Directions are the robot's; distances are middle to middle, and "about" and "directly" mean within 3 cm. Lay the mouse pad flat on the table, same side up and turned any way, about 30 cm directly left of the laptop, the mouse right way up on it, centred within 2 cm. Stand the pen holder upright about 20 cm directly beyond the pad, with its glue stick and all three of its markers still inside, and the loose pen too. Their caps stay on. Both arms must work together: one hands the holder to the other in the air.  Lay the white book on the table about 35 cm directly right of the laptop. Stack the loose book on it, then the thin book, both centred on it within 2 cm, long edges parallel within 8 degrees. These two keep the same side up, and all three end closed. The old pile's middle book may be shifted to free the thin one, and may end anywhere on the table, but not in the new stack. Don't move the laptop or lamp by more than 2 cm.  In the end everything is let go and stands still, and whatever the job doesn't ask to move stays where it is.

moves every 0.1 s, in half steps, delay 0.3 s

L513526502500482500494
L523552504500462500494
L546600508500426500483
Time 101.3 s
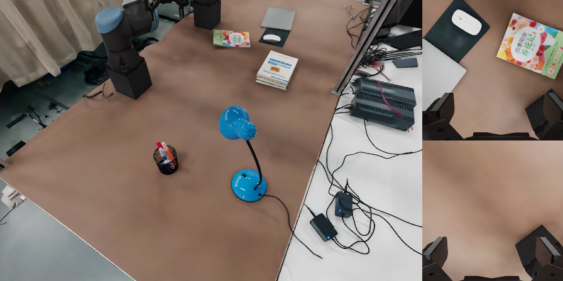C554 R458603454496600503406497467085 L561598625501600499406500467085

L563642513500398502483
L578676516500374502474
L585698519500360502477
L589708521500350502471
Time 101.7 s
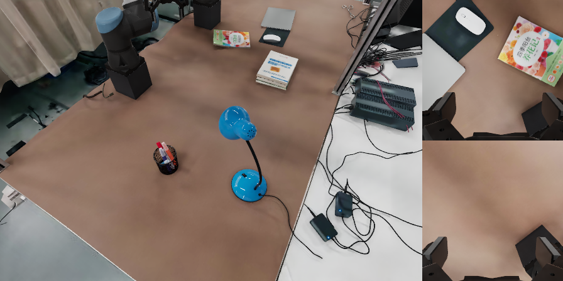C554 R458603454496600503406497467085 L564603625501600499411500454081

L591714522500346502476
L592716524500344502471
L592718524501344504477
L590718525501344504471
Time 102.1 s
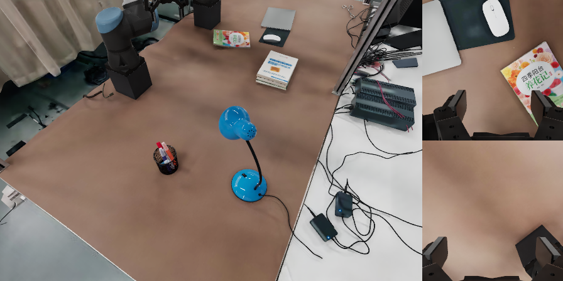C554 R458603454496600503406497467085 L574625626501600499449500414059

L590718525501344504477
L590720525501344504471
L590720525500344502476
L582712524500356502473
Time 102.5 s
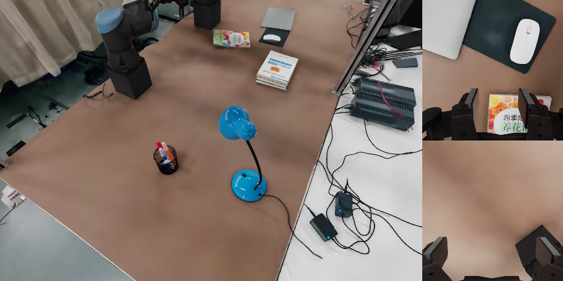C554 R458603454496600503406497467085 L586650628501600499511499401036

L573702521500370502478
L556682516500400502484
L539664513500426502490
L524634510500454502495
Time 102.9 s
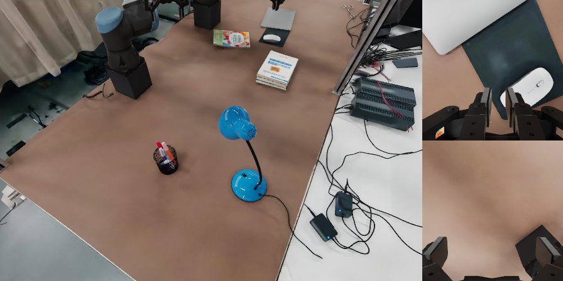C554 R458603454496600503406497467085 L598675630501600500568499427013

L511608506500474502500
L505574505500486502500
L501546504500492500500
L498526502
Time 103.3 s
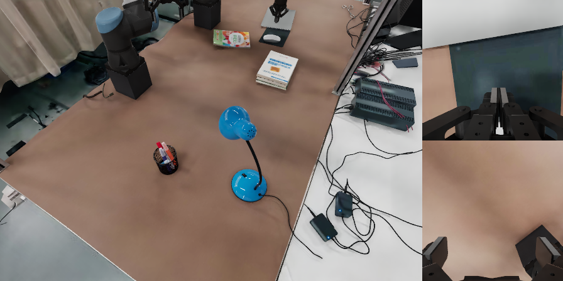C554 R458603454496600503406497467085 L604697632500600500590500456001

L498514502
L496508503
L496506503
L496506503
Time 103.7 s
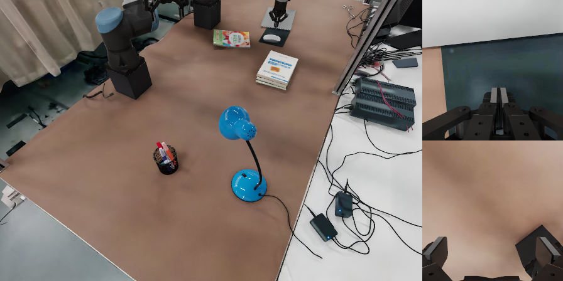C554 R458603454496600503406497467085 L604702632500600500591499458001

L496504503
L496502503
hold
hold
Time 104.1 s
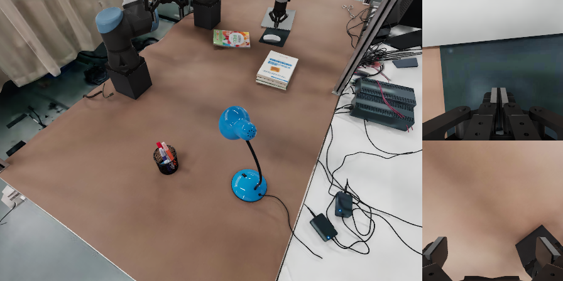C554 R458603454496600503406497467085 L604702632501600499591499459001

hold
hold
hold
hold
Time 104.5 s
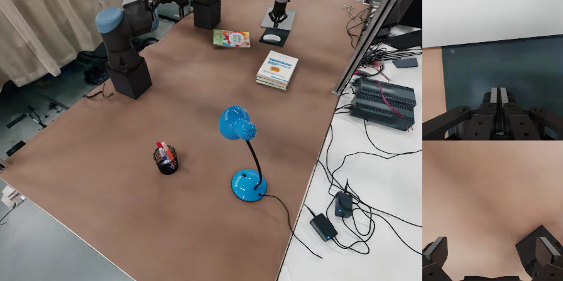C554 R458603454496600503406497467085 L604703632500600500591500459001

L499506508
L497516519
L497524527
L494532534
L495530529
L493532532
L494534534
L492536536
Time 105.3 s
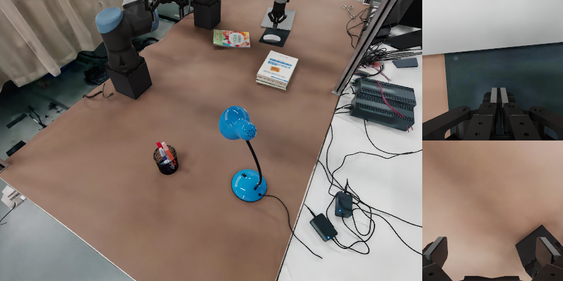C554 R458603454496600503406497467085 L603705635500600500591500459001

L493532532
L495530527
L496528525
L495522515
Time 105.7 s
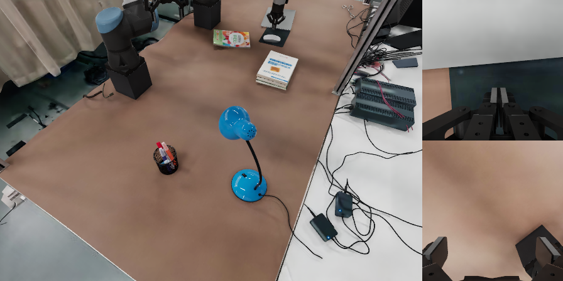C554 R458603454496600503406497467085 L603709639500600500591500459001

L493518507
L492514501
L493512495
L491510494
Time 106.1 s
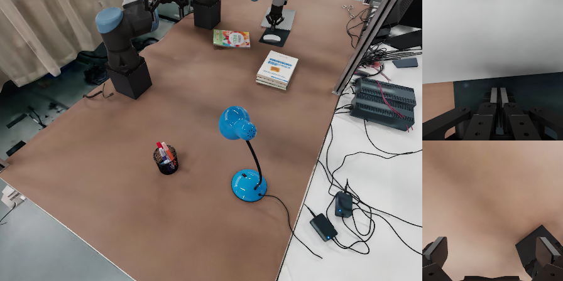C554 R458603454496600503406497467085 L602712641500600500591500459001

L488510492
L486508488
L484508489
L481508487
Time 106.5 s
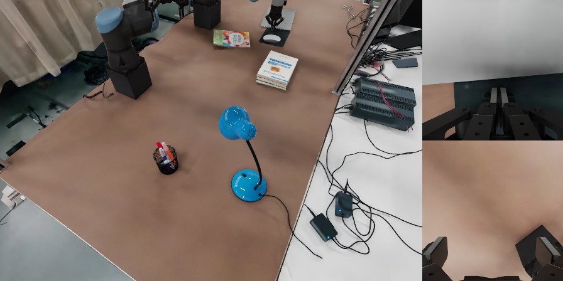C554 R458603454496600503406497467085 L602712641501600500591499459001

L481508485
L479508485
L479508485
L479508485
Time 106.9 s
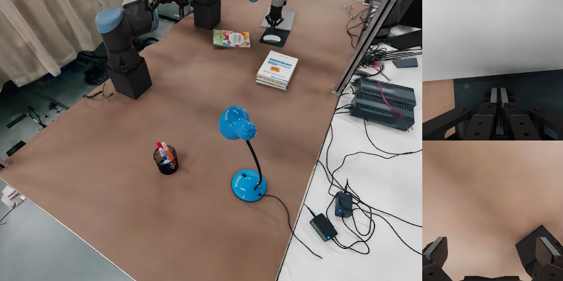C554 R458603454496600503406497467085 L602712641502600500591498459001

L479508485
L477508486
L477506484
L477506484
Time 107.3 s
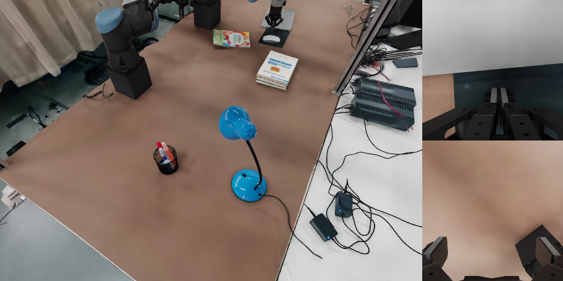C554 R458603454496600503406497467085 L601712639502600500591498459001

L477508486
L477508486
L479508487
L477510486
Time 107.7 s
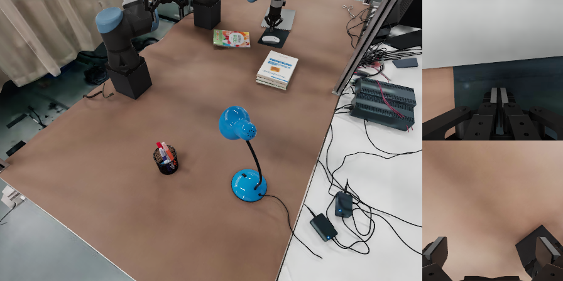C554 R458603454496600503406497467085 L600712638502600500591498459001

L479510485
L479508485
L479508485
L477508488
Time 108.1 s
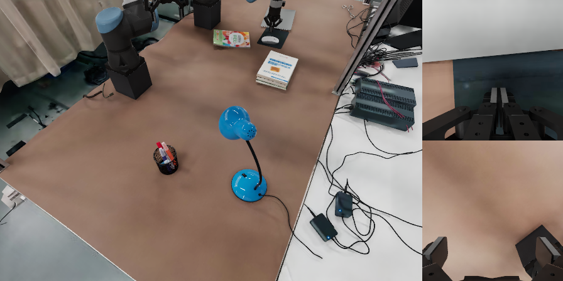C554 R458603454496600503406497467085 L599712636502600500591498459001

L477508486
L477508486
L477510486
L475512484
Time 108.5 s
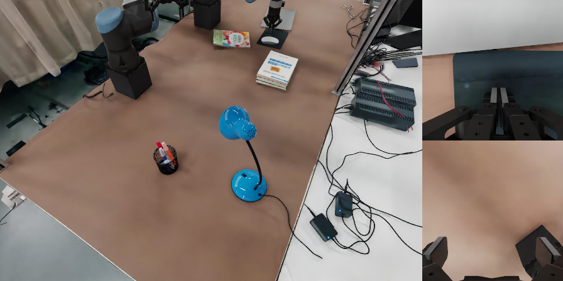C554 R458603454496600503406497467085 L598712635502600500591498459001

L477512484
L474512482
L477512484
L475512486
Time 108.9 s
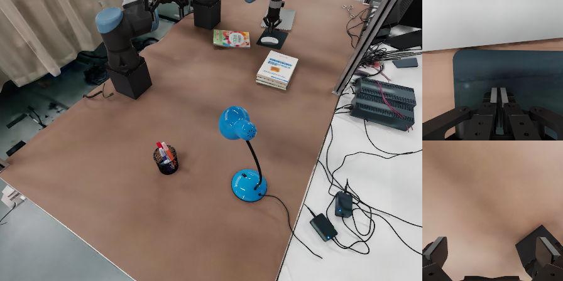C554 R458603454496600503406497467085 L597712634502600500591498459001

L474512482
L475512484
L475514484
L475508484
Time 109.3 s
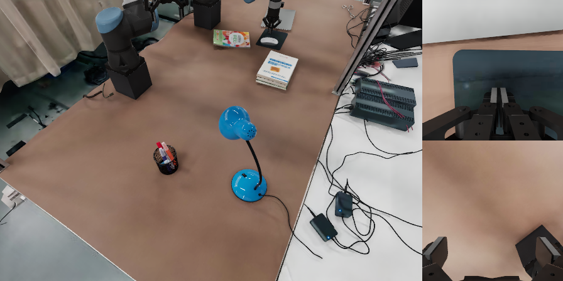C554 R458603454496600503406497467085 L596712633502600499591498459001

L475504486
L470458481
L470410479
L477412484
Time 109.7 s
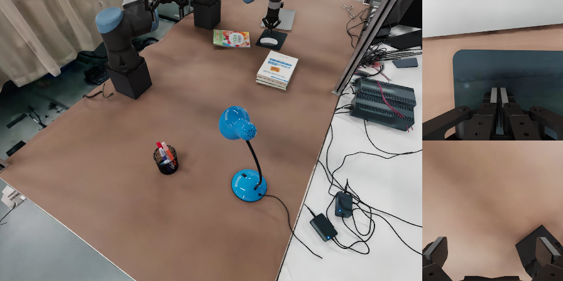C554 R458603454496600503406497467085 L595712631502600499591498459001

L486430488
L492458491
L497480494
L500500500
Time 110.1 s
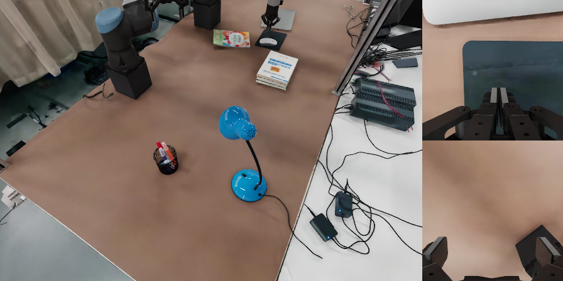C554 R458603454496600503406497467085 L592705630501600500591500459001

L500500500
hold
hold
hold
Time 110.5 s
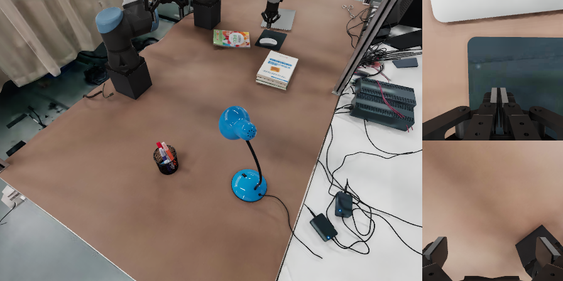C554 R458603454496600503406497467085 L591702629500600500591500459001

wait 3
L491500496500518500514
L482500489500536500509
L466502480502570500527
L452502470502598500527
L441502464500622500537
L434500459500638500532
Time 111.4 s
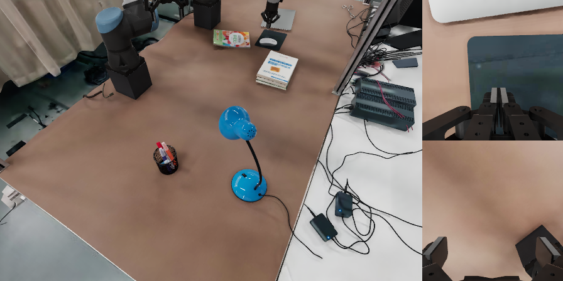C554 R458603454496600503406497467085 L590702629500600500589500453004

L429502458500646500540
L427502456500650500533
L427502454500650500540
L427502454500650500532
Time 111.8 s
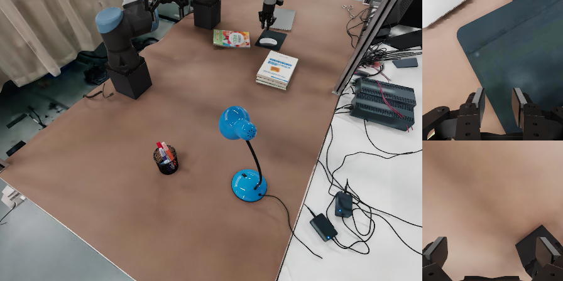C554 R458603454496600503406497467085 L584702625500600500558500419032

L436512461500630500534
L447524465500612500526
L461544475500580500518
L474564482500554500509
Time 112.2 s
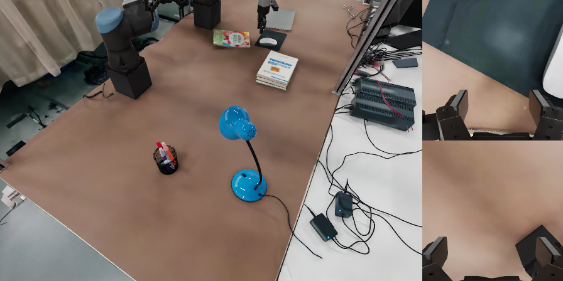C554 R458603454496600503406497467085 L575703620500600500500500400063

L484568491500532500505
L491568496500518500500
L495550497500510500500
L499534496
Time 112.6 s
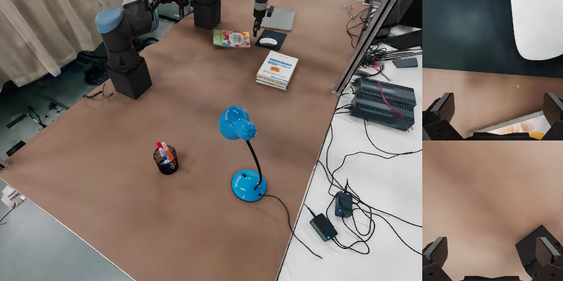C554 R458603454496600503406497467085 L570707617500600500463500407085

L499518496
L501510496
L501504496
L501502496
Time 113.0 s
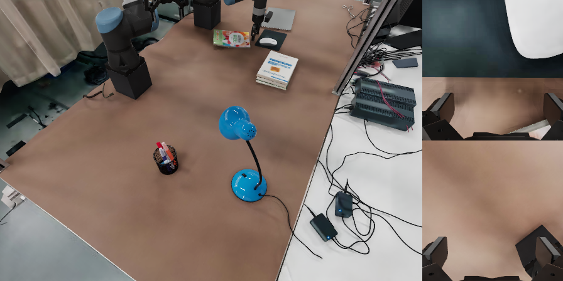C554 R458603454496600503406497467085 L569714617500600500458500409085

L501502496
hold
hold
hold
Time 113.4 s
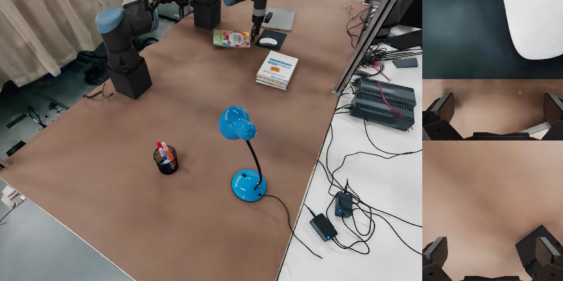C554 R458603454496600503406497467085 L569715617500600500458500409085

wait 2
L500506502
L500514500
L506520499
L509522496
L521516492
L530510486
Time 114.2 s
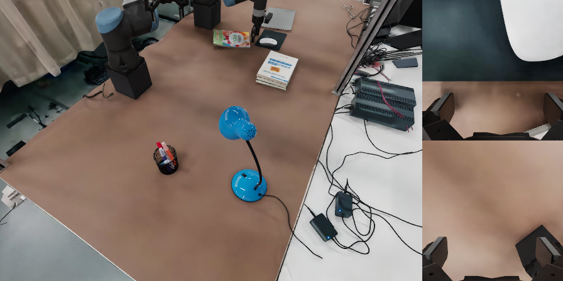C554 R458603454496600503406497467085 L569716616500600500457500410085

L538508485
L544506482
L545504482
L542504484
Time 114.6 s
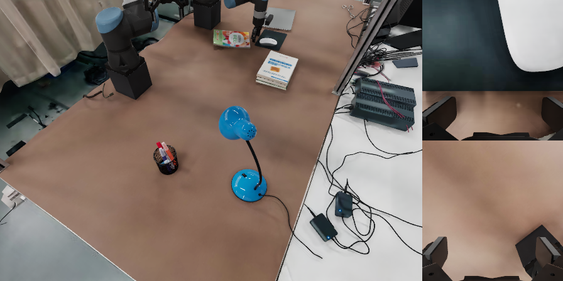C554 R458603454496600503406497467085 L571718615500600500457500410085

L542502484
L542500484
L544500482
L545500482
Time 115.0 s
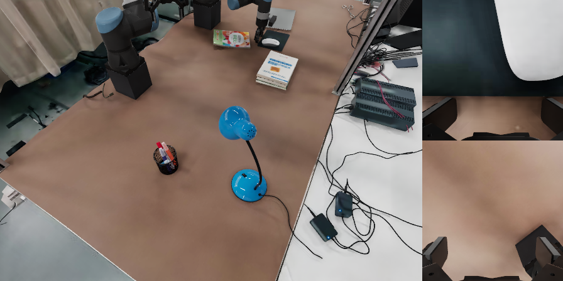C554 R458603454496600503406497467085 L576718613500600500457500410085

L557500478
L557498478
L551498481
L563498477
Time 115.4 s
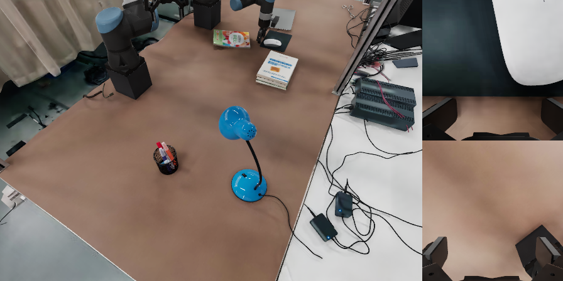C554 R458603454496600503406497467085 L579718611500600500457500410085

L559500477
L564502474
L563502477
L557502478
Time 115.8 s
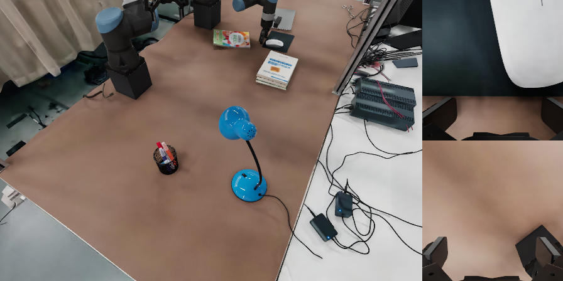C554 R458603454496600503406497467085 L583718609500600500457500410085

L555502480
L559502477
L555502480
L549504481
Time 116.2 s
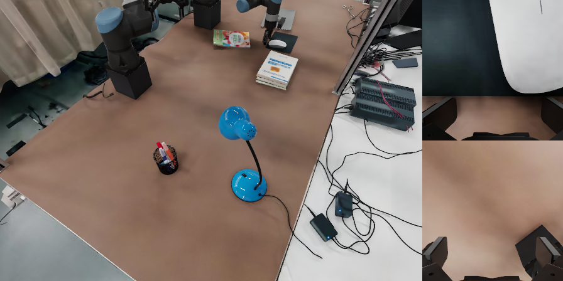C554 R458603454496600503406497467085 L588718607500600500457500410085

L548502483
L545504482
L547502481
L545502482
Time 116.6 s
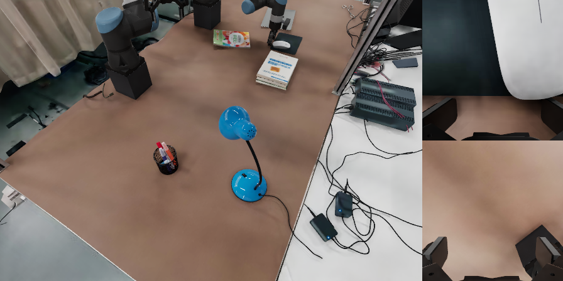C554 R458603454496600503406497467085 L595718604500600500457500410085

L540502487
L540500487
L540500487
L542500484
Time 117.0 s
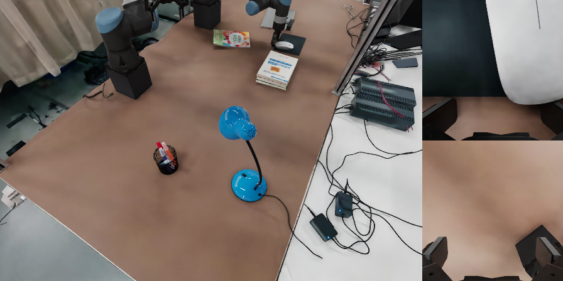C554 R458603454496600503406497467085 L601719601500600500457500410085

L544502484
L553502480
L564502474
L555502480
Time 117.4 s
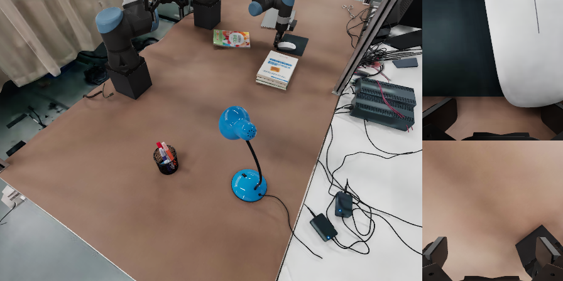C554 R458603454496600503406497467085 L604718600500600500457500410085

L549502481
L544504484
L544506484
L546504484
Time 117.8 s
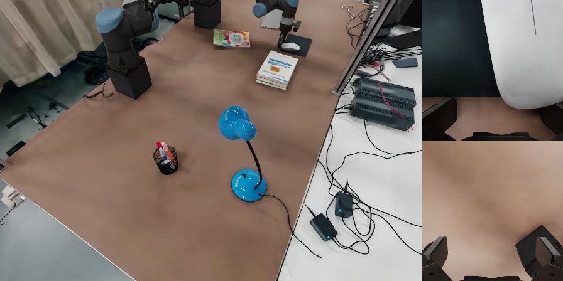C554 R458603454496600503406497467085 L611719596500600500457500410085

L546504484
L546504484
L540504487
L529456491
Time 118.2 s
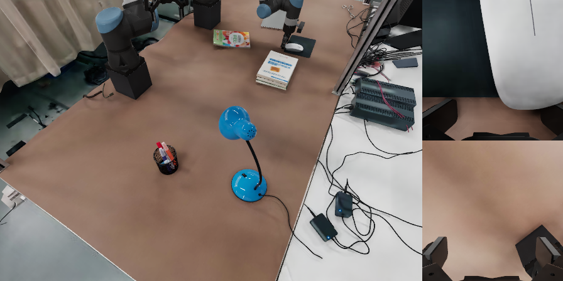C554 R458603454496600503406497467085 L615719594500600500457500410085

L518406497
L510408500
L506424501
L504454501
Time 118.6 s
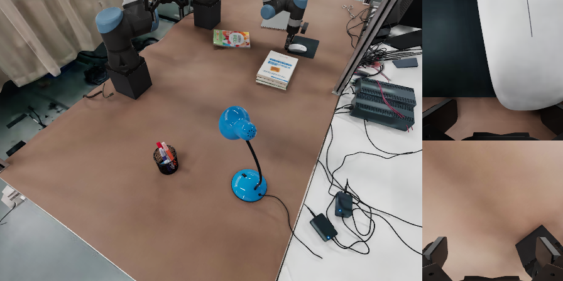C554 R458603454496600503406497467085 L620718592500600500457500410085

L503476504
L500500500
L500500500
hold
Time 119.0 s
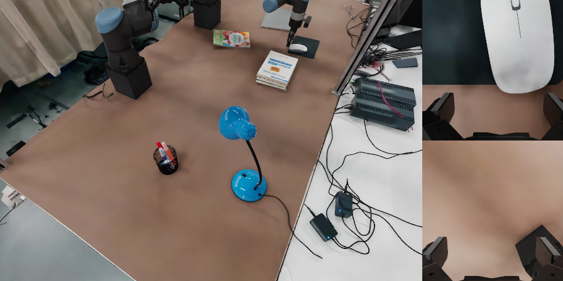C554 R458603454496600503406497467085 L621709592500600500457500410085

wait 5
L502490489500482500500
L504478479500464500500
L510464455500430500500
L515452438500402500500
L518454422500380500495
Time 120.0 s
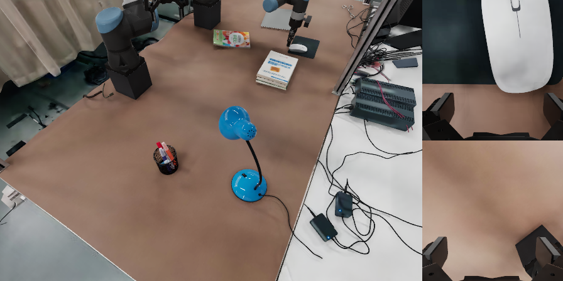C554 R458603454496600503406497467085 L621709591500600500459500409085

L521460411500364498495
L522470405500356498491
L523480402500352498491
L522490405500352500490
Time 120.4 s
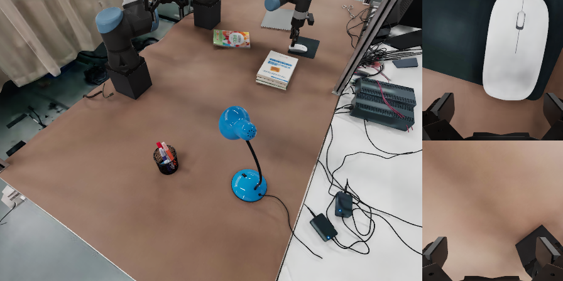C554 R458603454496600503406497467085 L622705585499600501494501400085

L522496405500352500492
L518510418500372500492
L514522430500390500494
L509544450500422500500
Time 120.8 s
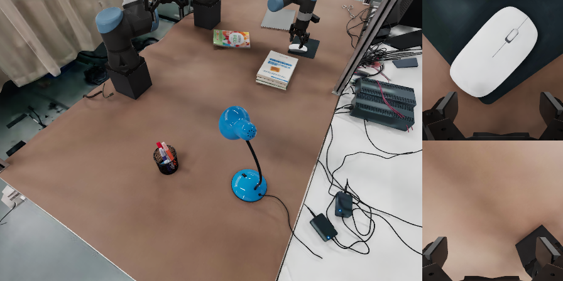C554 R458603454496600503406497467085 L625702574500600500552500415077

L506562466500448500500
L502568479500470500500
L502568487500484500500
L501552494500492500500
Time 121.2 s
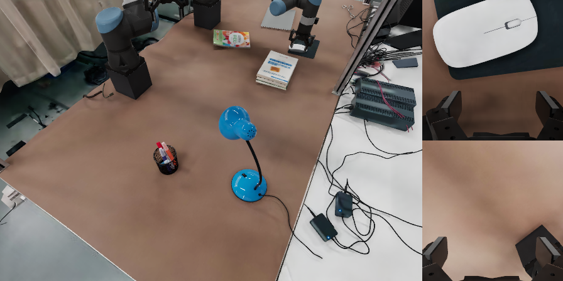C554 R458603454496600503406497467085 L627704565500600500585500448071

L501534496
L500520498
L500510498
L500506500
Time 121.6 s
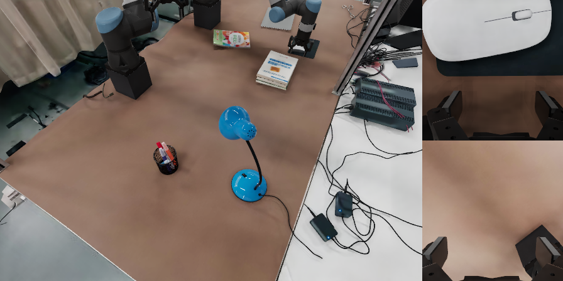C554 R458603454496600503406497467085 L627712564500600500590500457070

hold
hold
hold
hold
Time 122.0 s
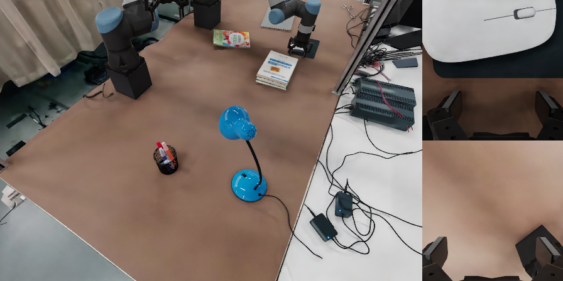C554 R458603454496600503406497467085 L627713563500600500590500457070

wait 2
L500506500
L500516500
L503524504
L505530507
L509524519
L514520530
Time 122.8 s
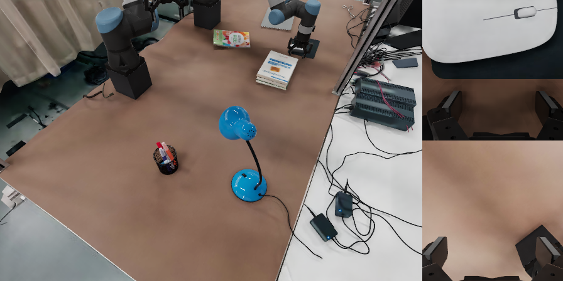C554 R458603454496600503406497467085 L627714563500600500590500457070

L515514540
L519508547
L519506551
L520504553
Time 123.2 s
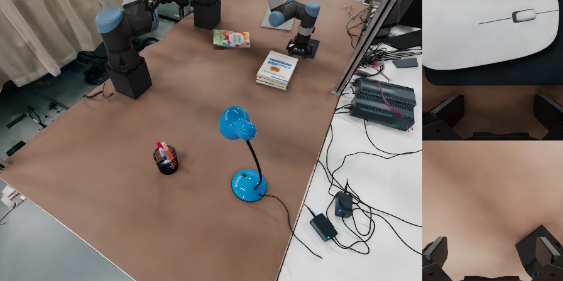C554 R458603454496600503406497467085 L628717564500600500590500457070

L516504546
L516502546
L516502546
L519500549
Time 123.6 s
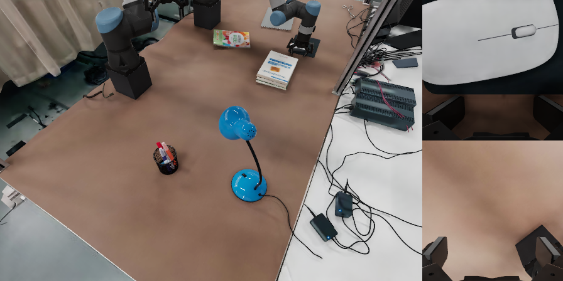C554 R458603454496600503406497467085 L631717569500600500590500457070

L519500551
L522498553
L522496553
L525496559
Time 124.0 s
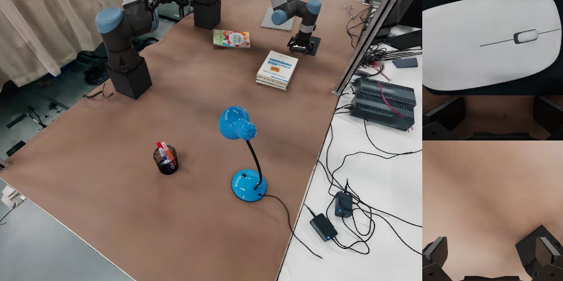C554 R458603454496600503406497467085 L633718574500600500590500457070

L525496561
L525496559
L522498553
L521498549
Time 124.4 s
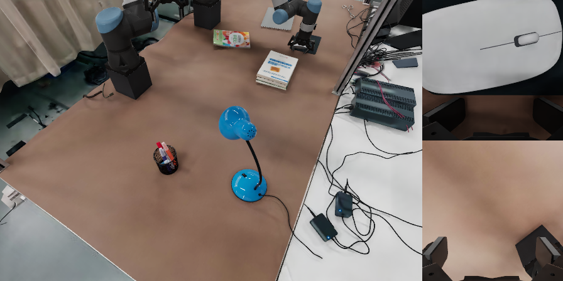C554 R458603454496600503406497467085 L634718578500600500590500457070

L521498551
L521500551
L521500551
L521502551
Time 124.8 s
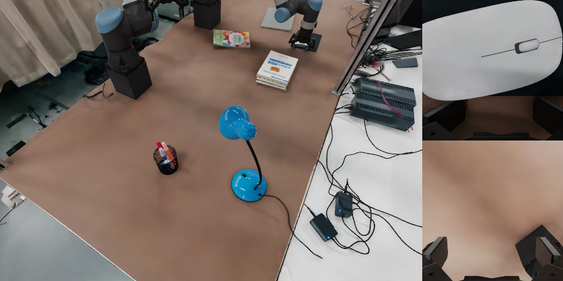C554 R458603454496600503406497467085 L637718584500600500590500457070

L516502542
L516502544
L516502544
L517502548
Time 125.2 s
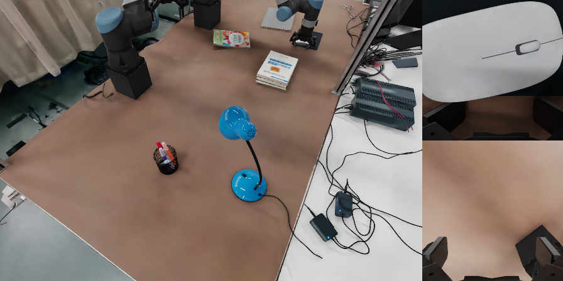C554 R458603454496600503406497467085 L640718589500600500590500457070

L517502550
L517502552
L518502554
L520502553
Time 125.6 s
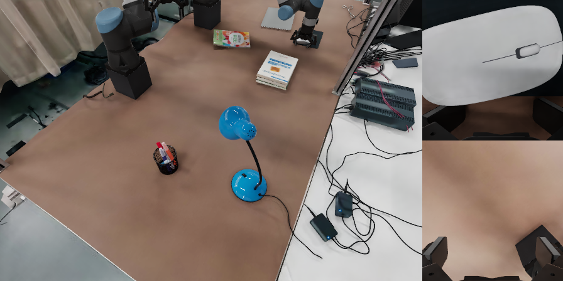C554 R458603454496600503406497467085 L642718593500600500590500457070

L514502544
L514502544
L514504544
L517504548
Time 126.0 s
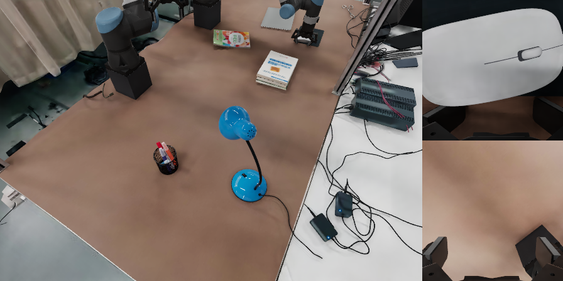C554 R458603454496600503406497467085 L644718598500600500590500457070

L517504550
L519504551
L520504553
L520502553
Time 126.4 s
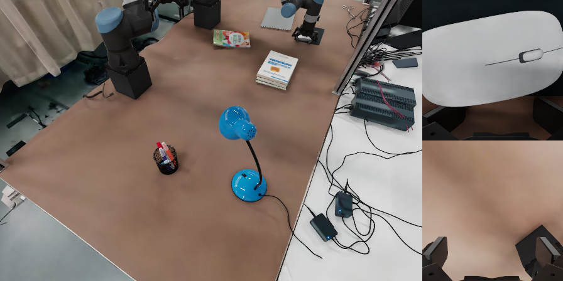C554 R458603454496600503406497467085 L646718603500600500590500457070

L516502544
L516502542
L516502544
L518504545
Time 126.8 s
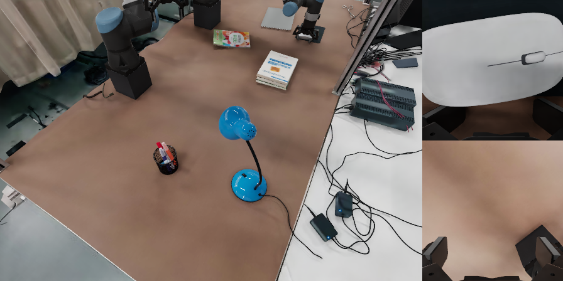C554 R458603454496600503406497467085 L649719608500600500590500457070

L519504549
L519506549
L519504551
L519504551
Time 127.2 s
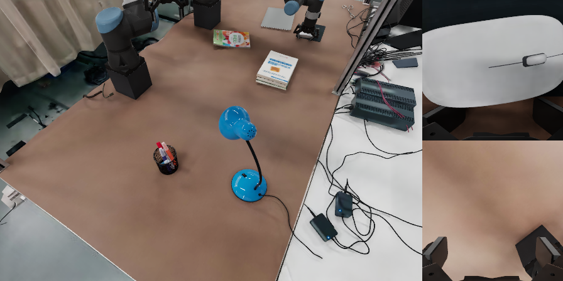C554 R458603454496600503406497467085 L651719613500600500590500457070

L516504542
L516504542
L516504544
L516504546
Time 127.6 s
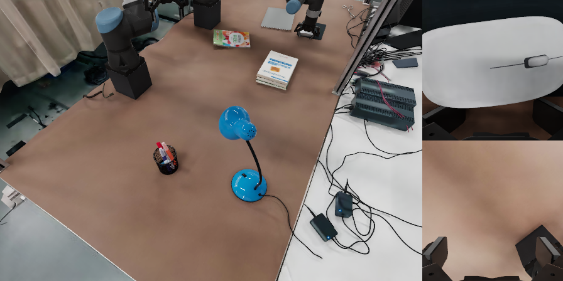C554 R458603454496600503406497467085 L653719618500600500590500457070

L519502549
L519504551
L519506551
L519506551
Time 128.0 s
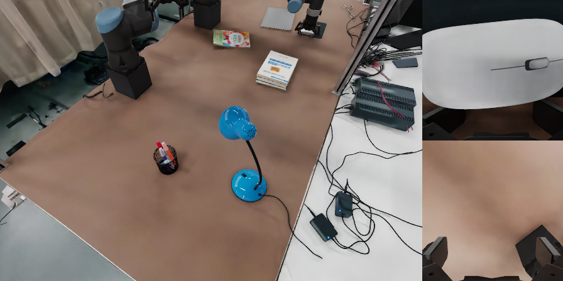C554 R458603454496600503406497467085 L656719622500600500590500457070

L516504542
L516504542
L516504544
L516504546
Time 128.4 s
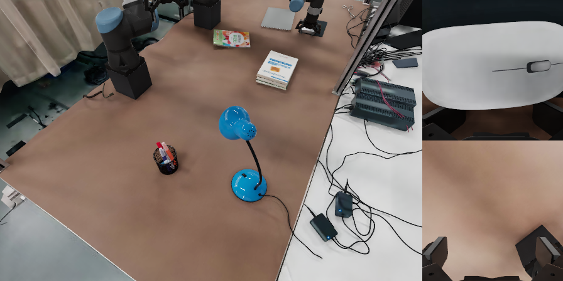C554 R458603454496600503406497467085 L658719628500600500590500457070

L517504550
L519502549
L519504551
L519506551
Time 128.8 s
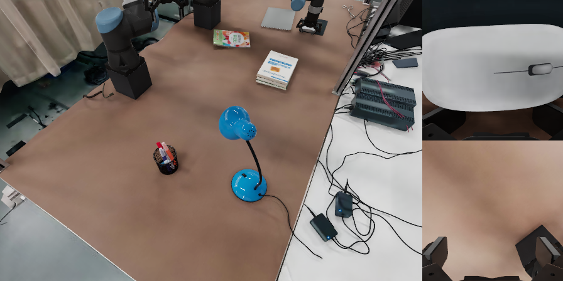C554 R458603454496600503406497467085 L660719632500600500590500457070

L516506542
L514504542
L514504542
L516502546
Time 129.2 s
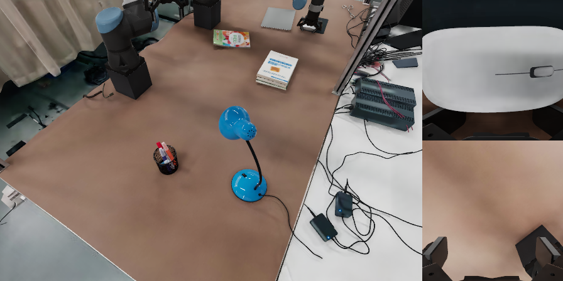C554 R458603454496600503406497467085 L663719637500600500590500457070

L517502548
L519502549
L519504551
L519504551
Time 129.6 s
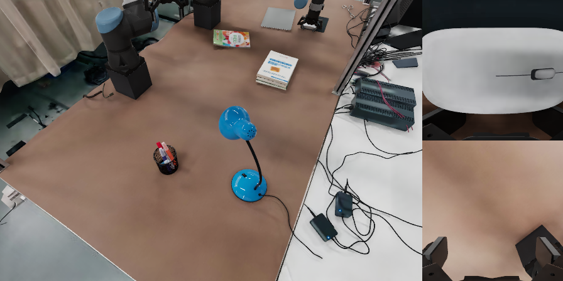C554 R458603454496600503406497467085 L665720642500600500590500457070

L516506542
L516506542500496500500
L518508542500492500500
L520506543500488500500
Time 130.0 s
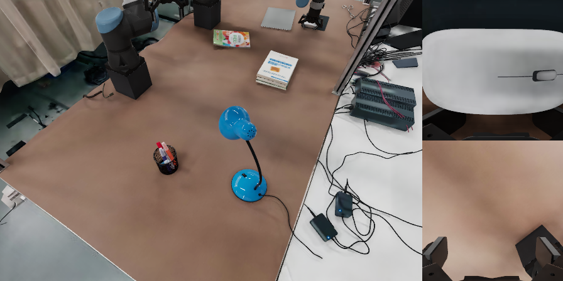C554 R458603454496600503406497467085 L667720647500600500590500457070

L522504545500486502500
L523502547500484502500
L519502539500486502500
L518502542500484502500
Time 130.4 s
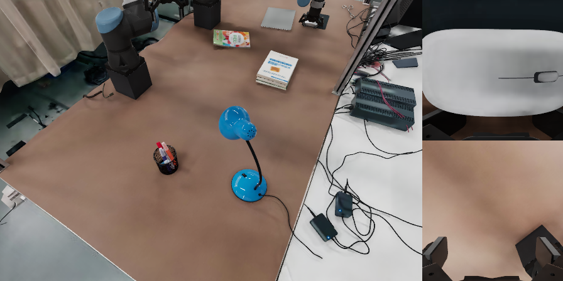C554 R458603454496600503406497467085 L670720651501600500591499459070

L518502542500482502500
L520504545500480500500
L521504547500478500500
L520504543500480500500
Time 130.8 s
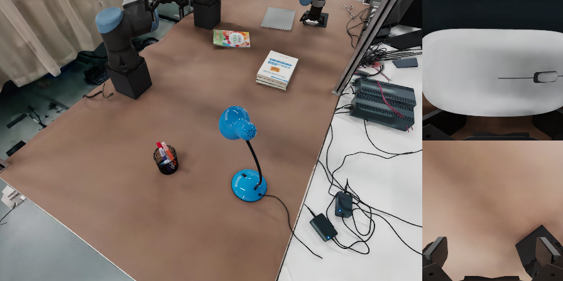C554 R458603454496600503406497467085 L672720656500600500594500465070

L518506544500480502500
L518504545500478502500
L517504548500478502500
L517504550500476502500
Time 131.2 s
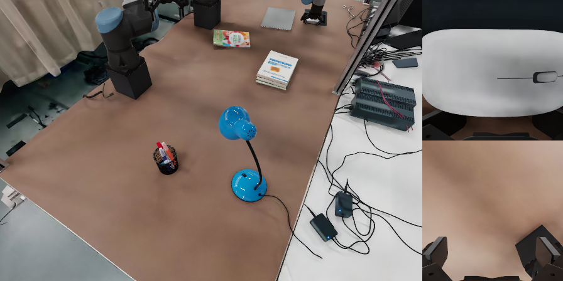C554 R458603454496600503406497467085 L675720660500600499596499472070

L516504546500478500500
L514506546500478500500
L513506549502478500500
L513506550502478502500
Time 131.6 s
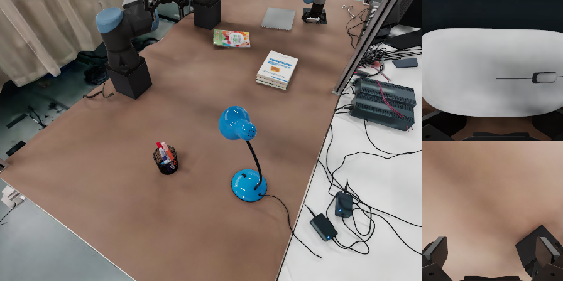C554 R458603454496600503406497467085 L677720665500600499598500481070

L512506553502478502500
L512506553500478502500
L513506563500472502500
L511504563500472502500
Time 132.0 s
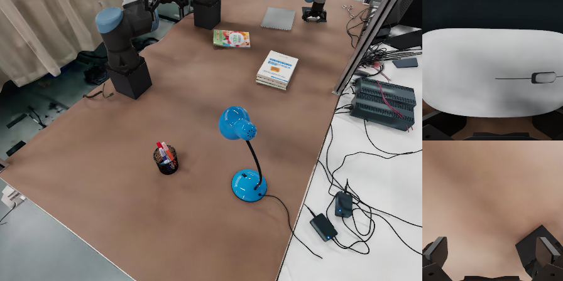C554 R458603454496600503406497467085 L679720669501600499599499488070

L509506561500474502500
L507506560502474502500
L504504554502478502500
L502504555502478502500
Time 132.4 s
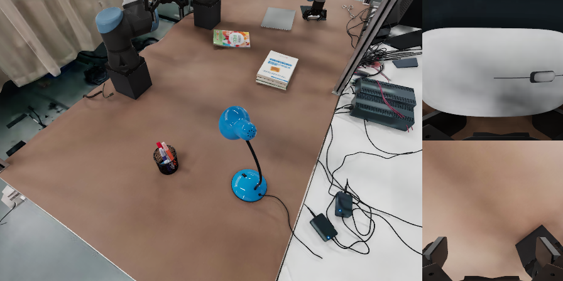C554 R458603454496600503406497467085 L681721675501600499600499497070

L503504562502474502500
L501504565500472502500
L501504561500474502500
L499506553500478502500
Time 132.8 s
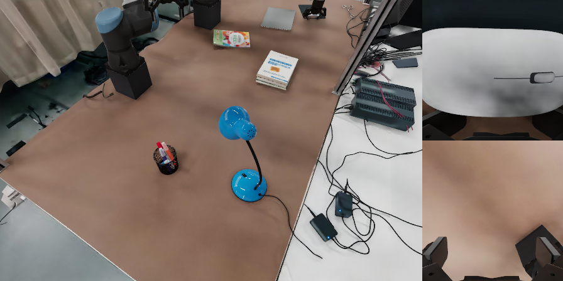C554 R458603454496600503406497467085 L682720680500600500600500505070

L499506553500478502500
L497506551500478502500
L497506553500476502500
L496506556500476502500
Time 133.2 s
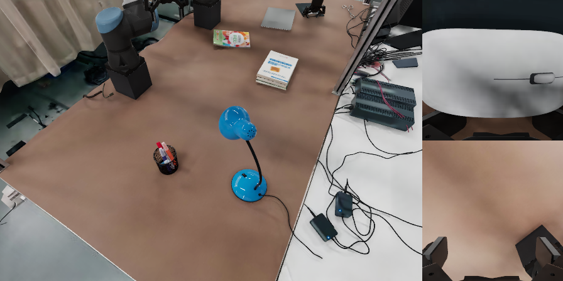C554 R458603454496600503406497467085 L683721686500600500599500516070

L495508552500478502500
L491506554500478502500
L491506565500472502500
L488506567500472502500
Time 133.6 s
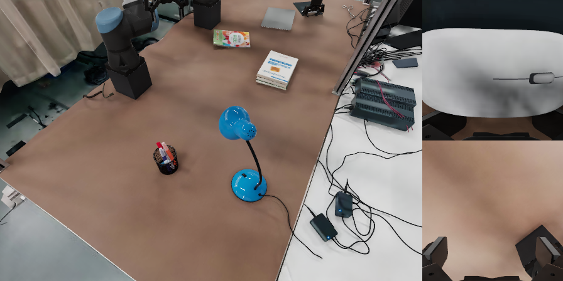C554 R458603454496600503406497467085 L683721691500600500597500523070

L487508563500474502500
L488508555500478502500
L487510553500478502500
L486510555500478502500
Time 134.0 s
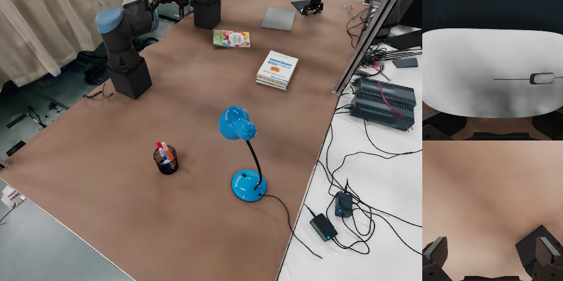C554 R458603454496600503406497467085 L683721696500600499595500532070

L481508564500472502500
L478510571502470502500
L477508577500468502500
L477510573500470502500
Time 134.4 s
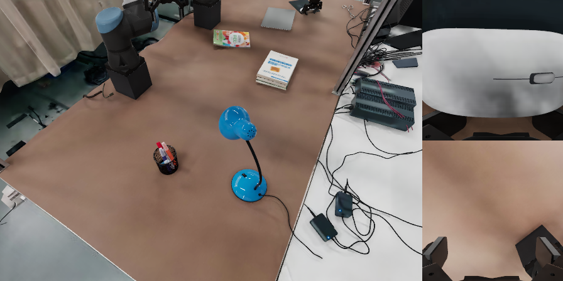C554 R458603454496600503406497467085 L683721700500600499593500537070

L500500500500500500500
L500500500
L502500489
L502500489
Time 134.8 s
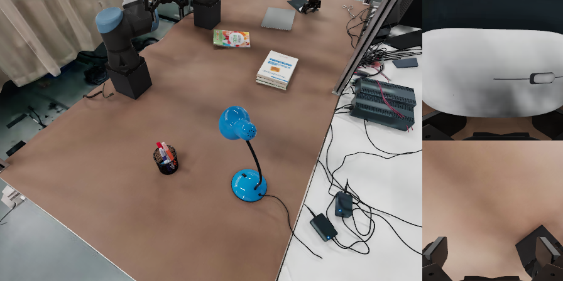C554 R458603454496600503406497467085 L682721704501600499590500544070

L501500492
L499500494
L499500496
hold
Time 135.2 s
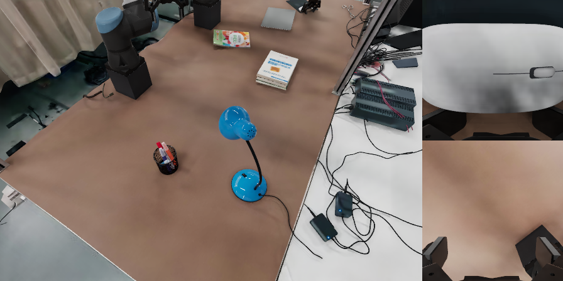C554 R458603454496600503406497467085 L682720704501600499590500544070

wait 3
L496480499
L494460499500500502500
L489468506
L488482514
L488490526500492502500
L486498537500486500500
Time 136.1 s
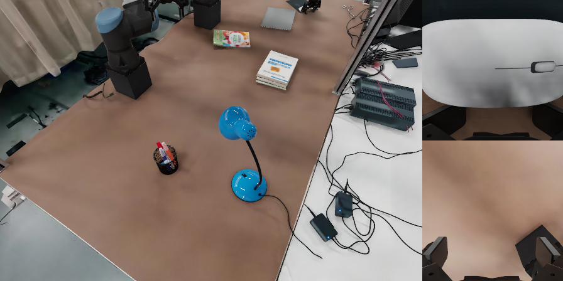C554 R458603454496600503406497467085 L682719703500600499590500543070

L486498547500478500500
L488498545502478500500
L486498549502476500500
L484498550502476500500
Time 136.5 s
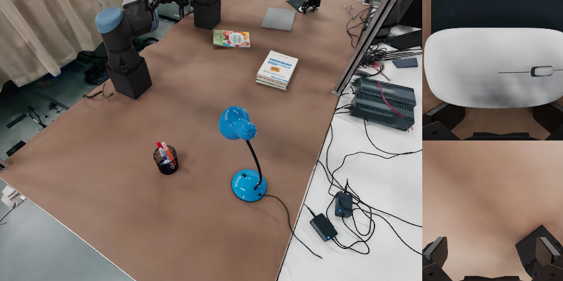C554 R458603454496600503406497467085 L681718705500600499590501544070

L483498554502476500500
L482498556500476500500
L484496548500480500500
L482496546500484500500
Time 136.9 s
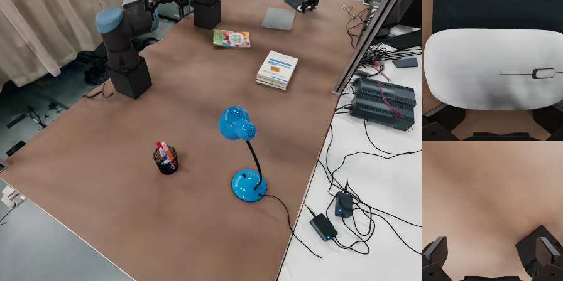C554 R458603454496600503406497467085 L679718709500600500585500552070

L478494547500486500500
L476494547502488500500
L472492550502488500500
L470494550502490500500
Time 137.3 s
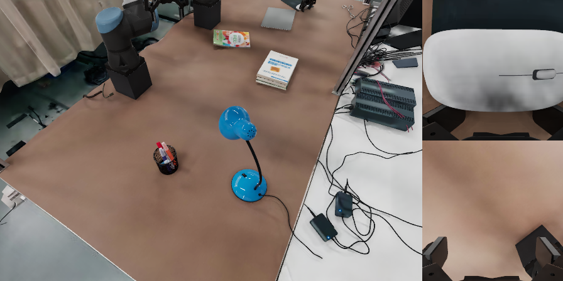C554 R458603454496600503406497467085 L677719714500600499581501559070

L474494547502490500500
L480446538500492500500
L487396529
L491398520
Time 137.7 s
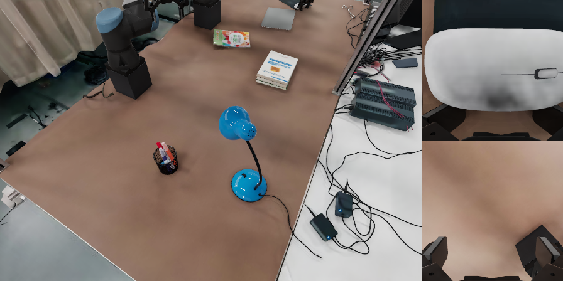C554 R458603454496600503406497467085 L675719719499600500579501562070

L494416513
L496448509
L497472507
L500500500500500500500
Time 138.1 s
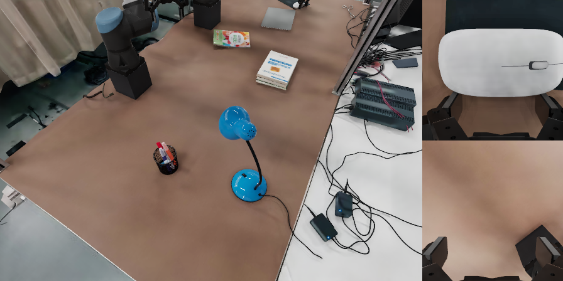C554 R458603454496600503406497467085 L673711722499600499577501563070

L500500500
hold
hold
hold
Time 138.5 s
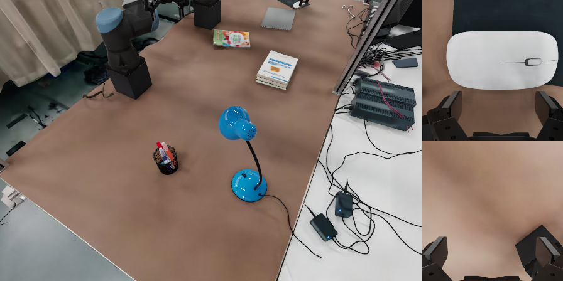C554 R458603454496600503406497467085 L672708722499600499577501564070

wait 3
L497476509
L495452515
L481450552500500500475
L468454585500500500475
L456466618502500498460
L446478640502500498460
L443488646502500498460
L441494649502500498460
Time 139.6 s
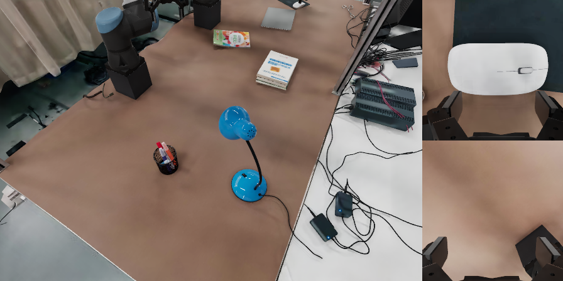C554 R458603454496600503406497467085 L671703727499600499577501564066

L454508616502500498462
L467520585502500500470
L479520553500500500474
L487518529500500500485
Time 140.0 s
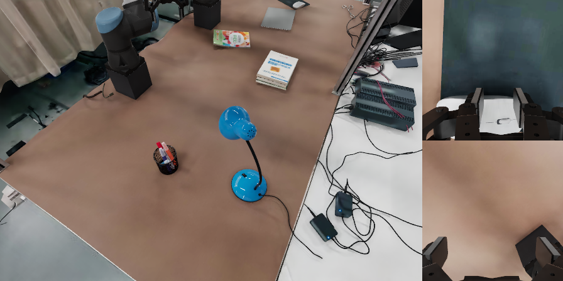C554 R458603454496600503406497467085 L664702743500600500577501563028

L493512516
L497506509
L499504504
L498504502
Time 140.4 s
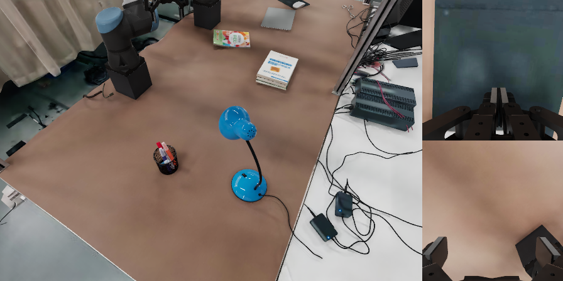C554 R458603454496600503406497467085 L661704751500600500577500563001

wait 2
L500514500
L500526500
L500526500
L500530500
L502532500
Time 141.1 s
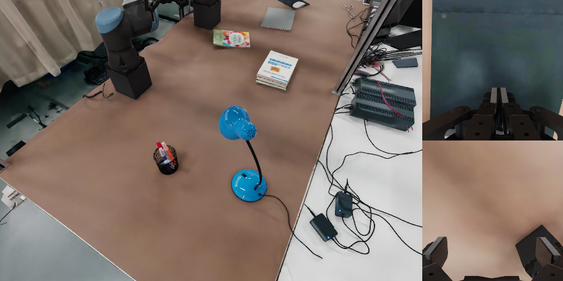C554 R458603454496600503406497467085 L661705752500600500577500563001

L502530500
L502526500
L500520498
L500514498
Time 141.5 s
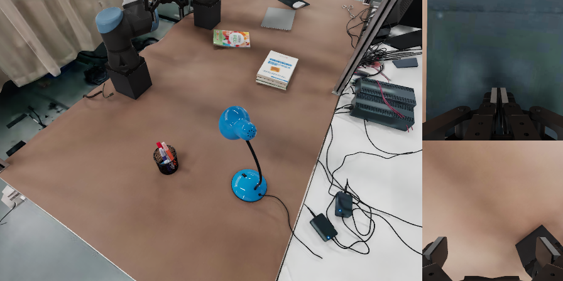C554 R458603454496600503406497467085 L661709752500600500577500563001

L497510496
L497508496
L495506495
L495506495
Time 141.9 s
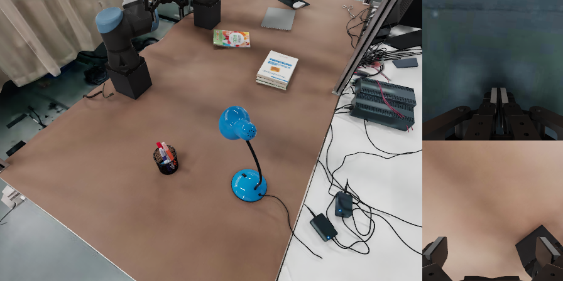C554 R458603454496600503406497467085 L661712752500600500577500563001

L493506493
L493504493
L488504490
L483504487
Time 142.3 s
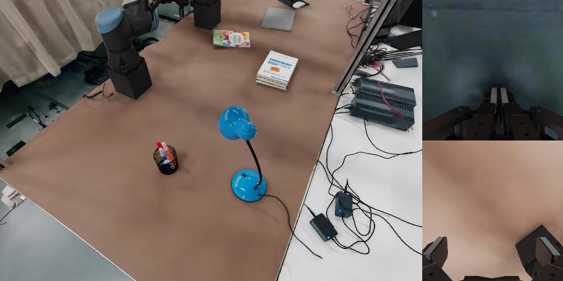C554 R458603454496600503406497467085 L661712752501600500577500563001

L479504483
L476504480
L474504480
L474502478
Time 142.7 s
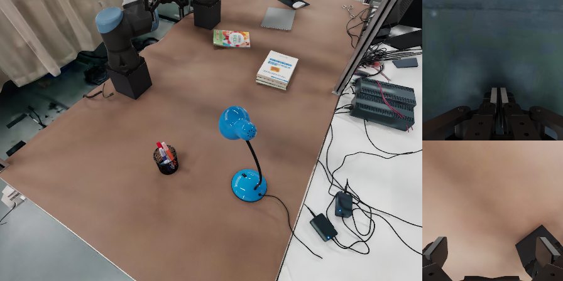C554 R458603454496600503406497467085 L660712751501600500577499563001

L474502478
L474502478
L474502478
L474502478
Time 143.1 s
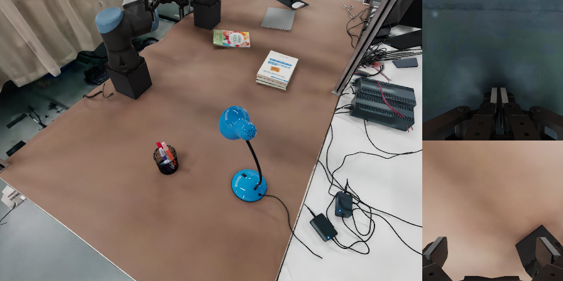C554 R458603454496600503406497467085 L658712750501600500577499563001

L479496483
L483490487
L488440490
L492392491
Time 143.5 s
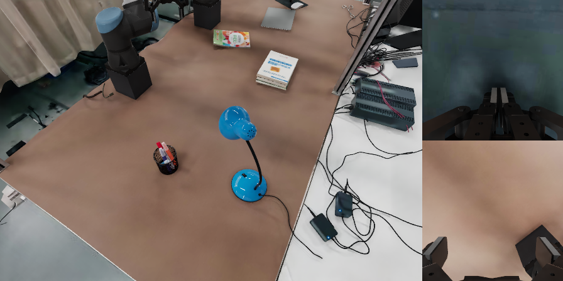C554 R458603454496600503406497467085 L656712748501600500577499563001

L497352492
L499326494
L499358494
L499400496
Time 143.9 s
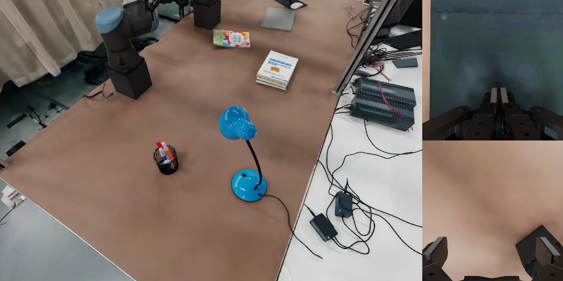C554 R458603454496600503406497467085 L654707747500600500577500563001

L499440496
L499468496
L500500500
L500500500
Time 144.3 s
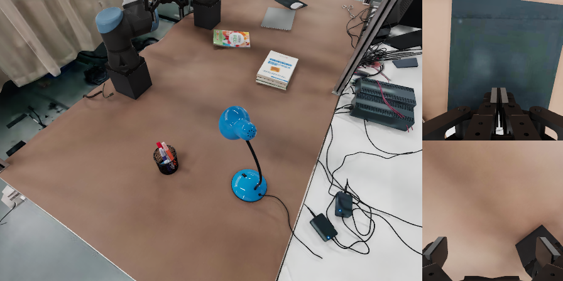C554 R458603454496600503406497467085 L654691747500600500577500563001

hold
hold
hold
hold
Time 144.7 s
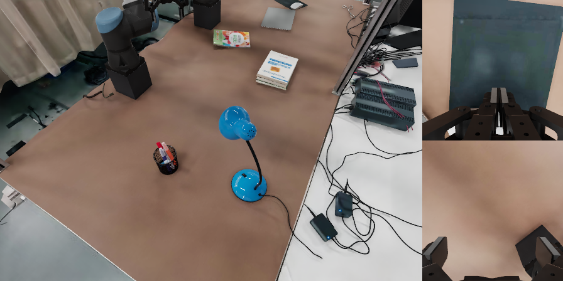C554 R458603454496600503406497467085 L654690747500600500577500563001

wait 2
L500504490500516500514
L503506481500534500507
L508514466500564500521
L512520451500592500521
L516526440500612500531
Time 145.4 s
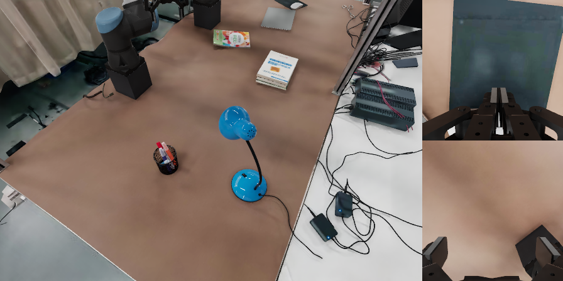C554 R458603454496600503406497467085 L654690747500600500578500562001

L516530432500626500526
L518532428500632500538
L517534426500636500531
L517534426500636500539
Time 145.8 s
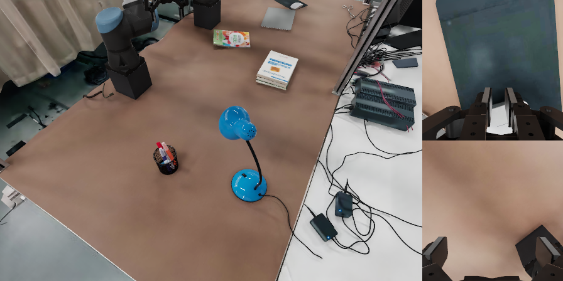C554 R458603454496600503406497467085 L655692742500600500594500533018

L517534426500636500530
L516532432500626500533
L515530436500616500525
L511526449500594500522
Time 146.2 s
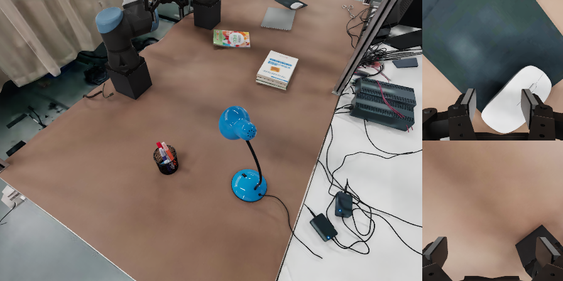C554 R458603454496600503406497467085 L657695734500600500598500478049

L509520460500574502514
L505514473500548502509
L503510481500530502505
L502506489500516500500
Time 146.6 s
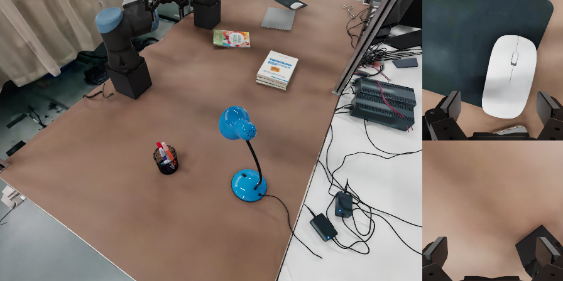C554 R458603454496600503406497467085 L659698726500600500576500435075

L501504494500508500500
L501504496
L502504498
hold
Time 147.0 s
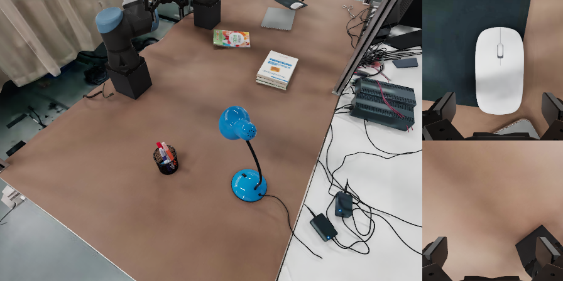C554 R458603454496600503406497467085 L659700724500600500565500424082

hold
hold
hold
hold
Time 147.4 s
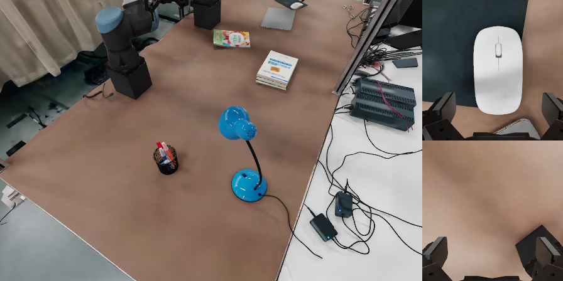C554 R458603454496600503406497467085 L659700724500600500564500423082

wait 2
L509514506
L517532513500498500500
L517550515
L517560515
L510562512
L506560509
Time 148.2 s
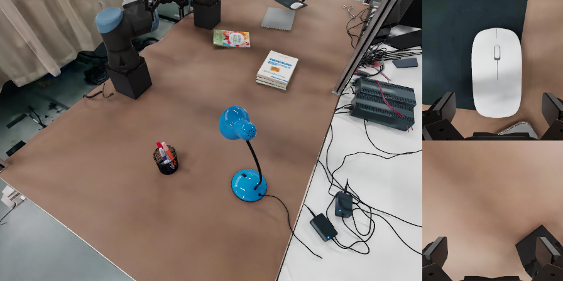C554 R458603454496600503406497467085 L660702724500600500564500423082

L503544506
L501530504
L499518504500498500460
L499508504500498500460
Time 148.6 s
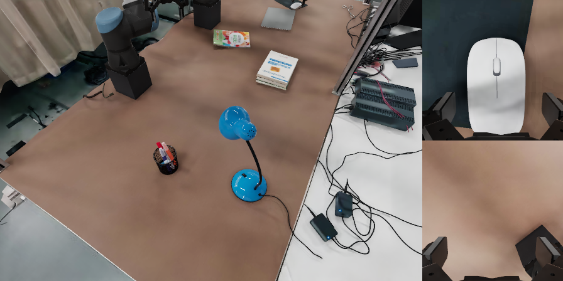C554 R458603454496600503406497467085 L662709725500600500564500423082

L499504504500498500460
hold
L498500502500500500466
L500500500500500500482
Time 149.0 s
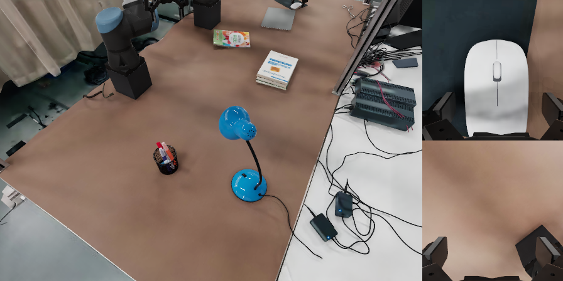C554 R458603454496600503406497467085 L662712725500600500565500424078

L500500500500500500486
L500500500500500500486
L500500500500500500486
hold
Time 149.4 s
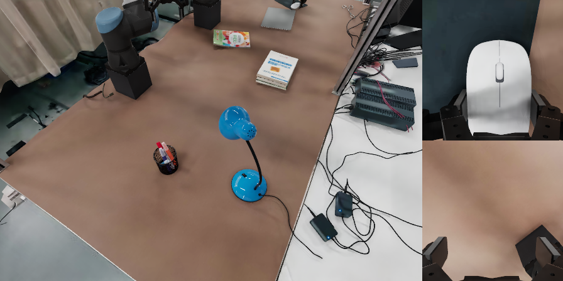C554 R458603454496600503406497467085 L662712726500600500565500424054

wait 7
L497482505
L496466511
L486466545
L477468577
L468476605
L463482624
L469492613
L475502596
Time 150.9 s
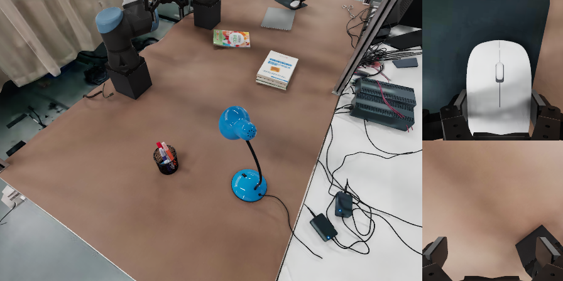C554 R458603454496600503406497467085 L661710730499600500565500424054

L483512566
L489524543
L494520523
L498516513
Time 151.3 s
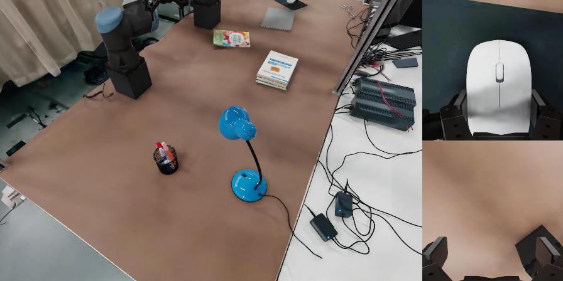C554 R458603454496600503406497467085 L657709743499600500565500424054

L501508506500500500526
L501504504500500500526
L502500502500500500526
L500500502500500500526
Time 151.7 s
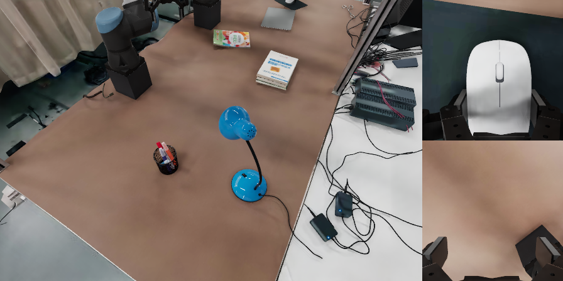C554 R458603454496600503406497467085 L656711747499600500565500424054

L500500500500502500523
L500500500500502500508
hold
hold
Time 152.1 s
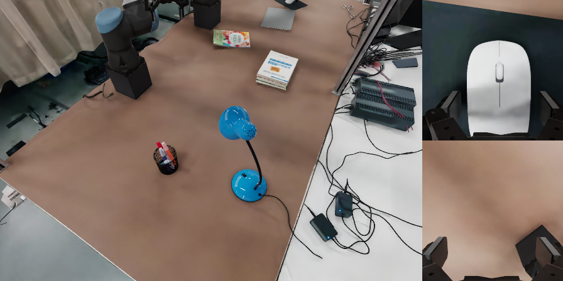C554 R458603454496600503406497467085 L656711748500600500565500424076

hold
hold
hold
hold
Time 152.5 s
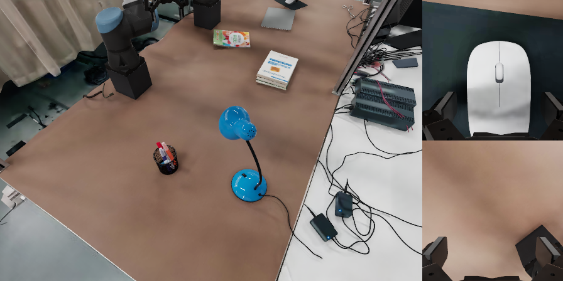C554 R458603454496600503406497467085 L656711748500600500565500424080

hold
L500480500
L500460500
L500436500
L500414500
L500416500
L500424500
L500444500
L500462500
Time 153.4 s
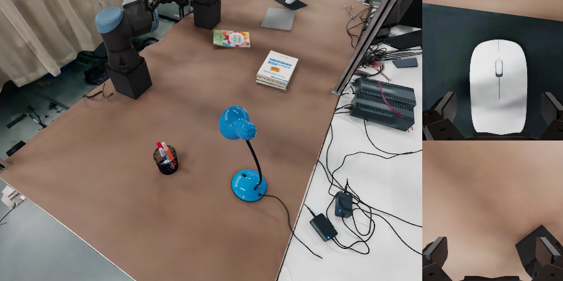C554 R458603454496600503406497467085 L656706748499600500565500424080

L500476500
L500484500
L500488500
L500494500
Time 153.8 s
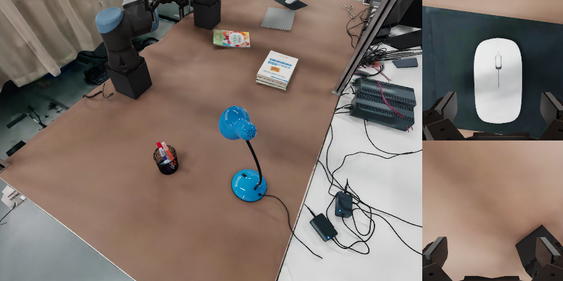C554 R458603454496600503406497467085 L656699748499600500565500424080

hold
hold
hold
hold
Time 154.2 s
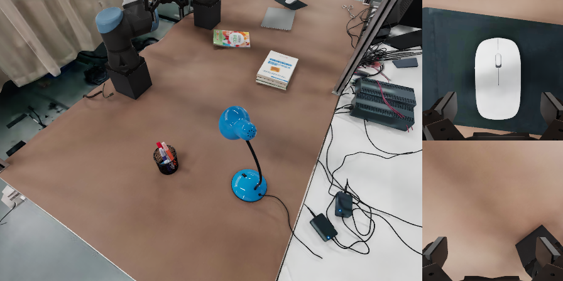C554 R458603454496600503406497467085 L656697748500600500565500424080

hold
hold
hold
hold
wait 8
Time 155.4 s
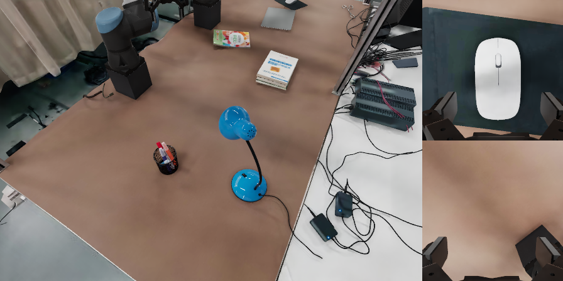C554 R458603454496600503406497467085 L656698748500600500565500424080

hold
R506514523500502498500 L491496475500510500500
R512526547 L481492453500520500500
R526550591501506494500 L463486407500538500500
R535570630501508492500 L448480369500554500500
R545588659500512488500 L437474339500568498500
R548598678500512488500 L427472320500576498500
R550604690499514486500 L419472309500582498495
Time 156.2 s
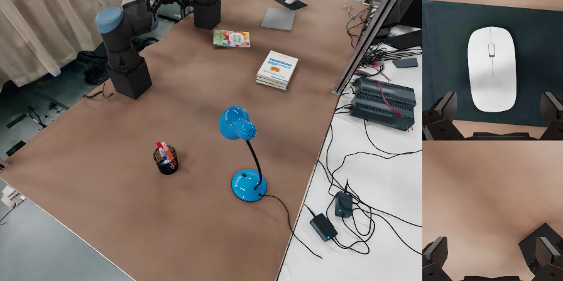C554 R460606459497600503405498468085 L654698742499600500559500419080

R551606696501514486500 L414472306498584500495
R552608698501514486495 L408474305496586501493
R552608700501514486495 L404474306494586503490
R550610700501514486494 L399478309493586505494
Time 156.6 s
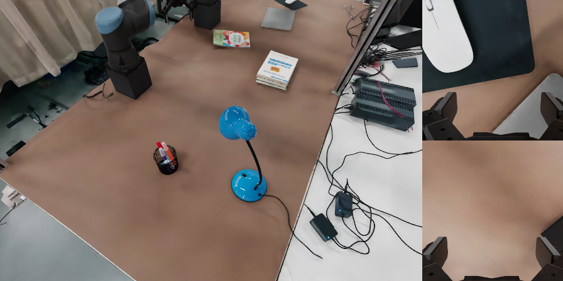C554 R466617479502600503404503473085 L645696722499600500533500405080

R550610700501514486490 L395480312491584506500
R548610701502514487500 L390482315489584508500
R548610701502514487500 L386484317489584508500
R548610701502514487500 L380486320488584510500
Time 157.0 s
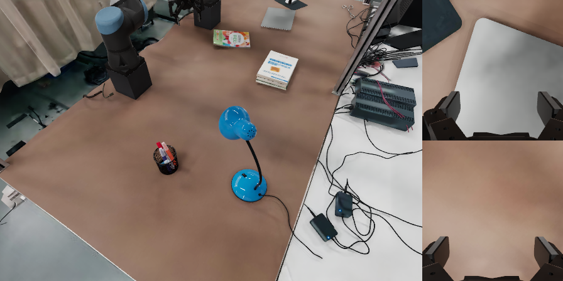C554 R473630502508600503403509478081 L634693699497600498498498400073

R548612701500514488500 L377488323486584513500
R548612701499514486500 L371490326484582515500
R548612699499514486500 L366492329485582517500
R550612698501514486500 L361496334483582519500
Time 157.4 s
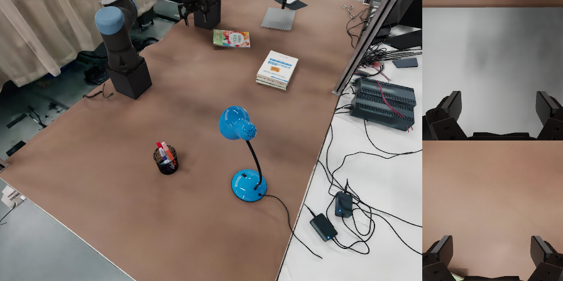C554 R479642526514599503402514484075 L621692677492600496464493407071

R550610700501512486500 L357498337482582522500
R552612700501512486500 L351500340482582524500
R552612700501512486500 L348502342480580526500
R552612700501514486500 L345504347481580528500
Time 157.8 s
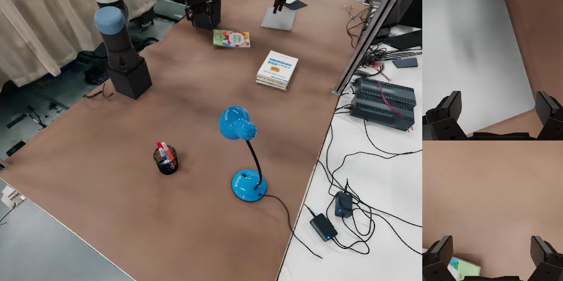C554 R486656550519598502402519490075 L606692656483598494436484425071

R552612700501514486500 L339504350479580528500
R552612698499514486500 L338506354479580530500
R552610698499514486500 L336508357479578530500
R547602683500512488495 L349506371481572530500
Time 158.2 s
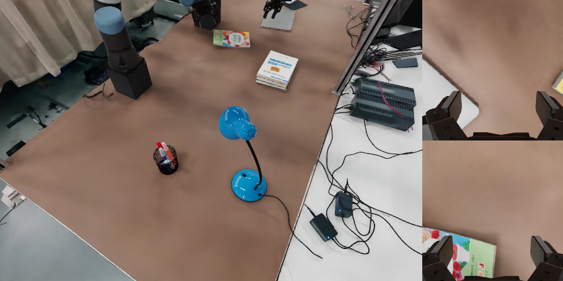C554 R492669573525597501403525495075 L588692637471596494417472452071

R542594667500512488495 L361508385483566528500
R532576634500510490495 L388506410488552523500
R525560605501508492490 L412506430491540518500
R516540568501504496500 L441504456494526511500
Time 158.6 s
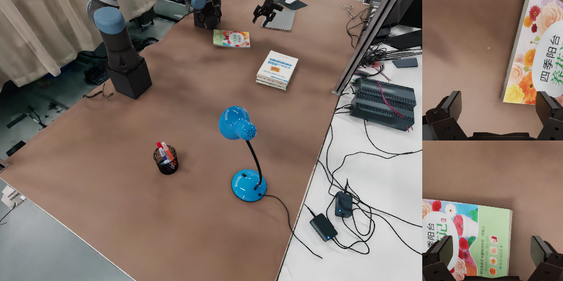C554 R499681596530595499405530501075 L570693620458591497411458483071

R509526541 L463502474495516507500
R504514524 L479500485497508505500
R502508512500500500504 L488500492
R501504506500500500505 L493500497
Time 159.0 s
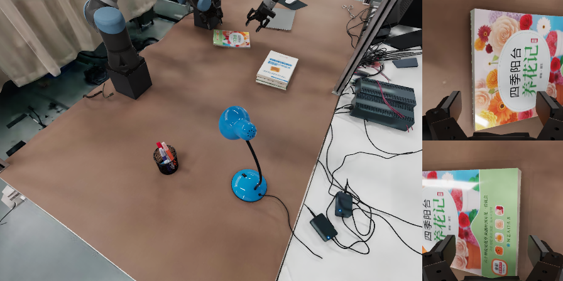C554 R502689610534594498406534504068 L559694611451587502413451501071

R499504504500500500505 L496500499
R498504502500500500505
hold
hold
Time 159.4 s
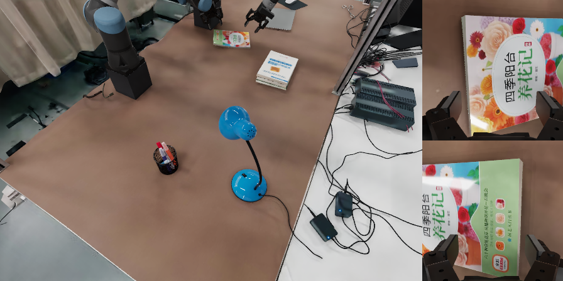C554 R502690611534594499406534504067 L557694609450587502413450503071

hold
hold
hold
R508524497 L492526499
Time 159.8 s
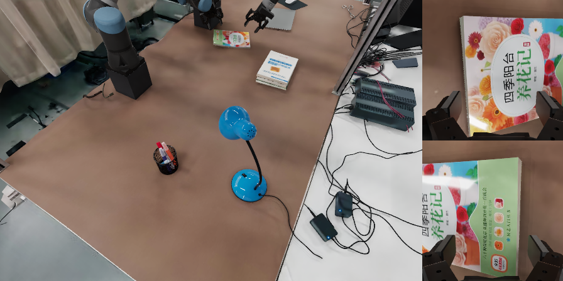C554 R502690612534594499406534504070 L557694609450586502414450504071

R515550493500498500500 L482552501
R517570493 L480572500500498498500
R517580493 L480582502
R513578494 L484578501
R509572496 L488572502
R508552497 L492552501
R508534497 L494534501
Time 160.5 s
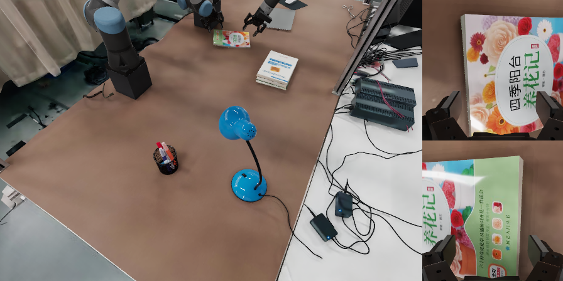C554 R504697611534594499406534503070 L555702609450587502413450504071

R514520498 L488520500
R520510496 L482510501
R524504498 L480504502
R524502498 L480500504
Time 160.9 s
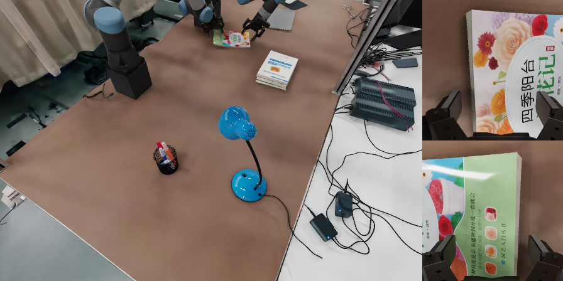C554 R504704611534594499406534503070 L554708609450587501413450503071

R522500498 L483498505
R520500498 L485496505
R514500498 L489496504
R512500498 L492496503
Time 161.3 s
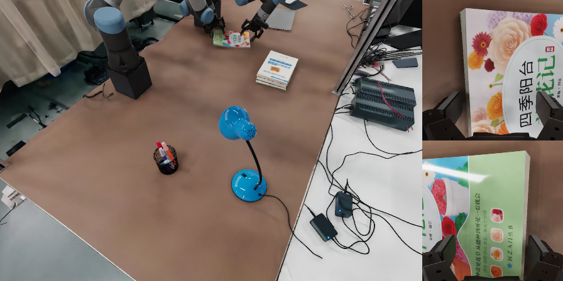C554 R507705611534594499406534503070 L552710609450587501413450503072

R511498496 L492496503
R511496496 L492496503
R513496496 L492496503
R513496496 L492496503
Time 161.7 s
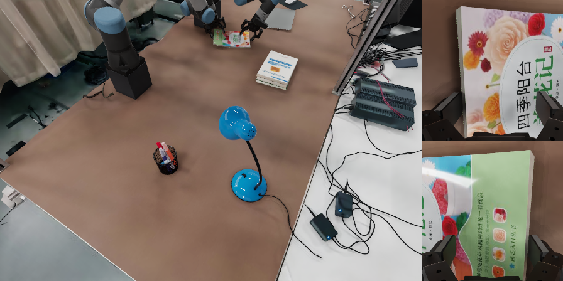C554 R507705612533594499406533503070 L551710609451587501413451503072

R513496496 L492496503
R513496496 L494496503
R511484496 L494480503
R511474496 L494466503
R511456496 L494456503
R513440496 L494450503
R513444496 L494460503
R513454496 L494470503
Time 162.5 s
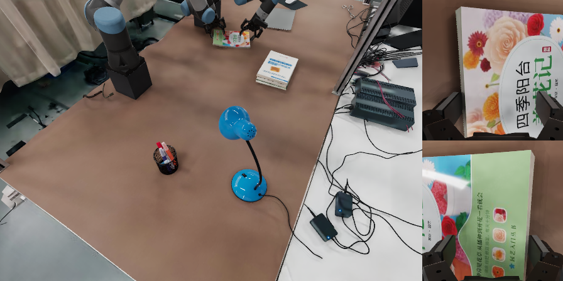C554 R507705612533594499406533503070 L551709609451587501413451503072

R513468496 L494480503
R513476496 L494488503
R513482496 L494490503
R513484496 L494492503
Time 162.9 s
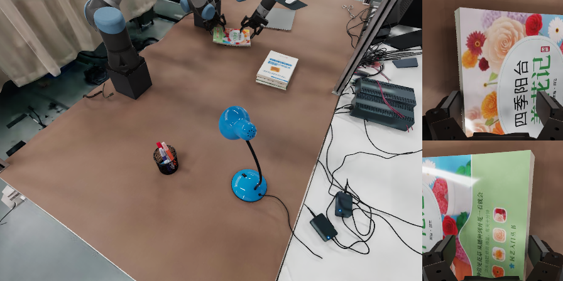C554 R507700612533594499406533503070 L551704609451587501413451503072

R513486496 L494494503
R513486496 L494494503
R513486496 L494494503
R526476473502494498500 L508482490502492502500
R538466451502486498500 L522470478502486502500
R563450409502474498500 L547450455502474502500
R584436377501464496500 L565434433500464502500
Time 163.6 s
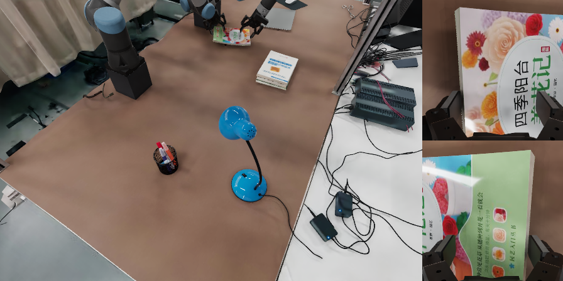C554 R507700611533594499406533502070 L551704609451587501413451503072

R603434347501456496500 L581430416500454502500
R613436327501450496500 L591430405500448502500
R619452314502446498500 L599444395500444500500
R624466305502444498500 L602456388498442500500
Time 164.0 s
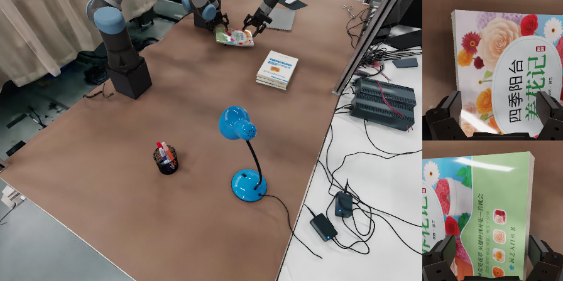C554 R512696603532595502406533494070 L555700605451587498413451495071

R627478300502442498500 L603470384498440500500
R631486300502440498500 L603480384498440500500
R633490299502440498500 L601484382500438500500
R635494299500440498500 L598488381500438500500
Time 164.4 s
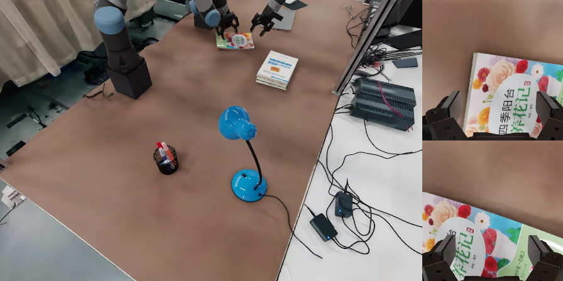C554 R526691582532594509409533473070 L566693593452587487417450476071

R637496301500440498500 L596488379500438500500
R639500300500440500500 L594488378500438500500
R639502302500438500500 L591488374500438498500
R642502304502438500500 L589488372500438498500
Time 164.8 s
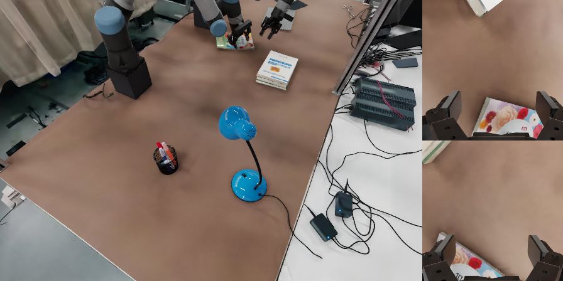C554 R542690558529594517419534452070 L577692579457587475426450456071

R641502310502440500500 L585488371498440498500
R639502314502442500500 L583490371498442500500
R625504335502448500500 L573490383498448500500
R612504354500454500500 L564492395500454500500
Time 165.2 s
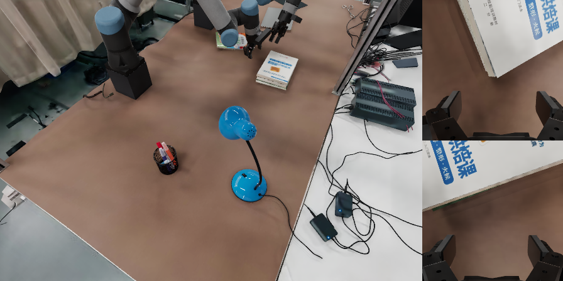C554 R559690535524594524434534433070 L588691564465587465439451438071

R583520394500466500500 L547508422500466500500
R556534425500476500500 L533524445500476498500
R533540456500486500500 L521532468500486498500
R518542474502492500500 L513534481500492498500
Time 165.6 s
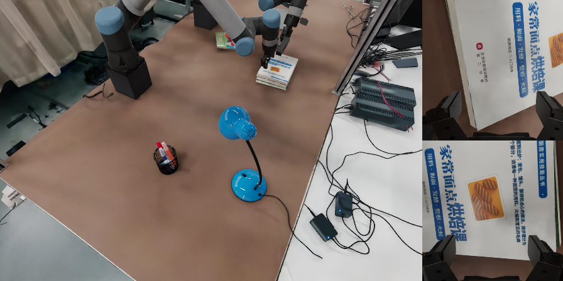C554 R575691516518594529451534420070 L597691550473587458454450426071

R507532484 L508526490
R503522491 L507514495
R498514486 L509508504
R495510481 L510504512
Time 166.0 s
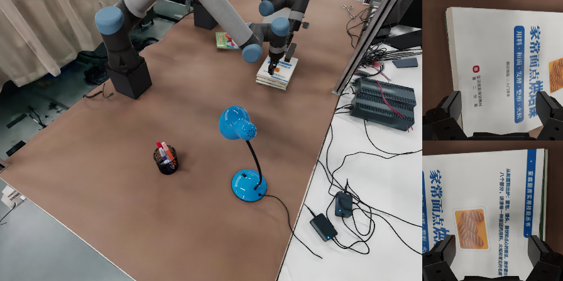C554 R580695509516594530457534416070 L599695545477587456460450423071

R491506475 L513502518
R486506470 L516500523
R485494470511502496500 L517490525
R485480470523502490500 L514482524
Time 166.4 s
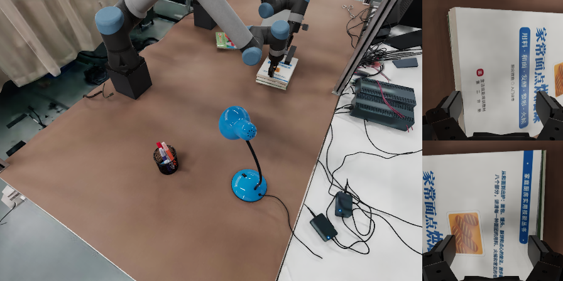C554 R580697508516594531458534416070 L600697546477587456460450423071

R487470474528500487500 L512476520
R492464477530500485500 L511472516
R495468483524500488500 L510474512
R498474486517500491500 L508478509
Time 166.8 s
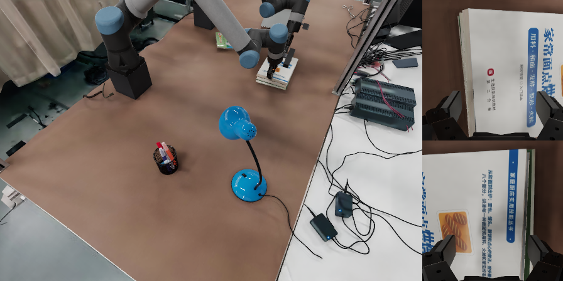C554 R578697505517593534458538418070 L601697548477587456460450423071

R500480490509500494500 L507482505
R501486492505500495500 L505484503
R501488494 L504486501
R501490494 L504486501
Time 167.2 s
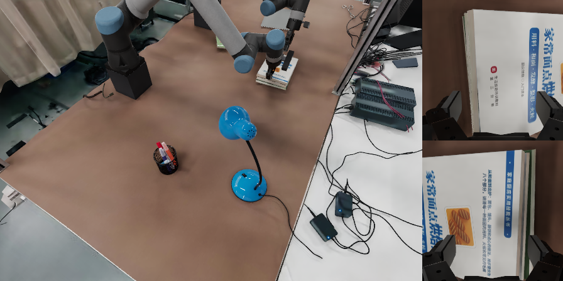C554 R577695504521588543460548422070 L602696550477587456460451423071

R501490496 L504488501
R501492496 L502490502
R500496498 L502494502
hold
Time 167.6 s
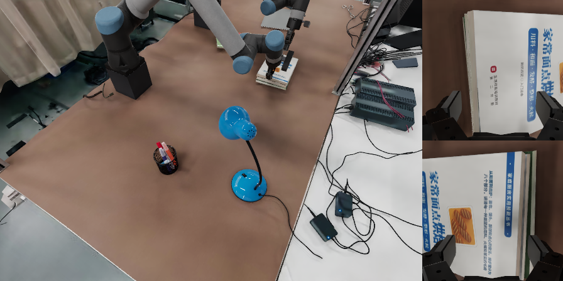C554 R577694503522586545461550423070 L602695550477587456460451423071

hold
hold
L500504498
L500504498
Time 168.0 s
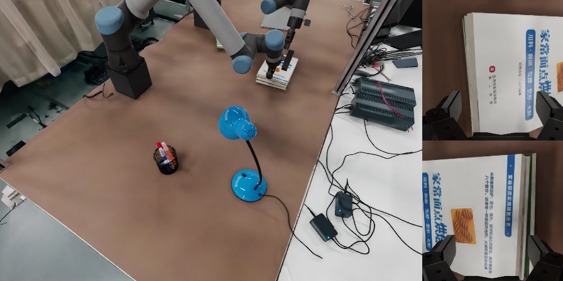C554 R577693503523586545461551423070 L603693550478587456460450423071

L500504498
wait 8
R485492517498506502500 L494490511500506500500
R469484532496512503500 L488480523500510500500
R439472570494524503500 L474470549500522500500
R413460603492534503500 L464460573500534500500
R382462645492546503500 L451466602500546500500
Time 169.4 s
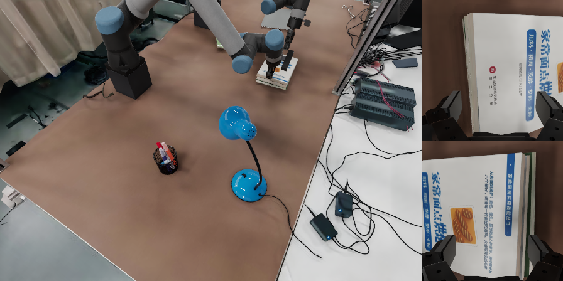C554 R577693503523587545460550423070 L602694550477587456460450423071

R359468676492556503500 L443474622500556500500
R343478701493562505500 L433486634500562500500
R334484717495566505500 L425496639498566502500
R331488727495568505500 L420502640498568502500
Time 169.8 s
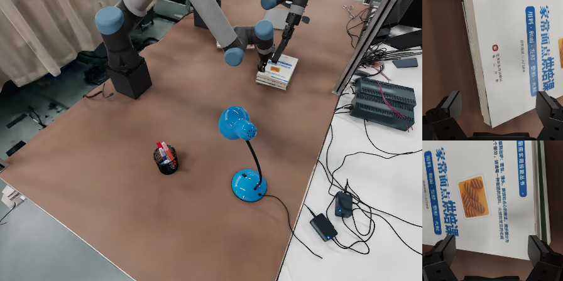C554 R568690514526588539450547427070 L599691557472587459451451428071

R333490733494570503500 L415506639498570502500
R335492737494570503500 L409508638498570500500
R338494738497572505500 L407508637500570500500
R344494739497570505500 L402510633500570500500
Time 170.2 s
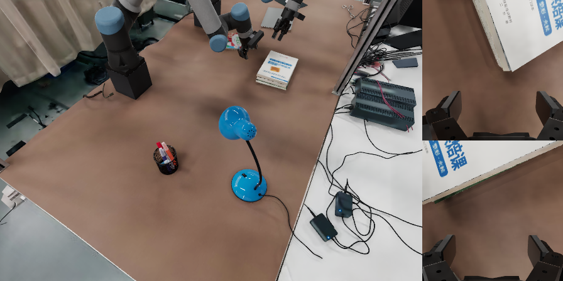C554 R549689540532590528431543442070 L590690573462587468434450444071

R348494741499570504500 L400510632500570500500
R362494726499566504500 L402508621500564500500
R376494713499560504500 L406508612500560500500
R395496683499552506500 L415506594500552500500
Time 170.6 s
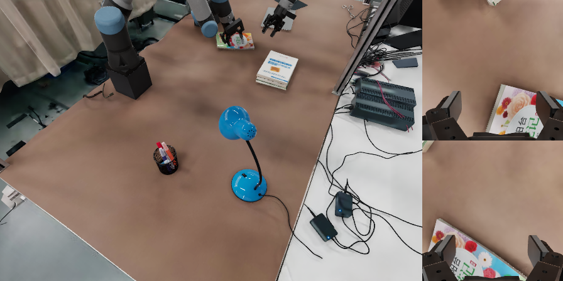C554 R529689569536592516416540464070 L579692589454587481420450466071

R411498658497544507500 L425504582500546500500
R430500622497534507500 L442502563500536500500
R448502593497526509500 L454502551500528500500
R466502561499518506500 L470500534500518500500
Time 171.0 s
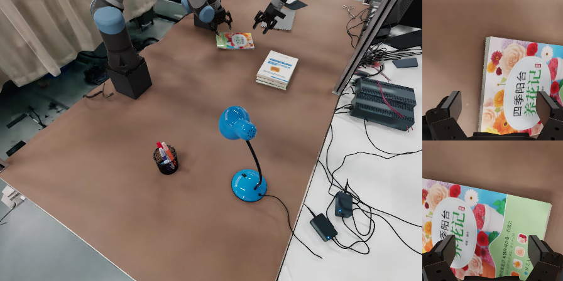C554 R513688597537593505408537489070 L567693603451587494414450489071

R480502536499510504500 L482498522500510500500
R489502518500506502500 L488498514
R493502507 L494498509
R496502503 L495498507
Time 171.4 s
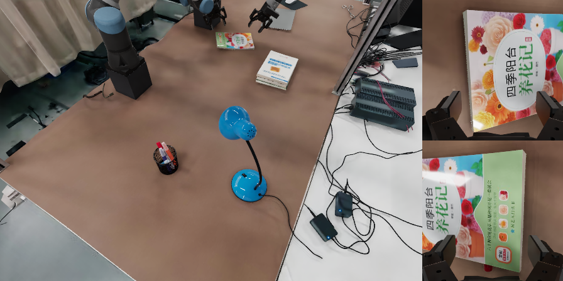C554 R507688607535594501406535497070 L562694608450587499413450498071

L497498505
L498496502
hold
hold
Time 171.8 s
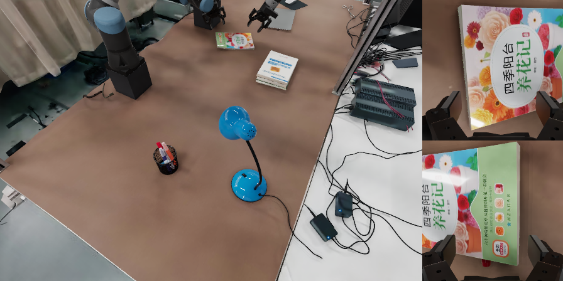C554 R506689609534594500406534499070 L561694609450587499413450499071

hold
hold
hold
hold
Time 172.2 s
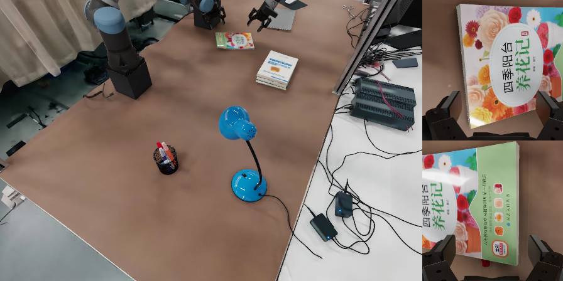C554 R506689609534594500406534499070 L561693609450587499413450499071

R508518488500496500500 L495520493500498500500
R514536477 L487538484500496500500
R519554468500492500500 L482556481500494500500
R522568464500492500500 L480568477500492500500
R519570468500494500500 L483570483500492502500
R514570475 L485570486
R509562484 L488562492
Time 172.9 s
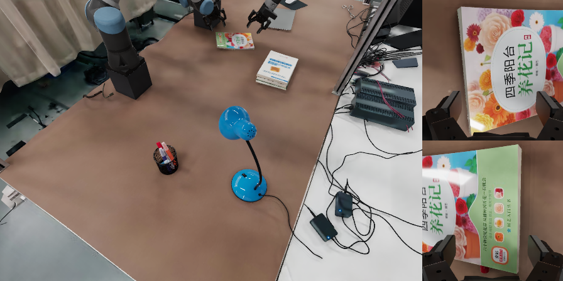C554 R507692607534594501406534498070 L560697608450587499413450498071

R506556489 L491556497
R505540493 L494542499
R508526497 L496528499
R514514499 L489516498
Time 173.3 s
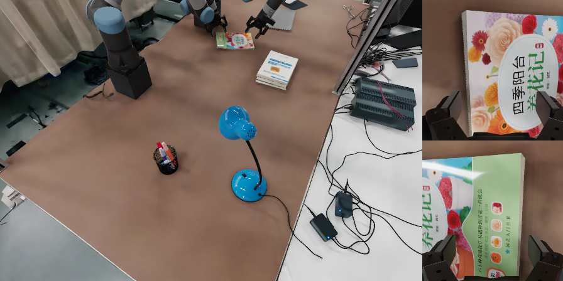C554 R509700604534594501406534495070 L559704606450587498413450496071

R520506500 L483508497
R523502502 L482506499
R525498502 L480504502
R522498500 L482504503
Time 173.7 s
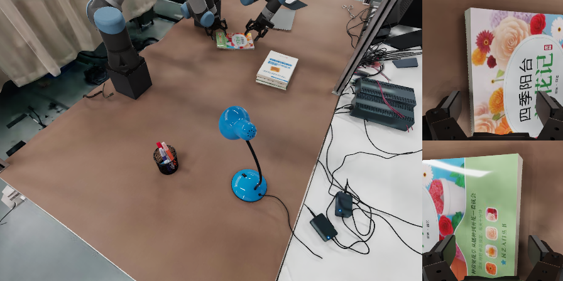C554 R509704604534594501406534495070 L558708606450587497414450496071

R520498500 L482502503
R516498499 L488502502
R512498500 L492502501
R512498500 L492502501
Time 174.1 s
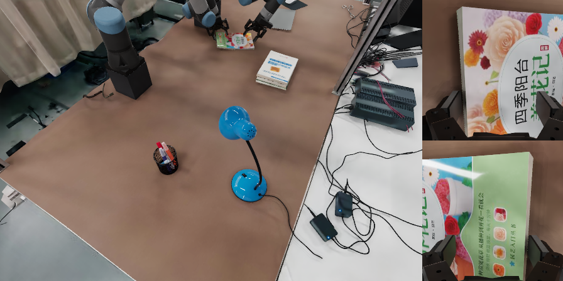C554 R512704604534594501406534495070 L556708606450587498414450496071

R512496500 L492502501
R512496498 L492502501
R512494498 L492502503
R512494498 L492502503
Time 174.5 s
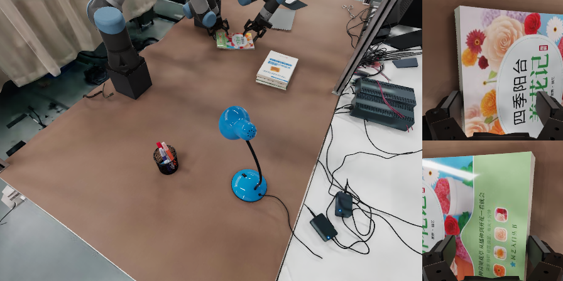C554 R512705604533594501406533495070 L556708606451587497413450496072

R512494498 L492502503
R512484498 L492486503
R512472498 L492472501
R512456498 L492462501
R512440500 L492456501
R512444500 L492466501
R512454500 L492476501
R512466500 L492486503
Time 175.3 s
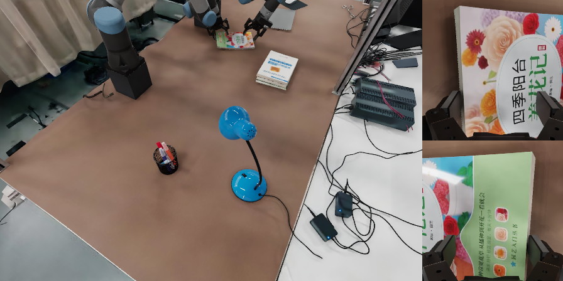C554 R512704604533594501406533495070 L556706606451587497413450496072

R512474500 L492494503
R512480500 L492498503
R512482500 L492500501
R512484500 L492500501
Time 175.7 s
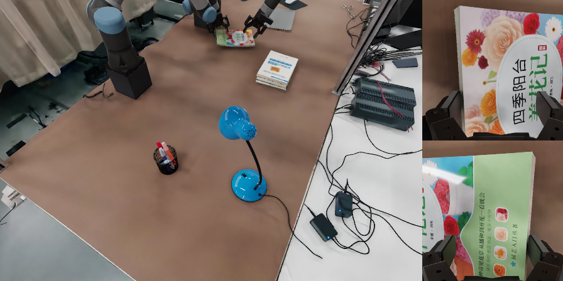C554 R512700604533594501406533495070 L556702606451587497413450496072

R512484500 L492500501
R523476482502496498500 L503490491500494502500
R534468465502490498500 L511480482500490502500
R553454434502480498500 L528464464500480502500
R567442411501474496500 L542450450500474502500
R586436379503466495500 L559442431500464502500
R600432356503458495500 L568436417500456502500
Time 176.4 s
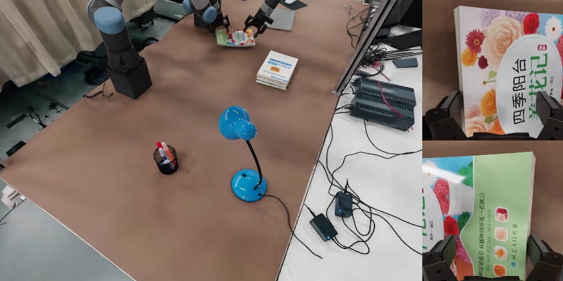C554 R513699602532595502406532493070 L556701605451587496413451494072

R615442337503452495500 L578446405500450502500
R625450325503448495500 L583458396500446502500
R632462316503446493500 L586470389498444502500
R637470311503444493500 L585482385499442504500
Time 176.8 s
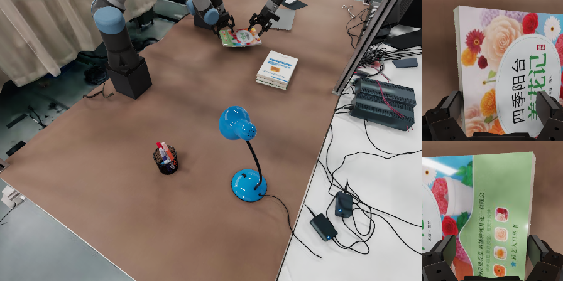C554 R520694590531595506407531480070 L563695598452587490415451483072

R641476310503444493500 L582490382499442504500
R643480310503444493500 L582494380499442504500
R645482311503444495500 L579496376499442504500
R645484313503442495500 L579496374498442502500
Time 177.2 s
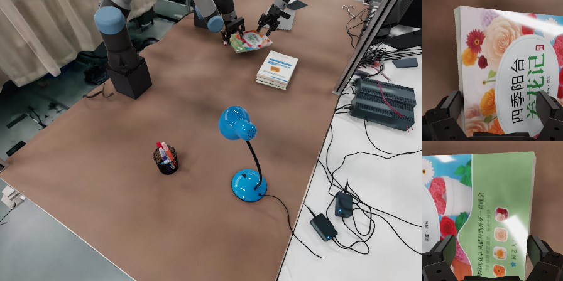C554 R534691568528595513414531460070 L574691585456587480420451464072

R646488315503442495500 L574496371498442502500
R646488319503442495500 L572496369498442502500
R640490329503444495500 L566496372498446502500
R634492340503448495500 L563496375496448503500
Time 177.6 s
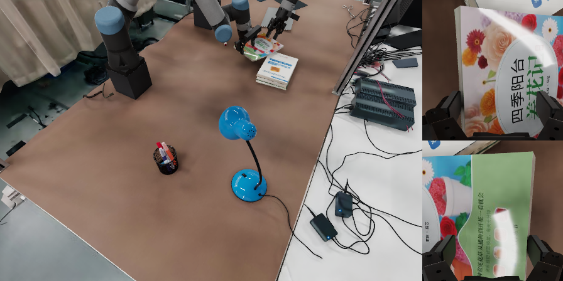C554 R550691545525595520426532441070 L585690572462587470432451445072

R621492358503452495500 L555496387496454503500
R610492375504458497500 L548496396496458503500
R592496400504464497500 L537500412498466500500
R575500421502470498500 L529504426498472500500
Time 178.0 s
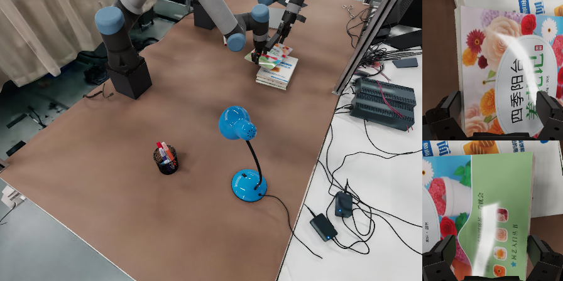C554 R566691524520595526441532426070 L594690558470587462446451431072

R554514448502480498500 L518518444498482500500
R535526469502488498500 L511532459498488500500
R522532486502492498500 L505538473
R514532498 L501538482
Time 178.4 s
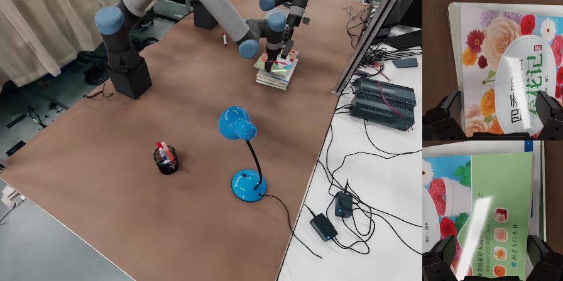C554 R577691510516594529454533418070 L599690548476587457458451424072

R509522503 L499528486
R507512507 L498518488
R504506499 L501512496
R498504490 L503510506
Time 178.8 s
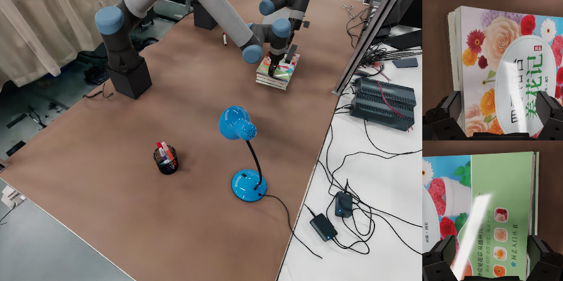C554 R580695507514594529457533416070 L600694545478587456461451422072

R495500485 L506506513
R492500479 L511506518
R490488475513500494500 L512498522
R489474473524500488500 L512490522
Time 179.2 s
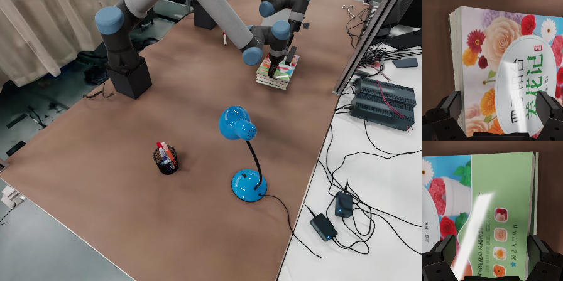C554 R580697507515594530457533416070 L600695545478587456461451422072

R491464475530502485500 L510486521
R494460479531502482500 L507480517
R497466482524502486500 L506484511
R500472488516500489500 L503488508
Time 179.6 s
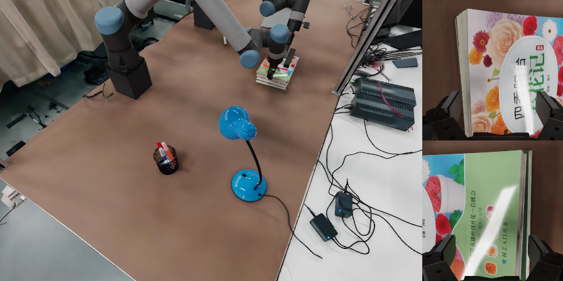C554 R578697504516593534458537417070 L602695547478587456461450422072

R503480491509500492500 L503494506
R503484493503500495500 L501496504
R503486495
R503488495
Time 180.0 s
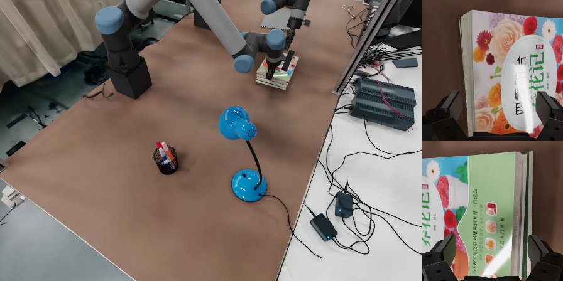C554 R577694503521588544460548422070 L602693549478587456461450422072

R503490495
R501492496
R502496498
hold
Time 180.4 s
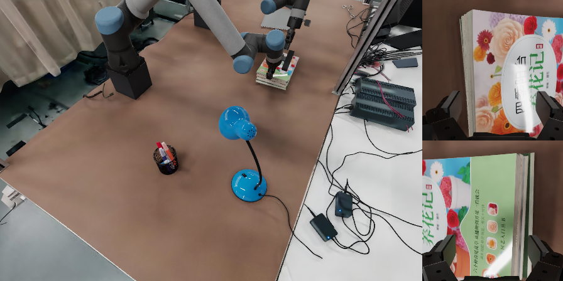C554 R577693502522587545461550423070 L602693549478587456461450422072

hold
hold
hold
R501520504 L499518496
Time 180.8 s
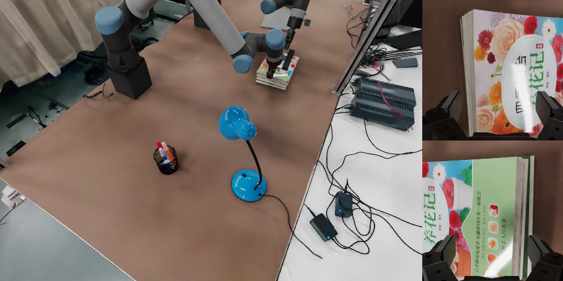C554 R578692502523587544461550423070 L602693549478587456461450422072

R503538508 L499536492
R504552511 L496550489
R504562513 L494560487
R505552515 L494550487
R505538515 L494536487
R505526519 L491524483
R508516523 L490516479
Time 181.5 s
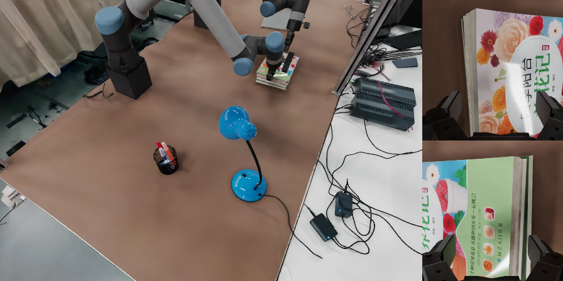C554 R578696502523587544461550423070 L602697548478587455461450423072

R509512525 L490510479
R509510525 L490508479
R506510523 L491506481
R504508520 L493506483
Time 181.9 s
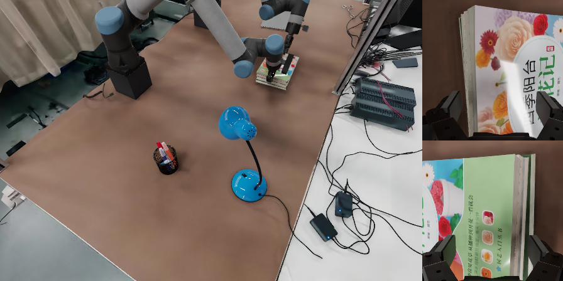C554 R579699504523587544461550423070 L601700547478587455461450423072

R503508516 L494506487
R500508512 L496508491
R499508508 L497508494
R499510508 L497508494
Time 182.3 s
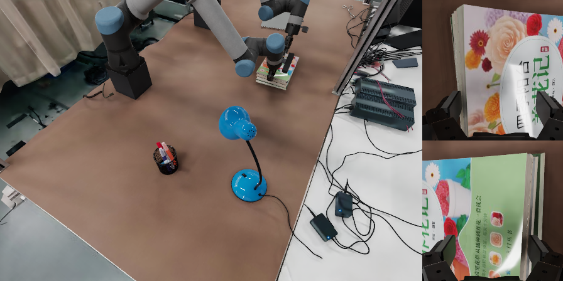C554 R580699506523587544461550423070 L600700545478587455461450423072

R499508508 L497506494
R499508508 L497506494
R499508508 L497506494
R499508508 L497506494
R500498512 L496496491
R502488514 L496486489
R502472514 L496468487
R504454513 L496450489
R504456513 L496454489
R504464513 L496464489
R504474513 L494476489
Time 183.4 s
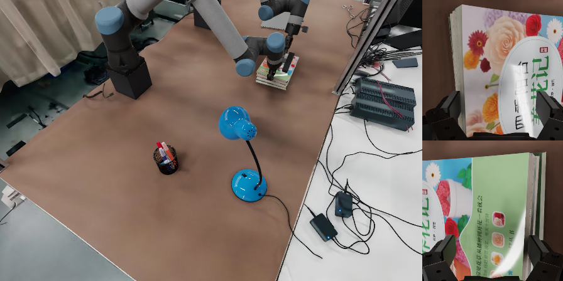C554 R580698506523587544460549423070 L600699544478587456461450422072

R504484513 L494486489
R502488514 L494490489
R502490514 L494492489
R502490514 L494494491
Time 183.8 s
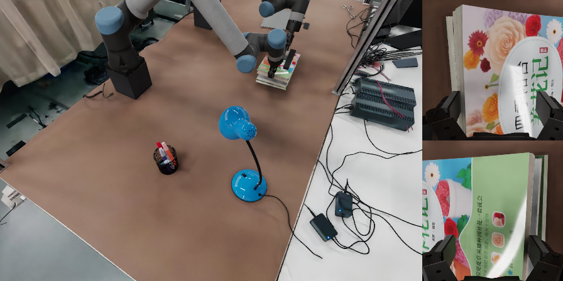C554 R580694506522587544460549423070 L600695544478587456462451422072

R502492514 L494494491
R502492514 L494494489
R502494514 L494494489
R502494514 L494494489
R500494535 L491494508
R497494553 L488494526
R493494585 L484494558
R489492610 L480494583
R485492641 L476494614
R480492662 L473494635
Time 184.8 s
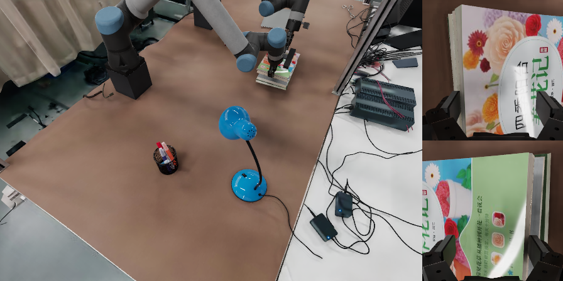C554 R580694508522587544460549423070 L600695546478587456462451422072

R477492679 L470494652
R475492689 L468492662
R474490696 L467492668
R473490698 L468492670
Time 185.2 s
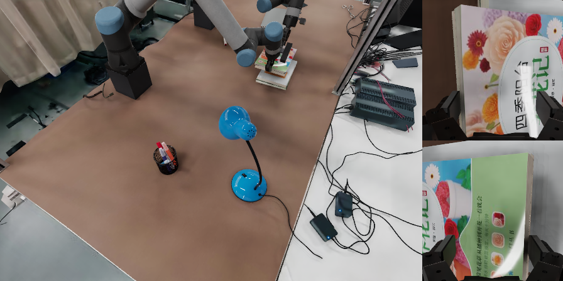C554 R578694521522587544460549423070 L598695559478587457462451422072

R471490700 L466494673
R471492700 L466494673
R470494696 L467494668
R471496692 L467494664
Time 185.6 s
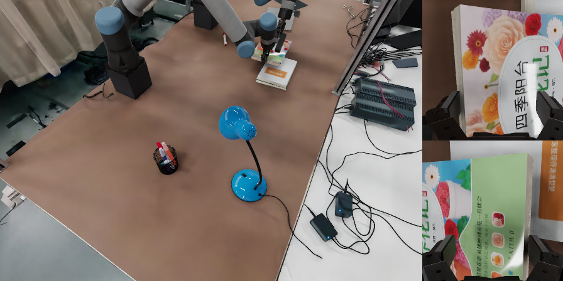C554 R575694542522587543460549422070 L595695581478587457462451422072

R473496680 L470494652
R475498667 L471496641
R479506644 L474504616
R483516623 L478514595
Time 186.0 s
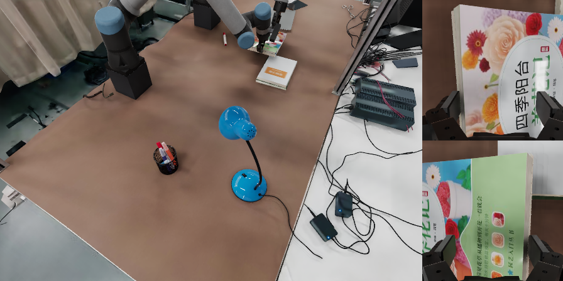C554 R572693564522587543460549422070 L591695602478587457461451422072

R488536592 L483534566
R492552568 L487552541
R496560547 L489562520
R498564533 L491566508
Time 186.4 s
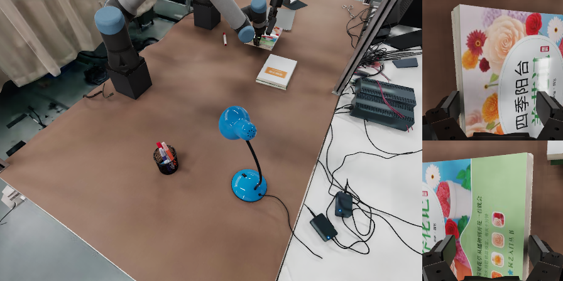C554 R569694580522587543460549422070 L589695618478587456461451422072

R498556525 L492558499
R500546520 L493550495
R499530518 L495534493
R501518518 L496522491
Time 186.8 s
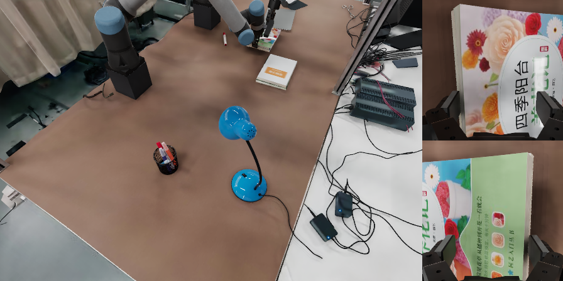C554 R569701584522587543460549422070 L588702623479587456461451422072

R493512505 L502514502
R487510494 L506508513
R483508487 L509506519
R482506481 L512504524
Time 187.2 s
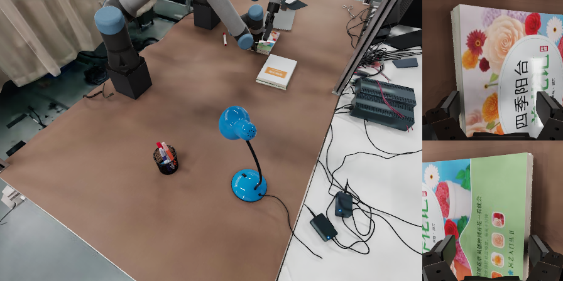C554 R569706585522587543460549422070 L588706623478587456461451422072

R484480480 L512480522
R489452484 L509456519
R493432471 L510434500502502500500
R496418456498500502500 L513420483
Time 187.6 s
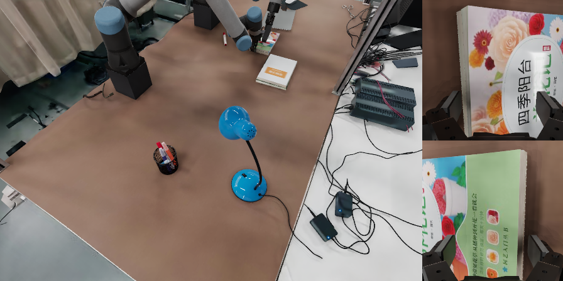C554 R567707583522587544461549422070 L589707625478587456461450422072

R503430412 L518432440
R508446375496500503500 L523448402504500499500
R517462332 L530464352506500497500
R524474303494500503500 L534474313506500497500
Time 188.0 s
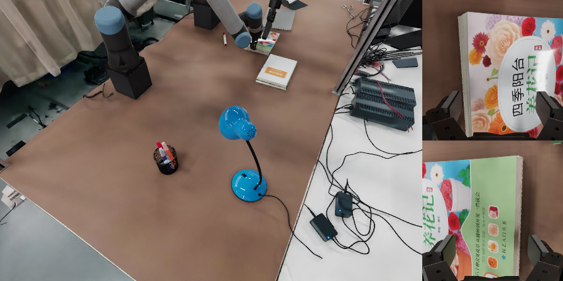C554 R566700580522587544461549422070 L590700626478587456461451422072

R528478282494500503500 L535478285508500497500
R532482271494500503500 L536482268506500497500
R533482266495500505500 L534484260506500497500
R533482264495500505500 L534486258506500497500
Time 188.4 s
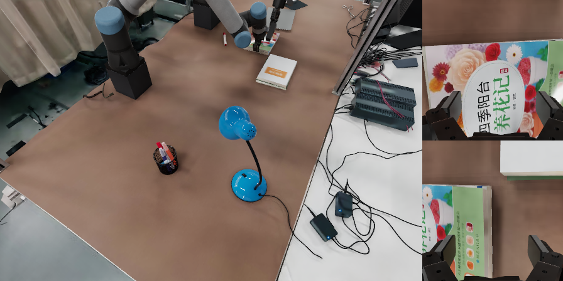C554 R568694562522588542460548422070 L593695611478588457460452422072

R531484275495500505500 L530488269506500499500
R531484287494500503500 L528490282508500499500
R528484314 L523492309506500499500
R524486337 L519494334506500499500
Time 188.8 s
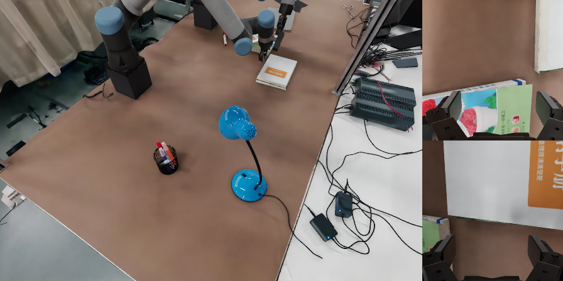C554 R572692534520589540460545420070 L598692583480589459459454421072

R520488374 L516498371
R515490404498500500500 L511500401
R509494437 L507504436
R505498462 L503506461
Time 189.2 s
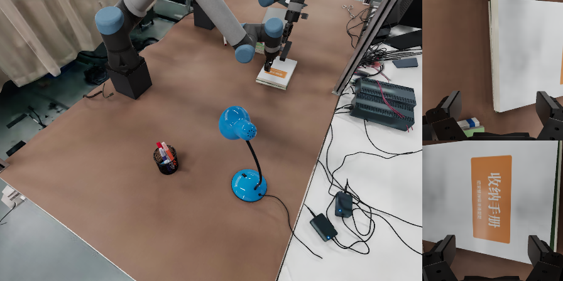C554 R576691511519590539459543420070 L601690559481590461459456420072

R502500479 L502506479
R502502489 L500506490
R501502494 L499506496
L500506500
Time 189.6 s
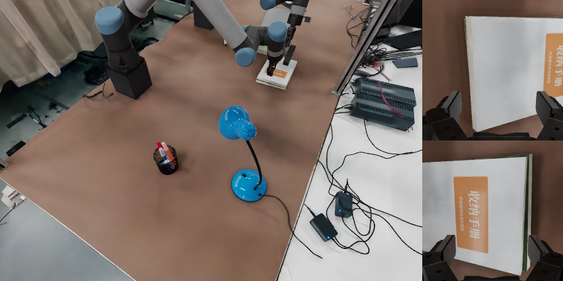C554 R577689502520590538459543419070 L602690550481590462459457420072

L498504502
hold
R498504502
R498504502
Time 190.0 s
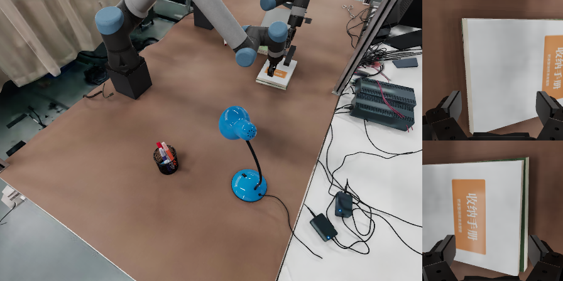C554 R577689501520590538459543419070 L602690549481591462459457419072

R498504502
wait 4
L502496500
L502496498
R506526509 L498522490
R513550516 L493550481500498500500
R515568518500498500500 L492570479
R515578518 L490584479
R512576512 L493582483
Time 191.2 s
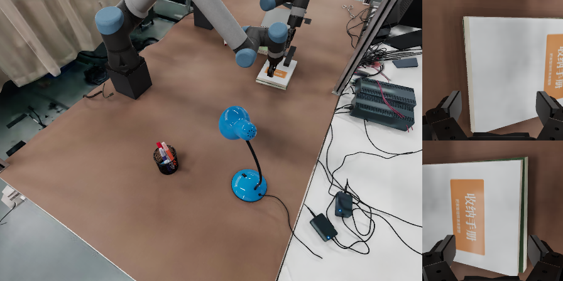C554 R577691501519590538459543419070 L602691549481591462459458419072

R510570508 L494578489
R507550505 L496558491
R505532505 L497542492
R508518509 L494526489
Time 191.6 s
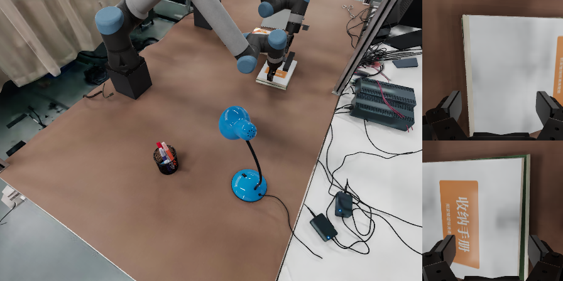C554 R579699503519590538459543419070 L601699547481590462459457419072

R509508515 L491516483
R511502518 L490510479
R512498520 L490508477
R511498518 L490506479
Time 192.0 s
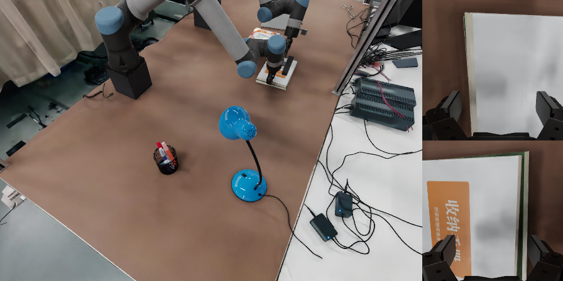C554 R579704504519590538459543419070 L601704546481590462460457419072

R509498517 L493506481
R508498511 L494506487
R505498507 L496506491
R505498505 L497506492
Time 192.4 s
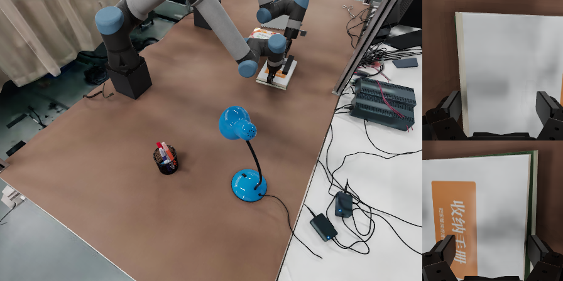C554 R580705506519590538459543419070 L600705544481590462460457419072

R503498506 L497506492
R503498506 L495506493
R503498506 L495506493
R503498506 L495506493
R503498506 L495506493
R505486507 L494496491
R506476509 L494486489
R506460509 L494468489
R506444509 L494452489
R508446509 L494456489
R506454509 L494466491
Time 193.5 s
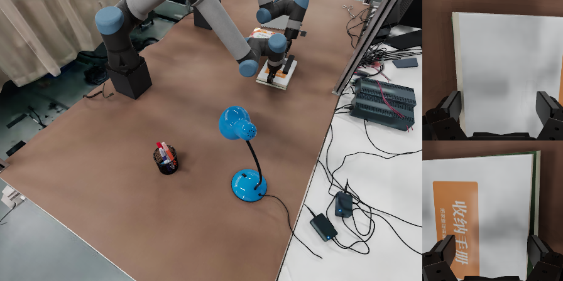C554 R581705506519591538459542419070 L600704543481591462460458419072

R506466509 L494478491
R506476509 L494486491
R506480509 L494492491
R506482509 L494494491
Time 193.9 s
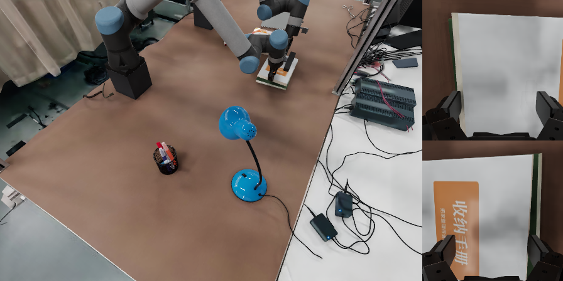C554 R581700506518591538459542419070 L600700543481591463460458419072

R506484509 L494496491
R506484509 L494496491
R488484514 L474496492
R471484517 L456496494
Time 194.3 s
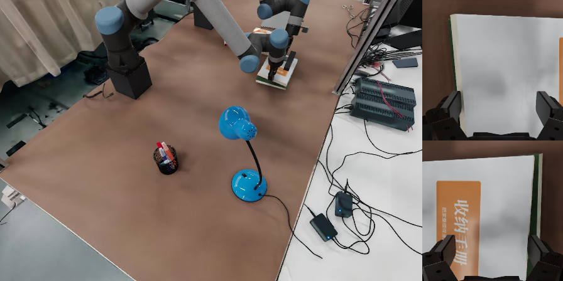C554 R581700506518591538459542419070 L600699543481591463460458418072

R439484521 L424494497
R415482525 L401494502
R385482529 L371492505
R363482531 L349492507
R347482531 L333492510
R339482533 L325492511
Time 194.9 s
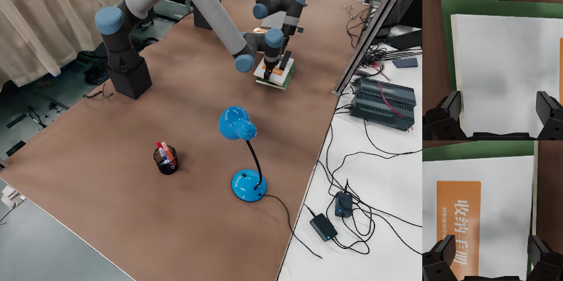C554 R574700508518591538458542419070 L593700544481591463460459418072

R343484532 L329492510
R351484531 L337490509
R369484528 L355490506
R385486527 L371492505
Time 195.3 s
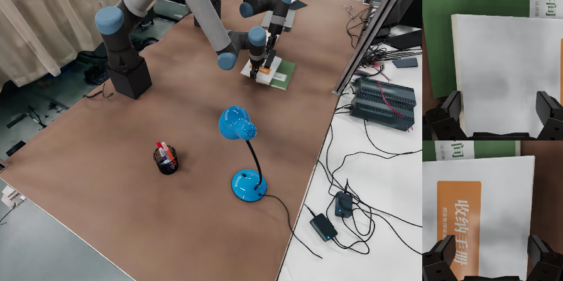C554 R556700510518591537458541419070 L575700547481591463460459418072

R414498521 L400504500
R438510519 L422516496
R464524515 L450528493
R482534511 L468540490
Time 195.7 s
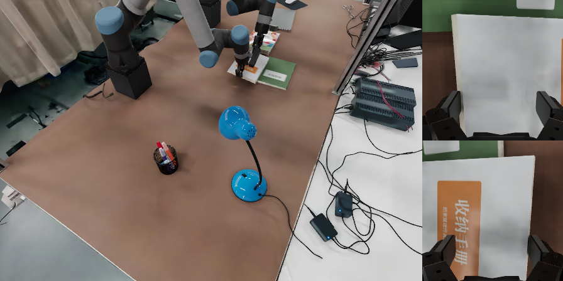C554 R538700513518591537458541419070 L558700550481591464460459418072

R494536509 L479542487
R499534508 L485538486
R502524510 L489528486
R503514508 L491516485
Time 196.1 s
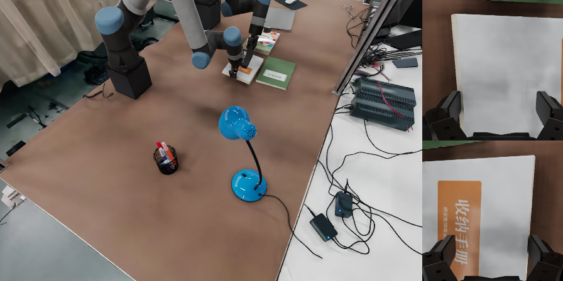C554 R532703514518591537459541419070 L551703550481591463460459418072

R500506498 L498510498
R496502487 L502508510
R492498479 L505504517
R489498473 L509504525
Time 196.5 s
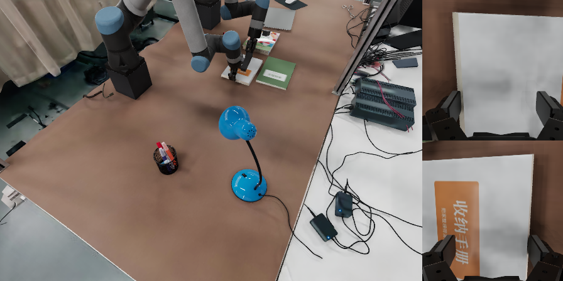C554 R531707514518591537459541419070 L551707551481591463460459418072

R491482473 L510488525
R496464476 L512472522
R517448472 L534456518
R539438469 L555446514
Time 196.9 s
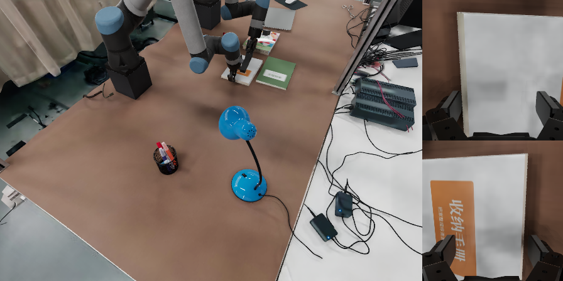C554 R530707512519591538459542419070 L551707552481591462460458419072

R585440464 L596450505
R625446461500498500500 L631456493500498500500
R665452458 L666462483
R690458458500496500500 L686466475500496500500
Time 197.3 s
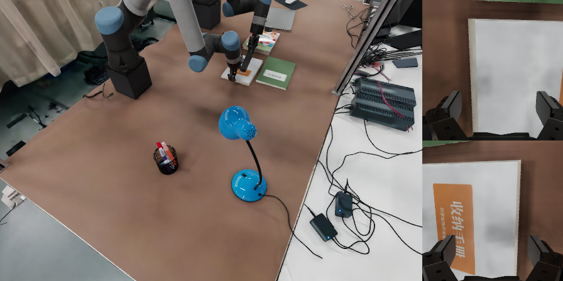C554 R531703509518591538459542419070 L555703555481591462460458419072

R692464461 L688470472
R687468464 L684472473
R663472471 L661478477
R642476477500498500500 L639482481
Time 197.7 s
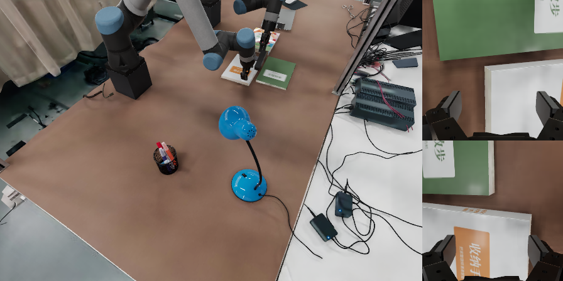C554 R549698505518591538460542419070 L572698553481591462460458419072

R609482483 L607488485500498500500
R583486487 L583492487
R555490492 L554498492
R534494496 L531502494
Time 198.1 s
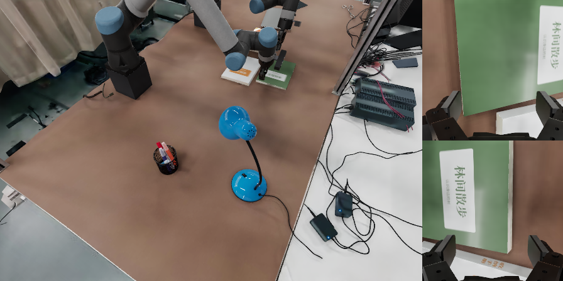C554 R571694500518591539461542418070 L594694550482591462461458418072

R518496497 L516504497
R510498498 L508506499
R504498499 L504506499
L502506500
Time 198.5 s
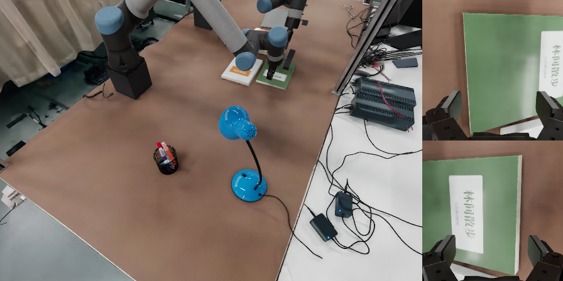C554 R577693499518591539461542418070 L600693549482590461461457418072

L500506500
hold
hold
hold
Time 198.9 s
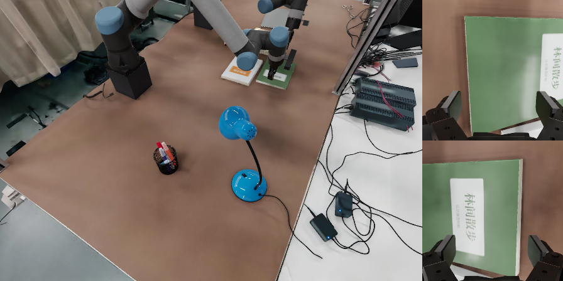C554 R578693499518591539461542418070 L601694549482591461461458418072

hold
hold
hold
R504526509 L495524493
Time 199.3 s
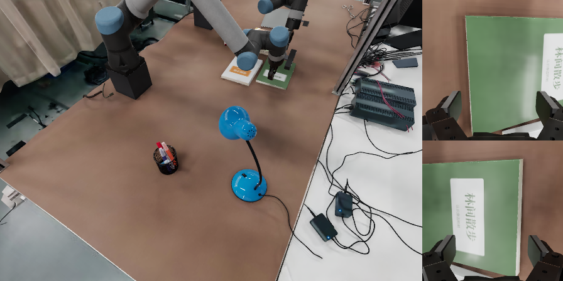C554 R578693499517591539461542418070 L601694549482591462462458418072

R509552519500498498500 L491552485
R512570522 L491570483
R512582520 L493582483
R511578516 L496578487
R508574511 L496574491
R505554507 L499554492
R505536505 L499536494
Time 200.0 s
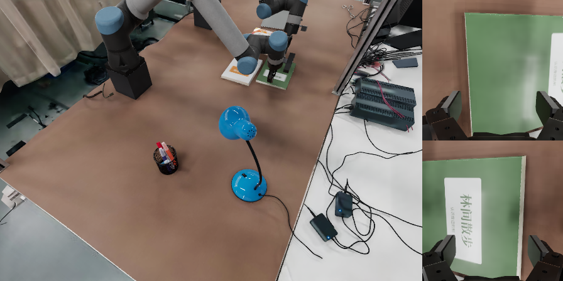C554 R578700502518591539462542418070 L600701547482591462462457418072

R508520509 L496520489
R511510514 L493510483
R511504518 L492504479
R512502520 L491500475
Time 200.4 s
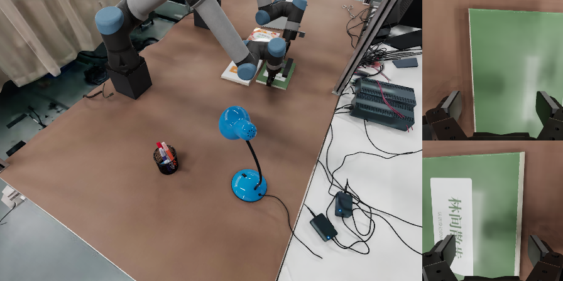C554 R579707503518591539462542418070 L600709546482590461462457418071

R509500519 L494500477
R509500517 L495498481
R508500511 L496500487
R505500507 L498500490
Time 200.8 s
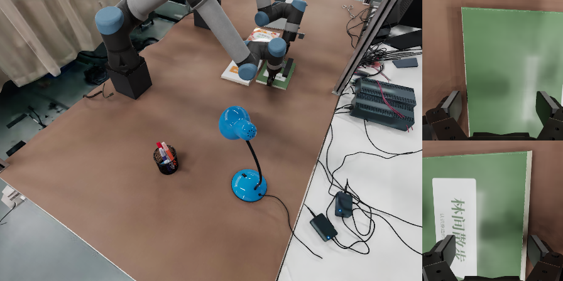C554 R580708505518591539462542418070 L599709545482590461462457418072

R505500507 L496500491
R503500508 L496500491
R503500508 L496500491
R504500509 L495498493
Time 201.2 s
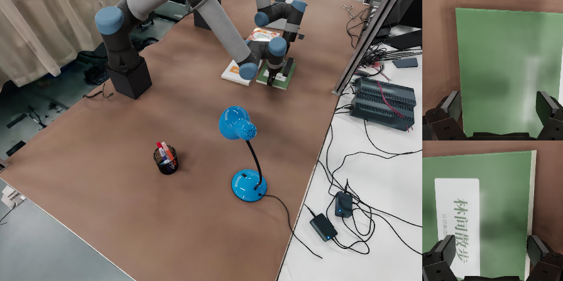C554 R580708505518591538462542418070 L599709543482591462462458418072

R504500509 L495498493
R504500509 L495498493
R504490509 L494488491
R504478509 L494476491
R504462509 L494460491
R506446509 L496444491
R506450509 L496450491
R506460509 L496460491
R506472509 L496472491
R506480509 L494480491
R506484509 L494484491
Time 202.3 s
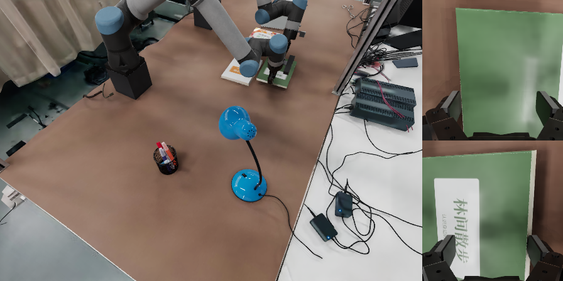C554 R580704505517591538462542418070 L599705543482591462462458417072

R506486509 L494486491
R506486509 L494488491
R506486509 L496488491
R506486509 L496488491
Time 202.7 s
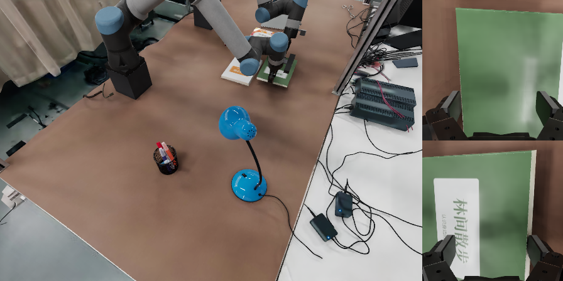C554 R580703505517591538461542418070 L599704543482591462462458417072

R506468511 L495470493
R504450513 L495452493
R503438530 L492442510
R500432547 L490436524
R496444578 L486448557
R491456607 L483460584
R487468641500502498500 L478472618
R483476664 L475480643
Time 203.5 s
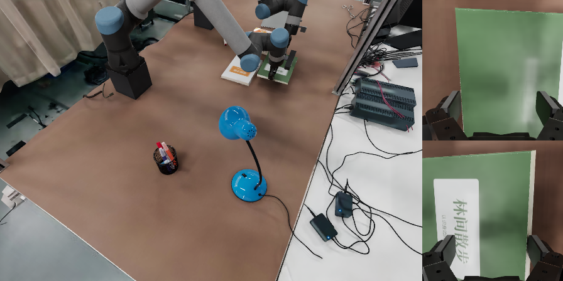C554 R580698507517591538461542418070 L598699545482591462462458417072

R480480682 L474484661498504500500
R478482693 L472486672
R477484699 L471488678
R475484702502502498500 L469488680
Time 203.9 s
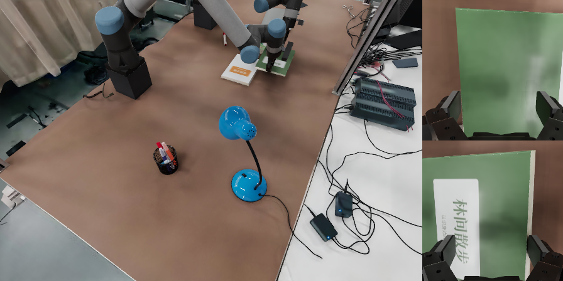C554 R578695521517591537461541418070 L597696559482591463462459417072

R476484704 L470488682
R474486704 L470490682496504499500
R474488698 L471490676
R477490689 L471490668
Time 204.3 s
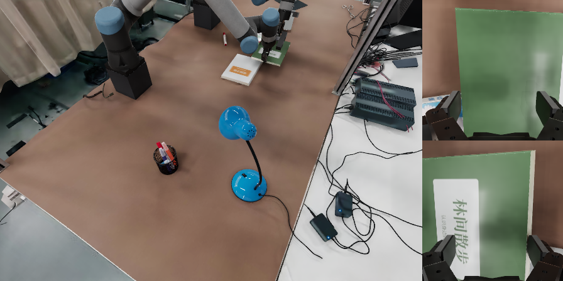C554 R575695546517591537460541418070 L593696584482591463461459417072

R480490672504502497500 L472490651
R481490656 L476492636498504500500
R487494630 L479494611
R489496610 L482498591
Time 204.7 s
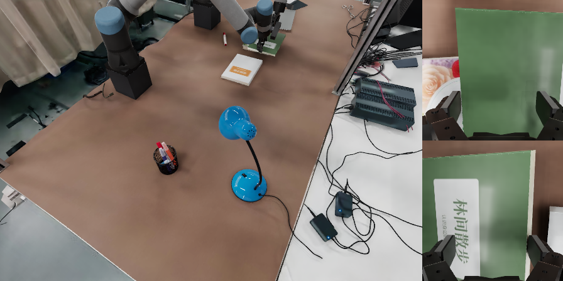C554 R571694566517591537459541418070 L591696603482591463460459418072

R494510580 L486512559
R500524555 L490526536
R502528536 L493532518
R504530524 L493534507
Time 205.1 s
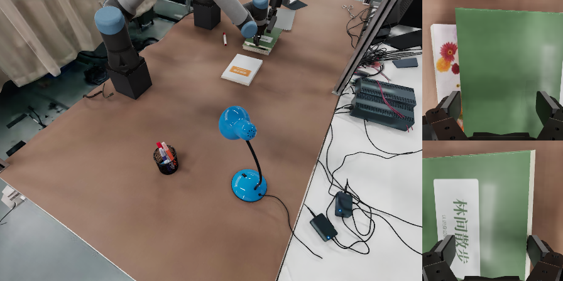C554 R569695581518591537458541419070 L588696619481591463460459418072

R505520517 L494526501
R506510513 L493518497
R500506502 L499510504
R496504491 L504506513
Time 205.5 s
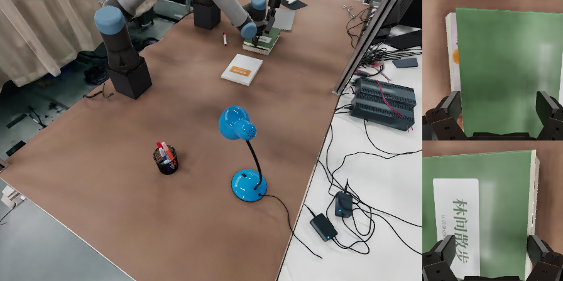C554 R568699585518591537458541419070 L588699622482591463459459418072

R493500483 L508502521
R490500475 L510500525
R488474470 L515478530
R487450464 L518456533
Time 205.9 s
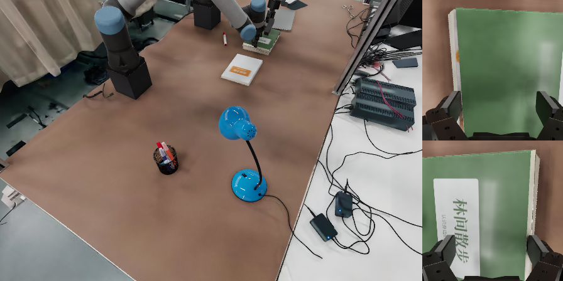C554 R568700585518591537459541419070 L588701623481591463459459419072

R491424471 L515430528
R494406479 L511412518
R499410486 L508414511
R501418492 L505424505
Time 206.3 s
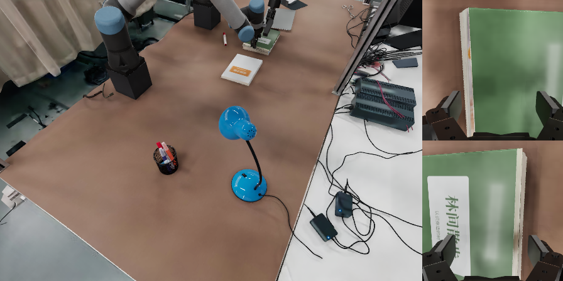C554 R566699582518591538459542419070 L589700627481591463459458419072

R503440493 L505444503
R503460495 L504464501
R503474495 L504478499
R503484495 L504486499
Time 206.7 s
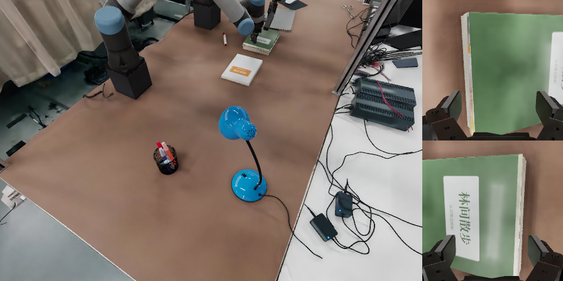C554 R565690580518591538459542419070 L590690628480591463459458419072

R503490495 L504492499
R504494497 L504494499
L504494499
L502496500
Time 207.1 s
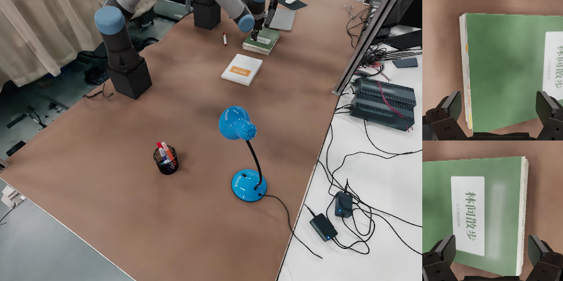C554 R565686580519591538459542419070 L590687629480591463459458419072

hold
hold
hold
hold
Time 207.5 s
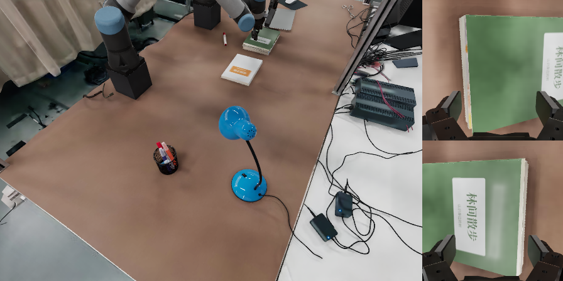C554 R565685580519591538459542419070 L590687629481591463459458419072

hold
R485498474496500501500 L492496503
R470494448494502501500 L485490509
R444486400490502502500 L477484510
R420478362488504502500 L472482513
R405470330486504501494 L466482512502502500500
R391466312484506501494 L463484511502504500500
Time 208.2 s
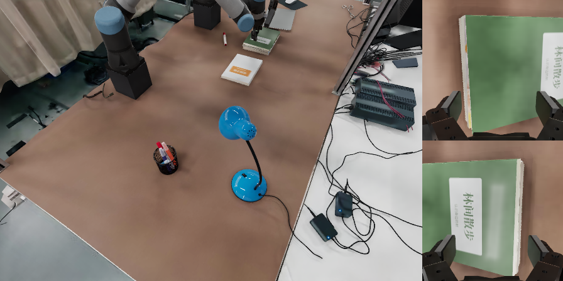C554 R564685577519591537459541419070 L590686629481591463459458419072

R385464301482506501492 L451488501506512499500
R382462296482506503490 L440494493509518496500
R380462294482506503493 L425502481513528496493
R379462292482506503495 L416508472517534495493
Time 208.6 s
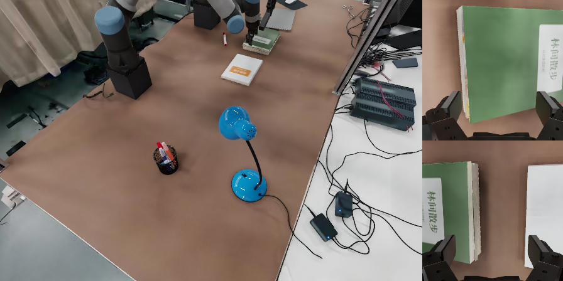C554 R554682559519593532457537417068 L587684630481591463458458419072

R377464292482506503494 L410512465519540495490
R378464294482506503500 L406516462521542494490
R378464294482506503495 L405516460521544494491
R376464295482506503495 L403518458523544492495
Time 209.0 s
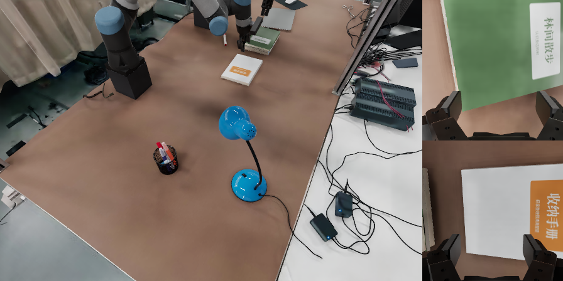C554 R541678534518595524455530416060 L579683628479593469450463422070

R376464295482506503495 L403518458523544492493
R376464295482506503495 L403518458523544492495
R376466295482506503494 L403518458523544492493
R376466295482506503495 L405518460523544492494
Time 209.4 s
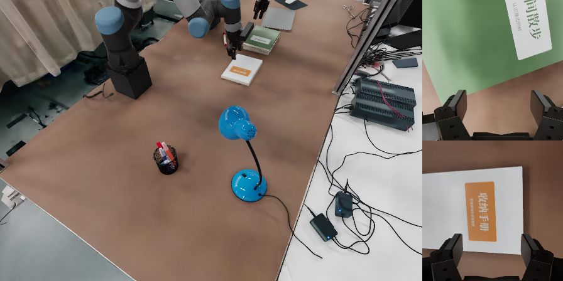C554 R527674509518597517452524415056 L568685623477596481436471429061

R376466295482506503494 L405518460523544494493
R376466297482506503495 L405518460523544494494
R372470297482506501495 L405516460523544494493
R371472300482506499500 L405516460523544492495
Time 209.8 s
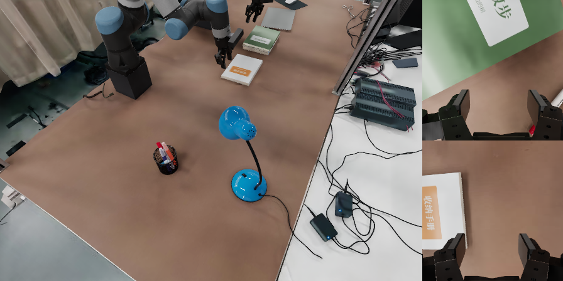C554 R511669481517598508450516415050 L555687617479598495421480442055

R369478302481506497495 L405516460523544492493
R367484304481506493495 L405516460523544492495
R364490309480504491494 L405516460523544492493
R362494309479504487495 L405518460523544492494
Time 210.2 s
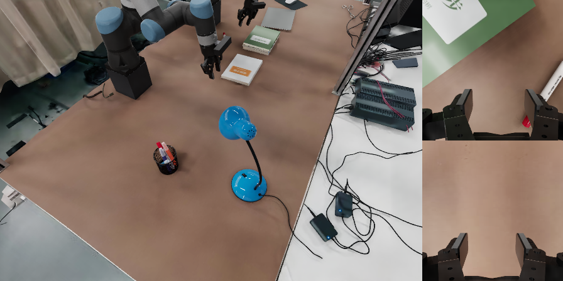C554 R498665459517598501448510415047 L546689612481598507412486454050

R359500314479504483494 L408518462523546492493
R357504316478504482495 L407518460523546492494
R354510319478504478494 L412518461521544492493
R352514321477504476495 L414516461521542492495
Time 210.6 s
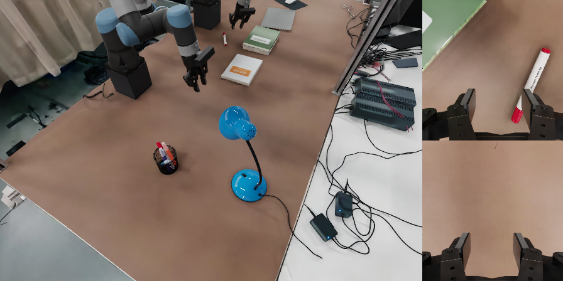C554 R483664436521598493447506416042 L535690606487597518405493470045

R349522324479504471493 L427514466517534493495
R345528327478504469494 L440512472515528495500
R344536331478502465493 L460510483511520496500
R340540334475502462494 L476506490508512497500
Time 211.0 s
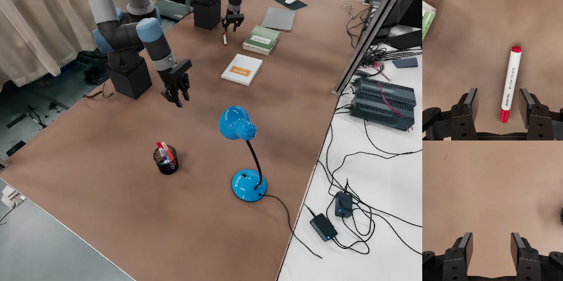C554 R466665413530594484446503416037 L524692601494596528401497487039

R351542348477502463494 L487504496504506497500
R360540363477502463495 L494504499
R387534390481502471500 L498504500
R410528415486502476500
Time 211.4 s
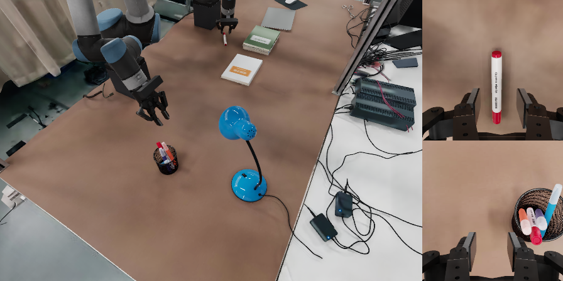C554 R448668392542587475445503416031 L518693599498594533400499496036

R439518446491500485500
R464512468494500491500
R481508483
R491504494
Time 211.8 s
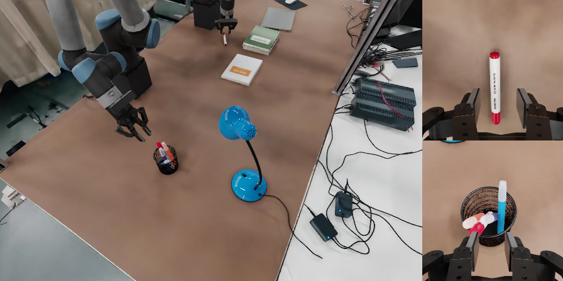C554 R434672377553579468445503417027 L518693598499594534400500497036

R496504499
hold
hold
hold
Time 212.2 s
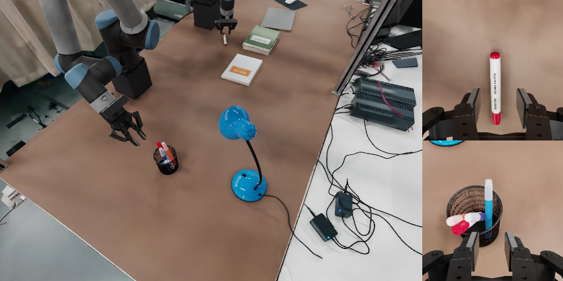C554 R430673374555577467445503416027 L518694599499594534400500497036

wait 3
R514510487500518500500 L500514502
R528518475500534500500 L501528504
R544536462500544500495 L503548508
R554550452500550500495 L504562509502498500500
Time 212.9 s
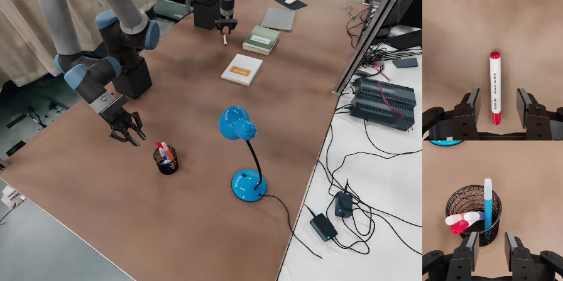C554 R430674374555576467445503417027 L518694599499594534400500497036

R554560452500538500494 L504568511
R550566452500526498490 L504570511
R544560460500514498500 L504562509
R535554467500508498500 L503552506
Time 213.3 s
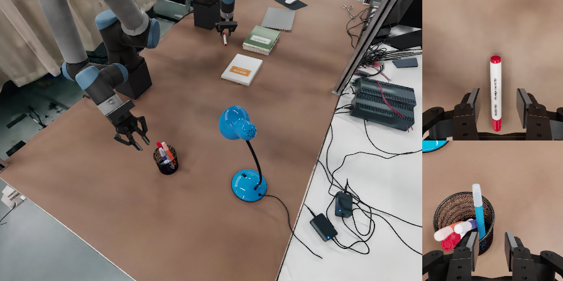C554 R434678370549577459433503426025 L518698599499594534400500497036

R530548472 L501542504
R526544477 L500534502
R523540480500500500505 L500528502
R521538482500500500505 L500524500
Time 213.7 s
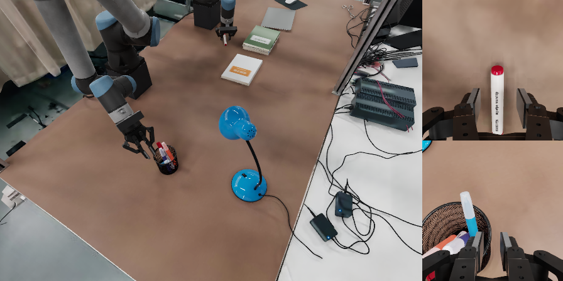C554 R439685365546576455427504432017 L518706600499594534400500496036

R516528485500500502505 L500516500
R510518490500500502505 L502512498
R507510493500500500481 L502506498498498500467
R506504497500500500479 L501504496498498500467
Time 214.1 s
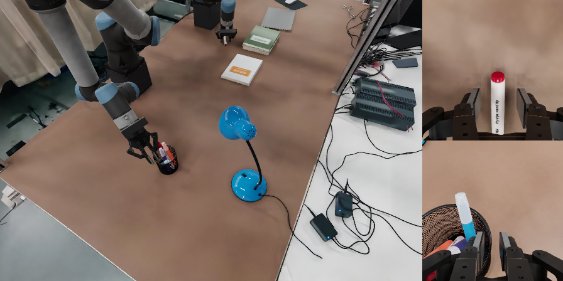C554 R442690363546576454426504433018 L518709601499594535400500496036

R504502497500500500479 L499502496498498500467
R504500499500500500479
R504500499500500500488 L500502498500500500475
R502500500500500500494 L500500500500500500489
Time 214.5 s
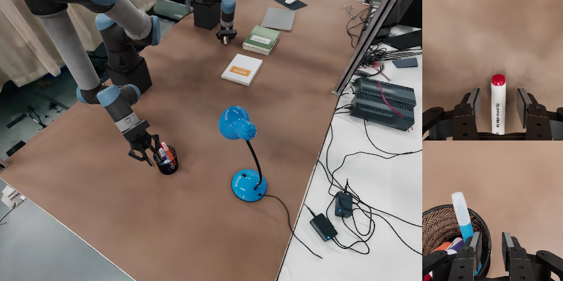C554 R442692362545577454426504433016 L518710601499594534400500496032

R502500500500500500494 L500500500500500500489
R500500500500500500494 L500500500500500500489
hold
hold
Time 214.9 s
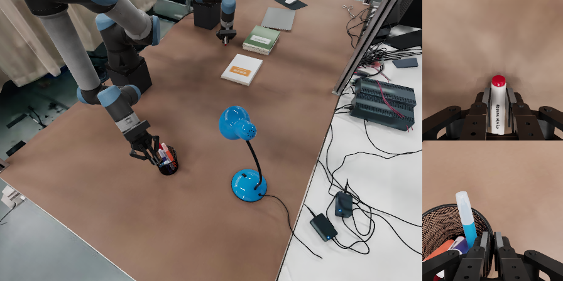C554 R443692362545577454426504433006 L518710601499594534400500496014

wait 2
R498478500 L500480500
R498456500 L500458500
R498444500 L500444500
R500436500 L500438500
R500450498 L500452500
R500464498 L500466500
R498478498 L500480500
R498486500 L500488500
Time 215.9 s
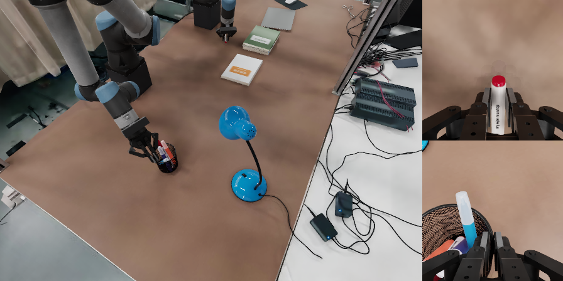C554 R443687362545577455426504433006 L518705600499594534400500495014

R498490500 L500494500
R500494500 L500496502
hold
hold
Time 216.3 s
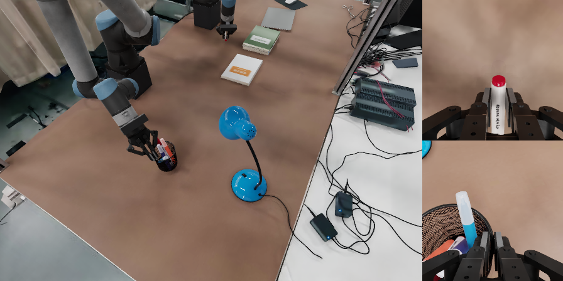C554 R443683362545577455426504433006 L518702600499594534400500495014

hold
hold
hold
hold
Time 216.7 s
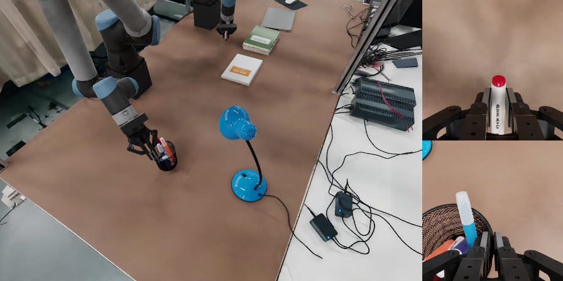C554 R443683362545577454426504433006 L518702601499594534400500495014

R514492522500492500494 L503492491496502503490
R530484543500486500494 L507484482492504503490
R560468585500474500494 L512466467483508505490
R585454621500464500494 L518452452475510507490
R606446650500454500494 L525434437465514510490
R618444670500448500494 L529422426459516511490
R626448681500446500495 L534414417453518512490
R629452686500444500495 L535408412451520513490
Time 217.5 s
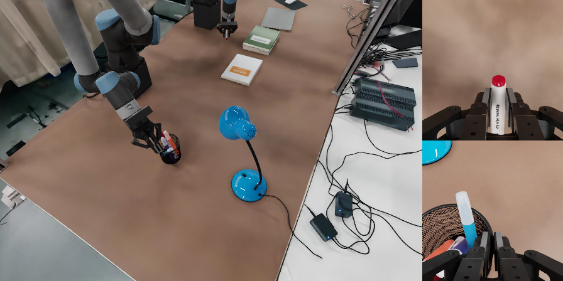C554 R449680370549577459432504427005 L520698598498596529400498498014

R630462690500444500495 L536404408450520513490
R630468692500442500495 L538400406448522513490
R631478696500442500495 L538400406448522513490
R633484696500442500495 L540398405448522513490
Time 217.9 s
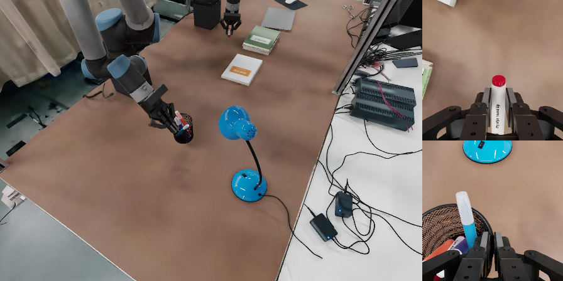C554 R463673391557577470450504414005 L524689589494599512400493506014

R633490698500442500495 L540398403448520513490
R631494698500440500495 L540396403448520513490
R631498698500440500494 L540396403448520513490
R631498700500440500494 L540396403448522513490
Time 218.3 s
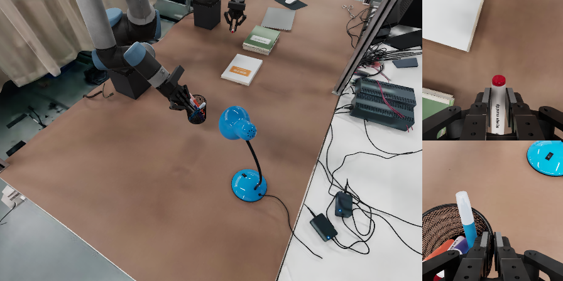C554 R479670413562577484471504404005 L528677578488599491402490517014

R631500700500440500494 L540396405448522513490
R631500698500442500494 L538396406448522513490
R631500698500442500494 L538394406448520513490
R631502698500442500494 L538396406448520513490
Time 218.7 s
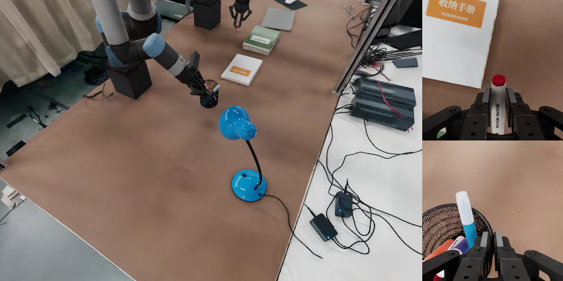C554 R495670437564577500495503400005 L532666567481594472404488527014

R629502698500442500494 L538396406448520515490
R629502698500442500494 L540398407448520515490
R629504700500440500494 L539400410448520513490
R629504700500440502494 L539402412450520513490
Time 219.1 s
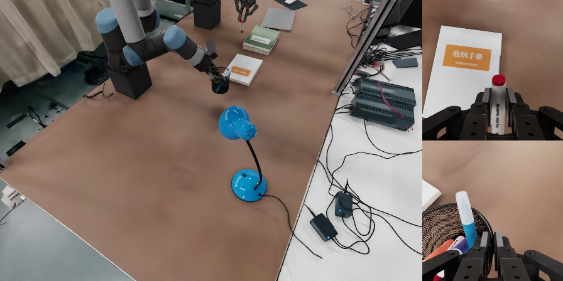C554 R511669460563577515519503402006 L537653556472585455408490537014

R629504700500440502494 L534410419453518512490
R629504700500442502494 L531418425457518512490
R627504699500442502494 L527430436465516508490
R627504699502442502494 L523442447469512508490
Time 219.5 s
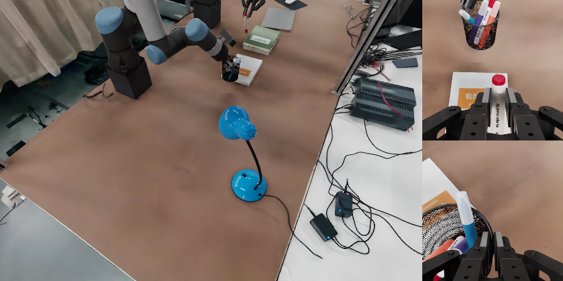C554 R526669483557576529543503410006 L541641545463571441412493547014

R616504684502446502494 L519456458477510506490
R606504670502450500494 L514466467483508505490
R583502635500460500494 L510500478488506502490
R566502608500468500494 L505530485492504501490
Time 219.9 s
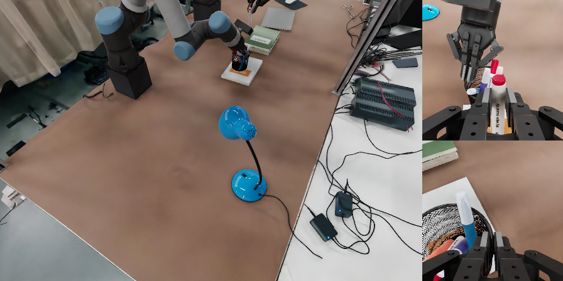C554 R542669506548577542563503422006 L544632538456560433415497553014

R543504571500480500494 L504560491
R525504546500488502494 L503580493
R513504526500492502494 L501592496
R505504515 L500598498
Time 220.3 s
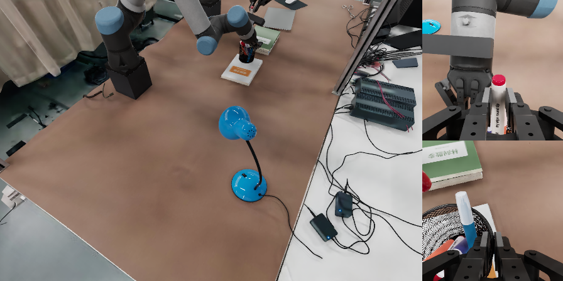C554 R553669523540577550575503434006 L546631535454555431417499555014

R502504510 L500592500
R501504506 L498584500
R499504506 L498562500
R501502504 L498542500
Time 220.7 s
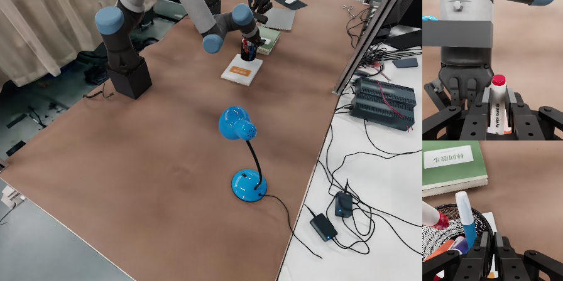C554 R555669526538577552578503437006 L546641534453554430417500556014

R500502502 L498524500
L498514500
L498508500
hold
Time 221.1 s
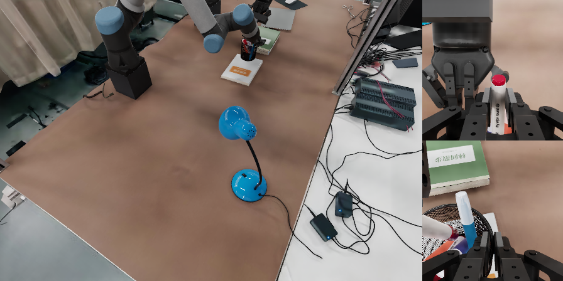C554 R555670527537577552579504438006 L546649534453554430417500556014

hold
hold
L500496500
L500496500
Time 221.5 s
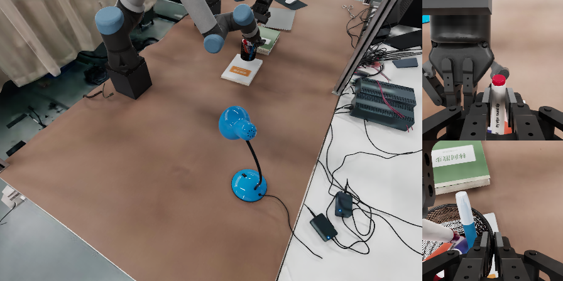C554 R555670527537577552579504438006 L546650534453554430417500556014

L500496500
L500496500
L500496500
L500496500
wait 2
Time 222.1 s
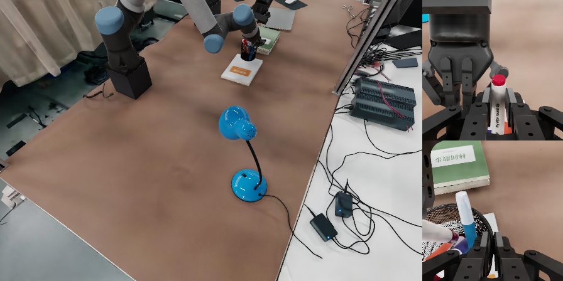C554 R556670527537577552579504438006 L546650534453555431417499556014

hold
hold
hold
L500502500
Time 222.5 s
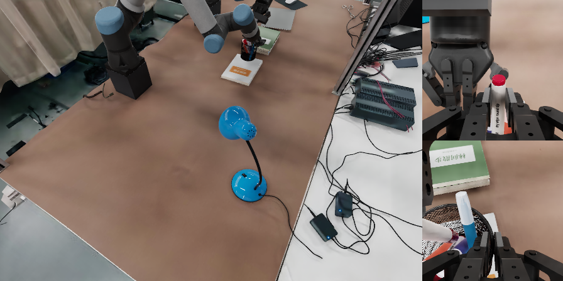C554 R555670527537577552579504438006 L546650534453554430417500556014

L500504500
L500506500
L500508500
L500510500
L500512500
L500514500
L500514500
L500514500
L500514500
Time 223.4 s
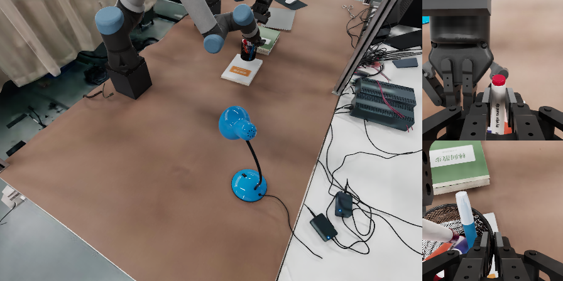C554 R555670527537577552578504438006 L546650534453554430417500556014

L500514500
L500514500
L500514500
L500516500
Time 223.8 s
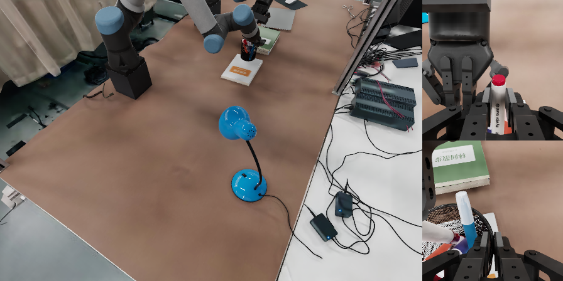C554 R555670527537577552578504438006 L546651534453554430417500556014

L500516500
L500514500
L500514500
L500514500
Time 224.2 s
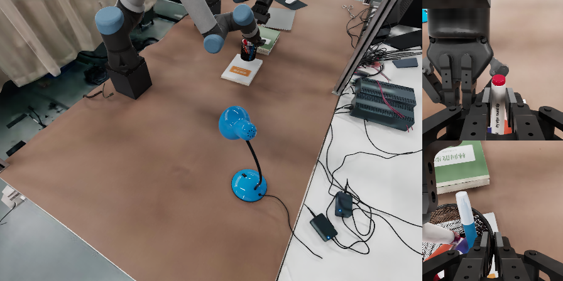C554 R555670527537577552578504438006 L546652534453554430417500556014

L500514500
L500514500
L500514500
L500514500
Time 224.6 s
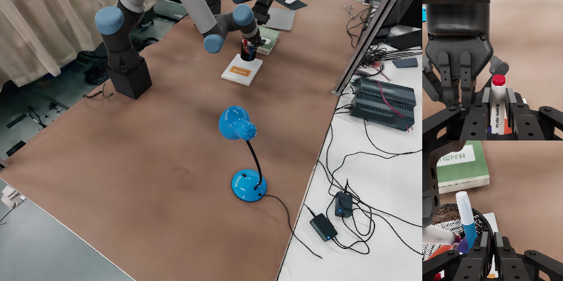C554 R555670527537577552578504438006 L546653534453554430417500556014

L500514500
L498516500
L498516500
L498516500
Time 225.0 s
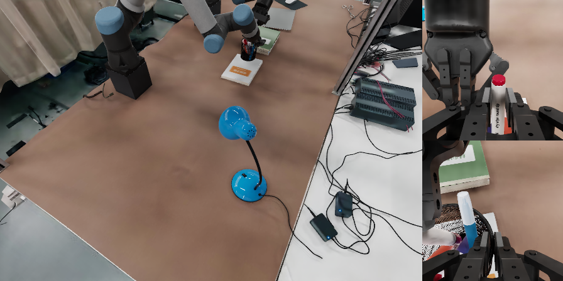C554 R555670527537577552578504438006 L546654534453554430417500556014

L500516500
L500514500
L500514500
L500514500
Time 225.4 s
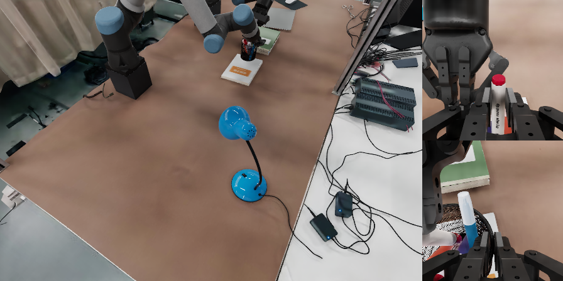C554 R555670527537577552578504438006 L546655534453554430417500556014

L500514500
L500516500
L500516500
L500516500
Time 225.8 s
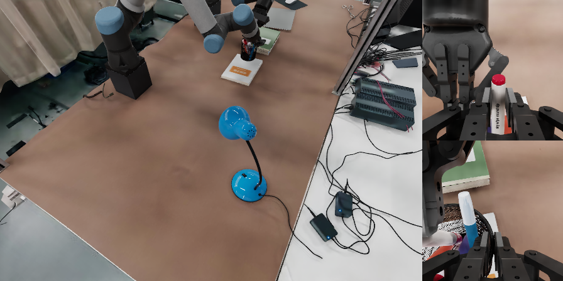C554 R555670527537577552578504438005 L545656534453554430417500556014

L500514498
L500514498
L500514498
L500514498
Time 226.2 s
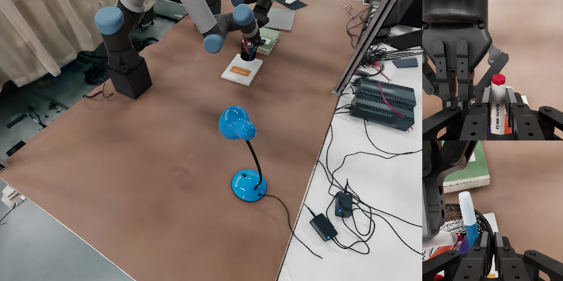C554 R555670527537577552578504438005 L545657534453554430417500556014

L500514500
L502514500
L502514500
L502514500
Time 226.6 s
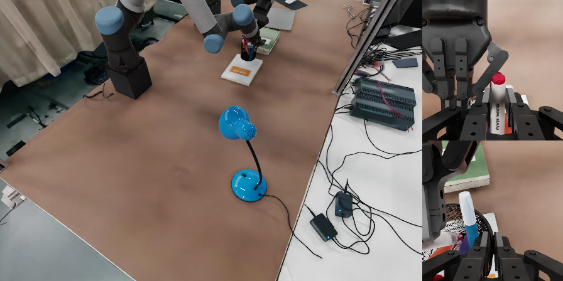C554 R555670527537577552578504438005 L545658534453554430417500556014

L502514498
L502514498
L502514498
L502512498
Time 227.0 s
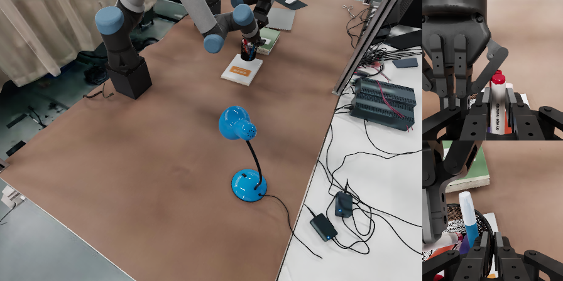C554 R555670527537577552578504438005 L545659534453554430417500556014

L502510498
L502508498
L502506498
L502506498
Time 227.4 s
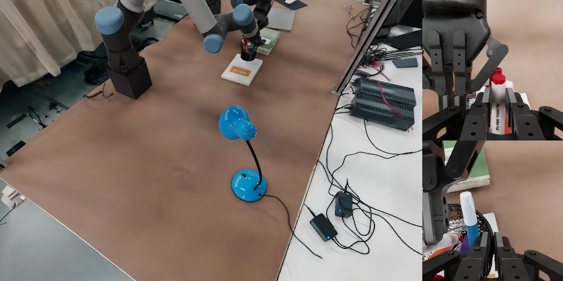C554 R555670527537577552578504438005 L545660534453554430417500556014

L502504500
hold
hold
hold
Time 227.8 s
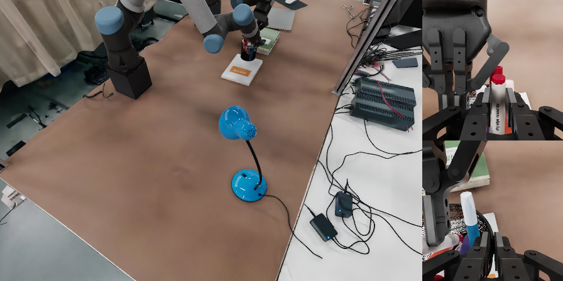C554 R555670527537577552578504438005 L545661534453554430417500556014

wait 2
L500498500500500500518
L500498500500500500518
L500498500500500500518
L500498500500500500518
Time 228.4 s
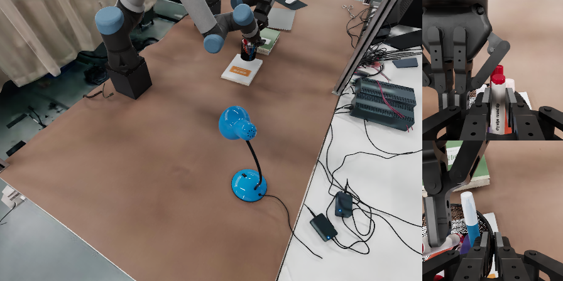C554 R555670527537577552578504438005 L545661534453555430417500556014

L500498500500500500515
hold
hold
hold
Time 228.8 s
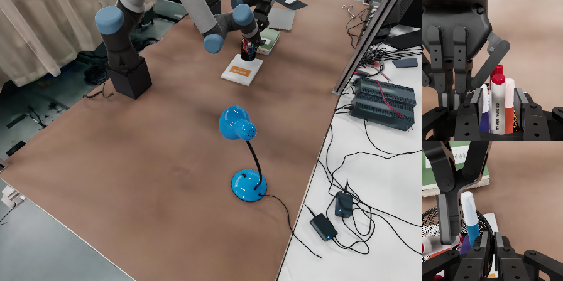C554 R555670527537577552578504438005 L545661534453555431417500556031

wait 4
L511488516
L520476531
L530468543502504498500
L536464552503510495500
L541468549506526491500
L543474547509542484500
L546480541513556479500
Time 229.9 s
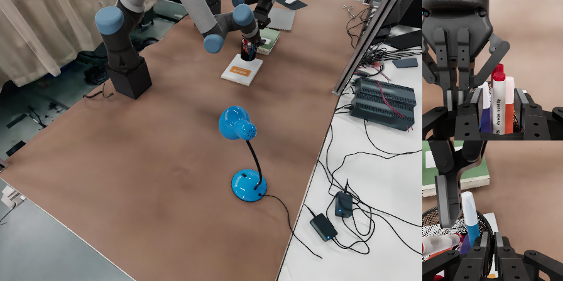C554 R555670527537577552578504438005 L547659537453555431417500556031

L545484537516564475500
L547484534515570473500
L547486534517572472500
L542486533516568475500
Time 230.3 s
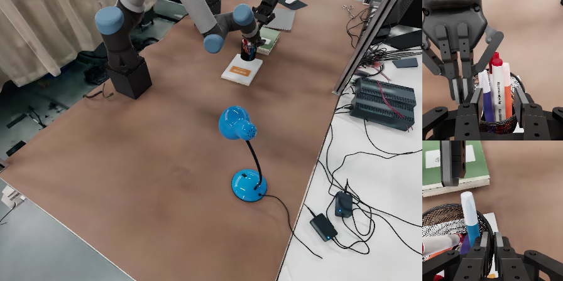C554 R555670527537577552578504438005 L553656542447561440426502567031

L540488529514562477500
L531488523511550482500
L526490518508538486500
L516492511504524491500
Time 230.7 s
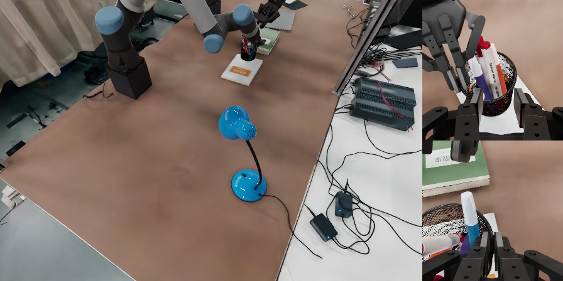C554 R555670527537577552578504438005 L558655546441571461449504586031

L509496506503514495500
L504498501502508498500
hold
hold
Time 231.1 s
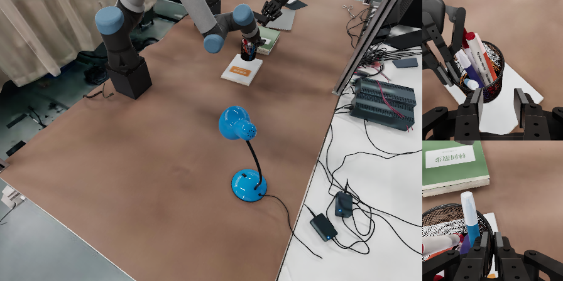C554 R555670527537577552578504438005 L562654549440576474464503593031

hold
hold
hold
hold
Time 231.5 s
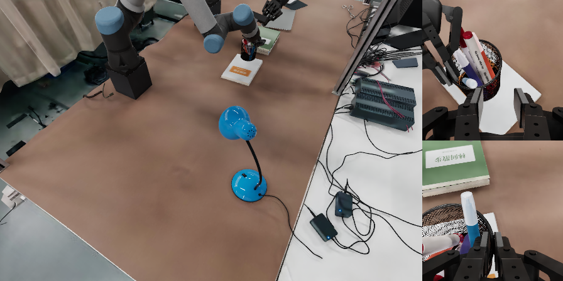C554 R555670527537577552578504438005 L562653549440576476466503594031

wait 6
L481514495500500500495
L459528489500500500495
L436544483500500500493
L417556480
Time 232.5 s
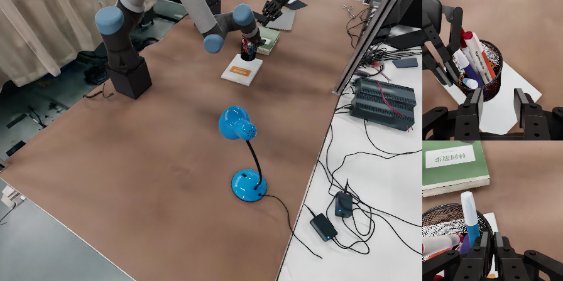C554 R555670527537577552578504438005 L562654549440576476467503594031

L415560479500500500494
L417562480
L430556484
L443550486
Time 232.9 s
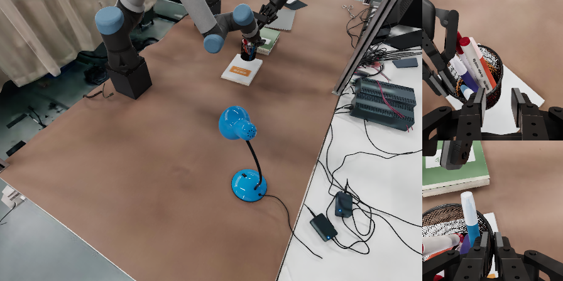C554 R555670527537577552578504438005 L556658547440576476467503594026

L455546490
L462544491
L468540492
L472538493
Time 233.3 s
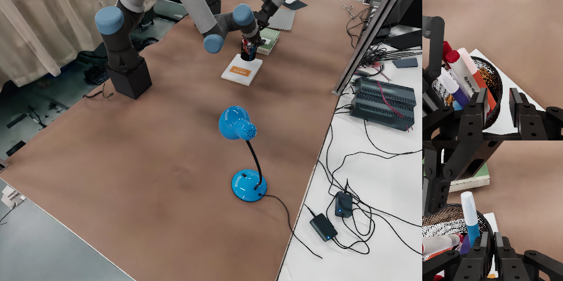C554 R555670527537577552578504438005 L547665544440577476467504594023

L479528496
L486520499
L490512502502500500478
L494506501502500500478
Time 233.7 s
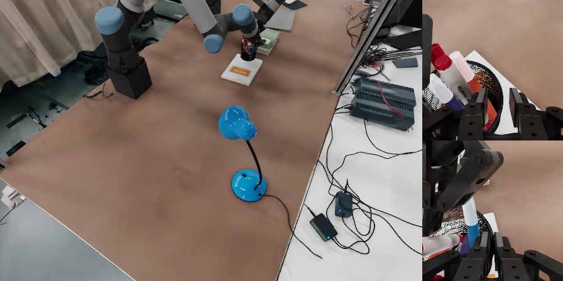C554 R555670527537577552578504438005 L544669543440577476467504594023

L496504503500500500478
hold
L500500502500500500485
L500500502500500500493
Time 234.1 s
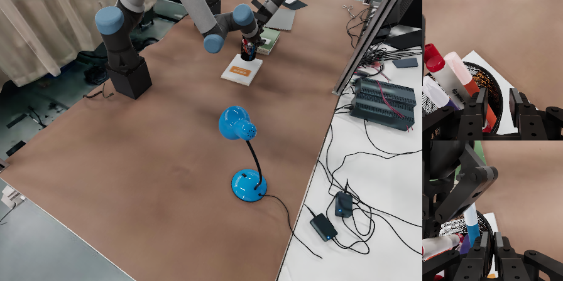C554 R555670527537577552578504438005 L542671542440577476467503594019

L500498502500500502493
L500498502500500502493
hold
hold
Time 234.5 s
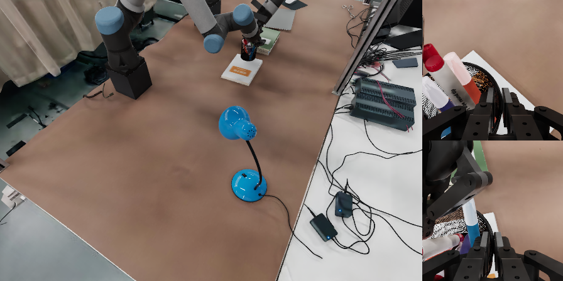C554 R555670527537577552578504438005 L542671542440577476467503594007

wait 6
R500500500500500500514
R500500500500500500512
R500500500500500500512
R500500500500500500512
R500500500500500500507
hold
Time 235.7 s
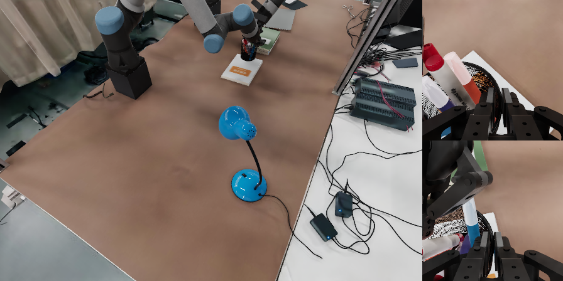C554 R555670527537577552578504438008 L542671543440576476467503594007

hold
hold
L504498499
L504498497
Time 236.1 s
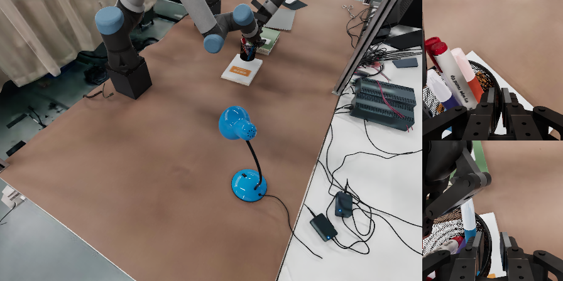C554 R555670527537577552578504438018 L542672543440576477467503594006

L504498497
L504498497
R492480487
R484458477
R471438461
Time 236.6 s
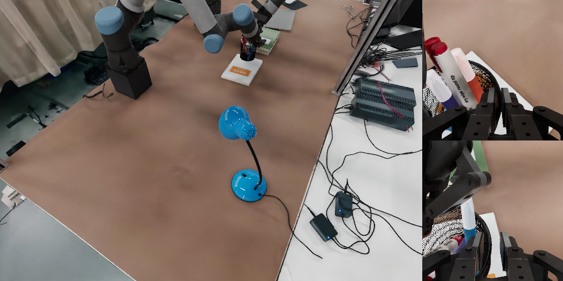C554 R555670527537577552578504438018 L542671543440576477467503594006

R460424446
R443416421500500500522 L520500521500490500494
R431414397500500500522 L540500542500480500494
R425420386500500500537 L575500580502460500494
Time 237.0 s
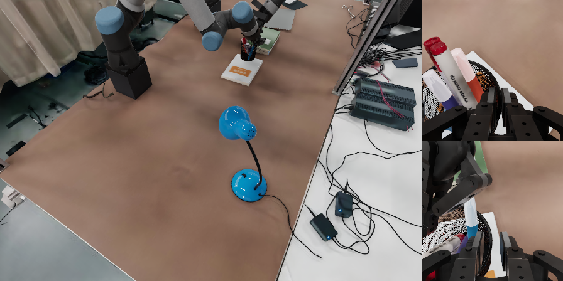C554 R554666525538577552579503438018 L542671543440576476467503594006

R422426382502500500537 L606500613502446500494
R431442401502500500533 L631498641502432500494
R443454421502502500521 L646498659500424500494
R460472448500502500512 L654498667500420498494
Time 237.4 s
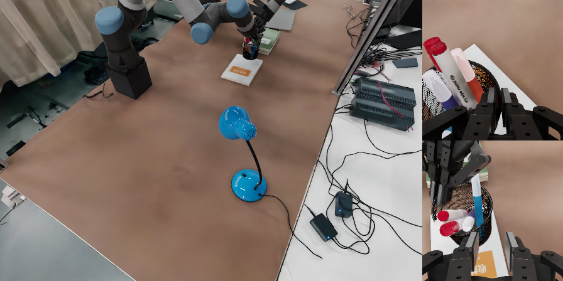C554 R547656514538577552579503438033 L547672547442576472460503592006

R476484468500500502505 L657498673500418498494
R485492484 L659498675500418500494
R492498491 L660498677500418500494
R495500497 L660498677500418500494
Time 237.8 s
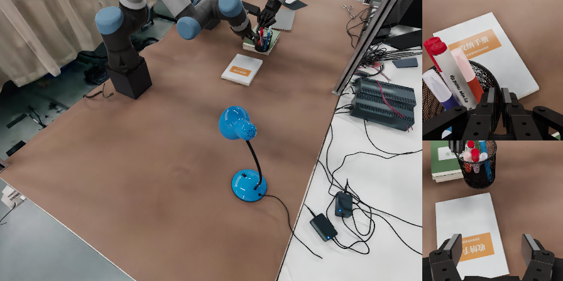C554 R540649503538577552578503438059 L564672564453576456435503576006

R497500496 L660498677500416500494
L660500677502416500494
L660502679502416500494
L660504679502416500494
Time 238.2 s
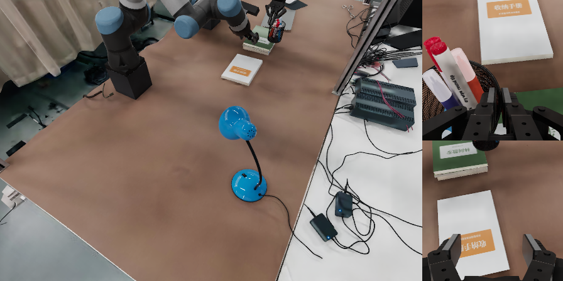C554 R539649502537577552579503438060 L584671585470576443413503549006

L660506679500418500494
L660508679500418500494
L662508678500418500494
L662510680500416500494
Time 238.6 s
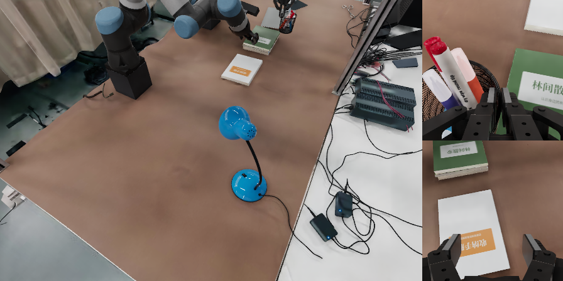C554 R539649502537577552579504438060 L604671605492577436401504517006

L662510680500416500494
L664510680500416500494
L664512680500416500494
L662512680500416500494
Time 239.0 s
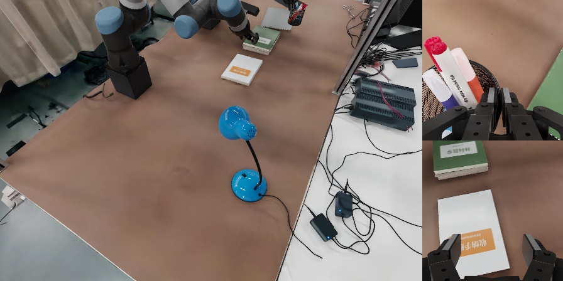C554 R539649502537577552579504438060 L623672626514577438402504482006

L662514680500416500494
L662514680500416500494
L662514680500418500494
L662516680500418500494
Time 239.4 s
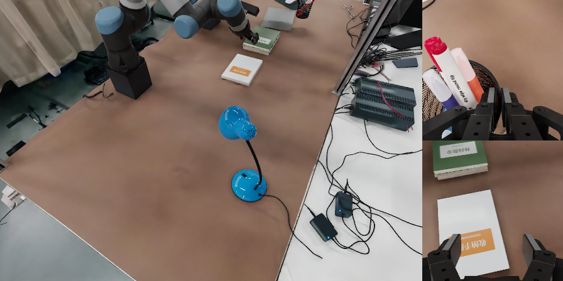C554 R539649502537577552579504438060 L643673648535577446414504450006

L662516680500418500494
L660516681500416500494
L660516681500416500494
L658516681500416500494
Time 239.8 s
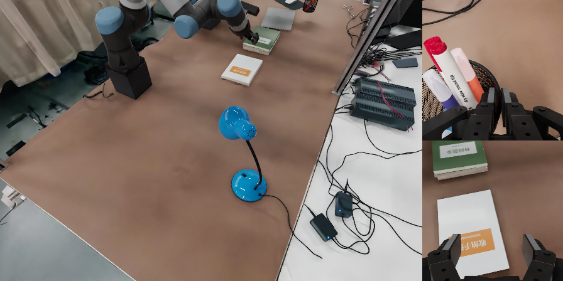C554 R539649502537577552578504438060 L663675669551577461436504424006

L658518681500416500494
L641526662500426500494
L625534644500434500494
L592552607500450500494
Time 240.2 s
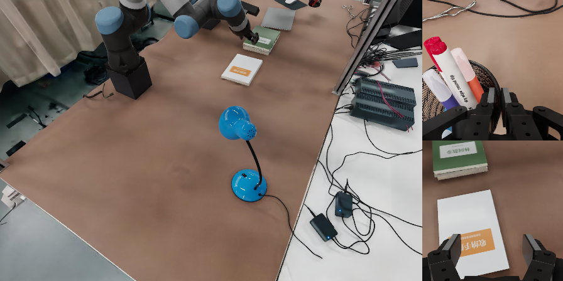C554 R539649502537577552578504438060 L683676690561577481465504406006

L567566577500464500494
L539572550500478500494
L521574529500486500494
L509556517500492500494
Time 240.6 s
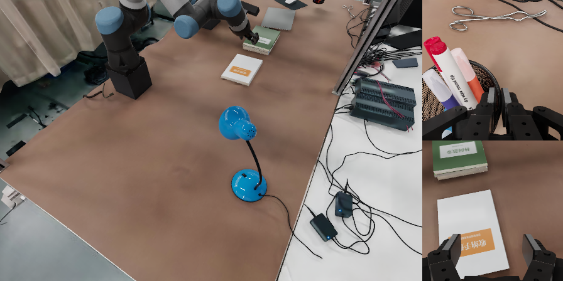C554 R539649502537577552578504438060 L698680708564577498493504400006

L503540508
L501524504
L500514502
L500508502
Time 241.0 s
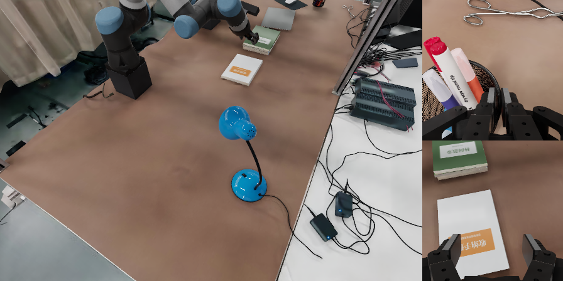C554 R539649502537577552578504438060 L702687712564577503500504400006

L500506500
hold
hold
hold
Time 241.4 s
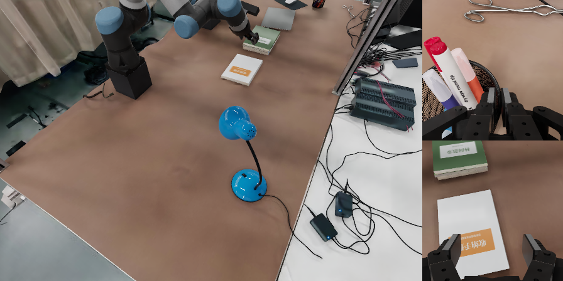C554 R539649502537577552579504438060 L702689713564577504500504400006

hold
hold
hold
L500500498
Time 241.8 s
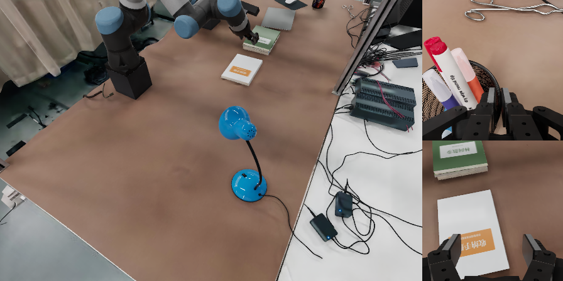C554 R539649502537577552579504438060 L702690713564577504501504400006

L500502500
L500504500
L500506500
L500508500
L500508500
L500508500
L500508500
L500508500
L500508500
L500508500
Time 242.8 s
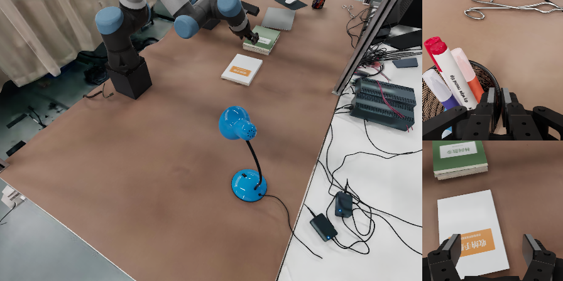C554 R539649502537577552579504438060 L702691713564577504501504400006

L500508500
L500508500
L500508500
L500508500
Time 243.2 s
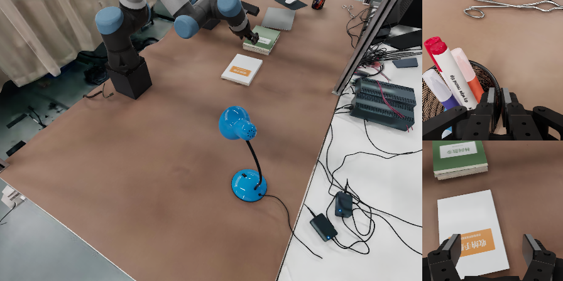C554 R539649502537577552579504438060 L702692713564577504501504400006

L500508500
L500508500
L500508500
L500508500
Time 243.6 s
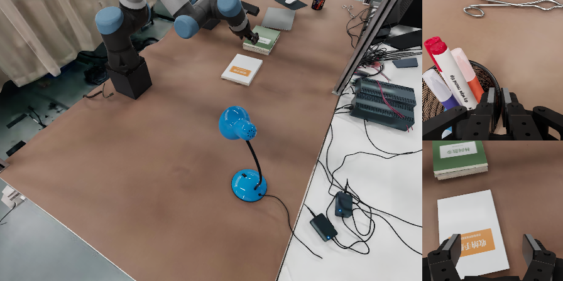C554 R539649502537577552579504438060 L702693713564577504501504400006

L500510500
L500500500
hold
hold
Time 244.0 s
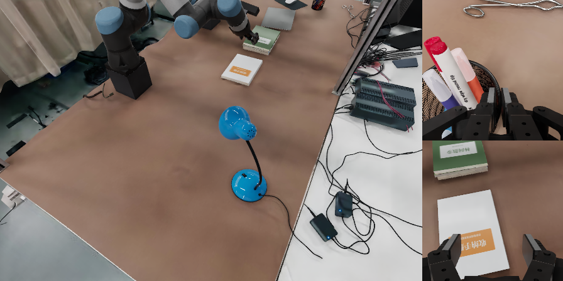C554 R539649502537577552579504438060 L702693713565576504501504400006

hold
L500500500500500500514
L498500500500500500513
L498500500500500500513
L500500500500500500513
L500500500500500500510
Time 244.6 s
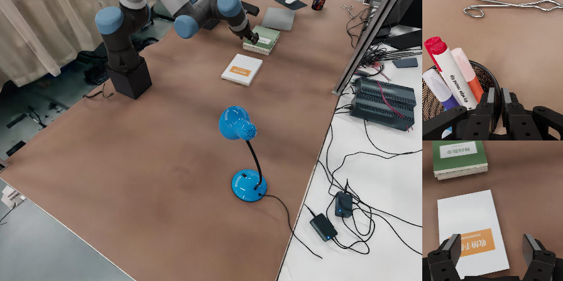C554 R539649502537577552579504438060 L702693713565576504501504400006

hold
hold
hold
hold
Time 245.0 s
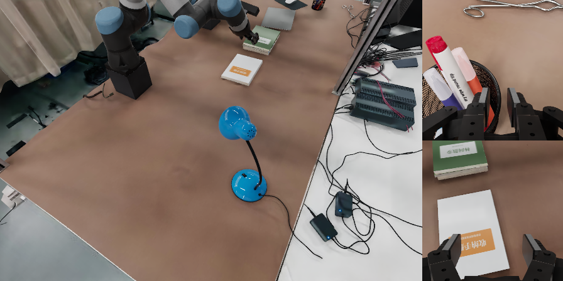C554 R539649502537577552579504438060 L702693713565576504501504400019

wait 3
L490486500
L482472499
L459438497
L440406496
L420378496500500500521
L406360495500500500521
L412370495500500498540
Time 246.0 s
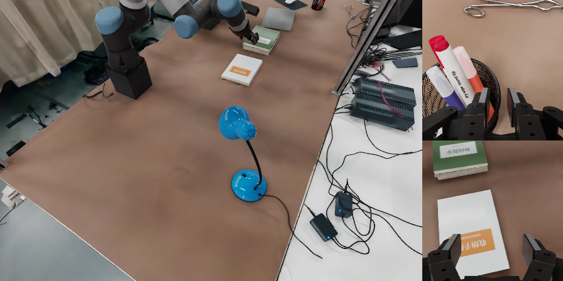C554 R539649502537577552579504438060 L700691713564577504501504400019

L420384496500500498540
L445418498500500498534
L465446498500500498520
L482468499500500500513
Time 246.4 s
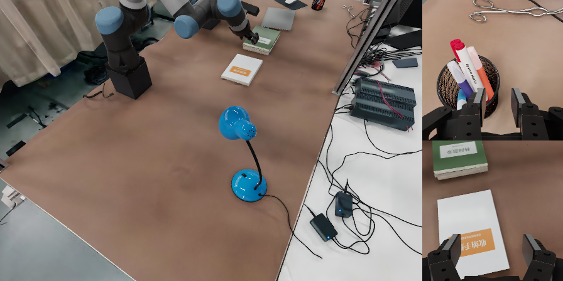C554 R539649502537577552579504438060 L690676712564577504501504400033

L490482500
L496488499
L498492500
L498494500
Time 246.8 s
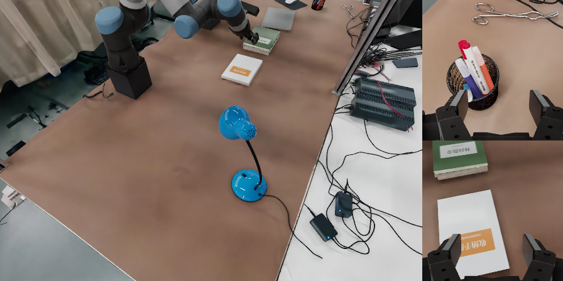C554 R539649502537577552579504438060 L685669712564576504501504400060

hold
hold
hold
hold
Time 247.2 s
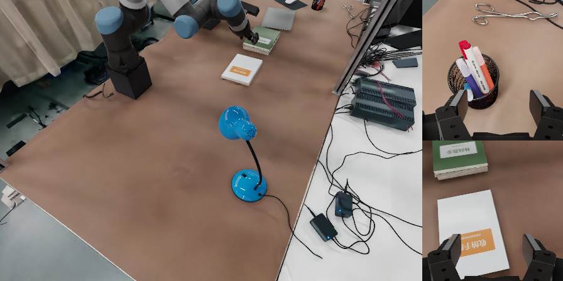C554 R539649502537577552579504438060 L684668712564576504501504400060

hold
hold
hold
hold
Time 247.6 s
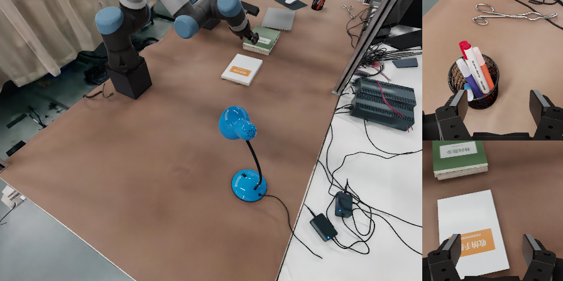C554 R539649502537577552579504438060 L684667712564576504501504400060

hold
hold
hold
hold
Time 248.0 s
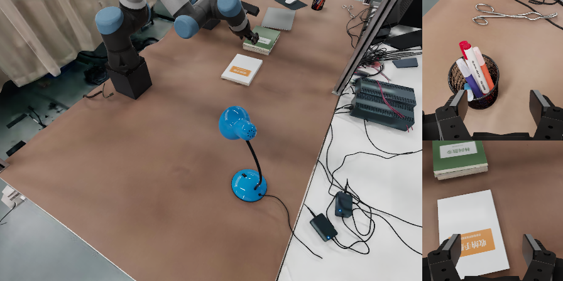C554 R539649502537577552579504438060 L684667712564576504501504400060

hold
hold
hold
hold
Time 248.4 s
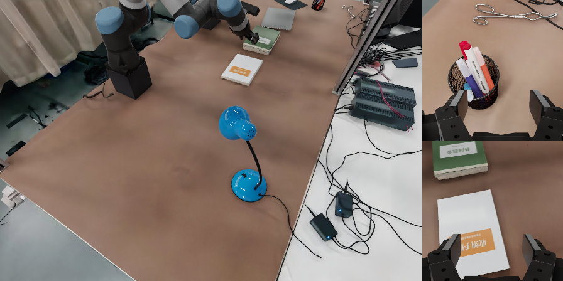C554 R539649502537577552579504438060 L684667712564576504501504400060

done
